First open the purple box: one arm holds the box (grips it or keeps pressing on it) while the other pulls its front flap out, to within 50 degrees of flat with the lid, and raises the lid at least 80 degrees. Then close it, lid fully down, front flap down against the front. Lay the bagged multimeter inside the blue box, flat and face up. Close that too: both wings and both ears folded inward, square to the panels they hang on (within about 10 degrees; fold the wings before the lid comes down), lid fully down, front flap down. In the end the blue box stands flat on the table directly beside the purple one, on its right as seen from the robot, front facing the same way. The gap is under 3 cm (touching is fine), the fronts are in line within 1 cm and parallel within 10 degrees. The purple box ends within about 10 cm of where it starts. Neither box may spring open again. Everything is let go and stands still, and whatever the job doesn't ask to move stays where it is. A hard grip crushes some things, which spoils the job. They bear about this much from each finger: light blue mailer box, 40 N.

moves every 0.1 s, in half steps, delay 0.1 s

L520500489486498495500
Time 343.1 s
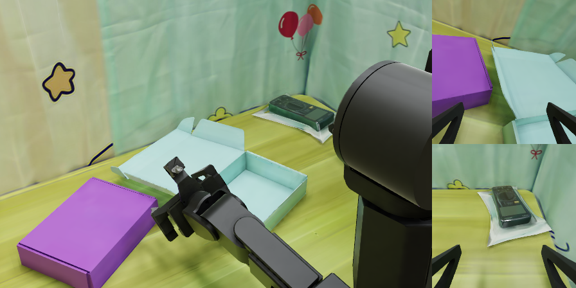C534 R571668514449537578584500555099e647665419 L475668447448535578572470562099e544667347

L537500477472494491500
L554486481474494492500
L558482486475496490500e506500502
L553484483474496492489e489500498
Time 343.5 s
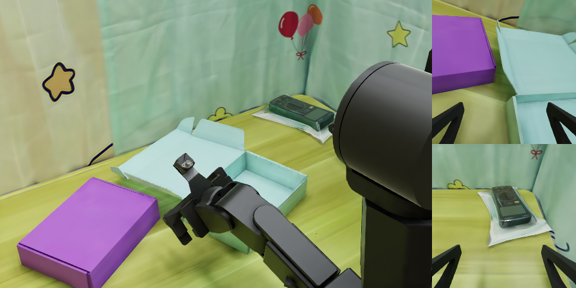C534 R571668514449537578584500555099e647665419 L482670442449555566567477571099e547667349

L548484479471498497489
L543488479473496494473
L538488487481496492479e490500508
L535488495487498494490e481500507
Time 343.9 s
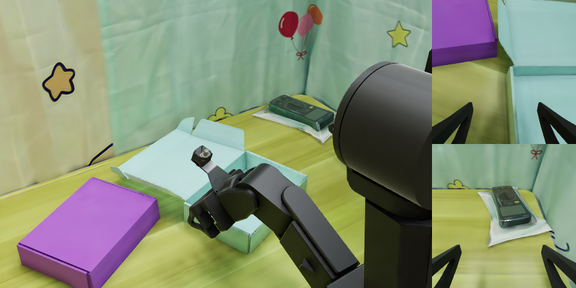C534 R571668514449537578584500555099e647665419 L491670437451572550563489577072e547667350

L516488498492502502500
L504488498493500503479
L504490493492498502479e479500505
L510488500493498500489e478500504
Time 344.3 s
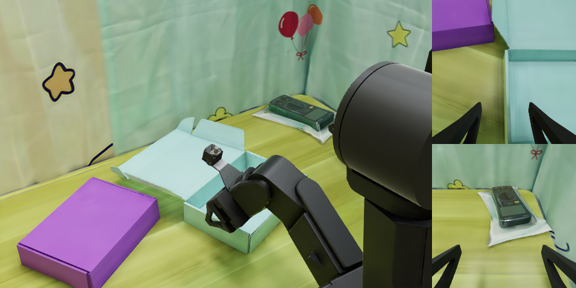C534 R571668514449537578584500555099e647665419 L497670435454578543561493579051e546667351

L505488496492500504500
L504490498493500503500
L506492495493498500500
L507490497496498499500
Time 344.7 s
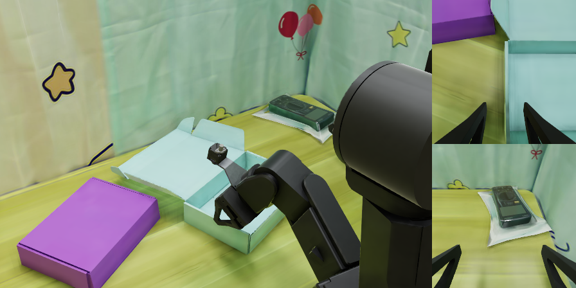C534 R571668514449537578584500555099e647665419 L499670434454581537561498580044e545667352

L502488504
L500490507
L498492506e491500503
L498492503
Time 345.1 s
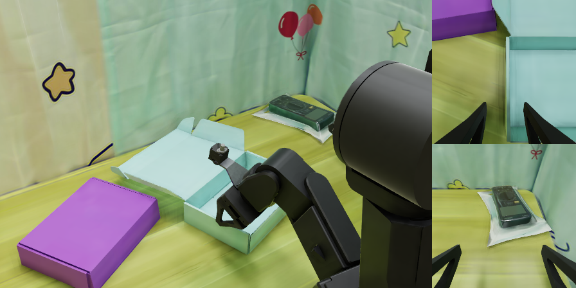C534 R571668514449537578584500555099e647665419 L500670433455582535560499580044e545667352

L495492504
L493492503
L494494501
L496496499
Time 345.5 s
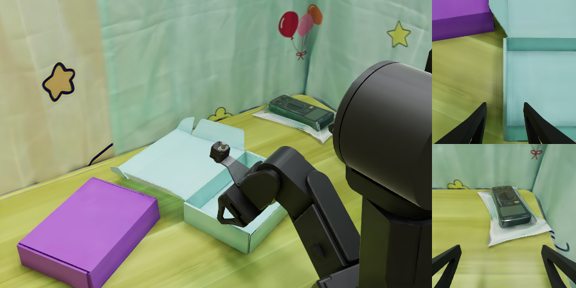C534 R571668514449537578584500555099e647665419 L500669434455582536560498580044e545667353

L496498499
hold
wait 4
L499520502499500502494
L499540504499502502494
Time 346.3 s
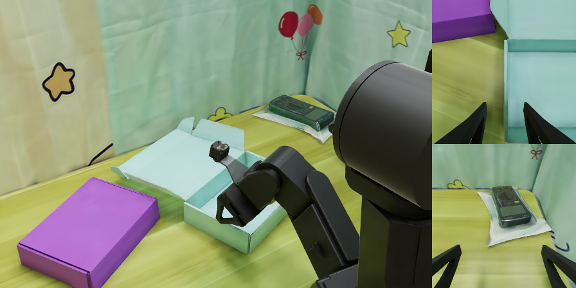C534 R571668514449537578584500555099e647665419 L499668434453581536560499580044e544667352

L506560499495502497500
L511566495493502493500
L511560495495502494500
L506552495496500495500e489498480
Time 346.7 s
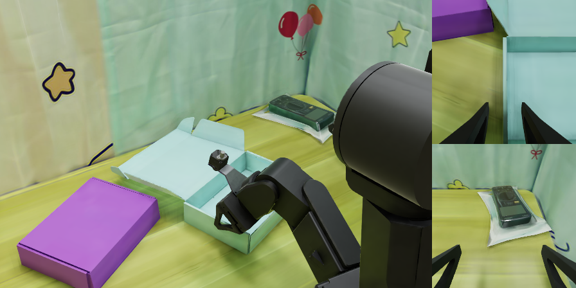C534 R571668514449537578584500555099e647665419 L499675436452579537561499580039e544667350

L508540491496500495500e487498484
L507524493494502498500
L512516496496500495468
L511514498498502496468
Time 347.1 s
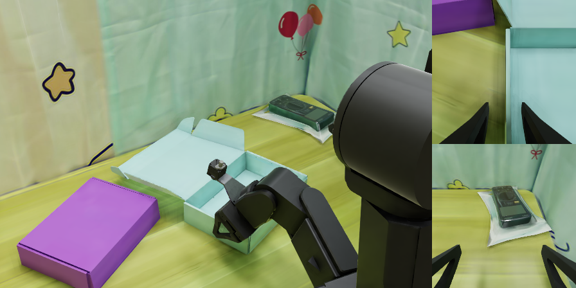C534 R571668514449537578584500555099e647665419 L498679435452580536560500580032e543667349

L510514500498502496483
L509512497
L509512497
L508512498
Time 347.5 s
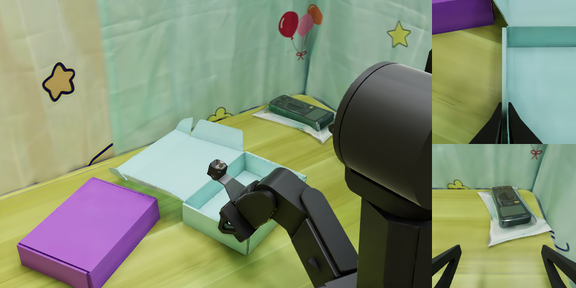C534 R571668514449537578584500555099e647665419 L498679435452580536560500580007e542667348

L508512498
L507510497
L508508510498508496500
L509506526498516496500
L510506553498528499500
L508504571497534501500
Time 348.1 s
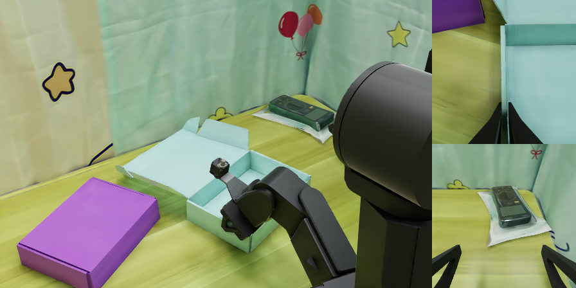C534 R571668514449537578584500555099e647665419 L500680438457581540566498575008e540667349

L503502577498536503500
L502500576501534503500
L496498545501520503500
L496496548499520502500
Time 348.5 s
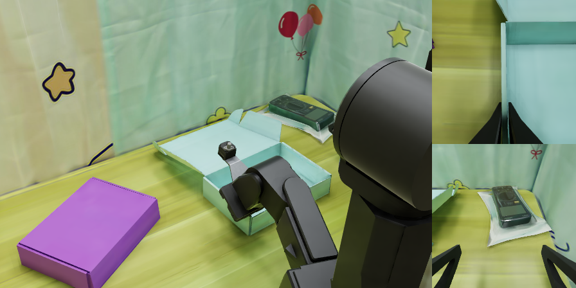C534 R571668514449537578584500555099e647665419 L503681452468581549582498557008e531667356

L505494564501528503500
L498494557499520504500
L496496541501514503500
L499492540502516501500
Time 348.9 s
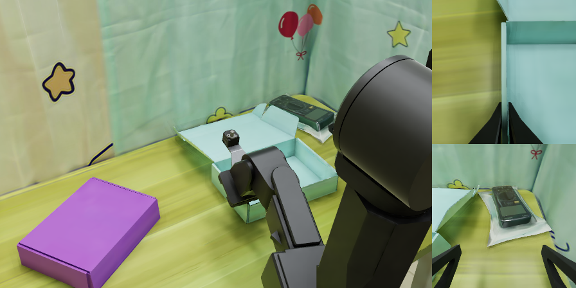C534 R571668514449537578584500555099e647665419 L505681462476582553590499543008e525665362

L495494528501512503500
L491494513
L491492503502500504511
L491492503501500503511
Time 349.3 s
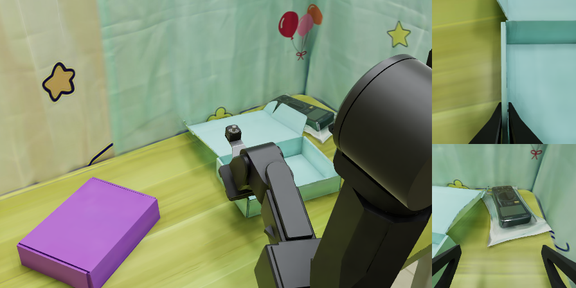C534 R571668514449537578584500555099e647665419 L506681466479582554593499537009e522665365

L492490502502500501507
L492490502
L493490503
L495492504
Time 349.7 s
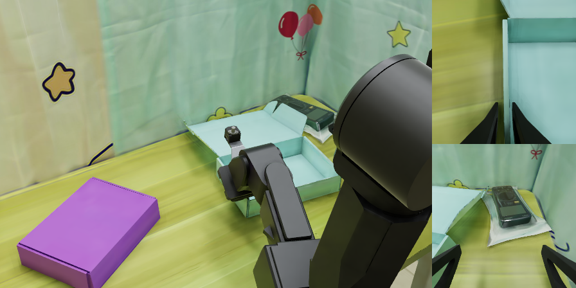C534 R571668514449537578584500555099e647665419 L505682465479582553593499537017e522664365

L498456503
L499420502
L480404501508496503500
L465414495511492502500
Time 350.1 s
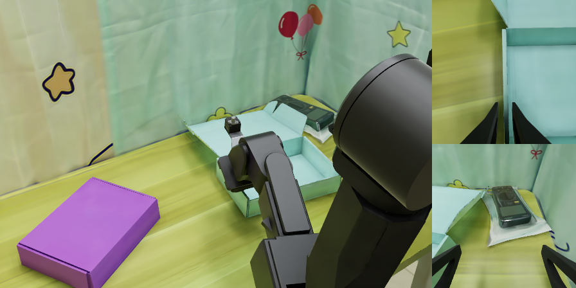C534 R571668514449537578584500555099e647665419 L505674465480583552593499537017e520664366

L442454478508486498500
L428478471508484498500
L424492466507482497500e466492465
L428494463507484497500e467490463
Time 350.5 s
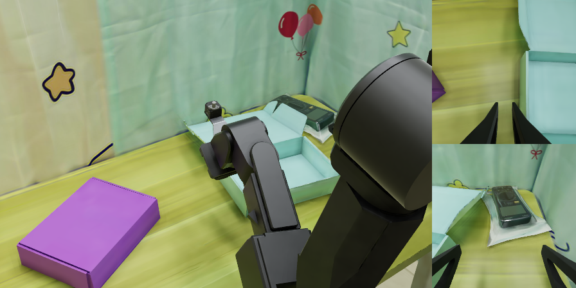C534 R571668514449537578584500555099e647665419 L495665462477580555590495544017e516663366

L427494462506484499500
L430492464507484497500
L433496464506484495500
L429500462505482496500
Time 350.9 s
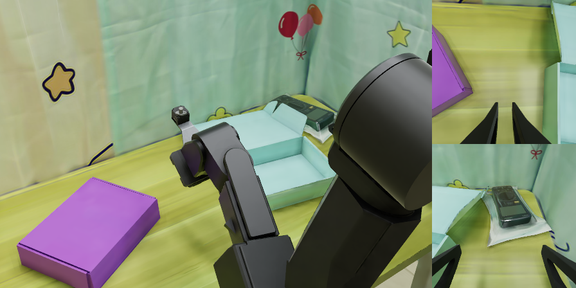C534 R571668514449537578584500555099e647665419 L481663456473578557585491553017e510661360

L428502461505482496500
L432506461503484495505e474488468
L427508458502482494505e471486468
L426506459502484497500
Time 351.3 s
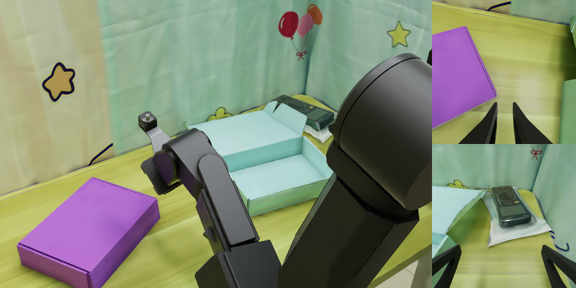C534 R571668514449537578584500555099e647665419 L468662450469576558578486561019e506659355

L427504462505484496521
L431504463503484495521
L425504461503482495511
L427502465504482493522
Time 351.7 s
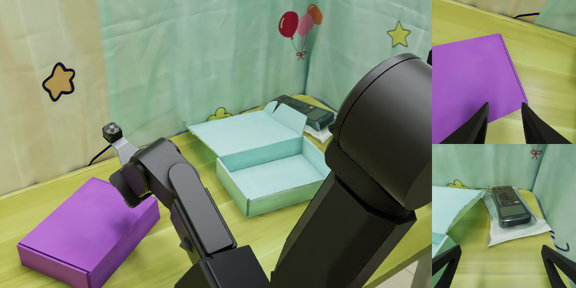C534 R571668514449537578584500555099e647665419 L454662443465574557571481568040e502657351

L425498464503482495521
L425496464505484496511e474484485
L424498463505482496522e474482485
L423502460503482495521
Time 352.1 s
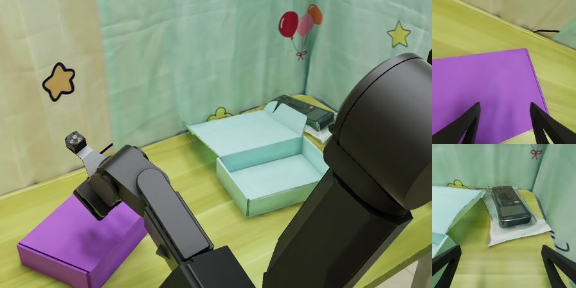C534 R571668514449537578584500555099e647665419 L441661437462573556563476574064e498655349

L432500468506484495512
L454502476502488497500
L465502481502492497520
L465502484502492497520
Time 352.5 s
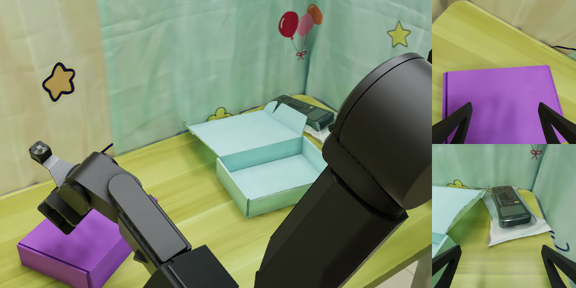C534 R571668514449537578584500555099e647665419 L430661432458572555556473578084e494652348

L463500480502492497512
L468500483501492498500
L474502485501492498500
L479502488
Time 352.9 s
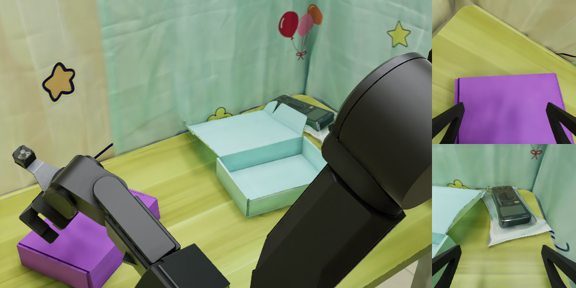C534 R571668514449537578584500555099e647665419 L424661430457572554552471580099e493651348

L480500487
L481500489501496498500
L481500489503494499500
L482500490504494498500
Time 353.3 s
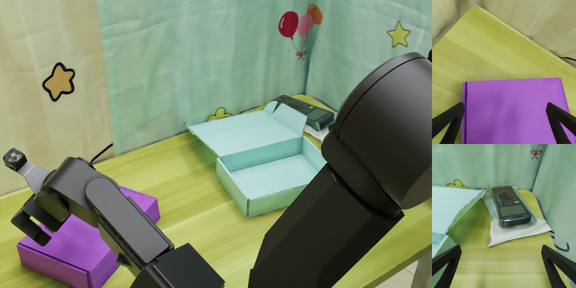C534 R571668514449537578584500555099e647665419 L421661428456572554550470581099e492650347

L490502493
L493502496
L495500497
L496502495
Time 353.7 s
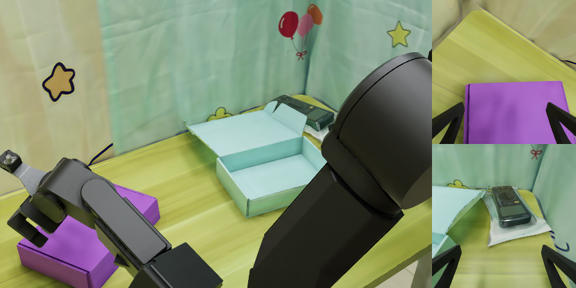C534 R571668514449537578584500555099e647665419 L420661427456572554549469581099e492650348

L496500495
hold
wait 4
R478488485506492487490 L487520498
R459478472514486476490 L475540495
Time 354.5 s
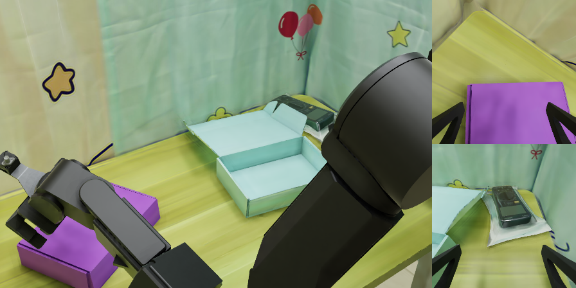C534 R571669513450538578584498555097e647665420 L419661427455571554549469581099e492650348

R437462462520480475484 L475556490
R437452465520478475489 L481556489
R434452472521478476486 L492554497
R434454477523478477491 L499556497
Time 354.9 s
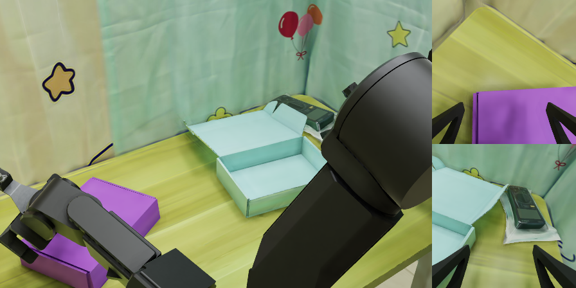C534 R561666506449542575574476563076e645665423 L414669426455571554549469581099e491650347

R428466478520476477492 L510540510
R425470478520474477500 L520522521
R425476483520474477494 L520510535498506499500
R425486486520474477495 L522508549498514499500
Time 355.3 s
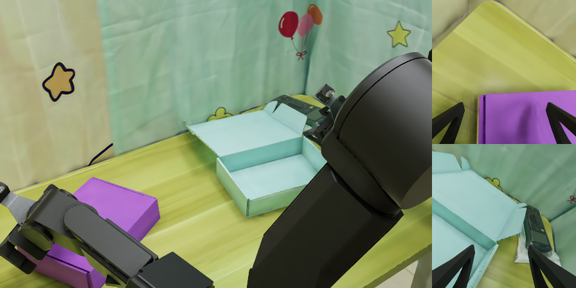C534 R548661500444541572557456569065e641665431 L413674426455571553548469582099e491650348

R453498495511484483500 L513506538498510499500
R455504496511484483500 L511508544498514499500
R442504492516480477500 L519512561498524499500
R450502495511484483500 L516508552498518499500
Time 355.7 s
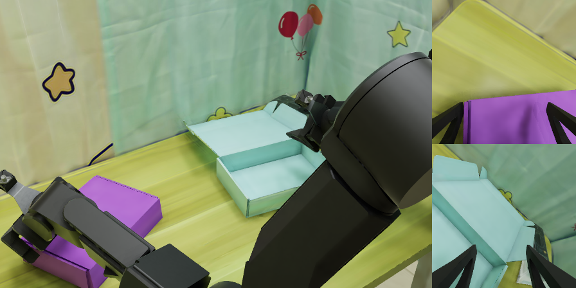C534 R536659497439541568541443571061e636664438 L414674434459571557555469578099e489649351

R449496497512484486492 L516508547498518499500
R440504488515480478492 L521510558498524499500
R448502491511484483500 L518510548498518499500
R448494494512486486500 L518508548498518499500
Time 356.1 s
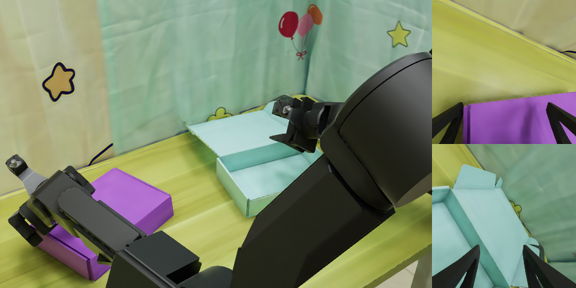C534 R526659495436543564524433570053e630661446 L416674443467571562565469570099e485646356

R437502486515480478500 L527510560498524499500
R446500487509484487500 L522508546499518497500
R443492491510482490492 L519506532499512497500
R439504483514476483492 L520510531498514499500
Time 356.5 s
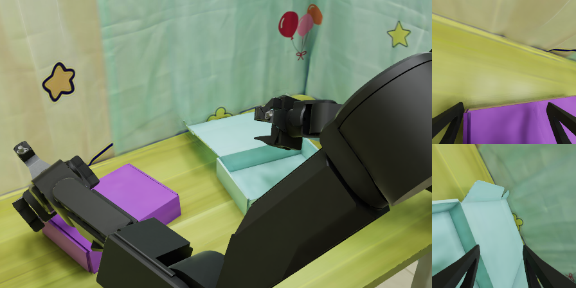C534 R517659493434545560509425566051e623658454 L418673451474571566572469562099e482643361

R427502482517472482492 L518510527498510499500
R427498482516470484500 L513508516
R433504481516470487500 L513508509
R438506485515470488500 L513508509
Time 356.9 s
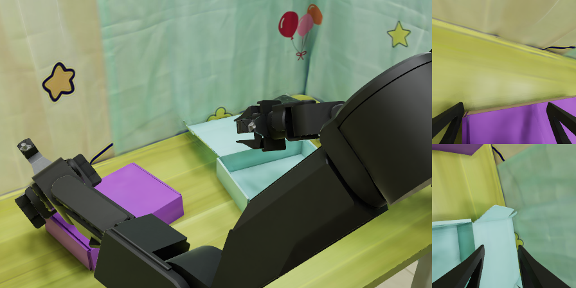C534 R505659489427546551488419557041e616653461 L419674453477571566575469559099e481642362

R444512483513468487500 L513508509
R445510485515468488500 L513508509
R450510488516468491495 L512508508
R455514489513466492495 L510506507
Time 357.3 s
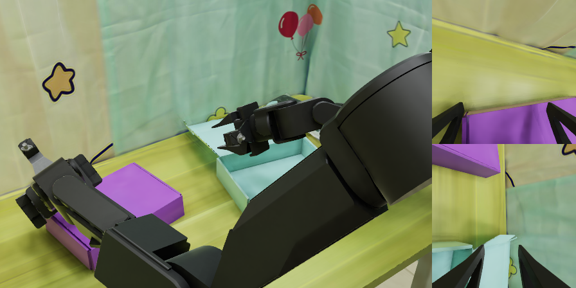C534 R494660484419546537471415544040e609647469 L419674453477571566575469559099e481642362

R462518491512466493490 L508504506
R466518496513466495493 L503502502
R471522500513468495500
R473524504513468495500
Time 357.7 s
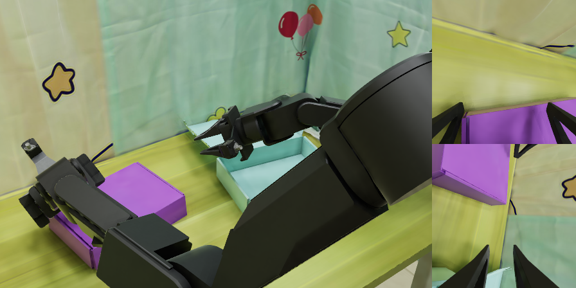C534 R485662478412545516461413528029e604639476 L420674454478571567575469558100e482643363

R474526506513468492500
R474526506513468492500
R469520503513468495500
R466520496512468496500
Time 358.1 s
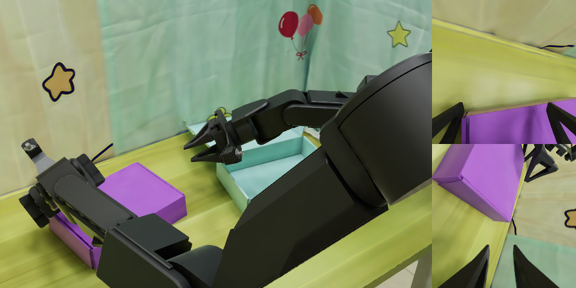C534 R480666476411546496454412511029e598631481 L420674454478571567575469558100e482643363

R463516490512468496500
R467516495511474495500
R474512502508482496500
R484510506507492497500
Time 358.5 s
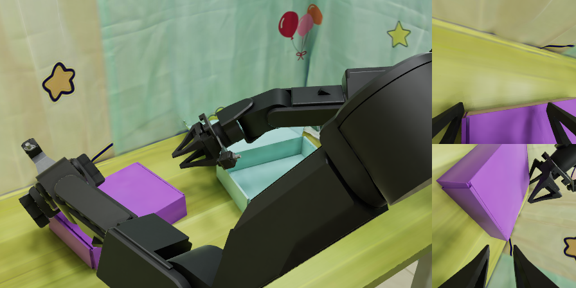C534 R474668473414547479453412495029e590625482 L420674454478571567575469558100e482643363

R488508504507492497500
R485506497506486499500
R479502498506486499500
R478500500507488497500
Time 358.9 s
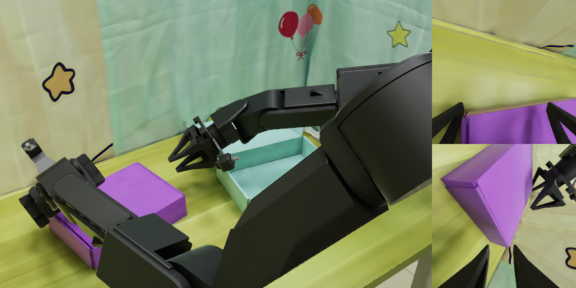C534 R472670472416548473453412489029e586622481 L420674454478571567575469558100e482643363

R482504502507488497500
R486502503506492499500
R491502506
R495500504
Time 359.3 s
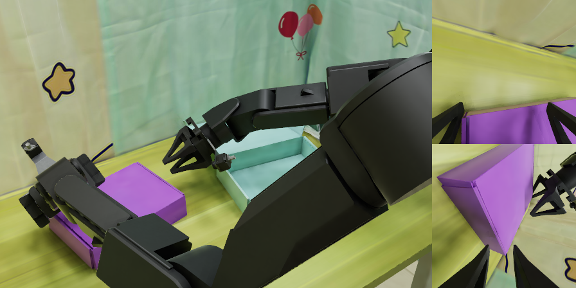C534 R470670472419549468454413484029e582620480 L420674454478571567575469558100e482643363

R495498504
R494496501
R494496501
R494496501
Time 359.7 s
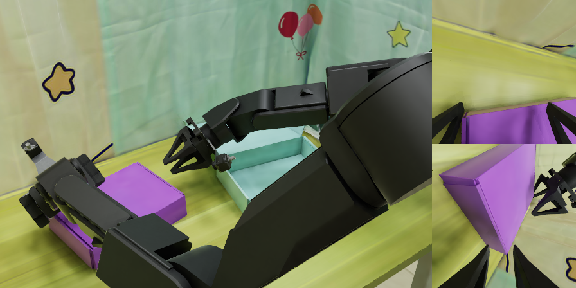C534 R470671472419549468454413484029e581620480 L420674454478571567575469558100e482643363

R497496501
R499500502
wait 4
R500520493500492500500 L491490492
R502542487500484500500 L482480483
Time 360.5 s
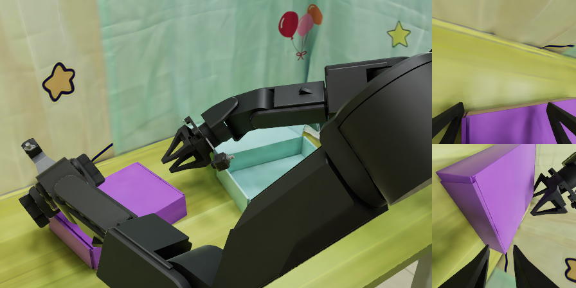C534 R469670472419549467455413482029e580619479 L420675454478572566575469558100e482643362

R497546491501492496500 L487454472501500503500
R495536494 L498428467503498507500
R497520493 L495430475506498509500
R496516488 L510462463509500516500
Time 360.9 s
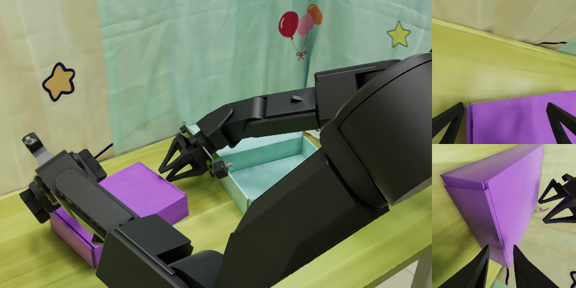C534 R468675470421550463455413479029e575619476 L423669452480572566576469557100e483644359

R494516484 L525488445508498520500
R492516483 L541502429505498521500
R500514486498500499480 L539492432506498523500
R506514492498500499480 L534480439509500526500
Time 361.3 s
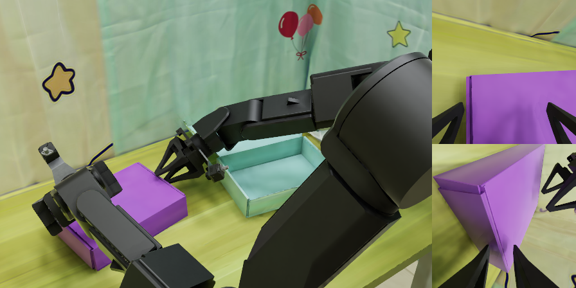C534 R466676469421550463455413478024e573619474 L430670443473567569579474556100e490649348

R510512492497498501491 L539482439508500524500
R510512492 L541492436506500523500
R511514495 L543488440508500524500
R511516495 L542488439506500523500
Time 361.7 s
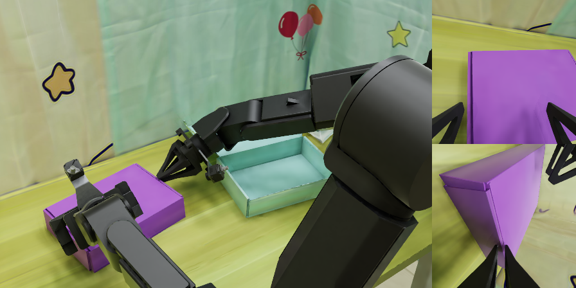C534 R466676468421549463456413478008e573619474 L439670432464558573583484554100e500652333

R515524496498502496500 L545490441507500522500
R518532495497502493500 L547494442507500522500
R521538497498500492500 L548496443507500519500
R526544501500502490500 L538508451506500516500
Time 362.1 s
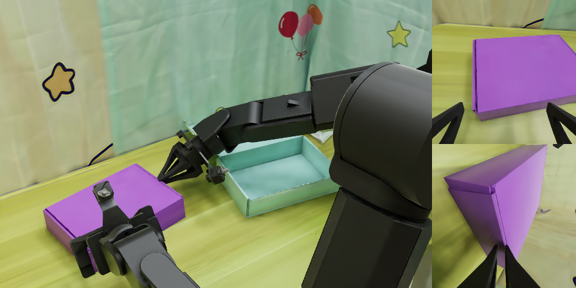C534 R466677468422550463455413478009e573619474 L448671421456549575584494553100e511652320

R530554501501502488500 L526518465504500515500
R533556501499502487500 L514520473502498511500
R535562502500502486500 L502522487
R537566503500504486500 L493524493
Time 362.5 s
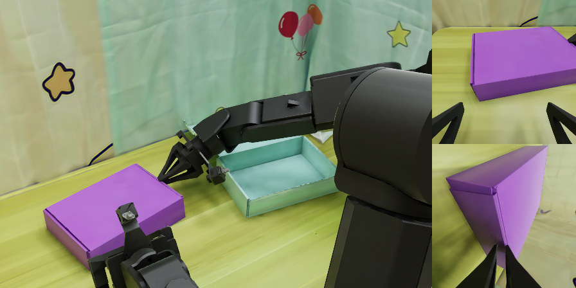C534 R466677468422550463455413478010e573619474 L454674415453542577585499552100e519652313

R539568503500504483500 L489526495
R542572502500502483500e507512497 L492520497
R542572502500502483500 L494516501
R544576506501502481500 L492510504
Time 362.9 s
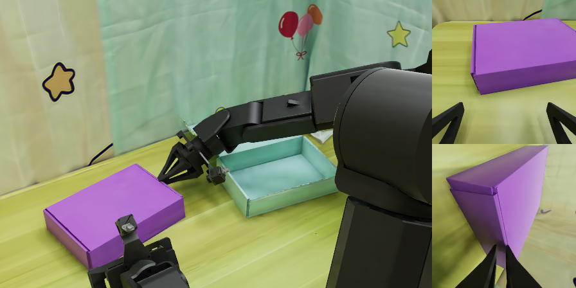C534 R466677468422550463455413478011e573619474 L453679414452543577585499553100e520652313

R545578504501504481500 L492510504
R545580504501504481500 L492510504
R547582505501504481500 L493510503
R547580505501504481500 L494504501
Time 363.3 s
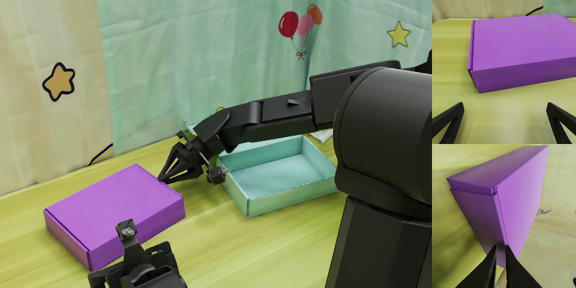C534 R466677468422550463455413478011e573618474 L453682415452543577585499553100e519653314

R547582505501504481500 L494498501
R547582505501502481500 L494494501
R547582503501504481500 L494494501
R547582505499504480500 L494494501
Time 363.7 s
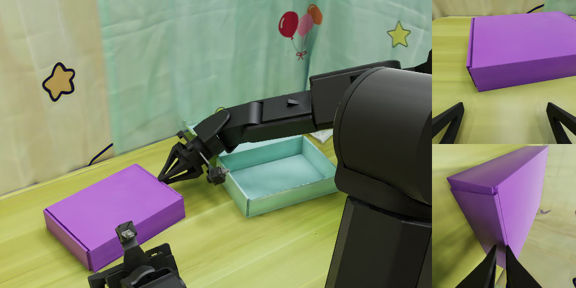C534 R466677468422550463456413477011e573618474 L453683415452543576585499553100e519653314

R547580503499504480500 L494494501
R547580505499504480500 L496496499
R545580504499504480500 L497496498
R545580504499504480500 L498498499
R545580504499504480500
R547580505499504480500 L492502512
R547580505499504480500 L485506522500502500500
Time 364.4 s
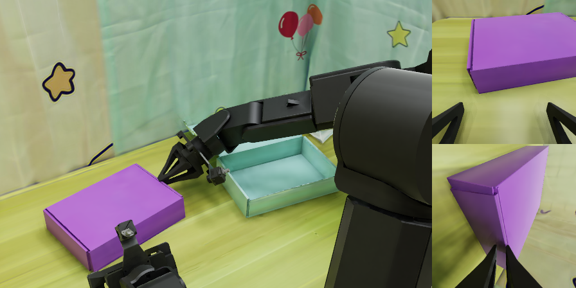C534 R466677468422550463455413477011e573618474 L452682415452543576585500553100e519653315

R545580504499504480500 L488508518
R545580504499504480500 L491512513
R547580505499504480500 L493514514
R545580504499504480500 L493512517
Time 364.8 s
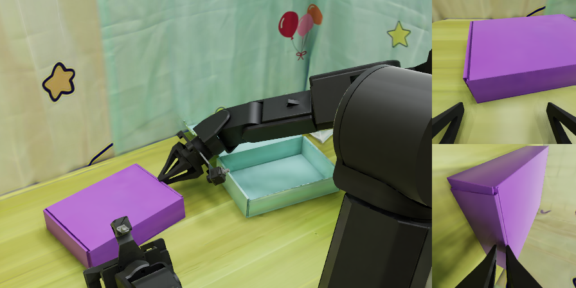C534 R466677468422550463455413477011e573618474 L450683419452542577585500553100e517654318

R545580504499504480500 L493508514
R545580504499504480500 L502508508
R545580504499504480500 L506506509
R547580505499504480500 L512502511
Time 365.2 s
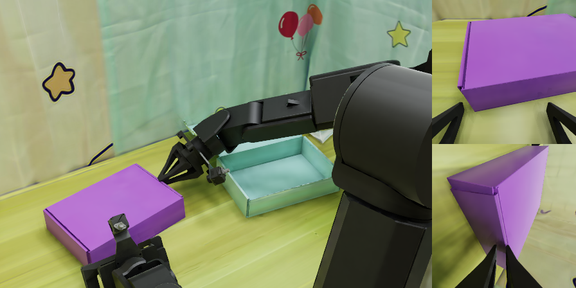C534 R466677468422550463455413477011e573618474 L449684421452542577585500553100e515655320

R547580505499504480500 L515502513
R545580504501504481500 L512502511
R547580505499504480500 L509498508
R545580504499504480500 L505496506
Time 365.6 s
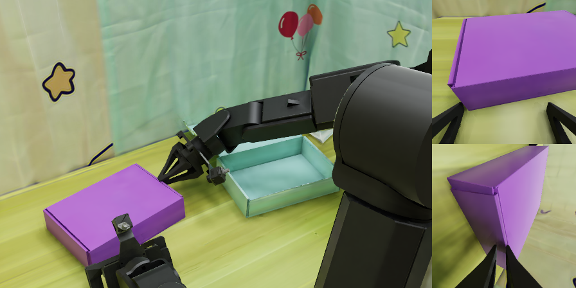C534 R466677468422550463455413477011e573618474 L450685422452543576585500553100e516655321

R545580504499504480500 L505496506
R545580504501504481500 L505496506
R545580504501504481500 L505496506
R547580505499504480500 L505496506
R545580504499504480500 L504496505
R545580504499504480500 L504498505
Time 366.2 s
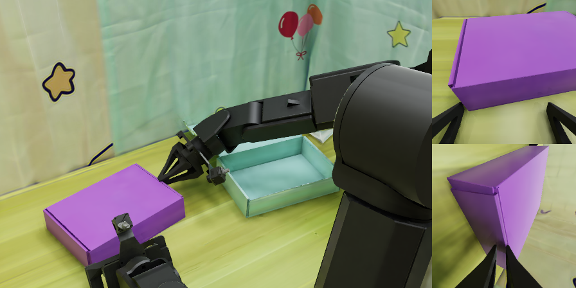C534 R466677468422550463455413477011e573618474 L450685422452543576585500553100e516655321

R547580505501504481500 L505498503
R545580504501504481500 L505498503
R545580504499504480500 L505498503
R547580505499504480500 L503500502
R547580505499504480500 L505500503
R545580504499504480500 L503500502
R545580504501504481500 L507500500
R547580505501504481500 L509500497
R545580504499504480500 L517498490
R545580504499504480500 L520496485
R545580504501504481500 L523492480
R545580504501504481500 L523490480
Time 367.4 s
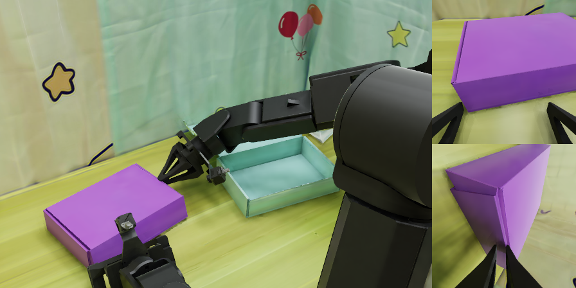C534 R466677468422550463455413477011e573618474 L452684421452543576585501553101e517655319

R545580504499504480500 L523486480
R545580504499504480500 L521484480
R545580504501504481500 L517478482
R545580504501504481500 L501480474
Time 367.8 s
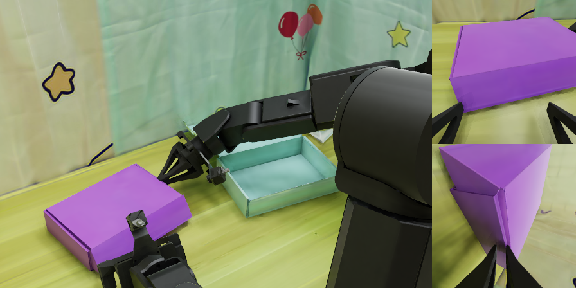C534 R466677468422550463455414477011e573618474 L457680419454542578586500551101e520654316

R545580504499504480500 L494488477
R545580504499504480500 L486498478
R545580504501504481500 L483504479
R545580504501504481500 L483506479
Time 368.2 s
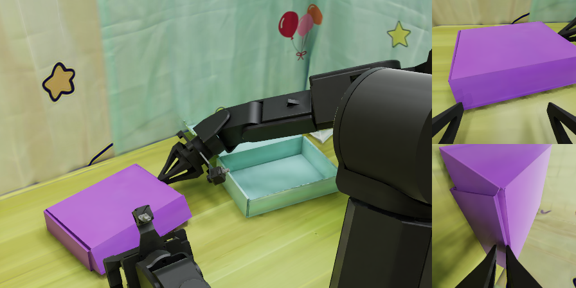C534 R466677468422550463455414477011e573618474 L459677419454542579587500550101e522654315

R545580504499504480500 L481506478
R545580504499504480500 L481506478
R545580504501504481500 L487508484
R545580504501504481500 L494506491
R545580504499504480500 L495506494
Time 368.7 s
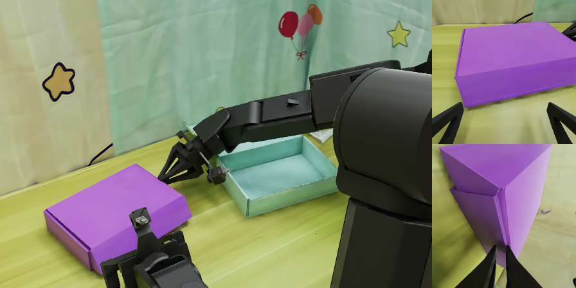C534 R466677468422550463455414477011e573618474 L458677417453542578586500552101e522653314

R545580504499504480500 L496504495
R545580504501504481500 L495502497
R545580504501504481500 L497500498
R545580504499504480500
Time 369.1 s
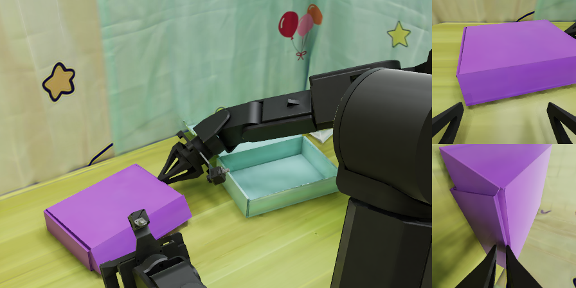C534 R466677468422550463455414477011e573618474 L458678417453542577585499552101e522653314

R545580504499504480500
R545580504501504481500
R545580504501504481500 L488500489
R545580504499504480500 L476500479
R545580504499504480500 L471510490
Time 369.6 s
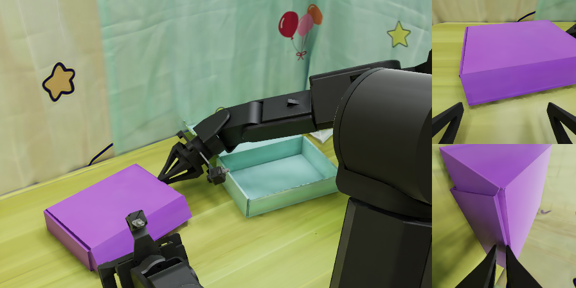C534 R466677468422550463455414477011e573618474 L456678416453542577585499552101e521653314

R545580504501504481500 L477518509
R545580504501504481500 L485524526
R545580504499504480500 L485518533
R547580503499504480500 L495516525
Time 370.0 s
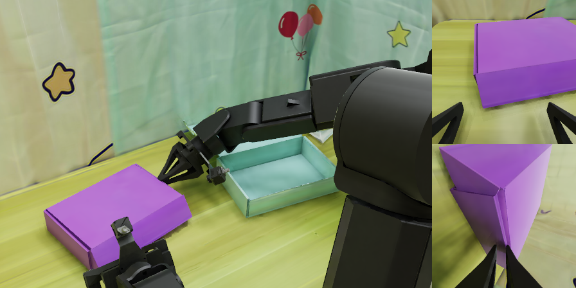C534 R466677468422550463455414477011e573618474 L451681415452543577584499554101e518652315

R545580504501504481500 L498516521
R545580504501504481500 L500514522
R545580504499504480500 L498512525
R547580503499504480500 L499510523
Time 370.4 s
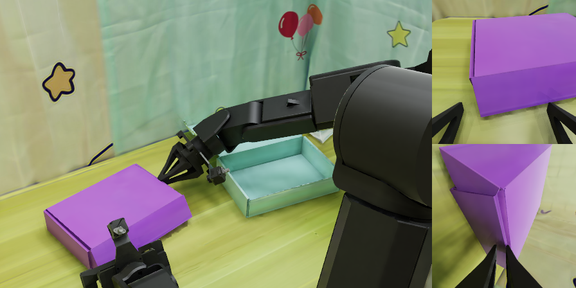C534 R466677468422550463455414477011e573618474 L449684418452543576584499554101e516653317

R545580504501504481500 L507506522
R545580504501504481500 L514504519
R545580504499504480500 L517498521
R547580503499504480500 L519498525
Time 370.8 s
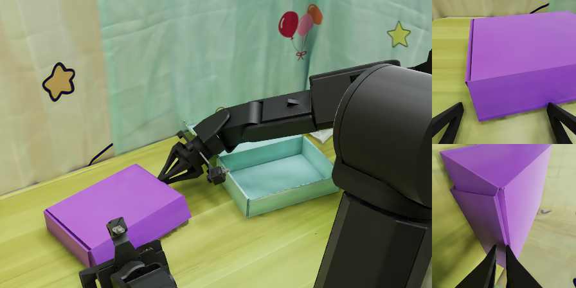C534 R466677468422550463455414477011e573618474 L448685419452543576585500553101e515654319

R545580504501504481500 L518496524
R545580504500504483500 L514494522
R545580504499504480500 L510492517
R545582504499504480500 L510492517
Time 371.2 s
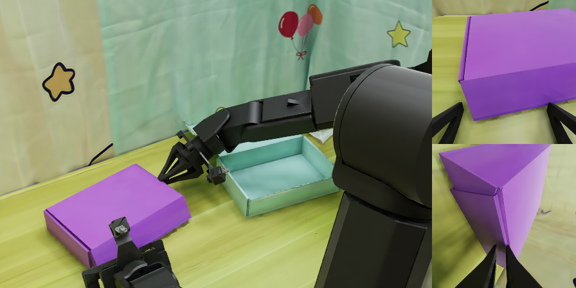C534 R466677468422550463455414477011e573618474 L449686420452544576584500554101e516654320

R545580504499504480500 L510492517
R545580504501504481500 L510492517
R545580504501504481500 L510494514
R545580504499504480500 L506498509
R545580504499504480500 L502500504
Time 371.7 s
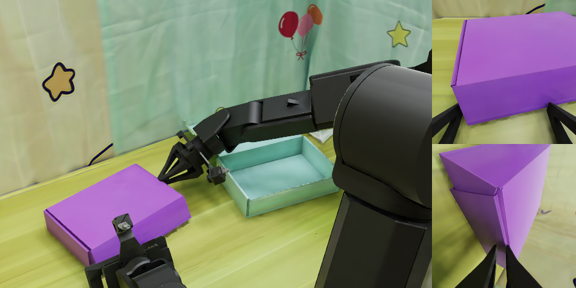C534 R466677468422550463455414477011e573618474 L450685421452543577585500553101e516655320

R545580504499504480500
R545580504501504481500
R545580504501504481500
R545580504499504480500 L503500502
R547580503499504480500 L507500504
R545580504501504481500 L505498506
R545580504500504483500 L504498505
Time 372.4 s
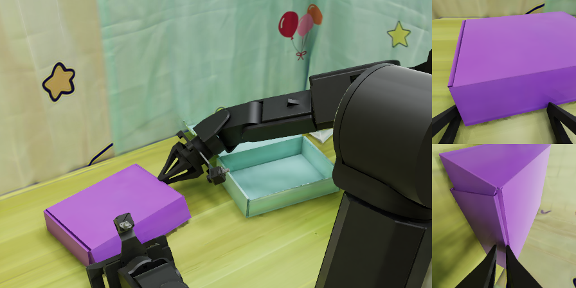C534 R466677468422550463455414477011e573618474 L451685422452543576585500553101e516655321

R545580504499504480500 L502498504
R545582504499504480500 L502498504
R545580504499504480500 L502498504
R545580504499504480500 L503498502
R545580504501504481500 L503498502
R545580504501504481500 L503498502
R547580503499504480500 L503498502
R545580504499504480500 L503498502
R545580504498504482500 L503498502
R545580504501504481500 L503500502
R545580504499504480500 L503498502
R545580504499504480500
R545580504501504481500 L506500499
R545580504499504480500 L509500497
R545580504499504480500 L514498490
R545580504501504481500 L520496485
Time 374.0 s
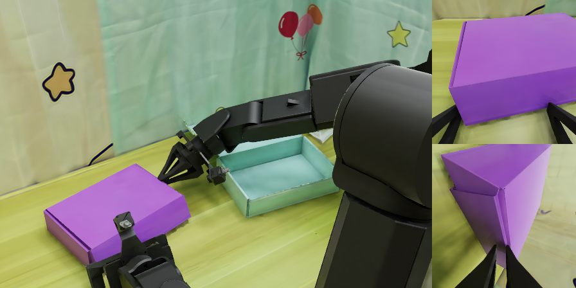C534 R466677468422550463455414477011e573618474 L451684422452543576585500553101e516655320

R545580504500504483500 L525494481
R545580504498504482500 L523492480
R547582503499504480500 L523486480
R545582504499506480500 L521484480
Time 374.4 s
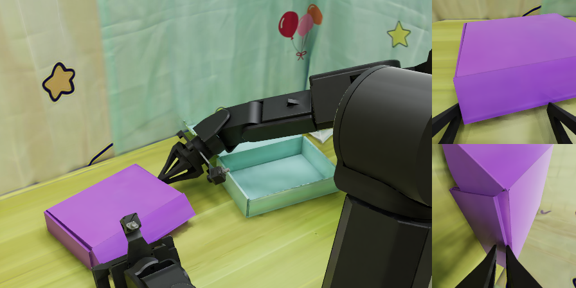C534 R467677468422550463455414477011e573618474 L454682419452543576585501553101e519654317

R545580504499504480500 L518478484
R547580503499504480500 L516476487
R545580504499506480500 L511484491
R545580504498504482500 L506494495
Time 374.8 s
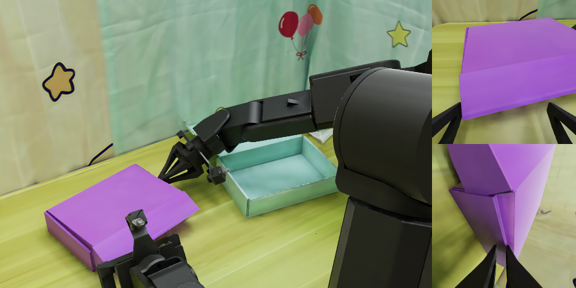C534 R467677468422550463455414477011e573618474 L457678417452543576585502553101e521653314

R545580501498504482500 L505502496
R545582504501506481500 L505502496
R545580504500506483500 L503502495
R545580501498504482500 L503502495
R545580501498504482500 L503502495
R547582503498504482500 L503502495
R545580504499506480500 L503492481
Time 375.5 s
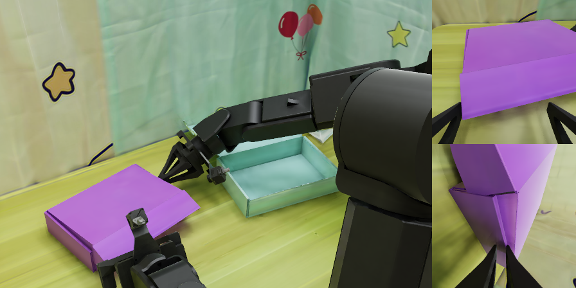C534 R467677468422550463455414477011e573618474 L457678416452543576585501553101e521653313

R545582504499506480500 L505482465
R545580501498504482500 L506482470484508520500
R547580503498504482500 L503488485465516544500
R545580504500506483500 L503488499461522551500
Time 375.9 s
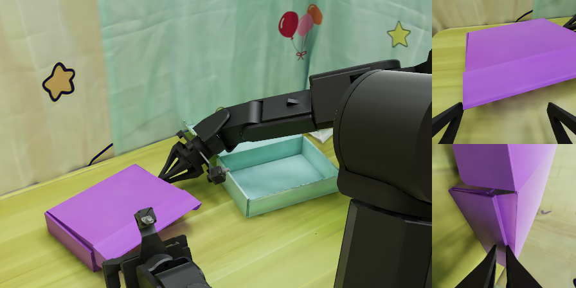C534 R467677468422551463455414477011e573618474 L459675414451543575586513549101e522651310

R545580501500504483500 L509486504462524549500
R545582501498504482500 L513490506463526547500
R545582501498504482500 L505492503462524549500
R547582503498506482500 L498490503461522551500
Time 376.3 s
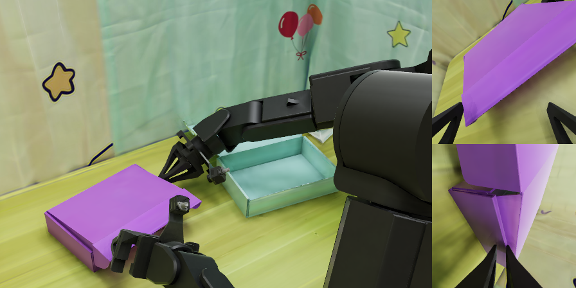C534 R467677468422550463455414477011e573618474 L462673416447545572580555524101e513646308

R545582504498506482500 L499488512462522549500
R545580501498504482500 L495482521462522552500
R545580501498504482500 L493480524462524552500
R547582503498506482500 L493482524462524549500
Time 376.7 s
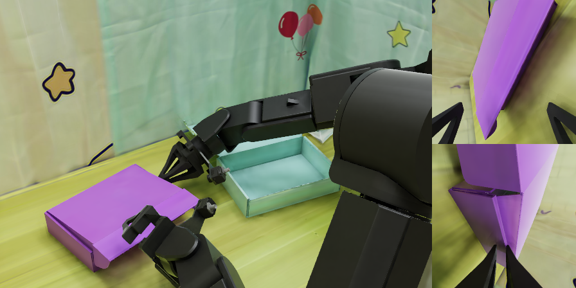C534 R467677468422550463455414477011e573618474 L464671419443545569555583492101e502642310

R547582503498506482500 L490480525462522552500
R545580501498504482500 L479486524480512530500
R545580501498504482500 L470496523496504507500
R547582503498506482500 L458504515
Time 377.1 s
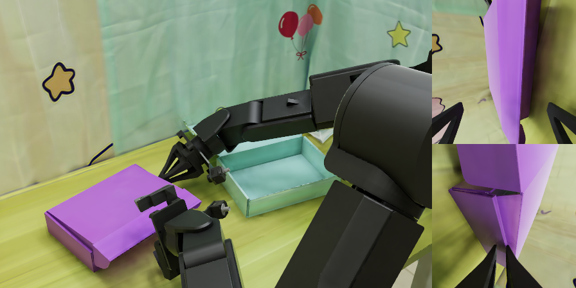C534 R467677468422550463455414477011e573618474 L464668426441542569529591469101e492638316

R545580501498506482500 L453512512e493506522
R545580501498504482500 L463512504e498506513
R545580501498504482500 L472508495499494502500
R544580503498506482500 L480504491499494502500
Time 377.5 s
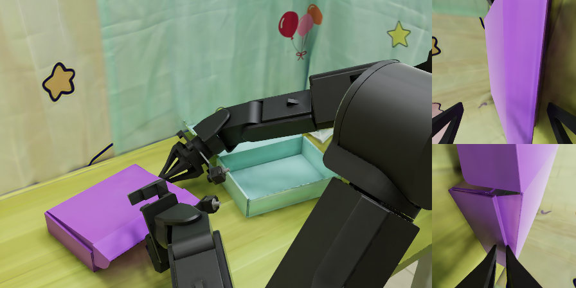C534 R467677468422550463455414477011e573618474 L461668429442543569529590468101e490639319

R547580503498506482500 L478502490499494502500
R545580501498504482500 L480502491
R545580501498504482500 L480502491
R547582503498506482500 L484502492
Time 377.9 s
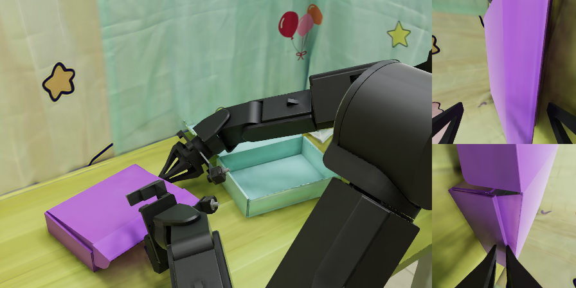C534 R467677468422550463455414477011e573618474 L460669429441543568529590468101e490639319

R547582503498506482500 L491502496
R545580501498504482500 L495502497
R547580503498504482500 L497500498
R545582501498506482500
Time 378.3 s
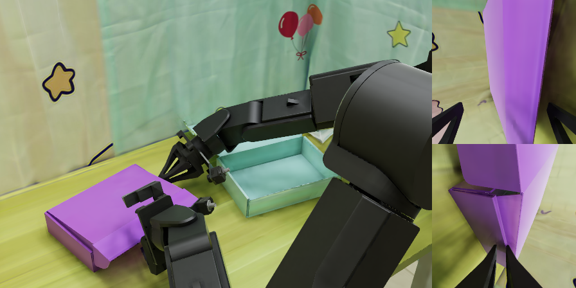C534 R467677468422550463455414477011e573618474 L458669429440543567529590468101e490639319

R545580501498506482500
R547580503498504482500
R545580501498504482500 L499496497504500505479
R545580504498506482500 L502492497509498508479
R547582503498506482500 L507500493509498508471
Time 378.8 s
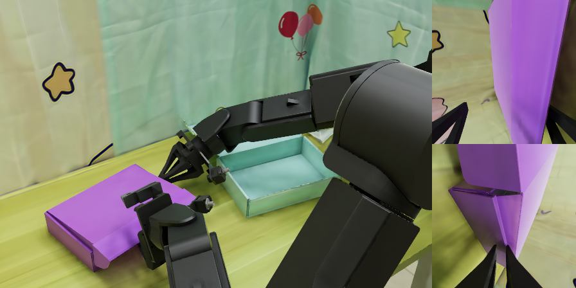C534 R467677468422550463455414477011e573618474 L457667429438539568526592471084e491639319

R545580501498504482500 L511504495509498508482
R545580501498504482500 L511504495510496507471
R547582503498506482500 L509502497510498507481
R547582503498506482500 L511504495508498506471
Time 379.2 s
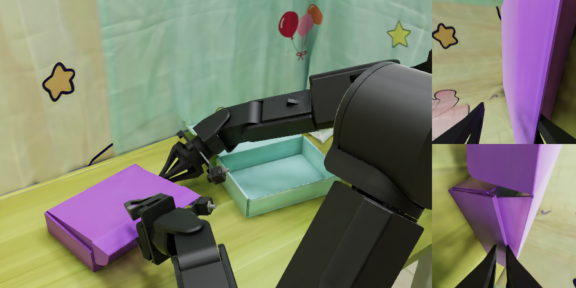C534 R467677468422550463455414477011e573618474 L457664428434527569519596480045e494641317

R545580501498504482500 L509504494507498507481
R545580501498504482500 L511504495509498508470
R547582503498506482500 L509504497509498508480
R547582503498506482500 L511510498503498502494
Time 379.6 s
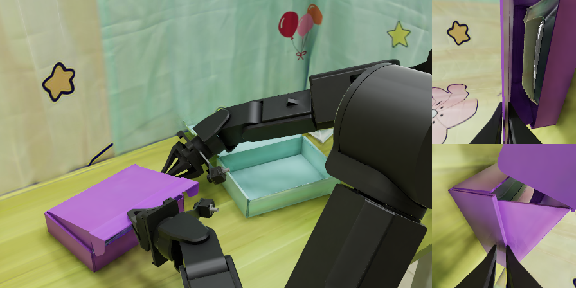C534 R467677468422550463455414477011e573618474 L457662427430516570511599488005e497642317

R545580501498504482500 L510512500
R547582503498504482500 L507490504495502494500
R547582503498506482500 L502470508489502488500
R547582503498506482500 L496444517492502490498
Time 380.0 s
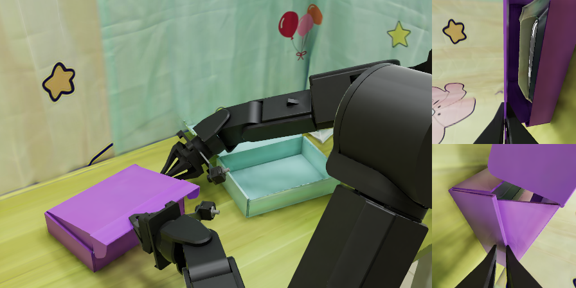C534 R467677468422550463455414477011e573618474 L458665426430522568516598484003e497643317

R547582503498504482500 L490426525496504492498
R545580501498504482500 L488430525494504491498
R545582504499506480500 L484428530494504491498
R547580503498504482500 L483432532492504490498
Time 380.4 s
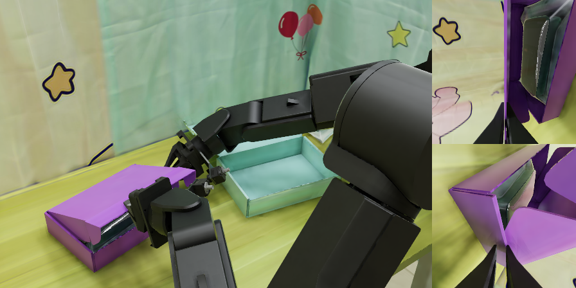C534 R467677468422550463455414477011e573618474 L456656429432535565525594475003e490639320

R547580503498504482500 L483440532491504489498
R547582503498506482500 L481448531491504489498
R545580501498506482500 L480452533489504488498
R545580501498504482500 L479456534488504485498
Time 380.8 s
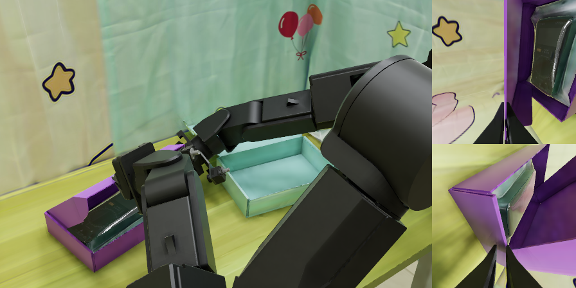C534 R467677468422550463455414477011e573618474 L451646433436547561534588467003e482636328

R545580501498504482500 L476456535490502486498
R545580501498504482500 L475462534488502485498
R547582503498506482500 L471464536487502487498
R545580501498504482500 L469466539487500487498
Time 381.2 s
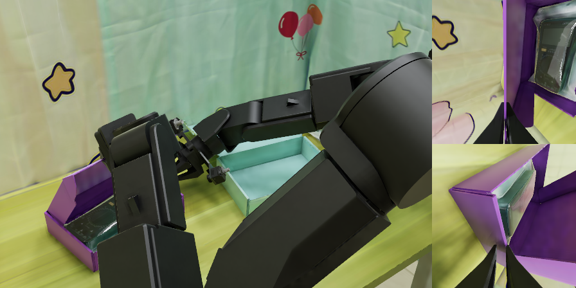C534 R467677468422550463455414477011e573618474 L446639439443561556543580457003e474632340

R545582501498504482500 L469468539485500483498
R547580503498506482500 L467472541484500482498
R545582501498506482500 L463476540485500483498
R546580500498504482500 L467482538487500484498
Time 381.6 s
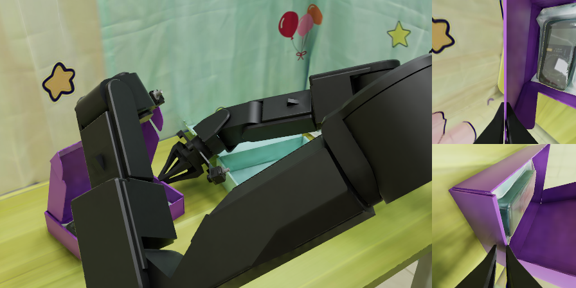C534 R467677468422550463455414477011e573618474 L439634445451573547552568448003e468625353

R546582500498504482500 L473486533486500485498
R545580501498504482500 L478490529489500488498e468436529
R545580501498504482500 L488494518495500494498e473444508
R545582501498506482500 L497500512495504494498
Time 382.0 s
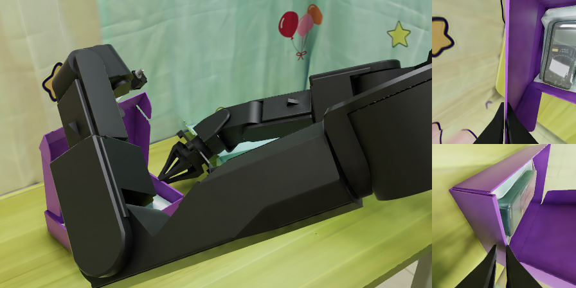C534 R467677468422550463455414477011e573618474 L434632451458581541558559443003e462616362

R545580501498506482500 L494498513493502493498
R545580501498504482500 L491496513493500493498
R545580501498504482500 L492496516495500494498e485458514
R545582501498506482500 L494496515495502494498e483454510
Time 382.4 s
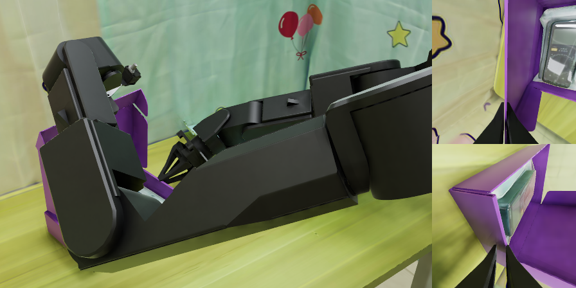C534 R467677468422550463455414477011e573618474 L432631452461584537560554441003e460611364

R545580501498506482500 L495498514495502494498
R545580501498504482500 L495498511495502497498
R545580501498504482500 L499496509
R545580501498506482500 L504498505e494484501
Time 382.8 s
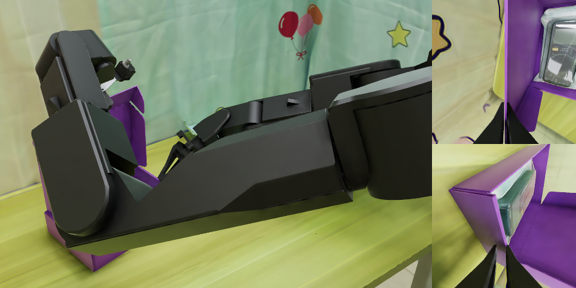C534 R467677468422550463455414477011e573618474 L430631454464587535562550439003e458605366

R545580501498506482500 L505498503e495486497
R545580501498504482500 L508500503
R546580500498504482500 L506500502
R545580501498504482500 L504500501
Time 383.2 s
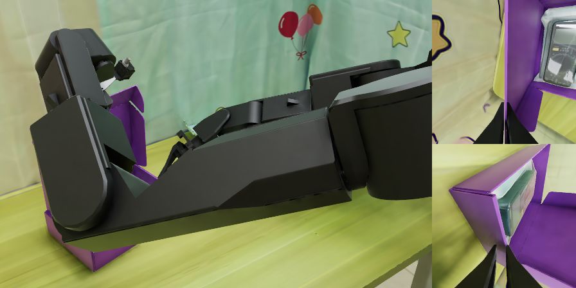C534 R467677468422550463455414477011e573618474 L430631454464587534562550439003e458604367

R545580501498504482500 L503500502
R545580501498506482500 L503500502
R545582501498506482500
R545580501498504482500
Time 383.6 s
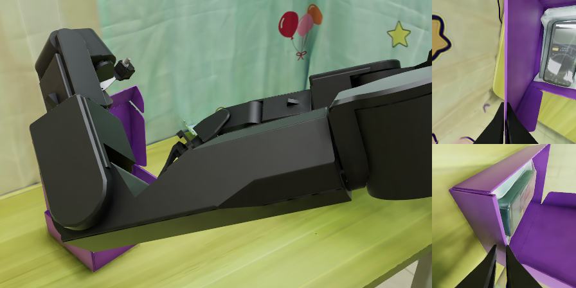C534 R467677468422550463455414477011e573618474 L430631454464587534562550439003e458604366

R545580501498504482500
R545582501498506482500
R545580501498504482500 L516502487509500508498
R546580500498504482500 L531504473516500516498
R545580501498506482500 L546510468519504518498
R545580501498504482500 L541512465518502520498
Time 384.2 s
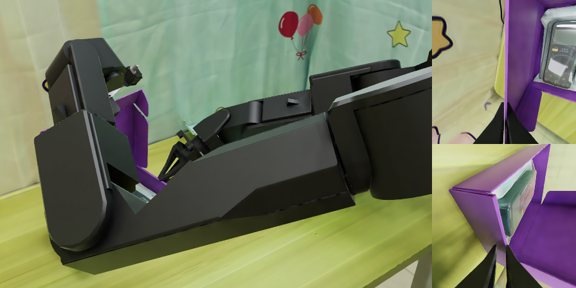C534 R467677468422550463455414477011e573618474 L433632451459582540558557443003e458607359

R546580500498504482500 L541514468518502520498
R545582501498506482500 L540518466518502520498
R545582501498504482500 L541520465519502518498
R545580501498504482500 L541524465518502517498
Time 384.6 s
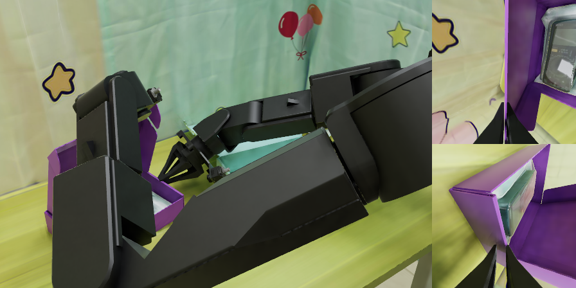C534 R467677468422550463455414477011e573618474 L440635445448569550549572452003e462614346

R545582501498506482500 L540526466516502516498
R547582503498506482500 L537528470516502516498
R545580501498504482500 L537532470514502515498
R545580501498504482500 L537534470513502513498
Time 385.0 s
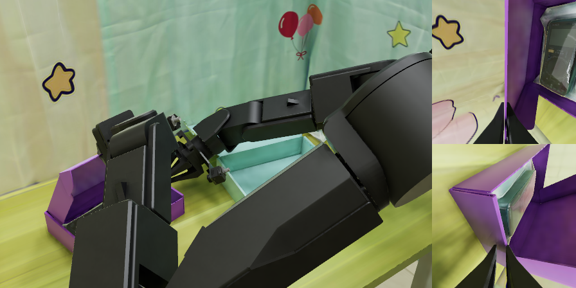C534 R467677468422550463455414477011e573618474 L446640439440555558539583461003e467619334

R545582501498506482500 L534534472513502513498
R545582501498506482500 L532536474513502513498
R546580500498504482500 L528538476514502515498
R546580500498504482500 L530540477514500515498
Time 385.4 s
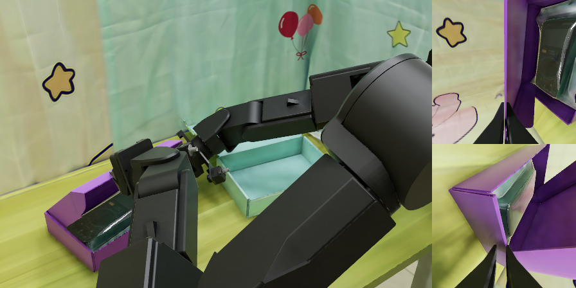C534 R467677468422550463455414477011e573618474 L451646434435541564529591471003e473623325

R545580501498504482500 L527546477512500511498
R545582501498504482500 L523546480512500511498
R547582503498506482500 L522550481512500511498
R545582504499506480500 L521556483510498510498
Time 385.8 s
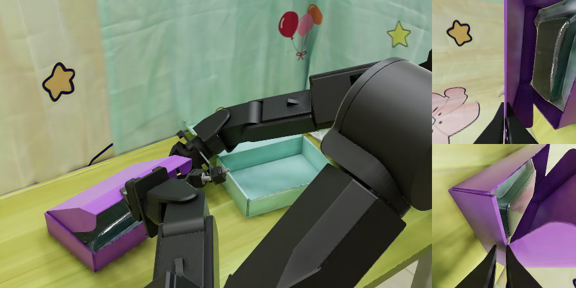C534 R467677468422550462455414477011e573618474 L455653430432527568519596481003e479628320

R545580501498504482500 L518562484509498508498
R545580501498506482500 L517564485509498508498
R545582504498506482500 L515568486504500508498
R545580501498504482500 L512570489504500505498
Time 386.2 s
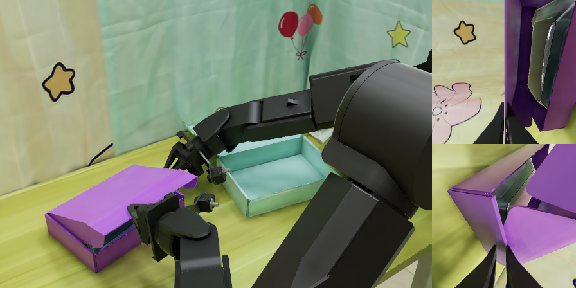C534 R467677468422550462455414477011e573618474 L458661427430514570510599490003e485634318

R547580503498506482500 L506548495501498503514
R545582504498506482500 L502530497497498498513
R547580503498504482500 L497506501499498502510
R547580503498506482500 L492500497
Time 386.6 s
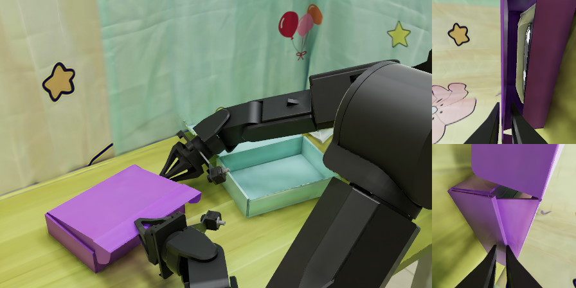C534 R467677468422550462455414477011e573618474 L460668426431513571510599492013e489638318

R545580504498506482500 L492502497
R547580503498504482500 L494500498
R547582503498506482500 L494500498
R545580504498506482500 L494502498
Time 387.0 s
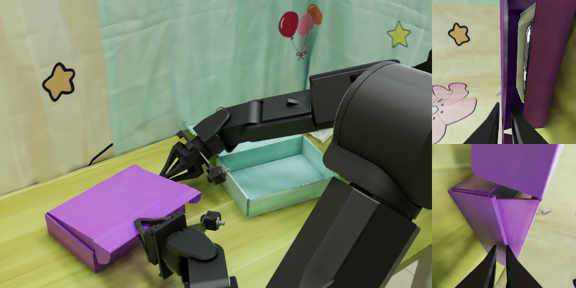C534 R467677468422550463455414477011e573618474 L460668426430513570509599491014e489637318

R547580503498504482500 L516494480
R547580503498504482500 L538484458
R545580504498506482500 L543476462491504489496
R545580504498506482500 L527470475484504482500
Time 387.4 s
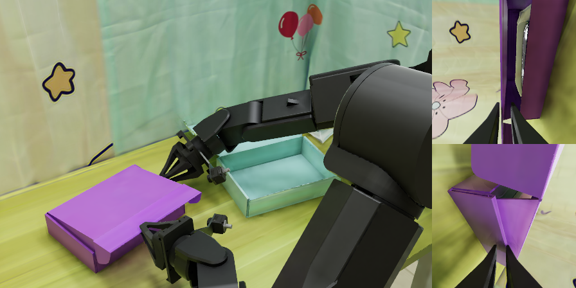C534 R467677468422550463455414477011e573618474 L464669422429516569512599489013e490636316

R545580501498506482500 L506444495484504482500
R547580503498506482500 L505444503480504477500
R547580503498504482500 L497446512480504479500
R547580503498504482500 L490454515482502480500
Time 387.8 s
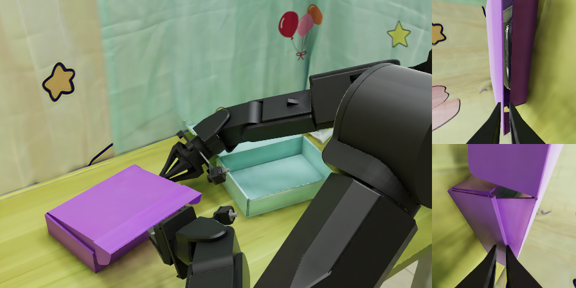C534 R467677468422551463455414477011e573618474 L467665419435542564530591471010e483628314

R545582504498506482500 L483480518480502479500
R545580504498506482500 L475496522479502478500
R545582504498506482500 L467506521477500480500
R547582503498504482500 L462514517476498481500
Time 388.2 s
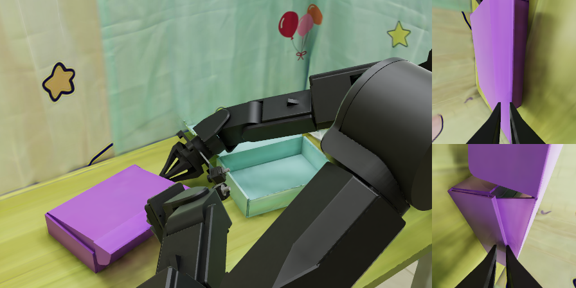C534 R467677468422551463455414477011e573618474 L466664423447563556545577455010e476624320

R547580503498506482500 L475530505486496488500e494510523
R545582504498506482500 L486538500e511518505
R547580503498504482500 L507558490
R545580504498506482500 L508556491
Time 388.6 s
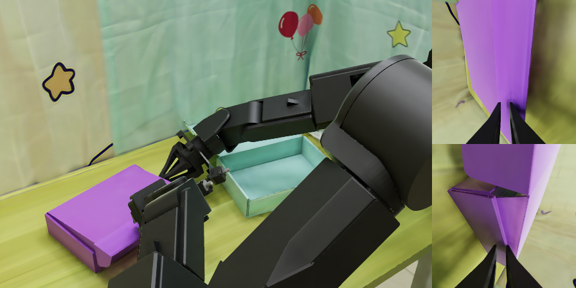C534 R467677468422551463455414477011e573618474 L461668425450570551549572451010e475625324

R545580504498506482500 L504554491
R547580503498504482500 L502554494
R547580503498504482500 L502538494
R545580504498506482500 L497534498
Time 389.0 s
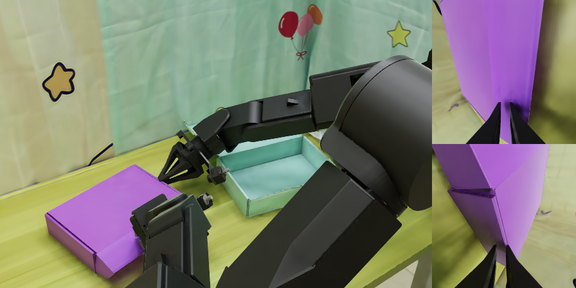C534 R467677468422551463455414477011e573618474 L461676425450570551550572451010e477628325

R545580504498506482500 L494530501
R545580504498506482500 L496526502
R547580503498504482500 L494516505
R547580503498504482500 L492512509
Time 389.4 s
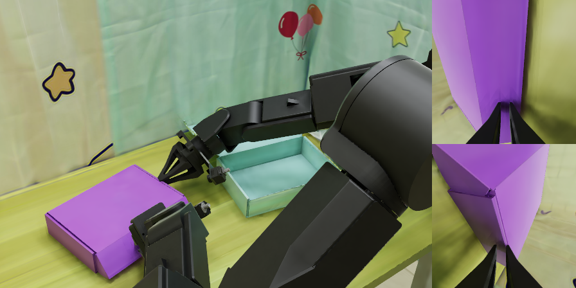C534 R467677468422551463455414477011e573618474 L460681426450571550551570450010e477630326

R545580504498506482500 L491512506
R545580504498506482500 L491510506
R545580504498506482500 L493508507
R547580503498504482500 L492506509
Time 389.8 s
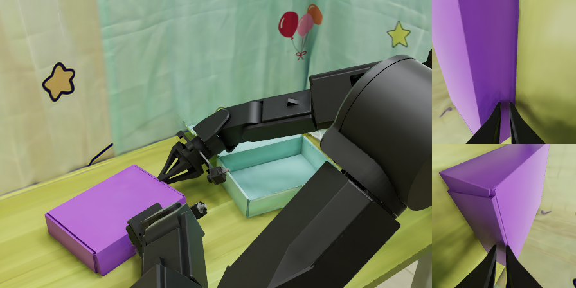C534 R467677468422551463455414477011e573618474 L458682427450571550551571450010e477630328

R547580503498504482500 L493508507
R545582504498506482500 L495506504
R545582504498506482500 L496504502
R545580504498506482500 L496500502
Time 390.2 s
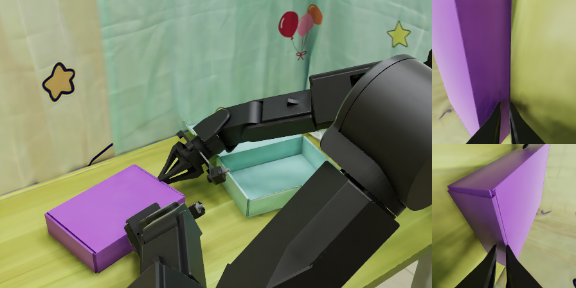C534 R467677468422550463455414477011e573618474 L458683428451571550551570450010e477631329

R545580504498506482500 L496500502
R547580503498504482500 L496500502
R547580503498504482500 L496500502
R545582504498506482500 L496500502
R545580504498506482500 L496500502
R535558502497504486500 L506480495506490495500
R523536499496504492500 L517460490512480489500
R511514498495502497500 L523452499521474483508
R502492494496502502500 L525462510527470477508
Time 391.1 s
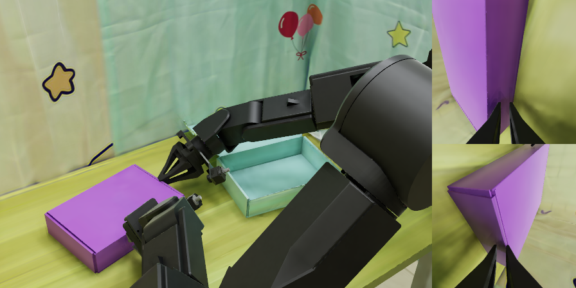C534 R467677468422551463455414477011e573618475 L457679427448571548558570459012e479632328

R508456498496502502511 L522468515528466476511
R515422503496500502512 L519470511526466476507
R516396508499500504520 L518468510526466476509
R509378516501504506514 L518466510527466475507
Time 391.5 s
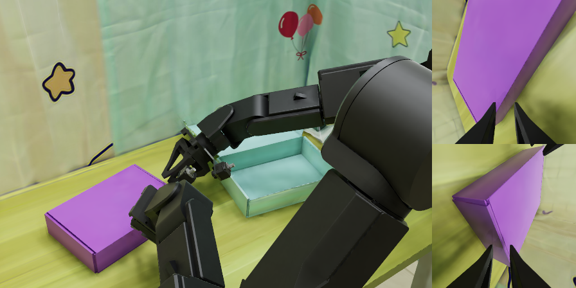C534 R470673467424553463451415480024e578618479 L460673430447570547576564489023e486640329

R514396505502514504521 L518466510527466475515
R524428500501524498515 L516466508527464477513
R538452490499528494521 L518468510527466477507
R540460491499532494514 L519468511526466476500
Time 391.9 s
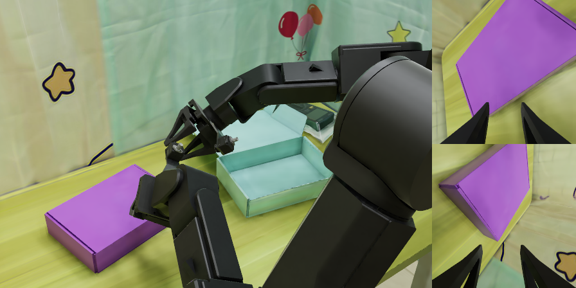C534 R474659471421558478444418485050e586614486 L461666432445571545583550522039e494649333

R544470482496532492521 L513478506517480485500
R545476484496534492514 L508486506508498496500
R541470489497534493521 L498492496
R542470492497534493514 L496492495
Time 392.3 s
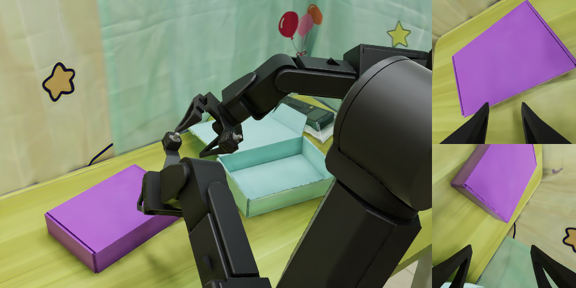C534 R482655471424565501435424501076e592621485 L465665433447572545584540536039e501654337

R538470490497534493521 L496492495
R533470479495534494514 L496492495
R511472469493516500508 L496492495
R495480472493500507500 L498496496
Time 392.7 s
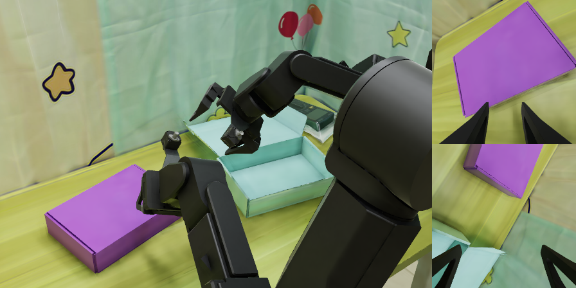C534 R491652473434572521430430518098e594630480 L464664433447572545584540536039e500654337

R499488494
R501492498
R503492499
R503492499
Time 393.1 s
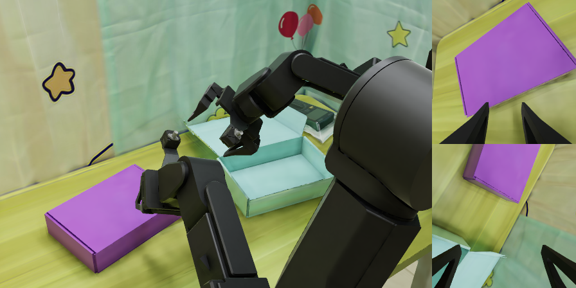C534 R491651471432571520431430518099e593632478 L464663433447571545584540536039e500653337

hold
hold
hold
hold
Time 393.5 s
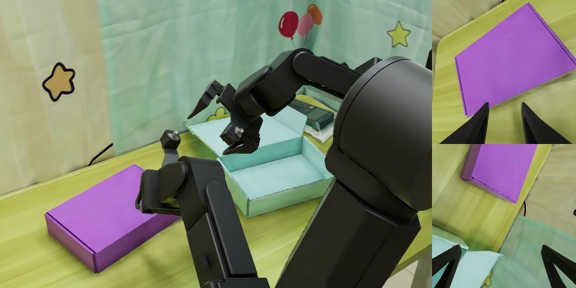C534 R491650471432570519432429519099e593632478 L464663433447571545584540536039e500653336

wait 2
R498498511497504501500e500500500
R496490538493518507500e506502502
R495482582483536515500e515506503
R507486628475552519500e524510504
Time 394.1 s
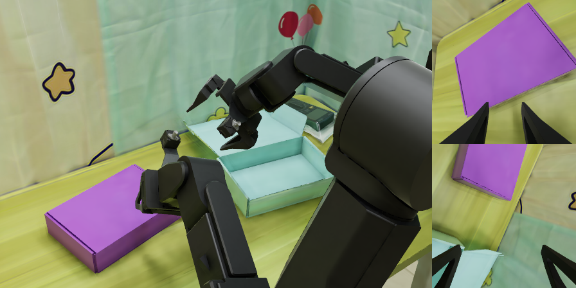C534 R489646474429567521438426526099e594633477 L464663433447571545584540536039e500653336

R529496674468570519500e534512504
R559508702460582519500e540514505
R584520714455592520500e541514504
R616538714452596518500e542516502
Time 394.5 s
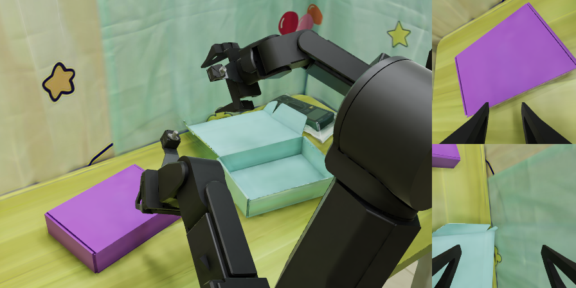C534 R494640506431560541478429567099e599635478 L464663433447571545584540536039e500653336

R641562698447594517500e542516499
R659580671444592515500e542516499
R663592637442586511500e537514499
R652592601447574510500e531512497
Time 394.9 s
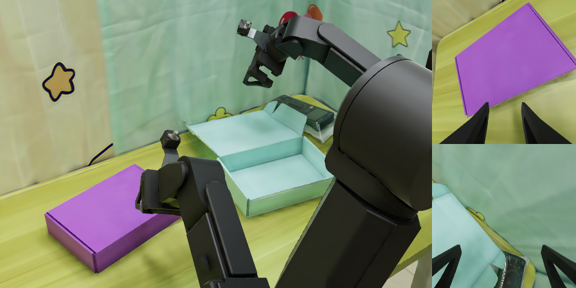C534 R521648543454570555540461583099e606638477 L464663433447571545584540536039e500653336

R628584568453560509500e527510496
R600572539462546506500e521508497
R563550521477528501500e513504499
R526528508488510499500e506502499
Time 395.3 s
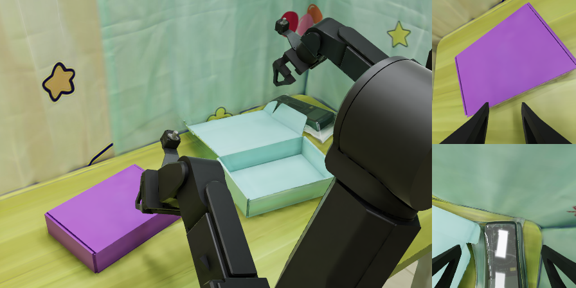C534 R543660555469582548572487568099e611640477 L464663433447571545584540536039e500653336

R511518502494502498500
R506514502
R504512501
R504512501
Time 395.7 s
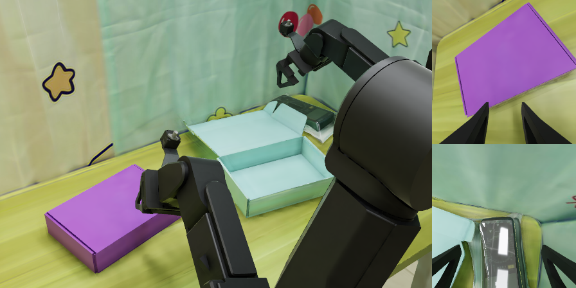C534 R545662556470583547574489566099e611641477 L464663433447571545584540536039e500653336

R503512502
R503508502
hold
R501496503
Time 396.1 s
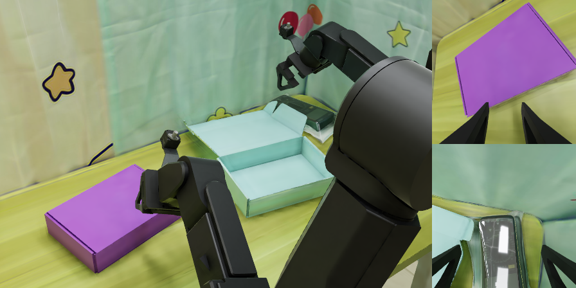C534 R545663556471584546574490567099e611641477 L464663433447571545584540536039e500653337

R501496503
R501496503
hold
L525504520503500492500
L550506536505500486500
L561506549507502486500
L572506558508504484500
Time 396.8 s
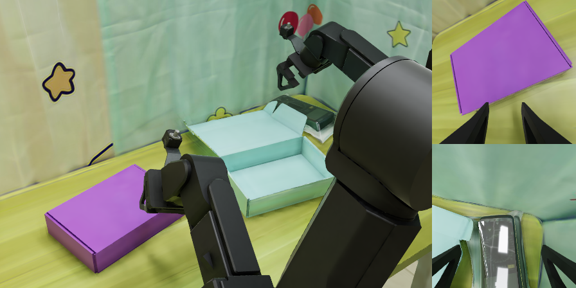C534 R546663556471584546574489566099e612641477 L468664435449574545586536537039e502655339

L566508552507502483500
L563506550506502485500
L566508549504502483506
L564508551506502485506
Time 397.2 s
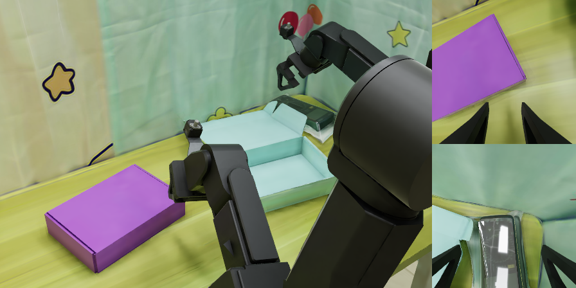C534 R546663556471584546574489566099e612641477 L480665444459577549589524538040e508659348

L562510552505502486500
L563514550503502485500
L561512549503500485500
L561510546503502485500
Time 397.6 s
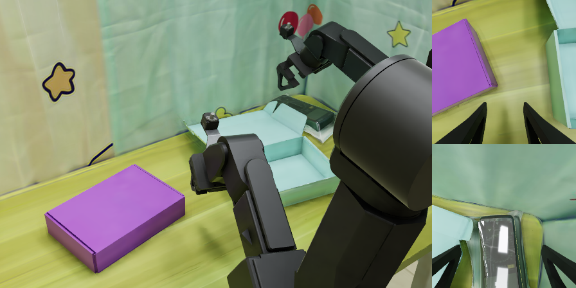C534 R546663556471584546574489566099e612641477 L490666452467579551591513538044e514662356

L542508534501502491500
L533508527500500493500
L531508526500500493500
L536506529503502492500
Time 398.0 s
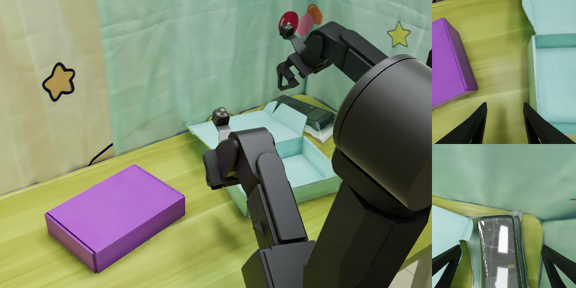C534 R546663556471584546574489566099e612641477 L497667457472580553592506539044e519664361

L531504526502502494500
L525504520
L523504520501502496500
L522504517
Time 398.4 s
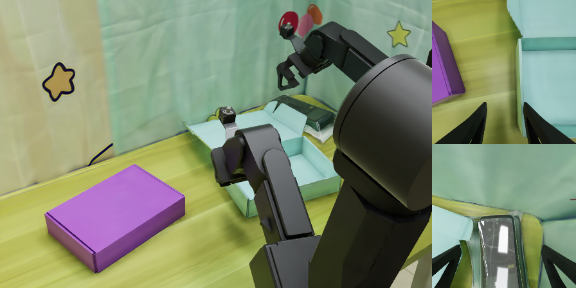C534 R546663556471584546574489566099e612641477 L501668460475581554592503538044e522665364

L522504517501500496500
L524504519
L522504517501502496500e498498513
L515502513e493498510
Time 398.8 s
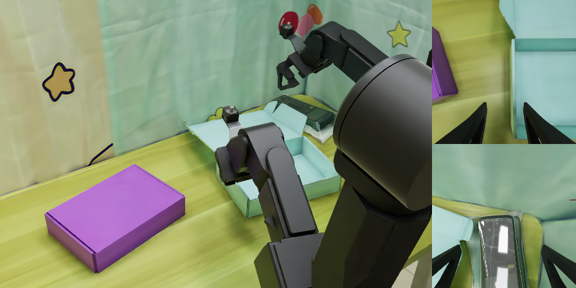C534 R546663556471584546574489566099e612641477 L504668462477581554592500539044e523665366

L509500511
L505502506
L504504505
L504504505
L505504506
L505502503
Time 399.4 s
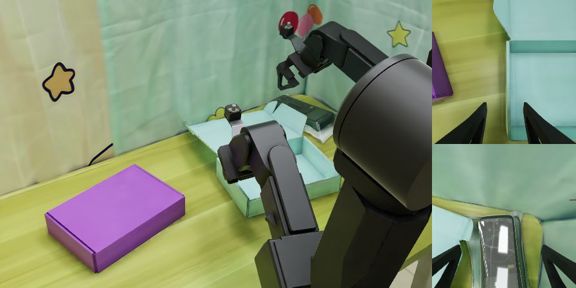C534 R546663556471584546574489566099e612641477 L505668463479581554592499538044e523665367

L503500502
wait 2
L503524502500500500494
L504548505500498500494
L506560499
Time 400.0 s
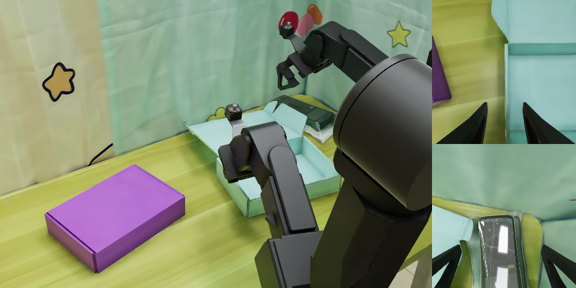C534 R546663556471584546574489566099e612641477 L505669465478580556592499538040e523665367

L507562490494500498500
L506550492
L506546492
L506530492
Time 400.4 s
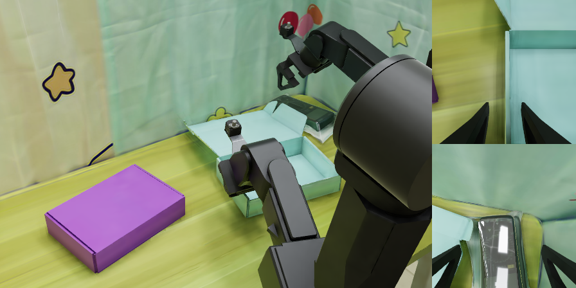C534 R546663556471584546574489566099e612641477 L505678465477580556592500539039e525665364

L506518492
L503506495498500499469
L503506495498500499469
L503506495498500499483
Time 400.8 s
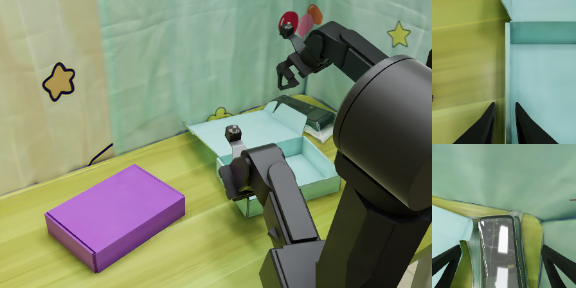C534 R546663556471584546574489566099e612641477 L505681465477581555592500539016e525665364

L503506495
L502506497
L502504497
L501504496
L501504496
L493502486500494500500
L484500474500490500500
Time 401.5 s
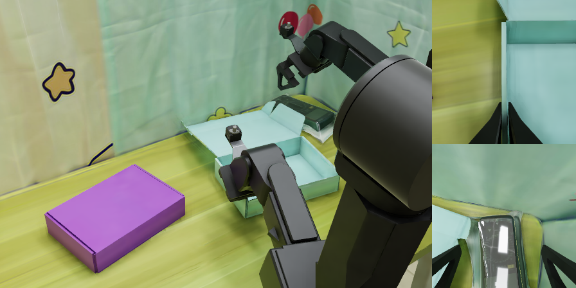C534 R546663556471584546574489566099e612641477 L505681464477581555592499539008e525665363

L469500457498482499500e499500470
L453500444499476502500e500500464
L441500438499474504500
L439500437498472503500
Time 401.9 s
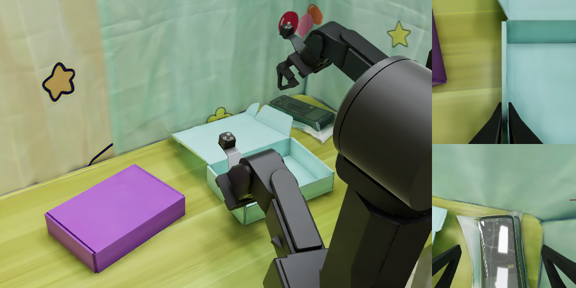C534 R546663556471584546574489566099e612641477 L502681457473581552587498549008e527666359

L450496452499478502500
L463496463501484503500
L474496478501490503500
L481494489499496504500
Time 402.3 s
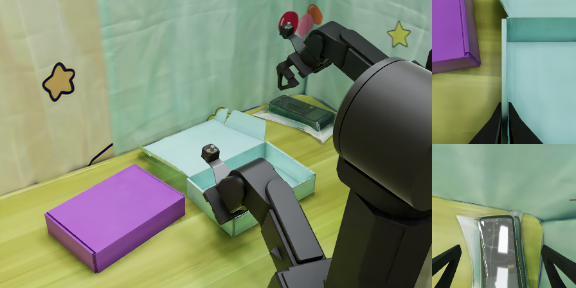C534 R546663556471584546574489566099e612641477 L496681449467582547580498560008e528666354

L485494494501498503511
L485494494501498503511
L485494497501498503507
L487492501
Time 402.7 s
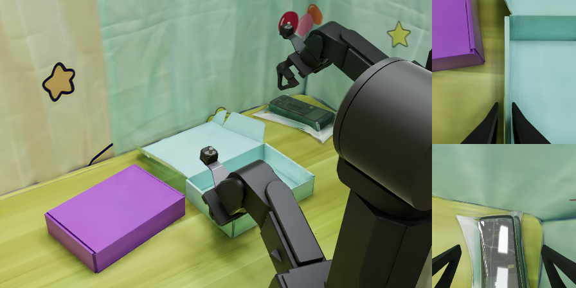C534 R546663556471584546574489566099e612641477 L495682448466582547580498561017e528666353

L489492502
L493494500
L494458501
L496424502
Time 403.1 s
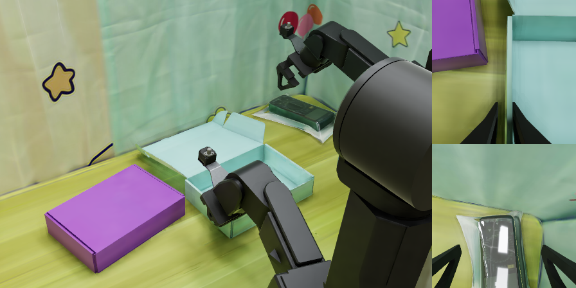C534 R546663556471584546574489566099e612641477 L494682447466583545579499561017e527666353

L482408512508508506500
L472420513513514506500
L457452502509524504500
L450470502509530504500
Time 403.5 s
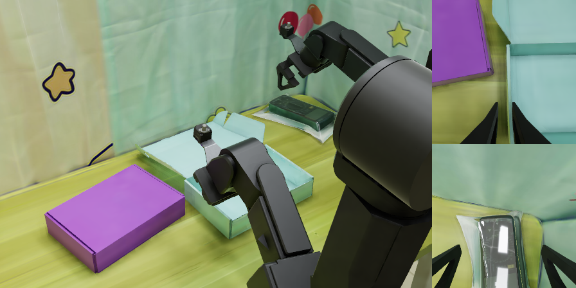C534 R546663556471584546574489566099e612641477 L491669448470581550584498554017e520664354

L436476498507530507500
L441480498507530504500
L438484499505530503521
L438486499505530503521
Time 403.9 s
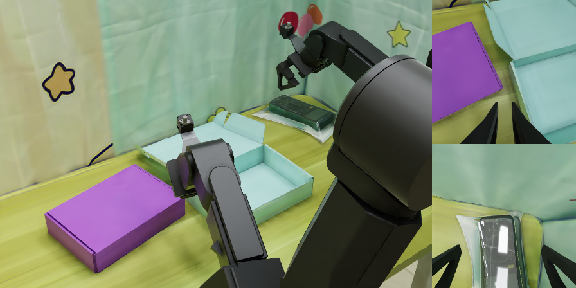C534 R546663556471584546574489566099e612641477 L482663449482576562595497531021e504658347

L438488499504526505538
L449494497503522502528e437454479
L461496500503516499515e451462486
L477502499497508501500
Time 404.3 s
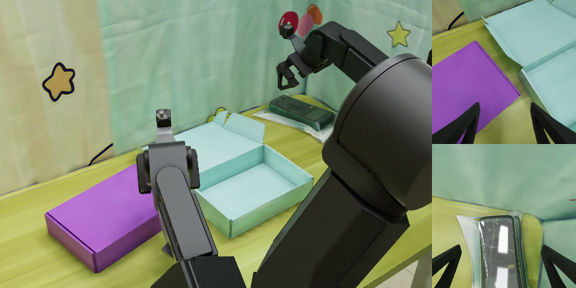C534 R546663556471584546574489566099e612641477 L471660448493573568599499512062e492649342

L488502504501508498528
L494500505503514499528
L484502502500510500516
L483500503500508500500
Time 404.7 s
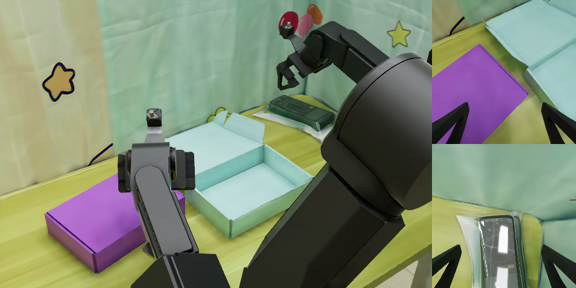C534 R546663556471584546574489566099e612641477 L468659448497572570600500505088e487645341

L489502505501510498500
L491502503501510498500
L487502501499508497500
L496502502499506497500
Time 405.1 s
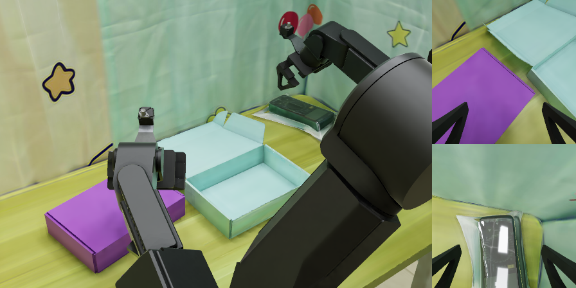C534 R546663556471584546574489566099e612641477 L465658448501571571600500498089e484643341

L501504503
L507506504
L507506504
L507504504
L507504504
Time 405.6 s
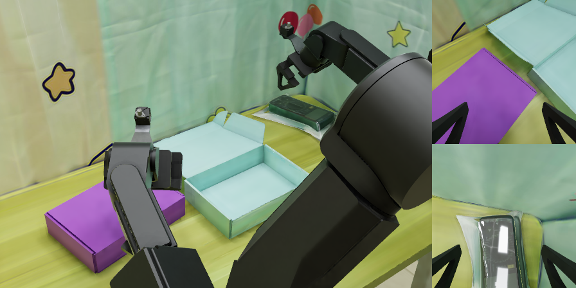C534 R546663556471584546574489566099e612641477 L464658448502571571600500497089e483642341

L505502503
L503502502
L503500502
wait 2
R511528491495502494500
R521554480486504488500
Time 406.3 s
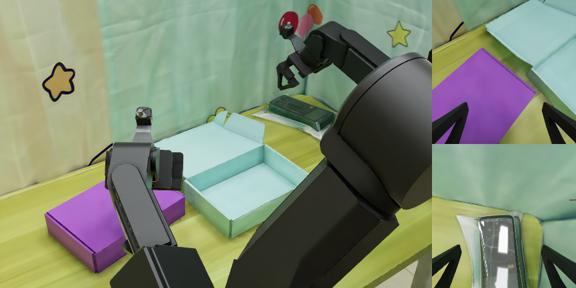C534 R546663556471584546574489566099e612641477 L464659449503571570600500497089e482641341

R519554479485504490500
R519562479485502490500
R519566476483502489500
R519564476483502489500
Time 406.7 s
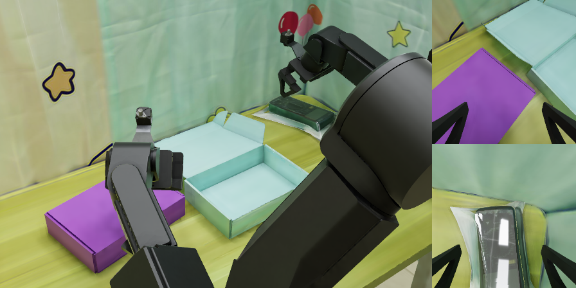C534 R548669554476589540575491566099e611641477 L464658449503571570600500497089e482641341

R512560482483502489500
R507554486485502490500
R502548489485500490500
R495520494492498494500
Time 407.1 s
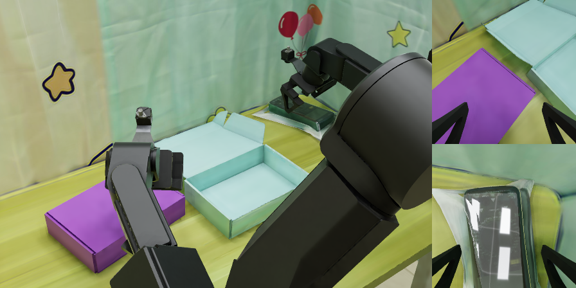C534 R552679552483594531575492565099e611640477 L464658449503571570600500497089e482641341

R491510496495498497500
R492516494493498496500
R494524491492498494500
R493522493492500494500
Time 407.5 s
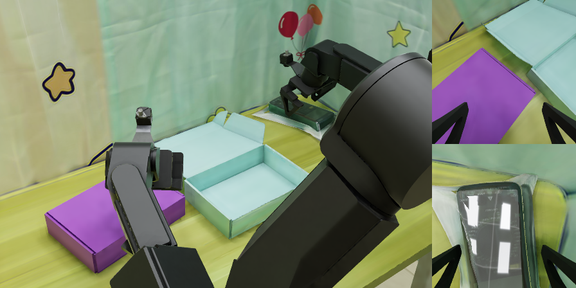C534 R552682552485595527575493565099e610638479 L464658449503571570600500497089e482641341

R493522493493500496500
R491520492493498496500
R490514490495498497500
R490508490
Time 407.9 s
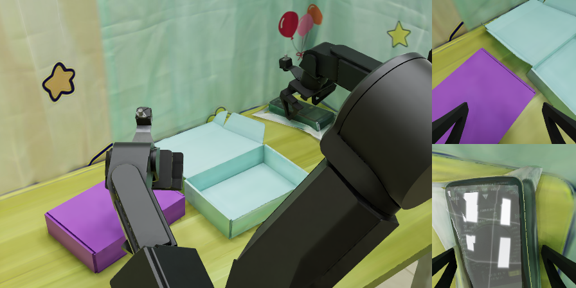C534 R553685552488597523576494565099e609636480 L464658449503571570600500497089e482641341

R487504491
R487504491
R487504491
R487504491
R487504491
R490502493
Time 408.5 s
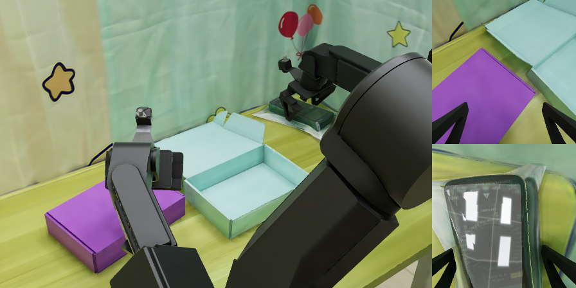C534 R552685552488597522575494565099e609636480 L464658449503571570600500497089e482641341

R497500498
hold
hold
R500500500500500500460
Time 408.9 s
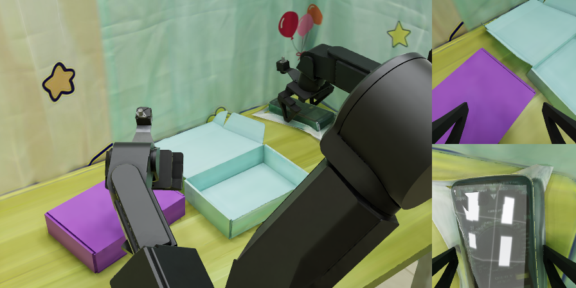C534 R551686551488597522575494566099e608636480 L464658449503571570600500497089e482641341

R500500500500500500460
R500500500500500500473
R500498500500500500478
R500500500500500500478
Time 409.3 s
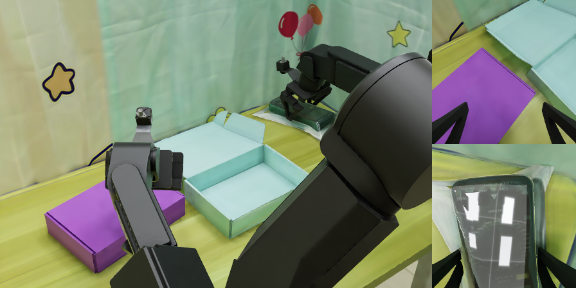C534 R551686551488597522575494566081e608636480 L464658449503571570600500497089e482641341

R499500502502500501478
R500500500
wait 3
R492464509513500509490
R485428519526500518490
R479394520536496525490
R483382515538496526490
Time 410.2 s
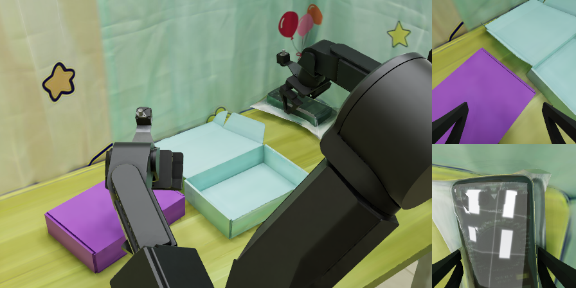C534 R549679553482593531575492566081e609639478 L464658449503571570600500497089e482641341

R478382500538490526490
R472386484535484524490
R457404464528476519490
R444416450523470516490
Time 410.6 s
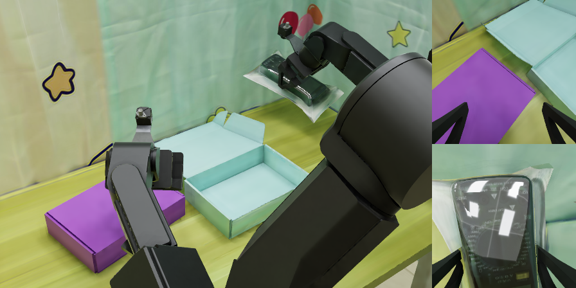C534 R542659551466581548570487571081e612643474 L464658449503571570600500497089e482641341

R443442445516468508490
R443460445511470505490
R450474449507474504490
R452480446507474504490
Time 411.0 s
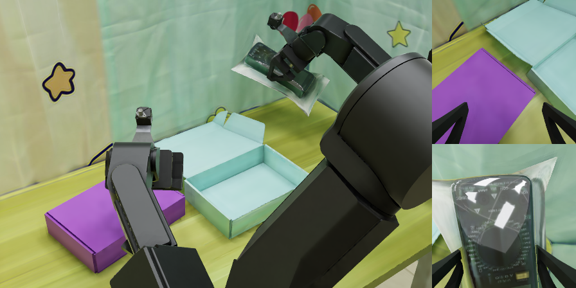C534 R532649542452574547554483582081e612644473 L464658449503571570600500497089e482641341

R452480443508472503490
R455484445506474502490
R456488441504474501490
R453488437504470501490
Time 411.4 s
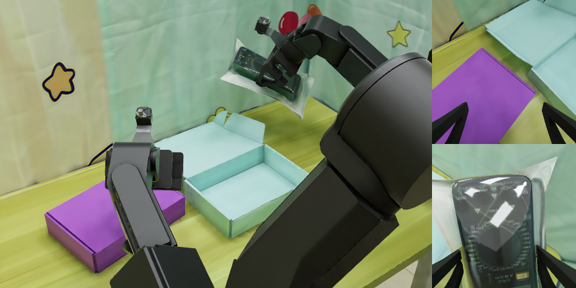C534 R523647532445573540538479590081e610644473 L464658449503571570600500497089e482641341

R459488443504474501490
R461492440503474499490
R460490434503470499490
R464490442504474501490
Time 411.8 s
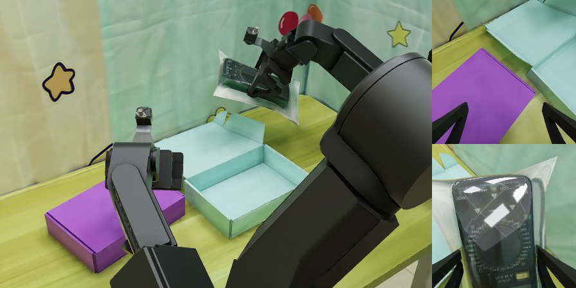C534 R516648520440574530519477595081e608644472 L464658449503571570600500497089e482641341

R466490440504474501490
R466490436503470499490
R469490443503474499490
R472492442503474499490
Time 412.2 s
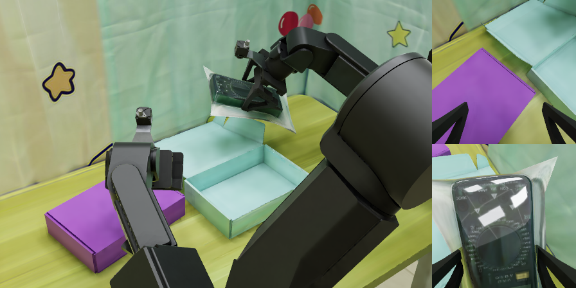C534 R510650508438576519500475597080e606643472 L464658449503571570600500497089e482641341

R473496436501472498490e493488510
R475494447503476499490e494488513
R483498450505474496490
R488498451503474495490
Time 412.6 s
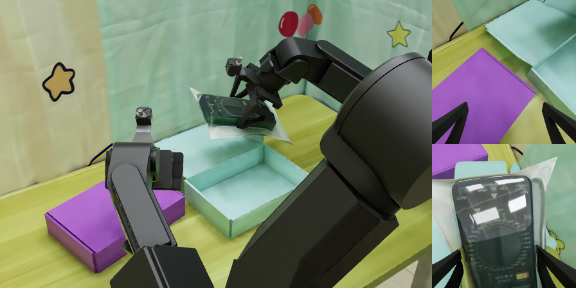C534 R506653495438578507480476595080e605643472 L464658449503571570600500497089e482641341

R486498457502476497490
R486506449501476496490
R487510448502476494490
R489512449502476494490
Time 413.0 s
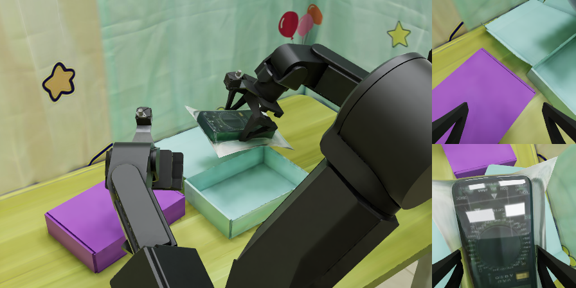C534 R505656485441581498463475589080e604642473 L464658449503571570600500497089e482641341

R494514459499482494490e495486514
R498516474499490494490e499486516
R504514491502492494490
R509512504502496494490
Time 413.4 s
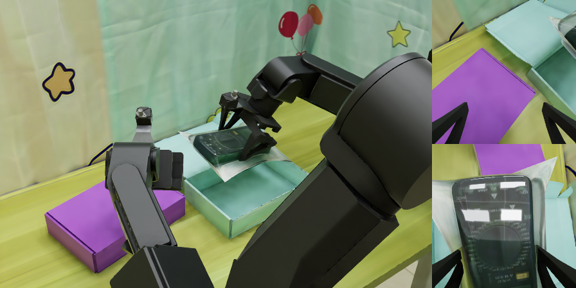C534 R503660474445583489450478584080e602641473 L464658449503571570600500497089e482641341

R510510507501498496490
R508506506501498496490
R507506504501498496490e506486516
R506508502501496496490e507484519
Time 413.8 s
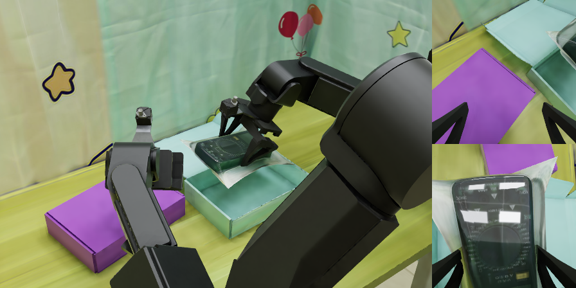C534 R503662472448585488447479582080e601641473 L464658449503571570600500497089e482641341

R509508508
R508502513501500498490
R507500514
R506498516
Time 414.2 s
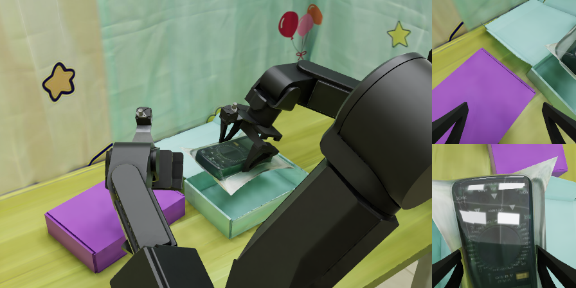C534 R504664470450586486444480581080e602640474 L464658449503571570600500497089e482641341

R506498516
R506498516
R504496515
R503496514
R500494510
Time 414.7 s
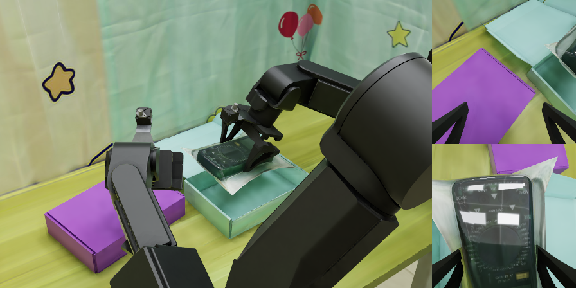C534 R504665471451586487445480581080e602640475 L464658449503571570600500497089e482641341

R499498504
R501500503
hold
R508516498502504487490
R518532495506508473490
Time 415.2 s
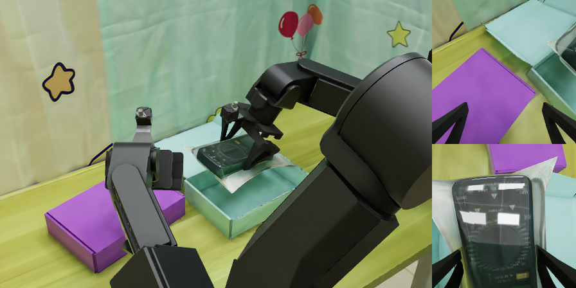C534 R505665472452587488445481581080e602639475 L464658449503571570600500497089e482641341

R516540484506508470490
R511538473505506472490e481486507
R504538466502504475490e477482509 L499502519496492499500
R511540481510500475490 L497504539491482499500
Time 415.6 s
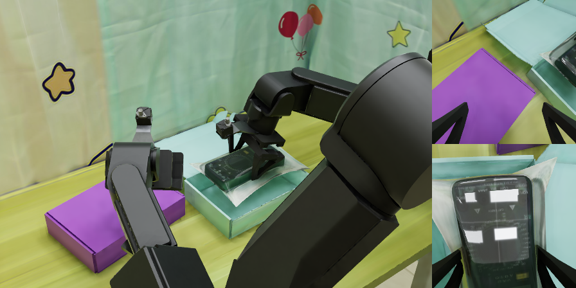C534 R510673472471596495448489585080e600638476 L464659449502572570600499498089e483642343

R506540495503504485490 L502500557491482499500
R496540485500500493490e488488507 L511504558492484497500
R492532483e489484512 L501508552489482498500
R498522492 L501508552489482498500
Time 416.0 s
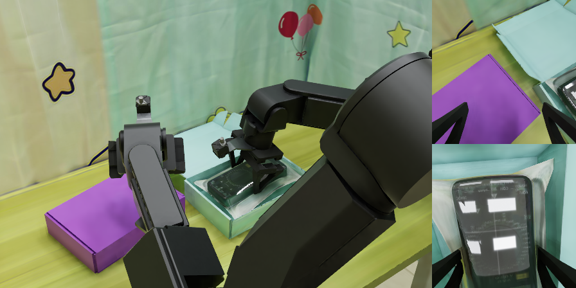C534 R511680470480598497448492585080e598636477 L463659458492577564599499512089e484644354

R499516502 L501506556491482496500
R501518503 L502508554491482496500
R502514501501502498514e501486513 L500510553489482498500e499490565
R501510498501500498514e499482516 L503510553488482497500e497486565
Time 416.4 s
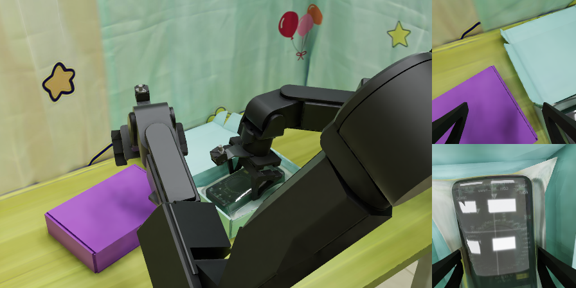C534 R510683469480598497448492585081e597634478 L462660468485581557596499527089e485645367

R505502503503498499512 L498510549486482500500
R504504501 L503508553489482498500
R508480496 L506512548489484498500
R504450493500496500500e503470524 L502512543489486498500
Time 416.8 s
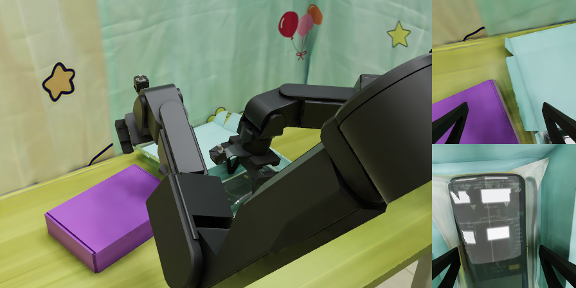C534 R510683471481598498449492585093e597631480 L461660477479585548592501540089e485642380

R496438495501494506500e502458533 L501508534492488497500e497478544
R483434515508484510479 L499508533491488499500e496476545
R476446508503480514479 L499510530490488500500
R477458506502482511489 L502508533491488499500
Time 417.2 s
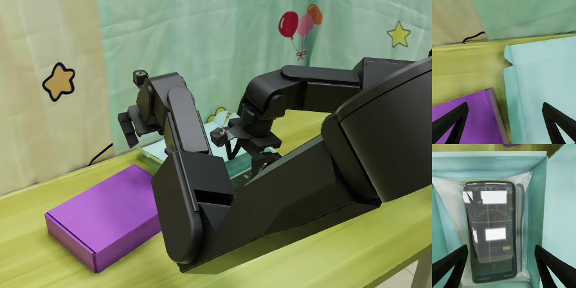C534 R509671472476597497444489582076e597624485 L460661484475588541587502549089e486639389

R489478505501490506500e491460520 L509508523494496498500
R488482507501492503479e491458520 L502506516496496499500
R494486515506490502479 L497508512496492499500
R489486512501492506490 L500504517496494499500e496480524
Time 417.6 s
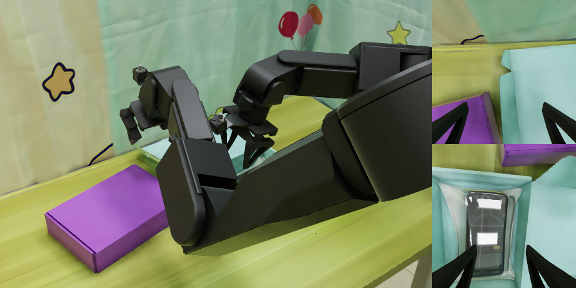C534 R505665472471596495437485576054e595617489 L460662488474589536584503553089e487636395

R492492509501494503500 L507502519496496499500e495480521
R495494511502496501500 L501502513
R492492509501496503500e493476510 L497506508497496501500
R492492509501496503500e492476509 L503506509497496501500
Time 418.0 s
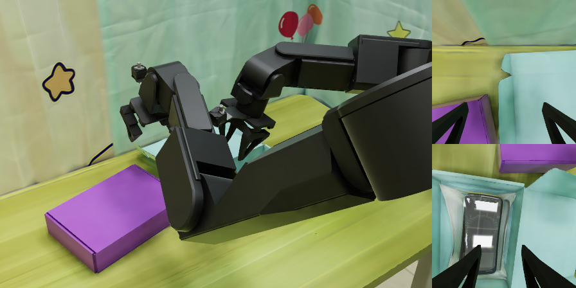C534 R503662473468594493433483572049e594614490 L460662490473590534583504556089e486634399

R495494514503496499500 L508504513497496501500
R498498511500498500500 L504500512
R500504507 L502502508e496488509
R502506504 L501502503e494490505
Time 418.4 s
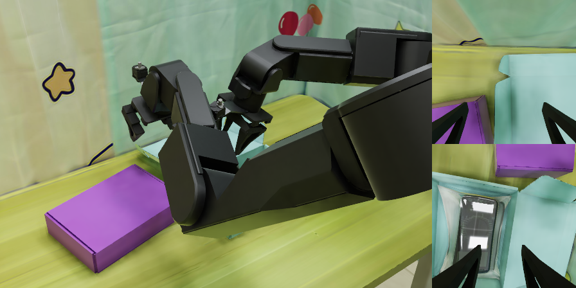C534 R501659474466594492431481570049e593611491 L461662492472591532581504558089e487633401

R502506504
R502506504 L497500498
R502506504 L497500498
R501504503
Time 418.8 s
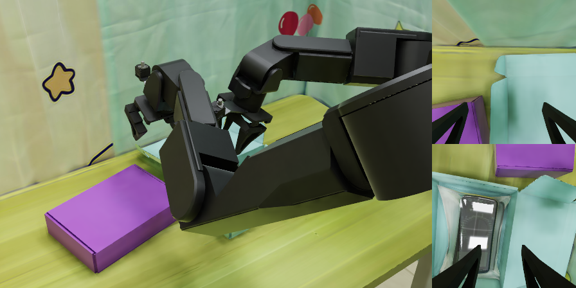C534 R501660474466594492431481570049e593611491 L462662493473591532582504557089e487632401

R502504501
hold
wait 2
R497498501499500502500e501502498
R489494505497504508500e505512496
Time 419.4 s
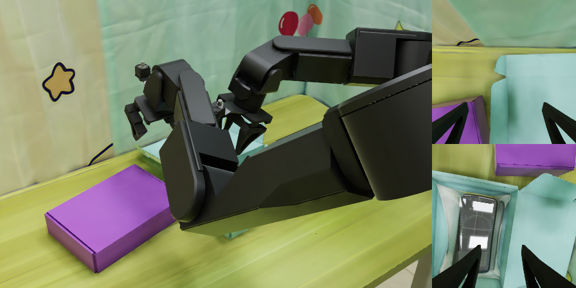C534 R502660474467594492431482570049e593611491 L462662493472591532582504558089e487632401

R478484511492512516500e510524492
R470478519483520525500e516542487
R470486526478524529500e523558480
R476490539474530531500e525570474
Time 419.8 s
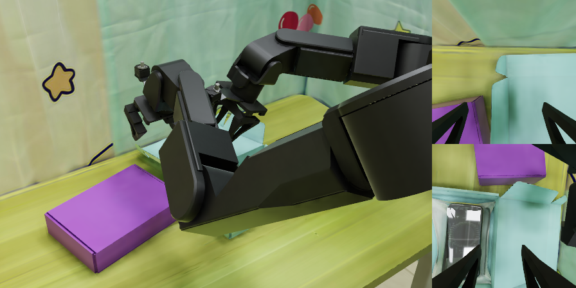C534 R497655478454588491440476576049e595614490 L461662493472591532582504558089e486632401

R480484559472536534500e529572469
R489486570471540536500e530574463
R505500581472544534500e532578456
R520514588471544531500e532580449
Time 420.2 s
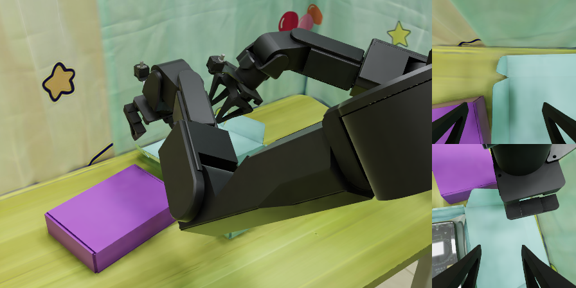C534 R494650494431572494468477592049e601627485 L461662493472590532581505558089e486632401

R535526591473544530500e530576445
R550538594474546528500e529572443
R566552588477546523500e530568441
R573562578478544519500e528562441
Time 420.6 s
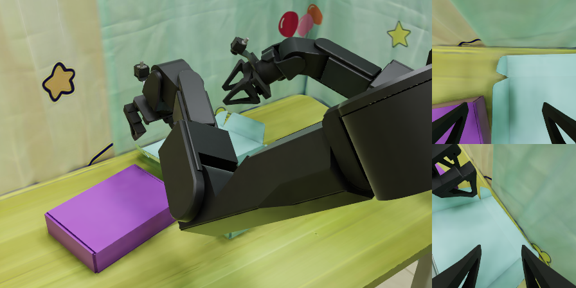C534 R502652516418556510503486599049e608639477 L461662493472590532581505558089e486632401

R571564560480536515500e523552445
R562560544485530512500e515542452
R550552529487524508500e510532461
R529540507489514505500e504524469
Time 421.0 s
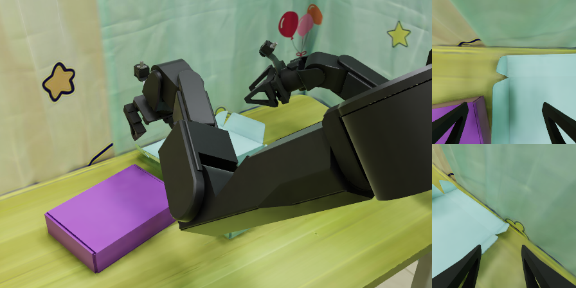C534 R516661532417550526528496596049e613647470 L461662493472590532581505558089e486632401

R507526493492506502500e497514479
R497518486494502501500
R495514487
R496516488
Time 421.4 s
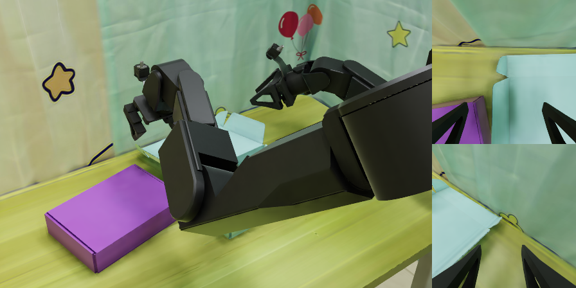C534 R519663533418549528532498595049e614649468 L461662493472590532581505558089e486632401

R497516486
R497516486
R498514489
R500508493
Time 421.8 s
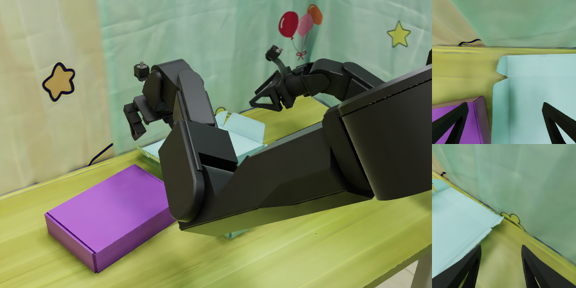C534 R518664532418549528532499595049e614649467 L461662493472590532581505558089e486632401

hold
hold
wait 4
R496514507 L501522506497500498494
R490526510 L502542511497500498494
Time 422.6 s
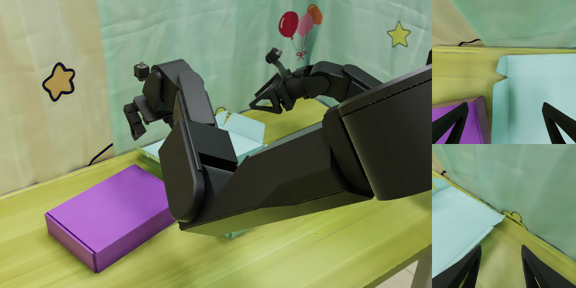C534 R518665532418549528532500595049e613650466 L461662493472590532581505558088e487632402

R488538514 L502556508493498496500
R484534516 L513554513495500494500
R481524521 L512542508
R481518524 L509532501
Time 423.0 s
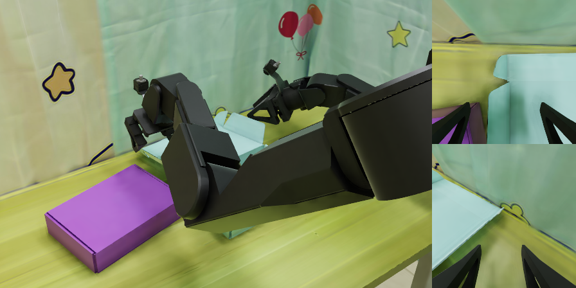C534 R517674533418549528533501594049e613649467 L460672494472591530581506558084e488632403

R488508518 L507518500
R495500511 L507512500
R484490502 L510510500499500497460
R471488493 L511508502499500497460
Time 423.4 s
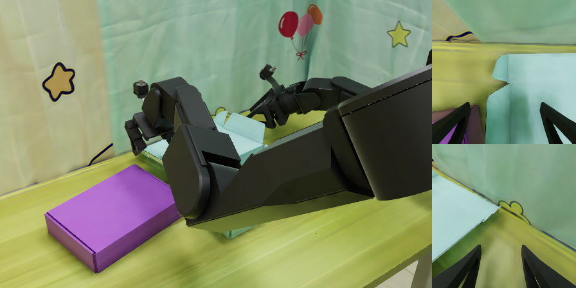C534 R516677535418550528533502594049e611647469 L460673494472591529581506559076e489632404

R461482486 L511508502499500497460
R459476482 L511508502499500497460
R468472490 L507506500499500497467
R472472495 L506506499499500497484
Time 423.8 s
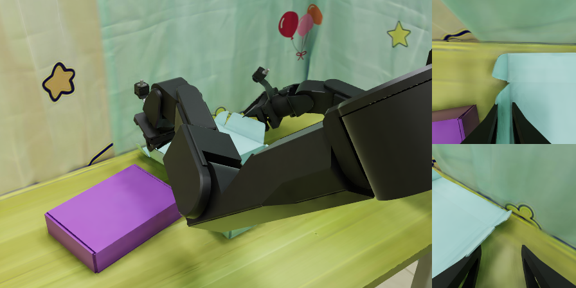C534 R511678531418551528533502594049e608648468 L461674494473592529581505559010e489632404

R478472500505498503500 L499504497
R483472503505496503500 L498504496
R512472525506498502500 L499504497
R537470545 L498504496
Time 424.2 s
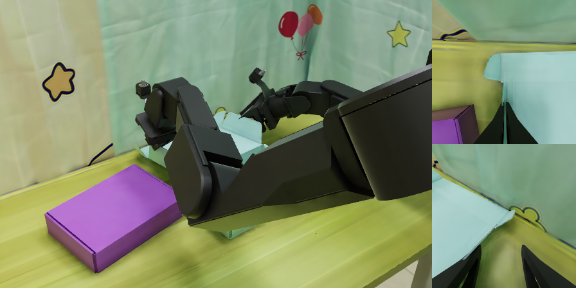C534 R509677530418551527533503594049e607648467 L461674495473592530581505558003e489633404

R543470551506500502500 L498504496
R534472550507502500500 L499486497512500511498e493510478
R510470531 L501470496524500519498e494524459
R498470521 L509456494530504523498
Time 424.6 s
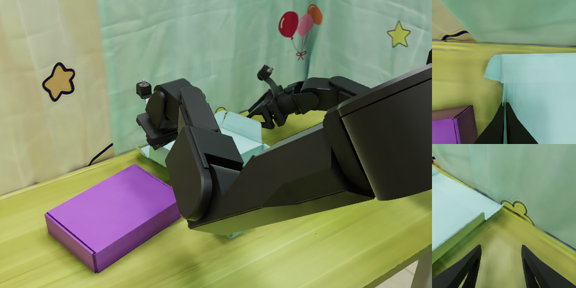C534 R515677533418551527532501595049e611647469 L462673495470589534580504560003e490634402

R498474518 L507450493532504524498
R498474518 L511448491529504525498
R498474518 L511450488529502525498
R500480514 L512450486532502524498
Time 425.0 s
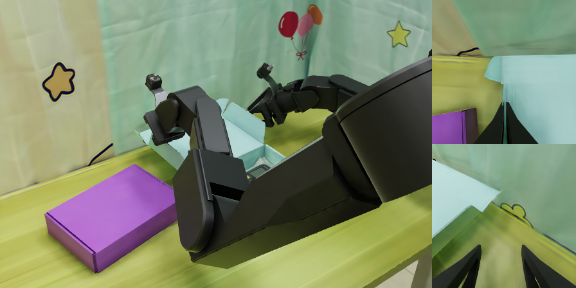C534 R514675534418551527531501595049e610646470 L463666493457574552580504560003e491641393

R505494511 L511452483532502524498
R508500506 L515454481530502523498
R505502503 L517456478529502522498
L519458476530502523498
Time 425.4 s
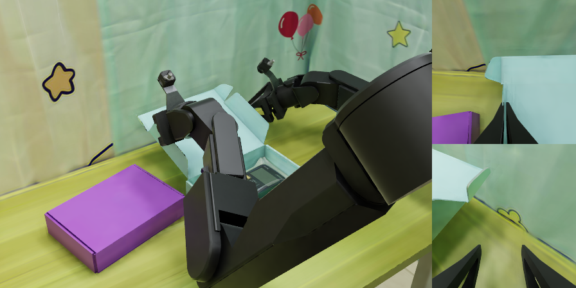C534 R514673536418550528532500595049e610646471 L465658491447553566579504561003e493647385

L518460474530500523498
L519466472529500522498
L519466472529500522498
R507488497499502502505 L521470469529500522498
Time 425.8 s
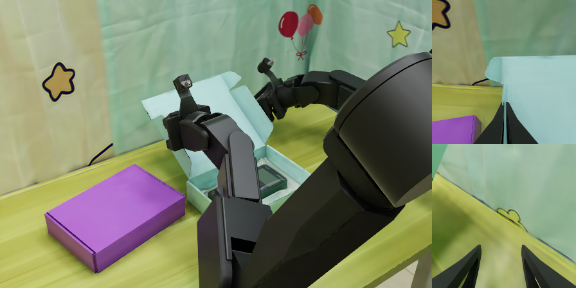C534 R515673536418550528532500595049e611646471 L469651486440528575579503561003e498653376

R511476495499502502505 L521472469529500522498
R512462493504502505507 L522478467529500522498
R518468491504502505505 L522480467527500521498
R522478486501502503507 L521486466527500521498
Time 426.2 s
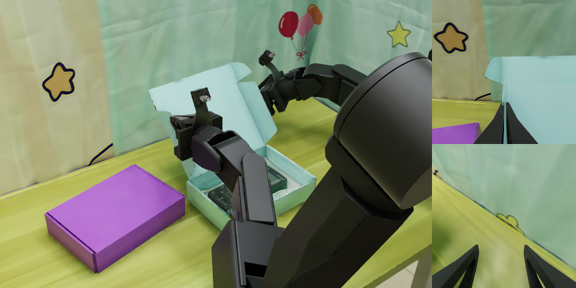C534 R515668536417549528532500595056e611646470 L473646480438501578578502562003e503657369

R522478489501504503505 L521488466527500521498e538522465
R521470490501504506507 L509496477514498512514e528514480
R521470490501502506505 L500502490502496501514
R521472490502502504507 L497500498500498500511
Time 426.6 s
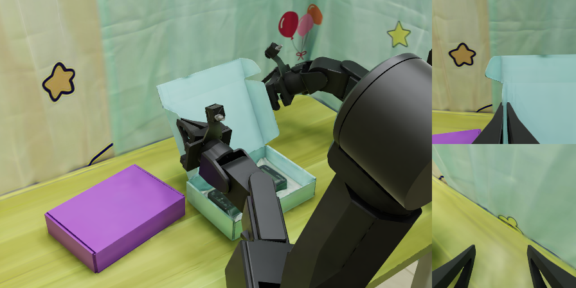C534 R518662534417548529533500594064e613649468 L477645475439483577578502562009e509660363

R521474490501502503505 L497488501
R521476490501504503507 L508470481502502501508
R520478492501504503505 L523454460499504502508
R517484490 L527442453502504504505
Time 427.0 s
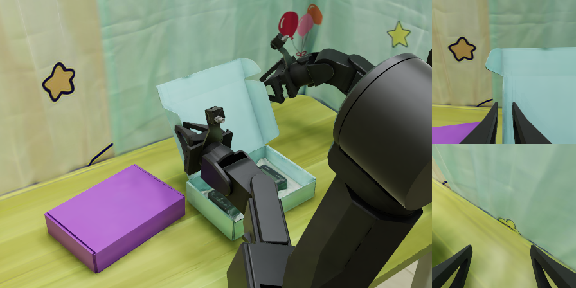C534 R521656533417547530534500594073e614650466 L478645473438487578578502562019e508660361

R517482490501502503505 L491454467493514500515
R518478488501502503505 L467470485485526494515
R521476487501504506507 L441468480482526498522
R521474487501504506505 L433458481481524499516
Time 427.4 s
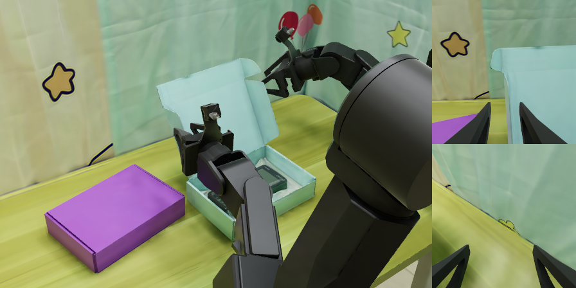C534 R523651532417546531535500594079e615651465 L477644467449500586586503551038e501656352

R520474485501502503507 L440458486482526498523
R517472485501502503505 L440462486482526498516
R518470488501504506507 L436468488481524499522
R519474486501504506505 L432472493479522498516
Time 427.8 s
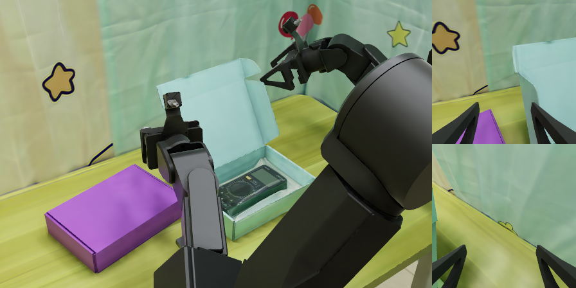C534 R526645531417545532536499593087e615652464 L468641465470517594595503530066e484643344

R516478484499502504512 L432480504478520497520
R515480486499502504510 L438478513481518499513
R512484489499502504505 L448482516487512498507
R511490488 L463490516488510499513
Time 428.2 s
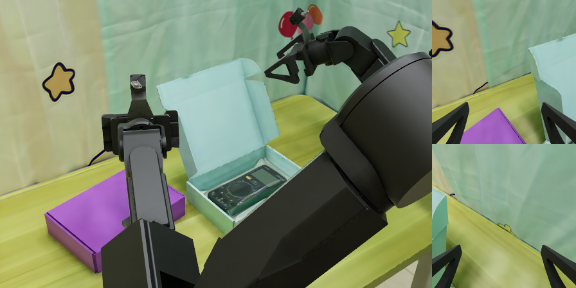C534 R528639530416543534537499593099e616652463 L458638466486532594599502514088e473632344

R510496490 L475498515489508498512
R510496490 L477492513493506500507
R508498491 L478490511494506501500
R507498490 L479490510496506499500
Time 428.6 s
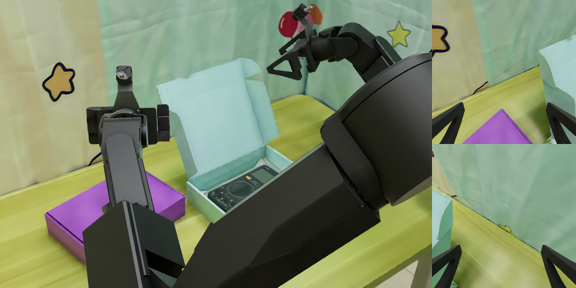C534 R529637530416543533537499593099e616652463 L455638469493538592600500507099e469628348

R507498490 L479490510496506499500
R507496490 L480492508493506500500
R506498492 L481490507494504501500
R506502492 L486490503
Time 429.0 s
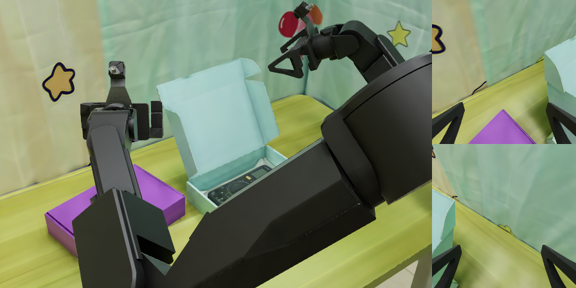C534 R530636529416543533537499593099e616652463 L452638471499542591600499502099e467625351

R506504492 L493492500
R504504493 L496492499
R503504492 L496492499
R503506492 L496490499
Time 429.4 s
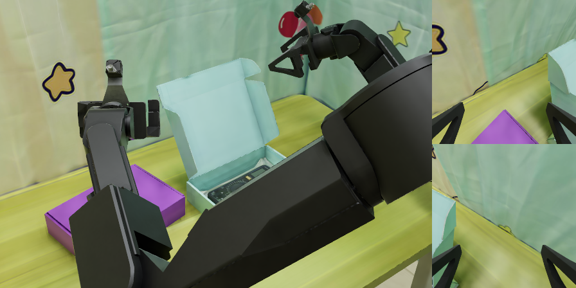C534 R530635529416543534537499593099e616652463 L451638471499543590600499502099e467624352

R504506493 L498494499
R501504496 Le504506501
R498500496
R497498498 L501498503
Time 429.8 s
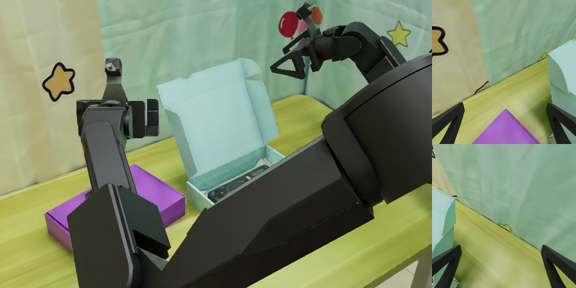C534 R531636529416543534537500593099e616653462 L451637471499543590600500502099e466624351

R497500498
hold
hold
hold
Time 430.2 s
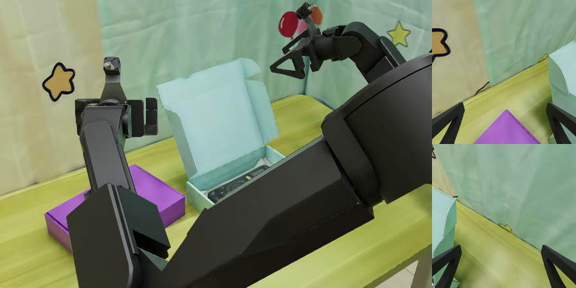C534 R531636529416542534537500593099e616653462 L450637471498543590600500502099e466624351

L502504501
L503504502
L502504501
hold
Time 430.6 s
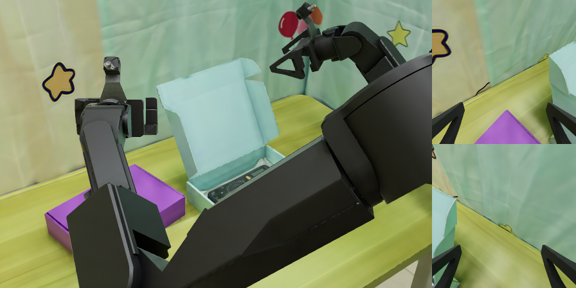C534 R531636529416542534537500593099e616653462 L450637471498543591600500502099e466624351

hold
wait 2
R507524483
R512548465
R514548466
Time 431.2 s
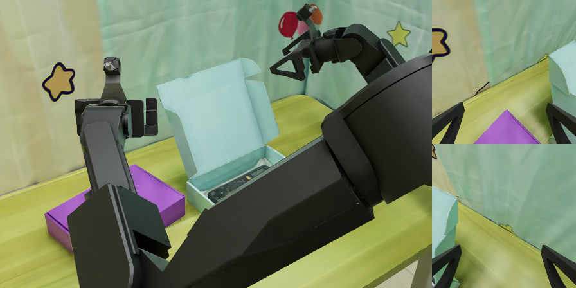C534 R531638527416542534537500593099e617654460 L450637471498543590600500502099e467624352

R507536468
R501520474
R490512476
R482514480
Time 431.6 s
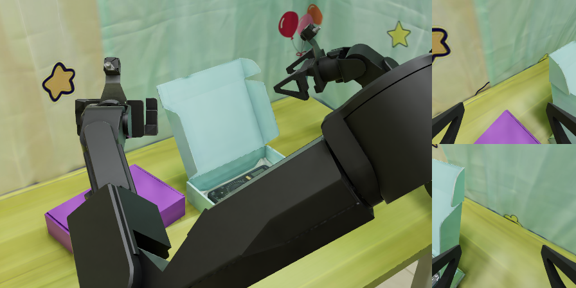C534 R533647522416542534538501592099e620658453 L450637471498543590600500502099e467624352

R469496481
R462494477
R457492471
R461490471
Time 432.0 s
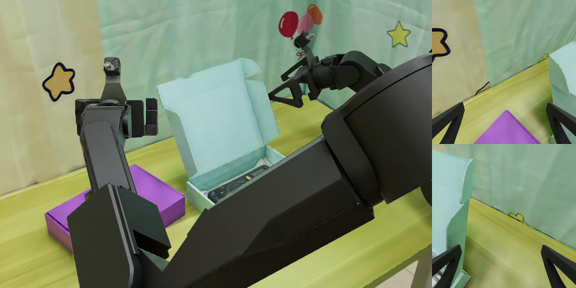C534 R529649518416543534539502592099e617659450 L450637471498543590600500502099e467624352

R475490480
R486492488
R521492512
R547492530
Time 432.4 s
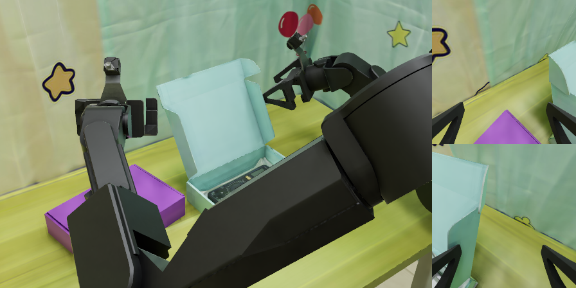C534 R525648515416542533537502593099e615660449 L450637471498543590600500502099e467624352

R548494533
R543480551504506498500
R520462545
R506438559e496466563
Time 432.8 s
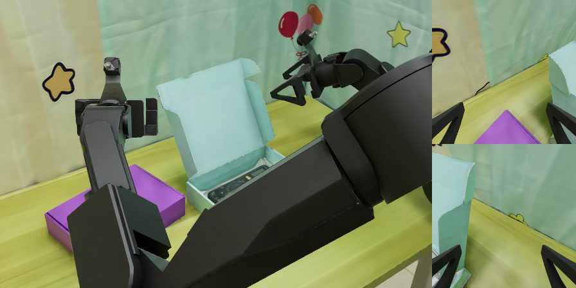C534 R531647519415542533537502593099e619659452 L450637471498543590600500502099e467624352

R496420574506504499500e486456578
R496448553
R495480521
R501508506
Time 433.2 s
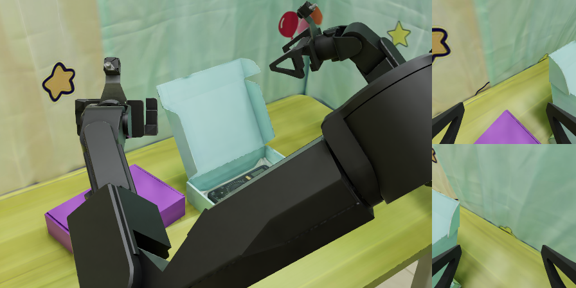C534 R530635528416540535539500592099e616654461 L450637471498543590600500502099e467624352

R503508507
R503508507
R503508507
R503504507
R503500507
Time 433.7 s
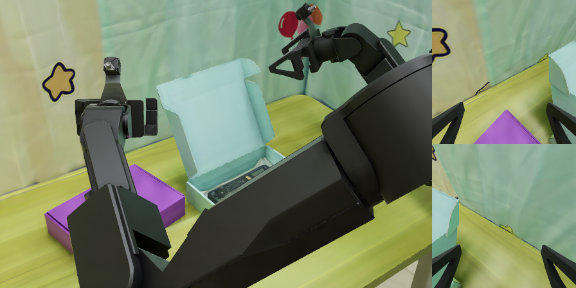C534 R530636528416542535538500592099e617654461 L450637471498543590600500502099e467624352

hold
R499496502
R499494502
R499494502
R501494503
R499494502
R499496502
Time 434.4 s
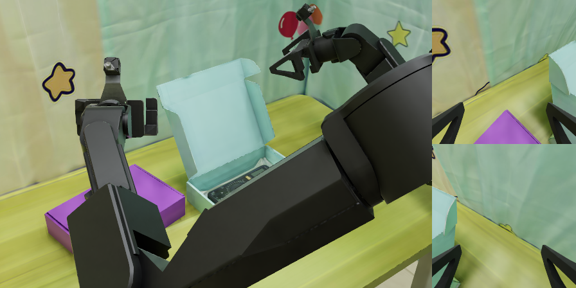C534 R531637528416542535538500592099e617653462 L450637471498543590600500502099e467624352

hold
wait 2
R489500505 L500498510
R477500509 L503498521
R470502509 L503498528500498500500
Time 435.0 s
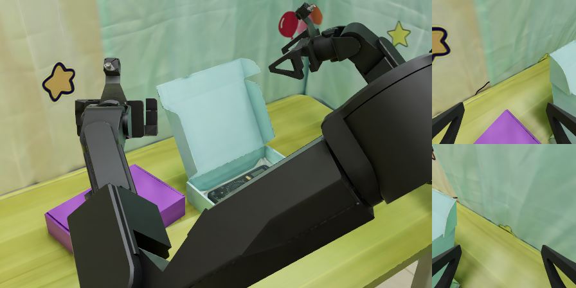C534 R530636529416542535538500592099e617653462 L450638471498543590600500502099e467624352

R467502506499498502500 L502490533
R463506490 L514494529
R456506475 L525498527
R449502461 L537498527
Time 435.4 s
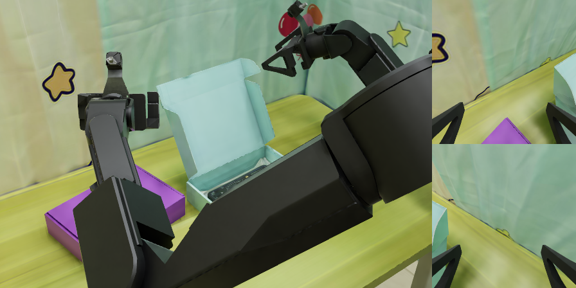C534 R526636531417542536539499592099e614651464 L451637476496543590600499504099e467625357

R450500459 L543492529
R465498469 L535488524
R477496477 L525488517
R486498485 L513490509
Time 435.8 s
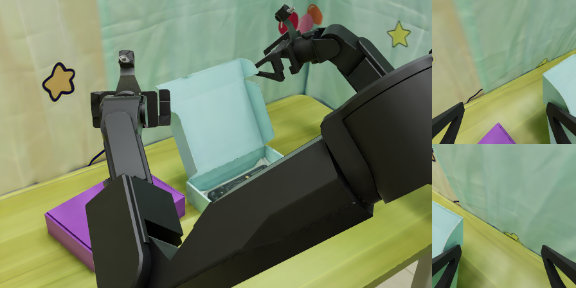C534 R519637527416543534538500592099e610652462 L456638480497543590600499504099e469627360

R489496488 L512490508
R495492482 L514486500
R499488477 L518482495
R508478464e507512486 L526476484
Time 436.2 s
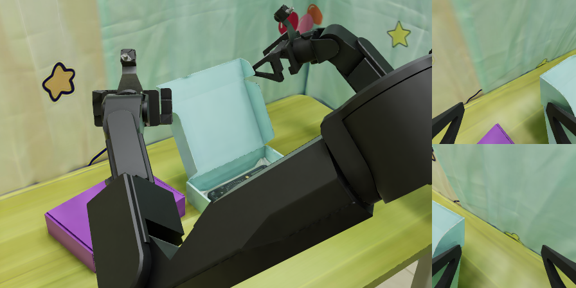C534 R519636526417543535538499592099e610652462 L457637480497543590600499504099e469628360

R514478454e515516478 L532474471
R524486439 L544476457
R530486431 L553476451
R535490427 L556478449
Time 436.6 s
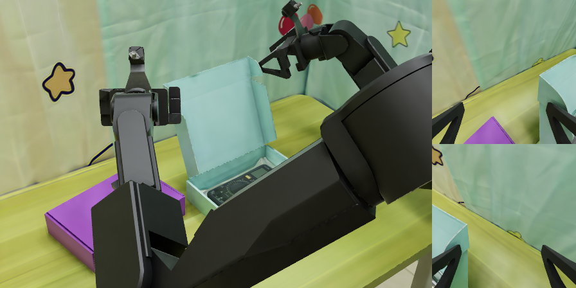C534 R523632521417543535539500592099e612654459 L461634474495544590600500505099e469628355

R538494427 L558480450503506499500
R538500427 L561486449503506499500e516514451
R538502427 L561488449503506499500e519514450
R537508428e539526447 L558494447
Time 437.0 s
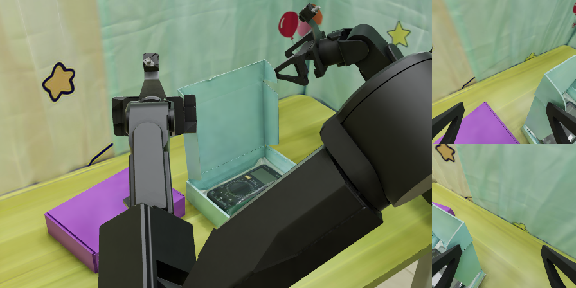C534 R531631510417543535539498592099e617659452 L469633464496544590600499506099e472630345

R537512428e541524446 L559496448503506502500
R536520425 L561506449502506504500
R536524425 L561512449502506504500
R535530427 L558518450502506501500
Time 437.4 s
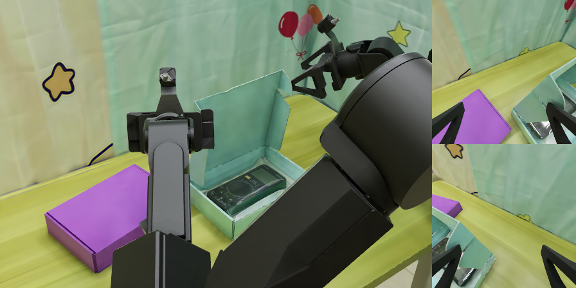C534 R538633500417542536540500592099e624663443 L476635454495543590600499506099e475632335

R536536430 L557522452500506500500
R533542433 L556528453500506500500
R534544436 L556532456500508500500
R533550438 L555538458500508500500
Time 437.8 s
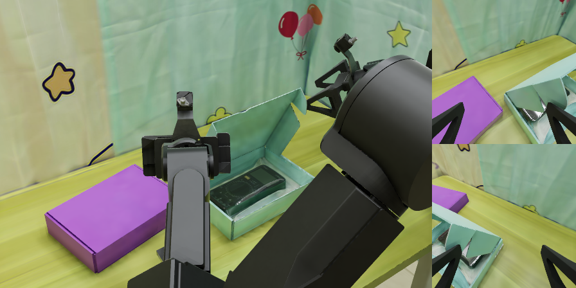C534 R545639490416541536539500592098e633666431 L483641444494543590600500507099e480632324

R532552439 L553540461501506498500e531506458
R529558443 L552546463499506497500e533508462
R527558446 L549546468501506496500
R525562452 L547550474502506497500
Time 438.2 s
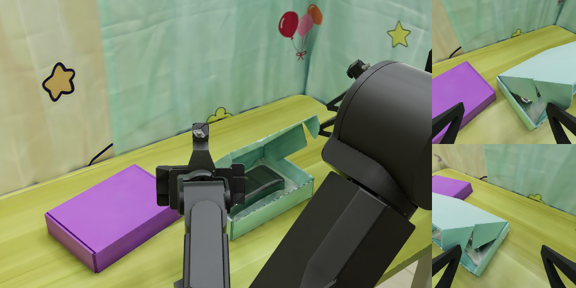C534 R550649482416541536539500592098e642666419 L488651436494544590600501506099e485632316

R522562457 L542550478502506497500
R515548467495498497500 L535538488499504494500
R511546473493498496500 L533536491498504496500
R509542477 L532532495501504496500
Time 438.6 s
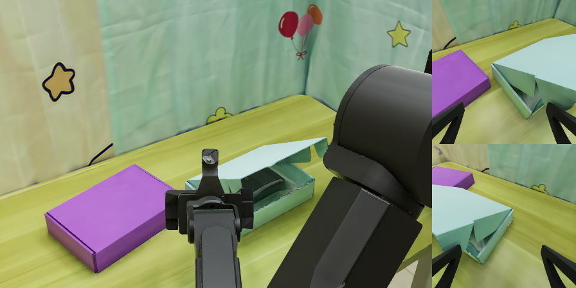C534 R554657477416540536539499592098e648665411 L491658432494543590600502506099e489632311

R511550473495498497500 L532540492497506493500
R509546472495498497500 L531534494499506494500
R506534477494498498500 L527520496
R505530479494498498500 L526518498
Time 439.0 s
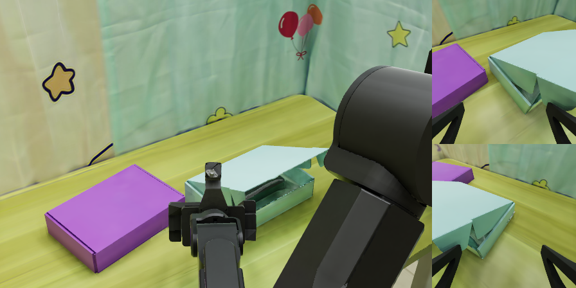C534 R555662476416540536539499592098e650664409 L493664431495543590600502505099e490633311

R505530479 L526518501
R505532479 L526520501
R505532479 L526520498
R505530479 L526518498
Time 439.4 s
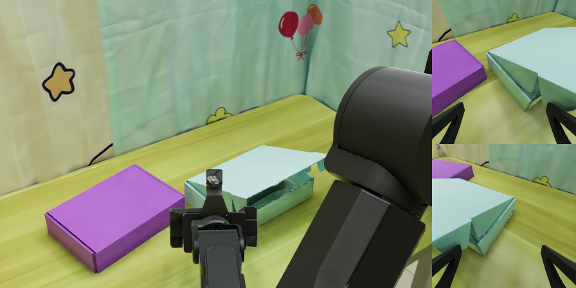C534 R555665476416540536539499592098e651664408 L493667430495543590600502505099e491634310

R505528479 L524516500
R505524479 L523510501
R503518481 L523504501
R503516481 L523502501
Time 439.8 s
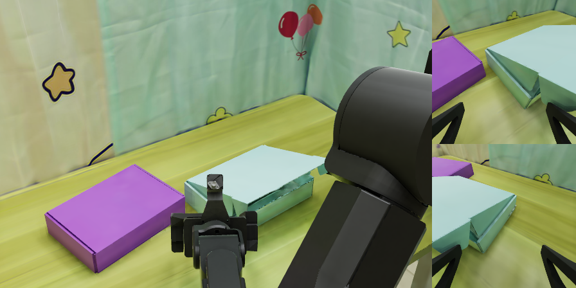C534 R555667475416540536539499592098e651664407 L494669430495543590600501505099e492634310

R503514481 L523502501
R503516481 L523502501
R501512484 L522500503
R498510484 L521498505
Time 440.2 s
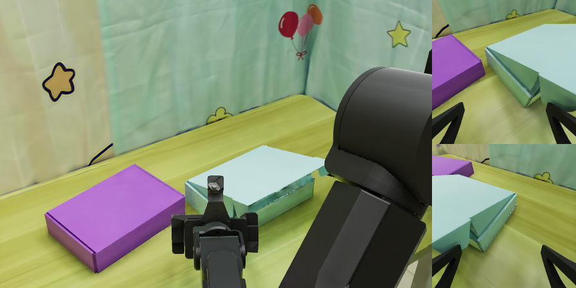C534 R556667475416541536539500592098e652664406 L494669429495543590600501505099e492634310

R498510484 L521498505
R513508499495502494500 L506494495
R526506515492506487500 L491490482
R514502533494508491500 L485460483495492497500
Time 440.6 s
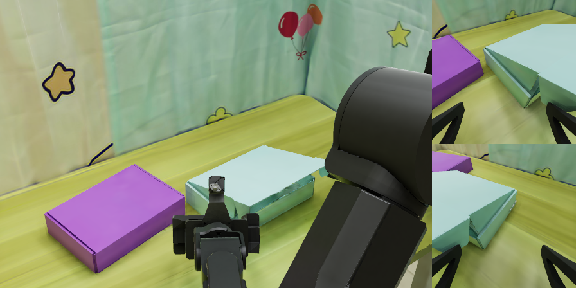C534 R557669475418545535539501592098e651664407 L495670429497543590600499504099e492634310

R495498550501508496500 L476432489490480500500
R485494558501508498500 L497408505501484498500
R482506563498508496500 L525420517498482496500
R479514566497508493500 L539434529491474496500
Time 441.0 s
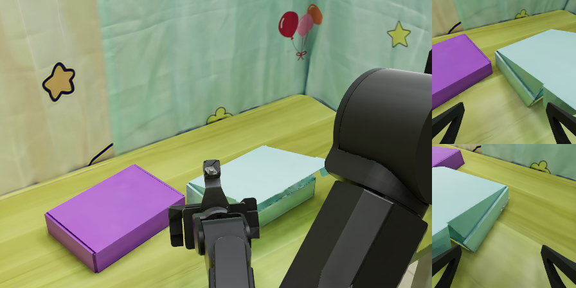C534 R556670481421550536542501591099e648665413 L492661426486552585599499517099e493634310

R475512565498508496500 L568440553500476493500
R476510561498508496500 L582458558503482492500
R481512545496508495500 L566482545498486492500
R482514534497506498500 L561486546497484493500e574572594
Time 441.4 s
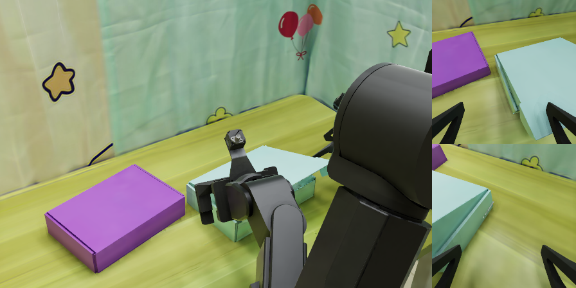C534 R552673492425554538545500589099e642666421 L502655433471558576593499536099e504650324

R479516524 L556486545495478497500e587568603
R480518518498504499500 L566490549498484489500
R479520505 L559496545494484491500
R475520495 L551498542489478495500
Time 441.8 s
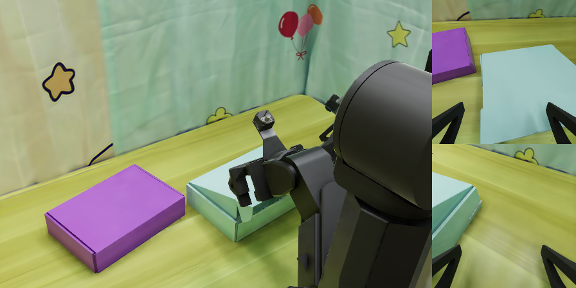C534 R550677497428556540547499588099e640666425 L513652440462562568587499549099e521663343

R478524490 L558500547493484493500
R486514493 L552518538497490493500e595514542
R491504496 L536540517494492498500e580508506
R492498497 L534568499492494494500
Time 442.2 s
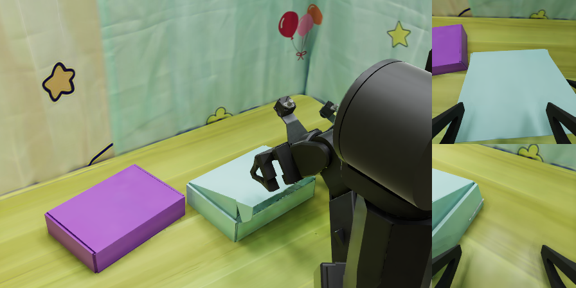C534 R548681496427556540547499588099e638666424 L523653447456565562581499559099e537667356

R492498497 L531570497
R492498497 L527572492
R492498497 L527574492494502498500
R496500499 L520566489
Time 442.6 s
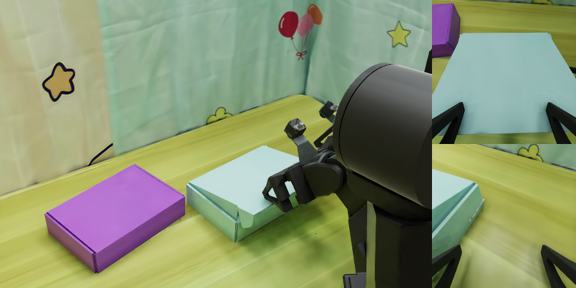C534 R548680496427556540548500588099e638666424 L528664447455566560579498561099e546667351

L513560487e481498475
L506556487e471498478
L500554490496504502500
L494546498
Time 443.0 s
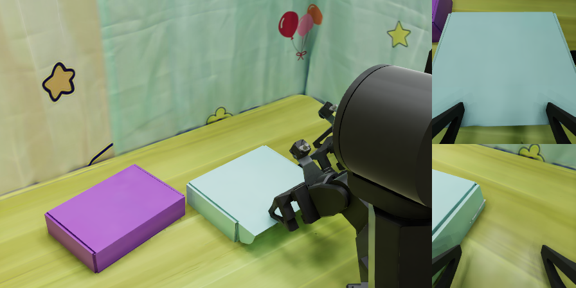C534 R547681496427556539548500588099e637666424 L531673446455566560579498561099e545667347

L489546505
L483536510
L478528511
L471516514
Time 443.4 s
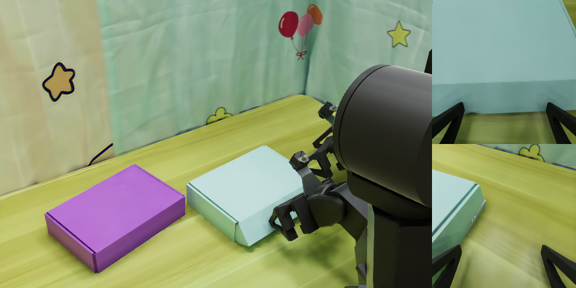C534 R547681496427556539548500588099e637666424 L532680448457567560580498560099e544667347

L471514514e465500520
R482498502500498500500 L470508516498496503500e467500524
R463498504500496500500e482498526 L469504517497496505500
R449496518499492502500e474494550 L470504526499492502500
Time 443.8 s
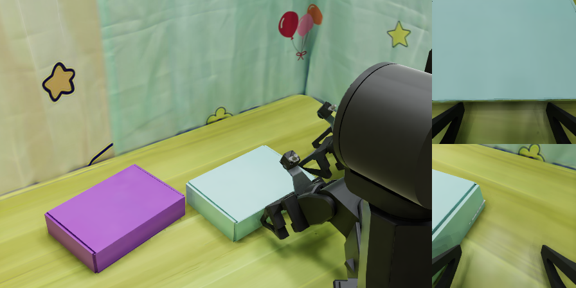C534 R546681497427556540548500588099e636666425 L528682451456568559579499561099e540667351

R447498529500486500500 L465502534501490503500
R455502545500488500500 L460500541502488501500
R457506546501488498500 L459498542500486500500
R461510543501486496500 L460500541500486500500e473496557
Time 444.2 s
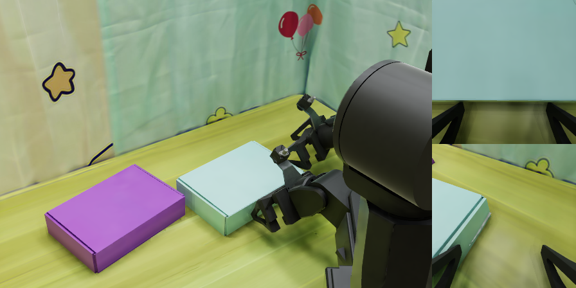C534 R534679502423554535542501591099e629665436 L523683456452567556576500565099e538667357

R462512545499488494500 L460500541500488500500e467494555
R473510540499492497500 L466500535499492502500
R484510530499492497500 L476504525499494502500
R502514516499496494500 L482504519
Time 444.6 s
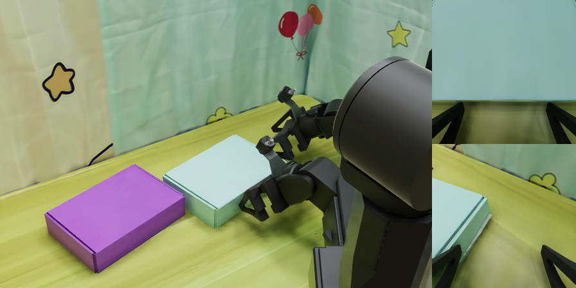C534 R525679510421554529535501594099e623661446 L517682463447567552571500571099e535667366

R509510508 L476500518e467492524
R518480517 L465498522e456490528
R523456530 L460496531
R518454534 L466500518
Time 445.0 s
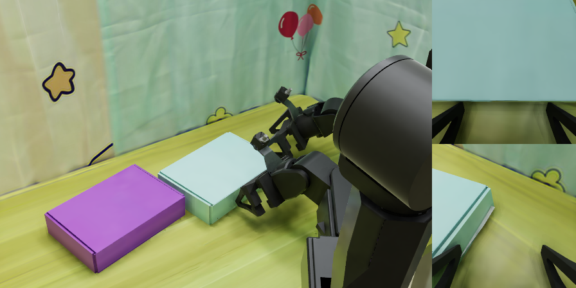C534 R525680510422557526533503594099e622660449 L514682467448568552570498572099e532666371

R521442541508502503500 L469502513
R524448533 L467502514
R524448536506502502500 L463500516e459488521
R521456533508502503500 L464498510e460490516
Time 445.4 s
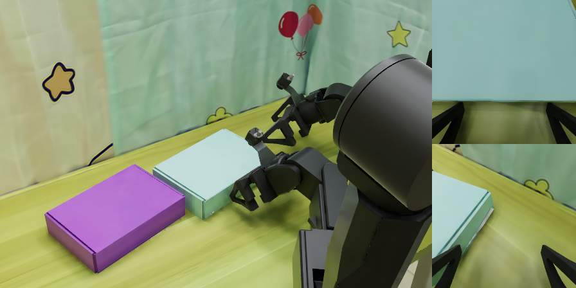C534 R526673514422557525533503595099e622659452 L512683471449568552570498571099e529665374

R514470522506502502500 L466498511
R515482513 L472502513
R514484512 L472502513
R512484511 L473500511
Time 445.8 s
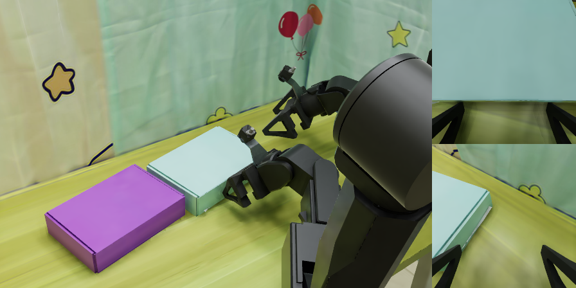C534 R527670516422557526533502594099e622658454 L509683473448567552570499571099e525664377

R514484512 L476500508
R512484511 L473498508e469490513
R512490511 L472498510e468488515
R507496504 L467496509
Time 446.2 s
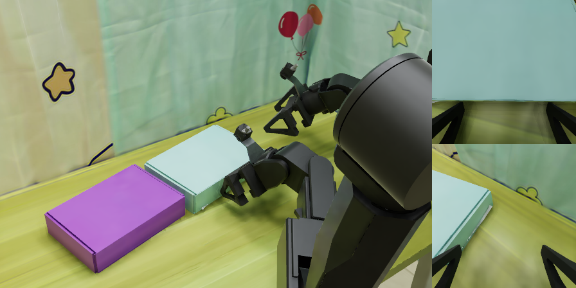C534 R528669517422556527533501594099e622658454 L507683475448568552570498571099e524663379

R503498502 L476500503
L481502499
L482500498
L484500499
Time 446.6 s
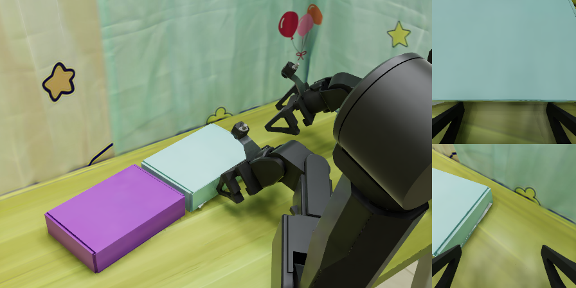C534 R529668518422556528533500594099e623658455 L505683476448567552570499571099e522662380

L482500498
L482500498
L485500497
L491500499
hold
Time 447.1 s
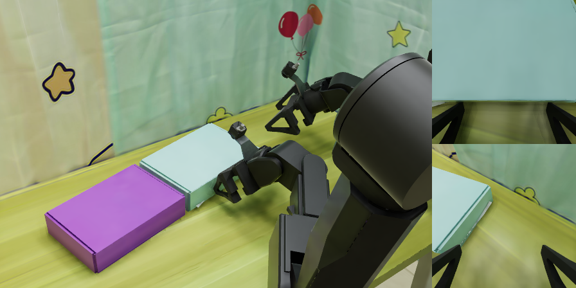C534 R529668518422556528533500594099e623658455 L504683476447567552570500572099e521662380

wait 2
L503470481
L506440463
L484414455510502507500
L471416454511502505500
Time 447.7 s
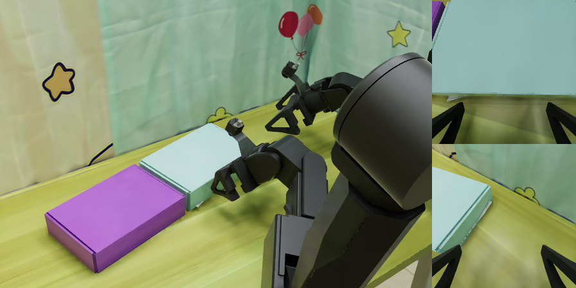C534 R529668518422556528533500594099e623658455 L502677472447568550569501573099e517661377

L459424443508500506500
L456424444508502506500
L456422444509500504500
L452422443511498505500e469490450
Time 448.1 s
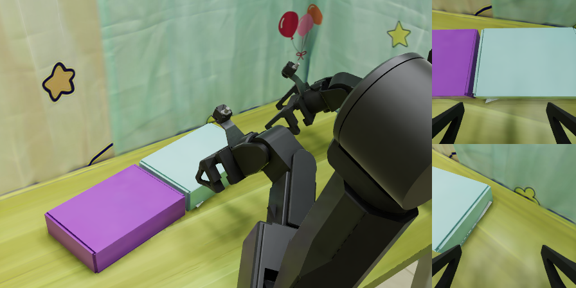C534 R529668518422556528533500594099e623658455 L494663461446565552570501572099e508659369

L475448466508500506500e490498469
L497478483
L509498497
L508500498
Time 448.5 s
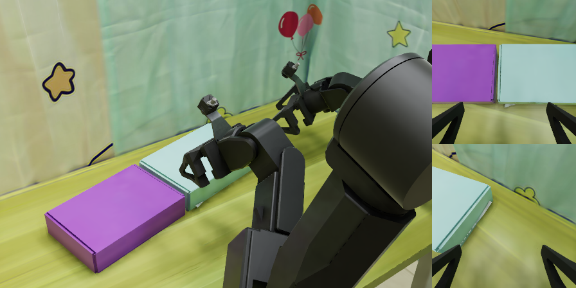C534 R529668518422556528533500594099e623658455 L488655456443562554569500572099e503658364

L508500498
L508500498
L507500497
L504498498
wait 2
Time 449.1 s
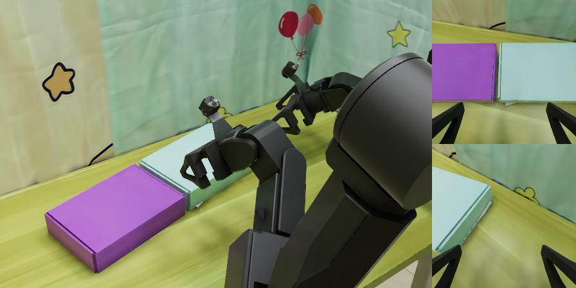C534 R529668518422556528533500594099e623658455 L488655455443562554569500572099e504658364

hold
hold
hold
hold
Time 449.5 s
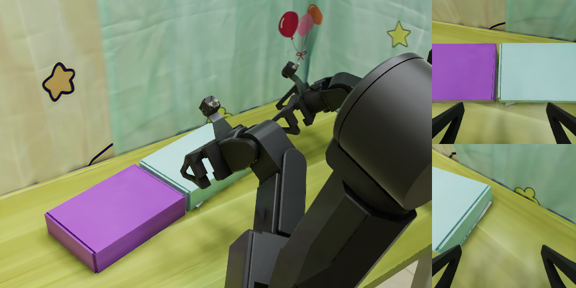C534 R529668518422556528533500594099e623658455 L488655455443562554569500572099e504658363

hold
hold
hold
hold
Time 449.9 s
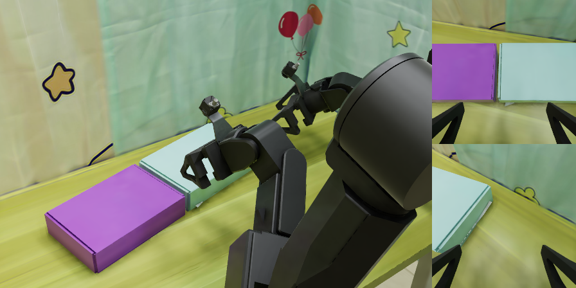C534 R529668518422556528533500594099e623658455 L488655455443562554569500572099e504658363

hold
hold
hold
hold
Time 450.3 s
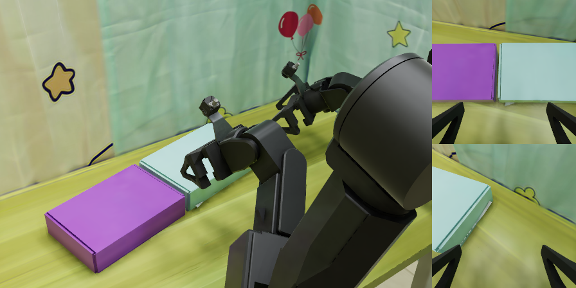C534 R529668518422556528533500594099e623658455 L488655455443562554569500572099e504658363

done
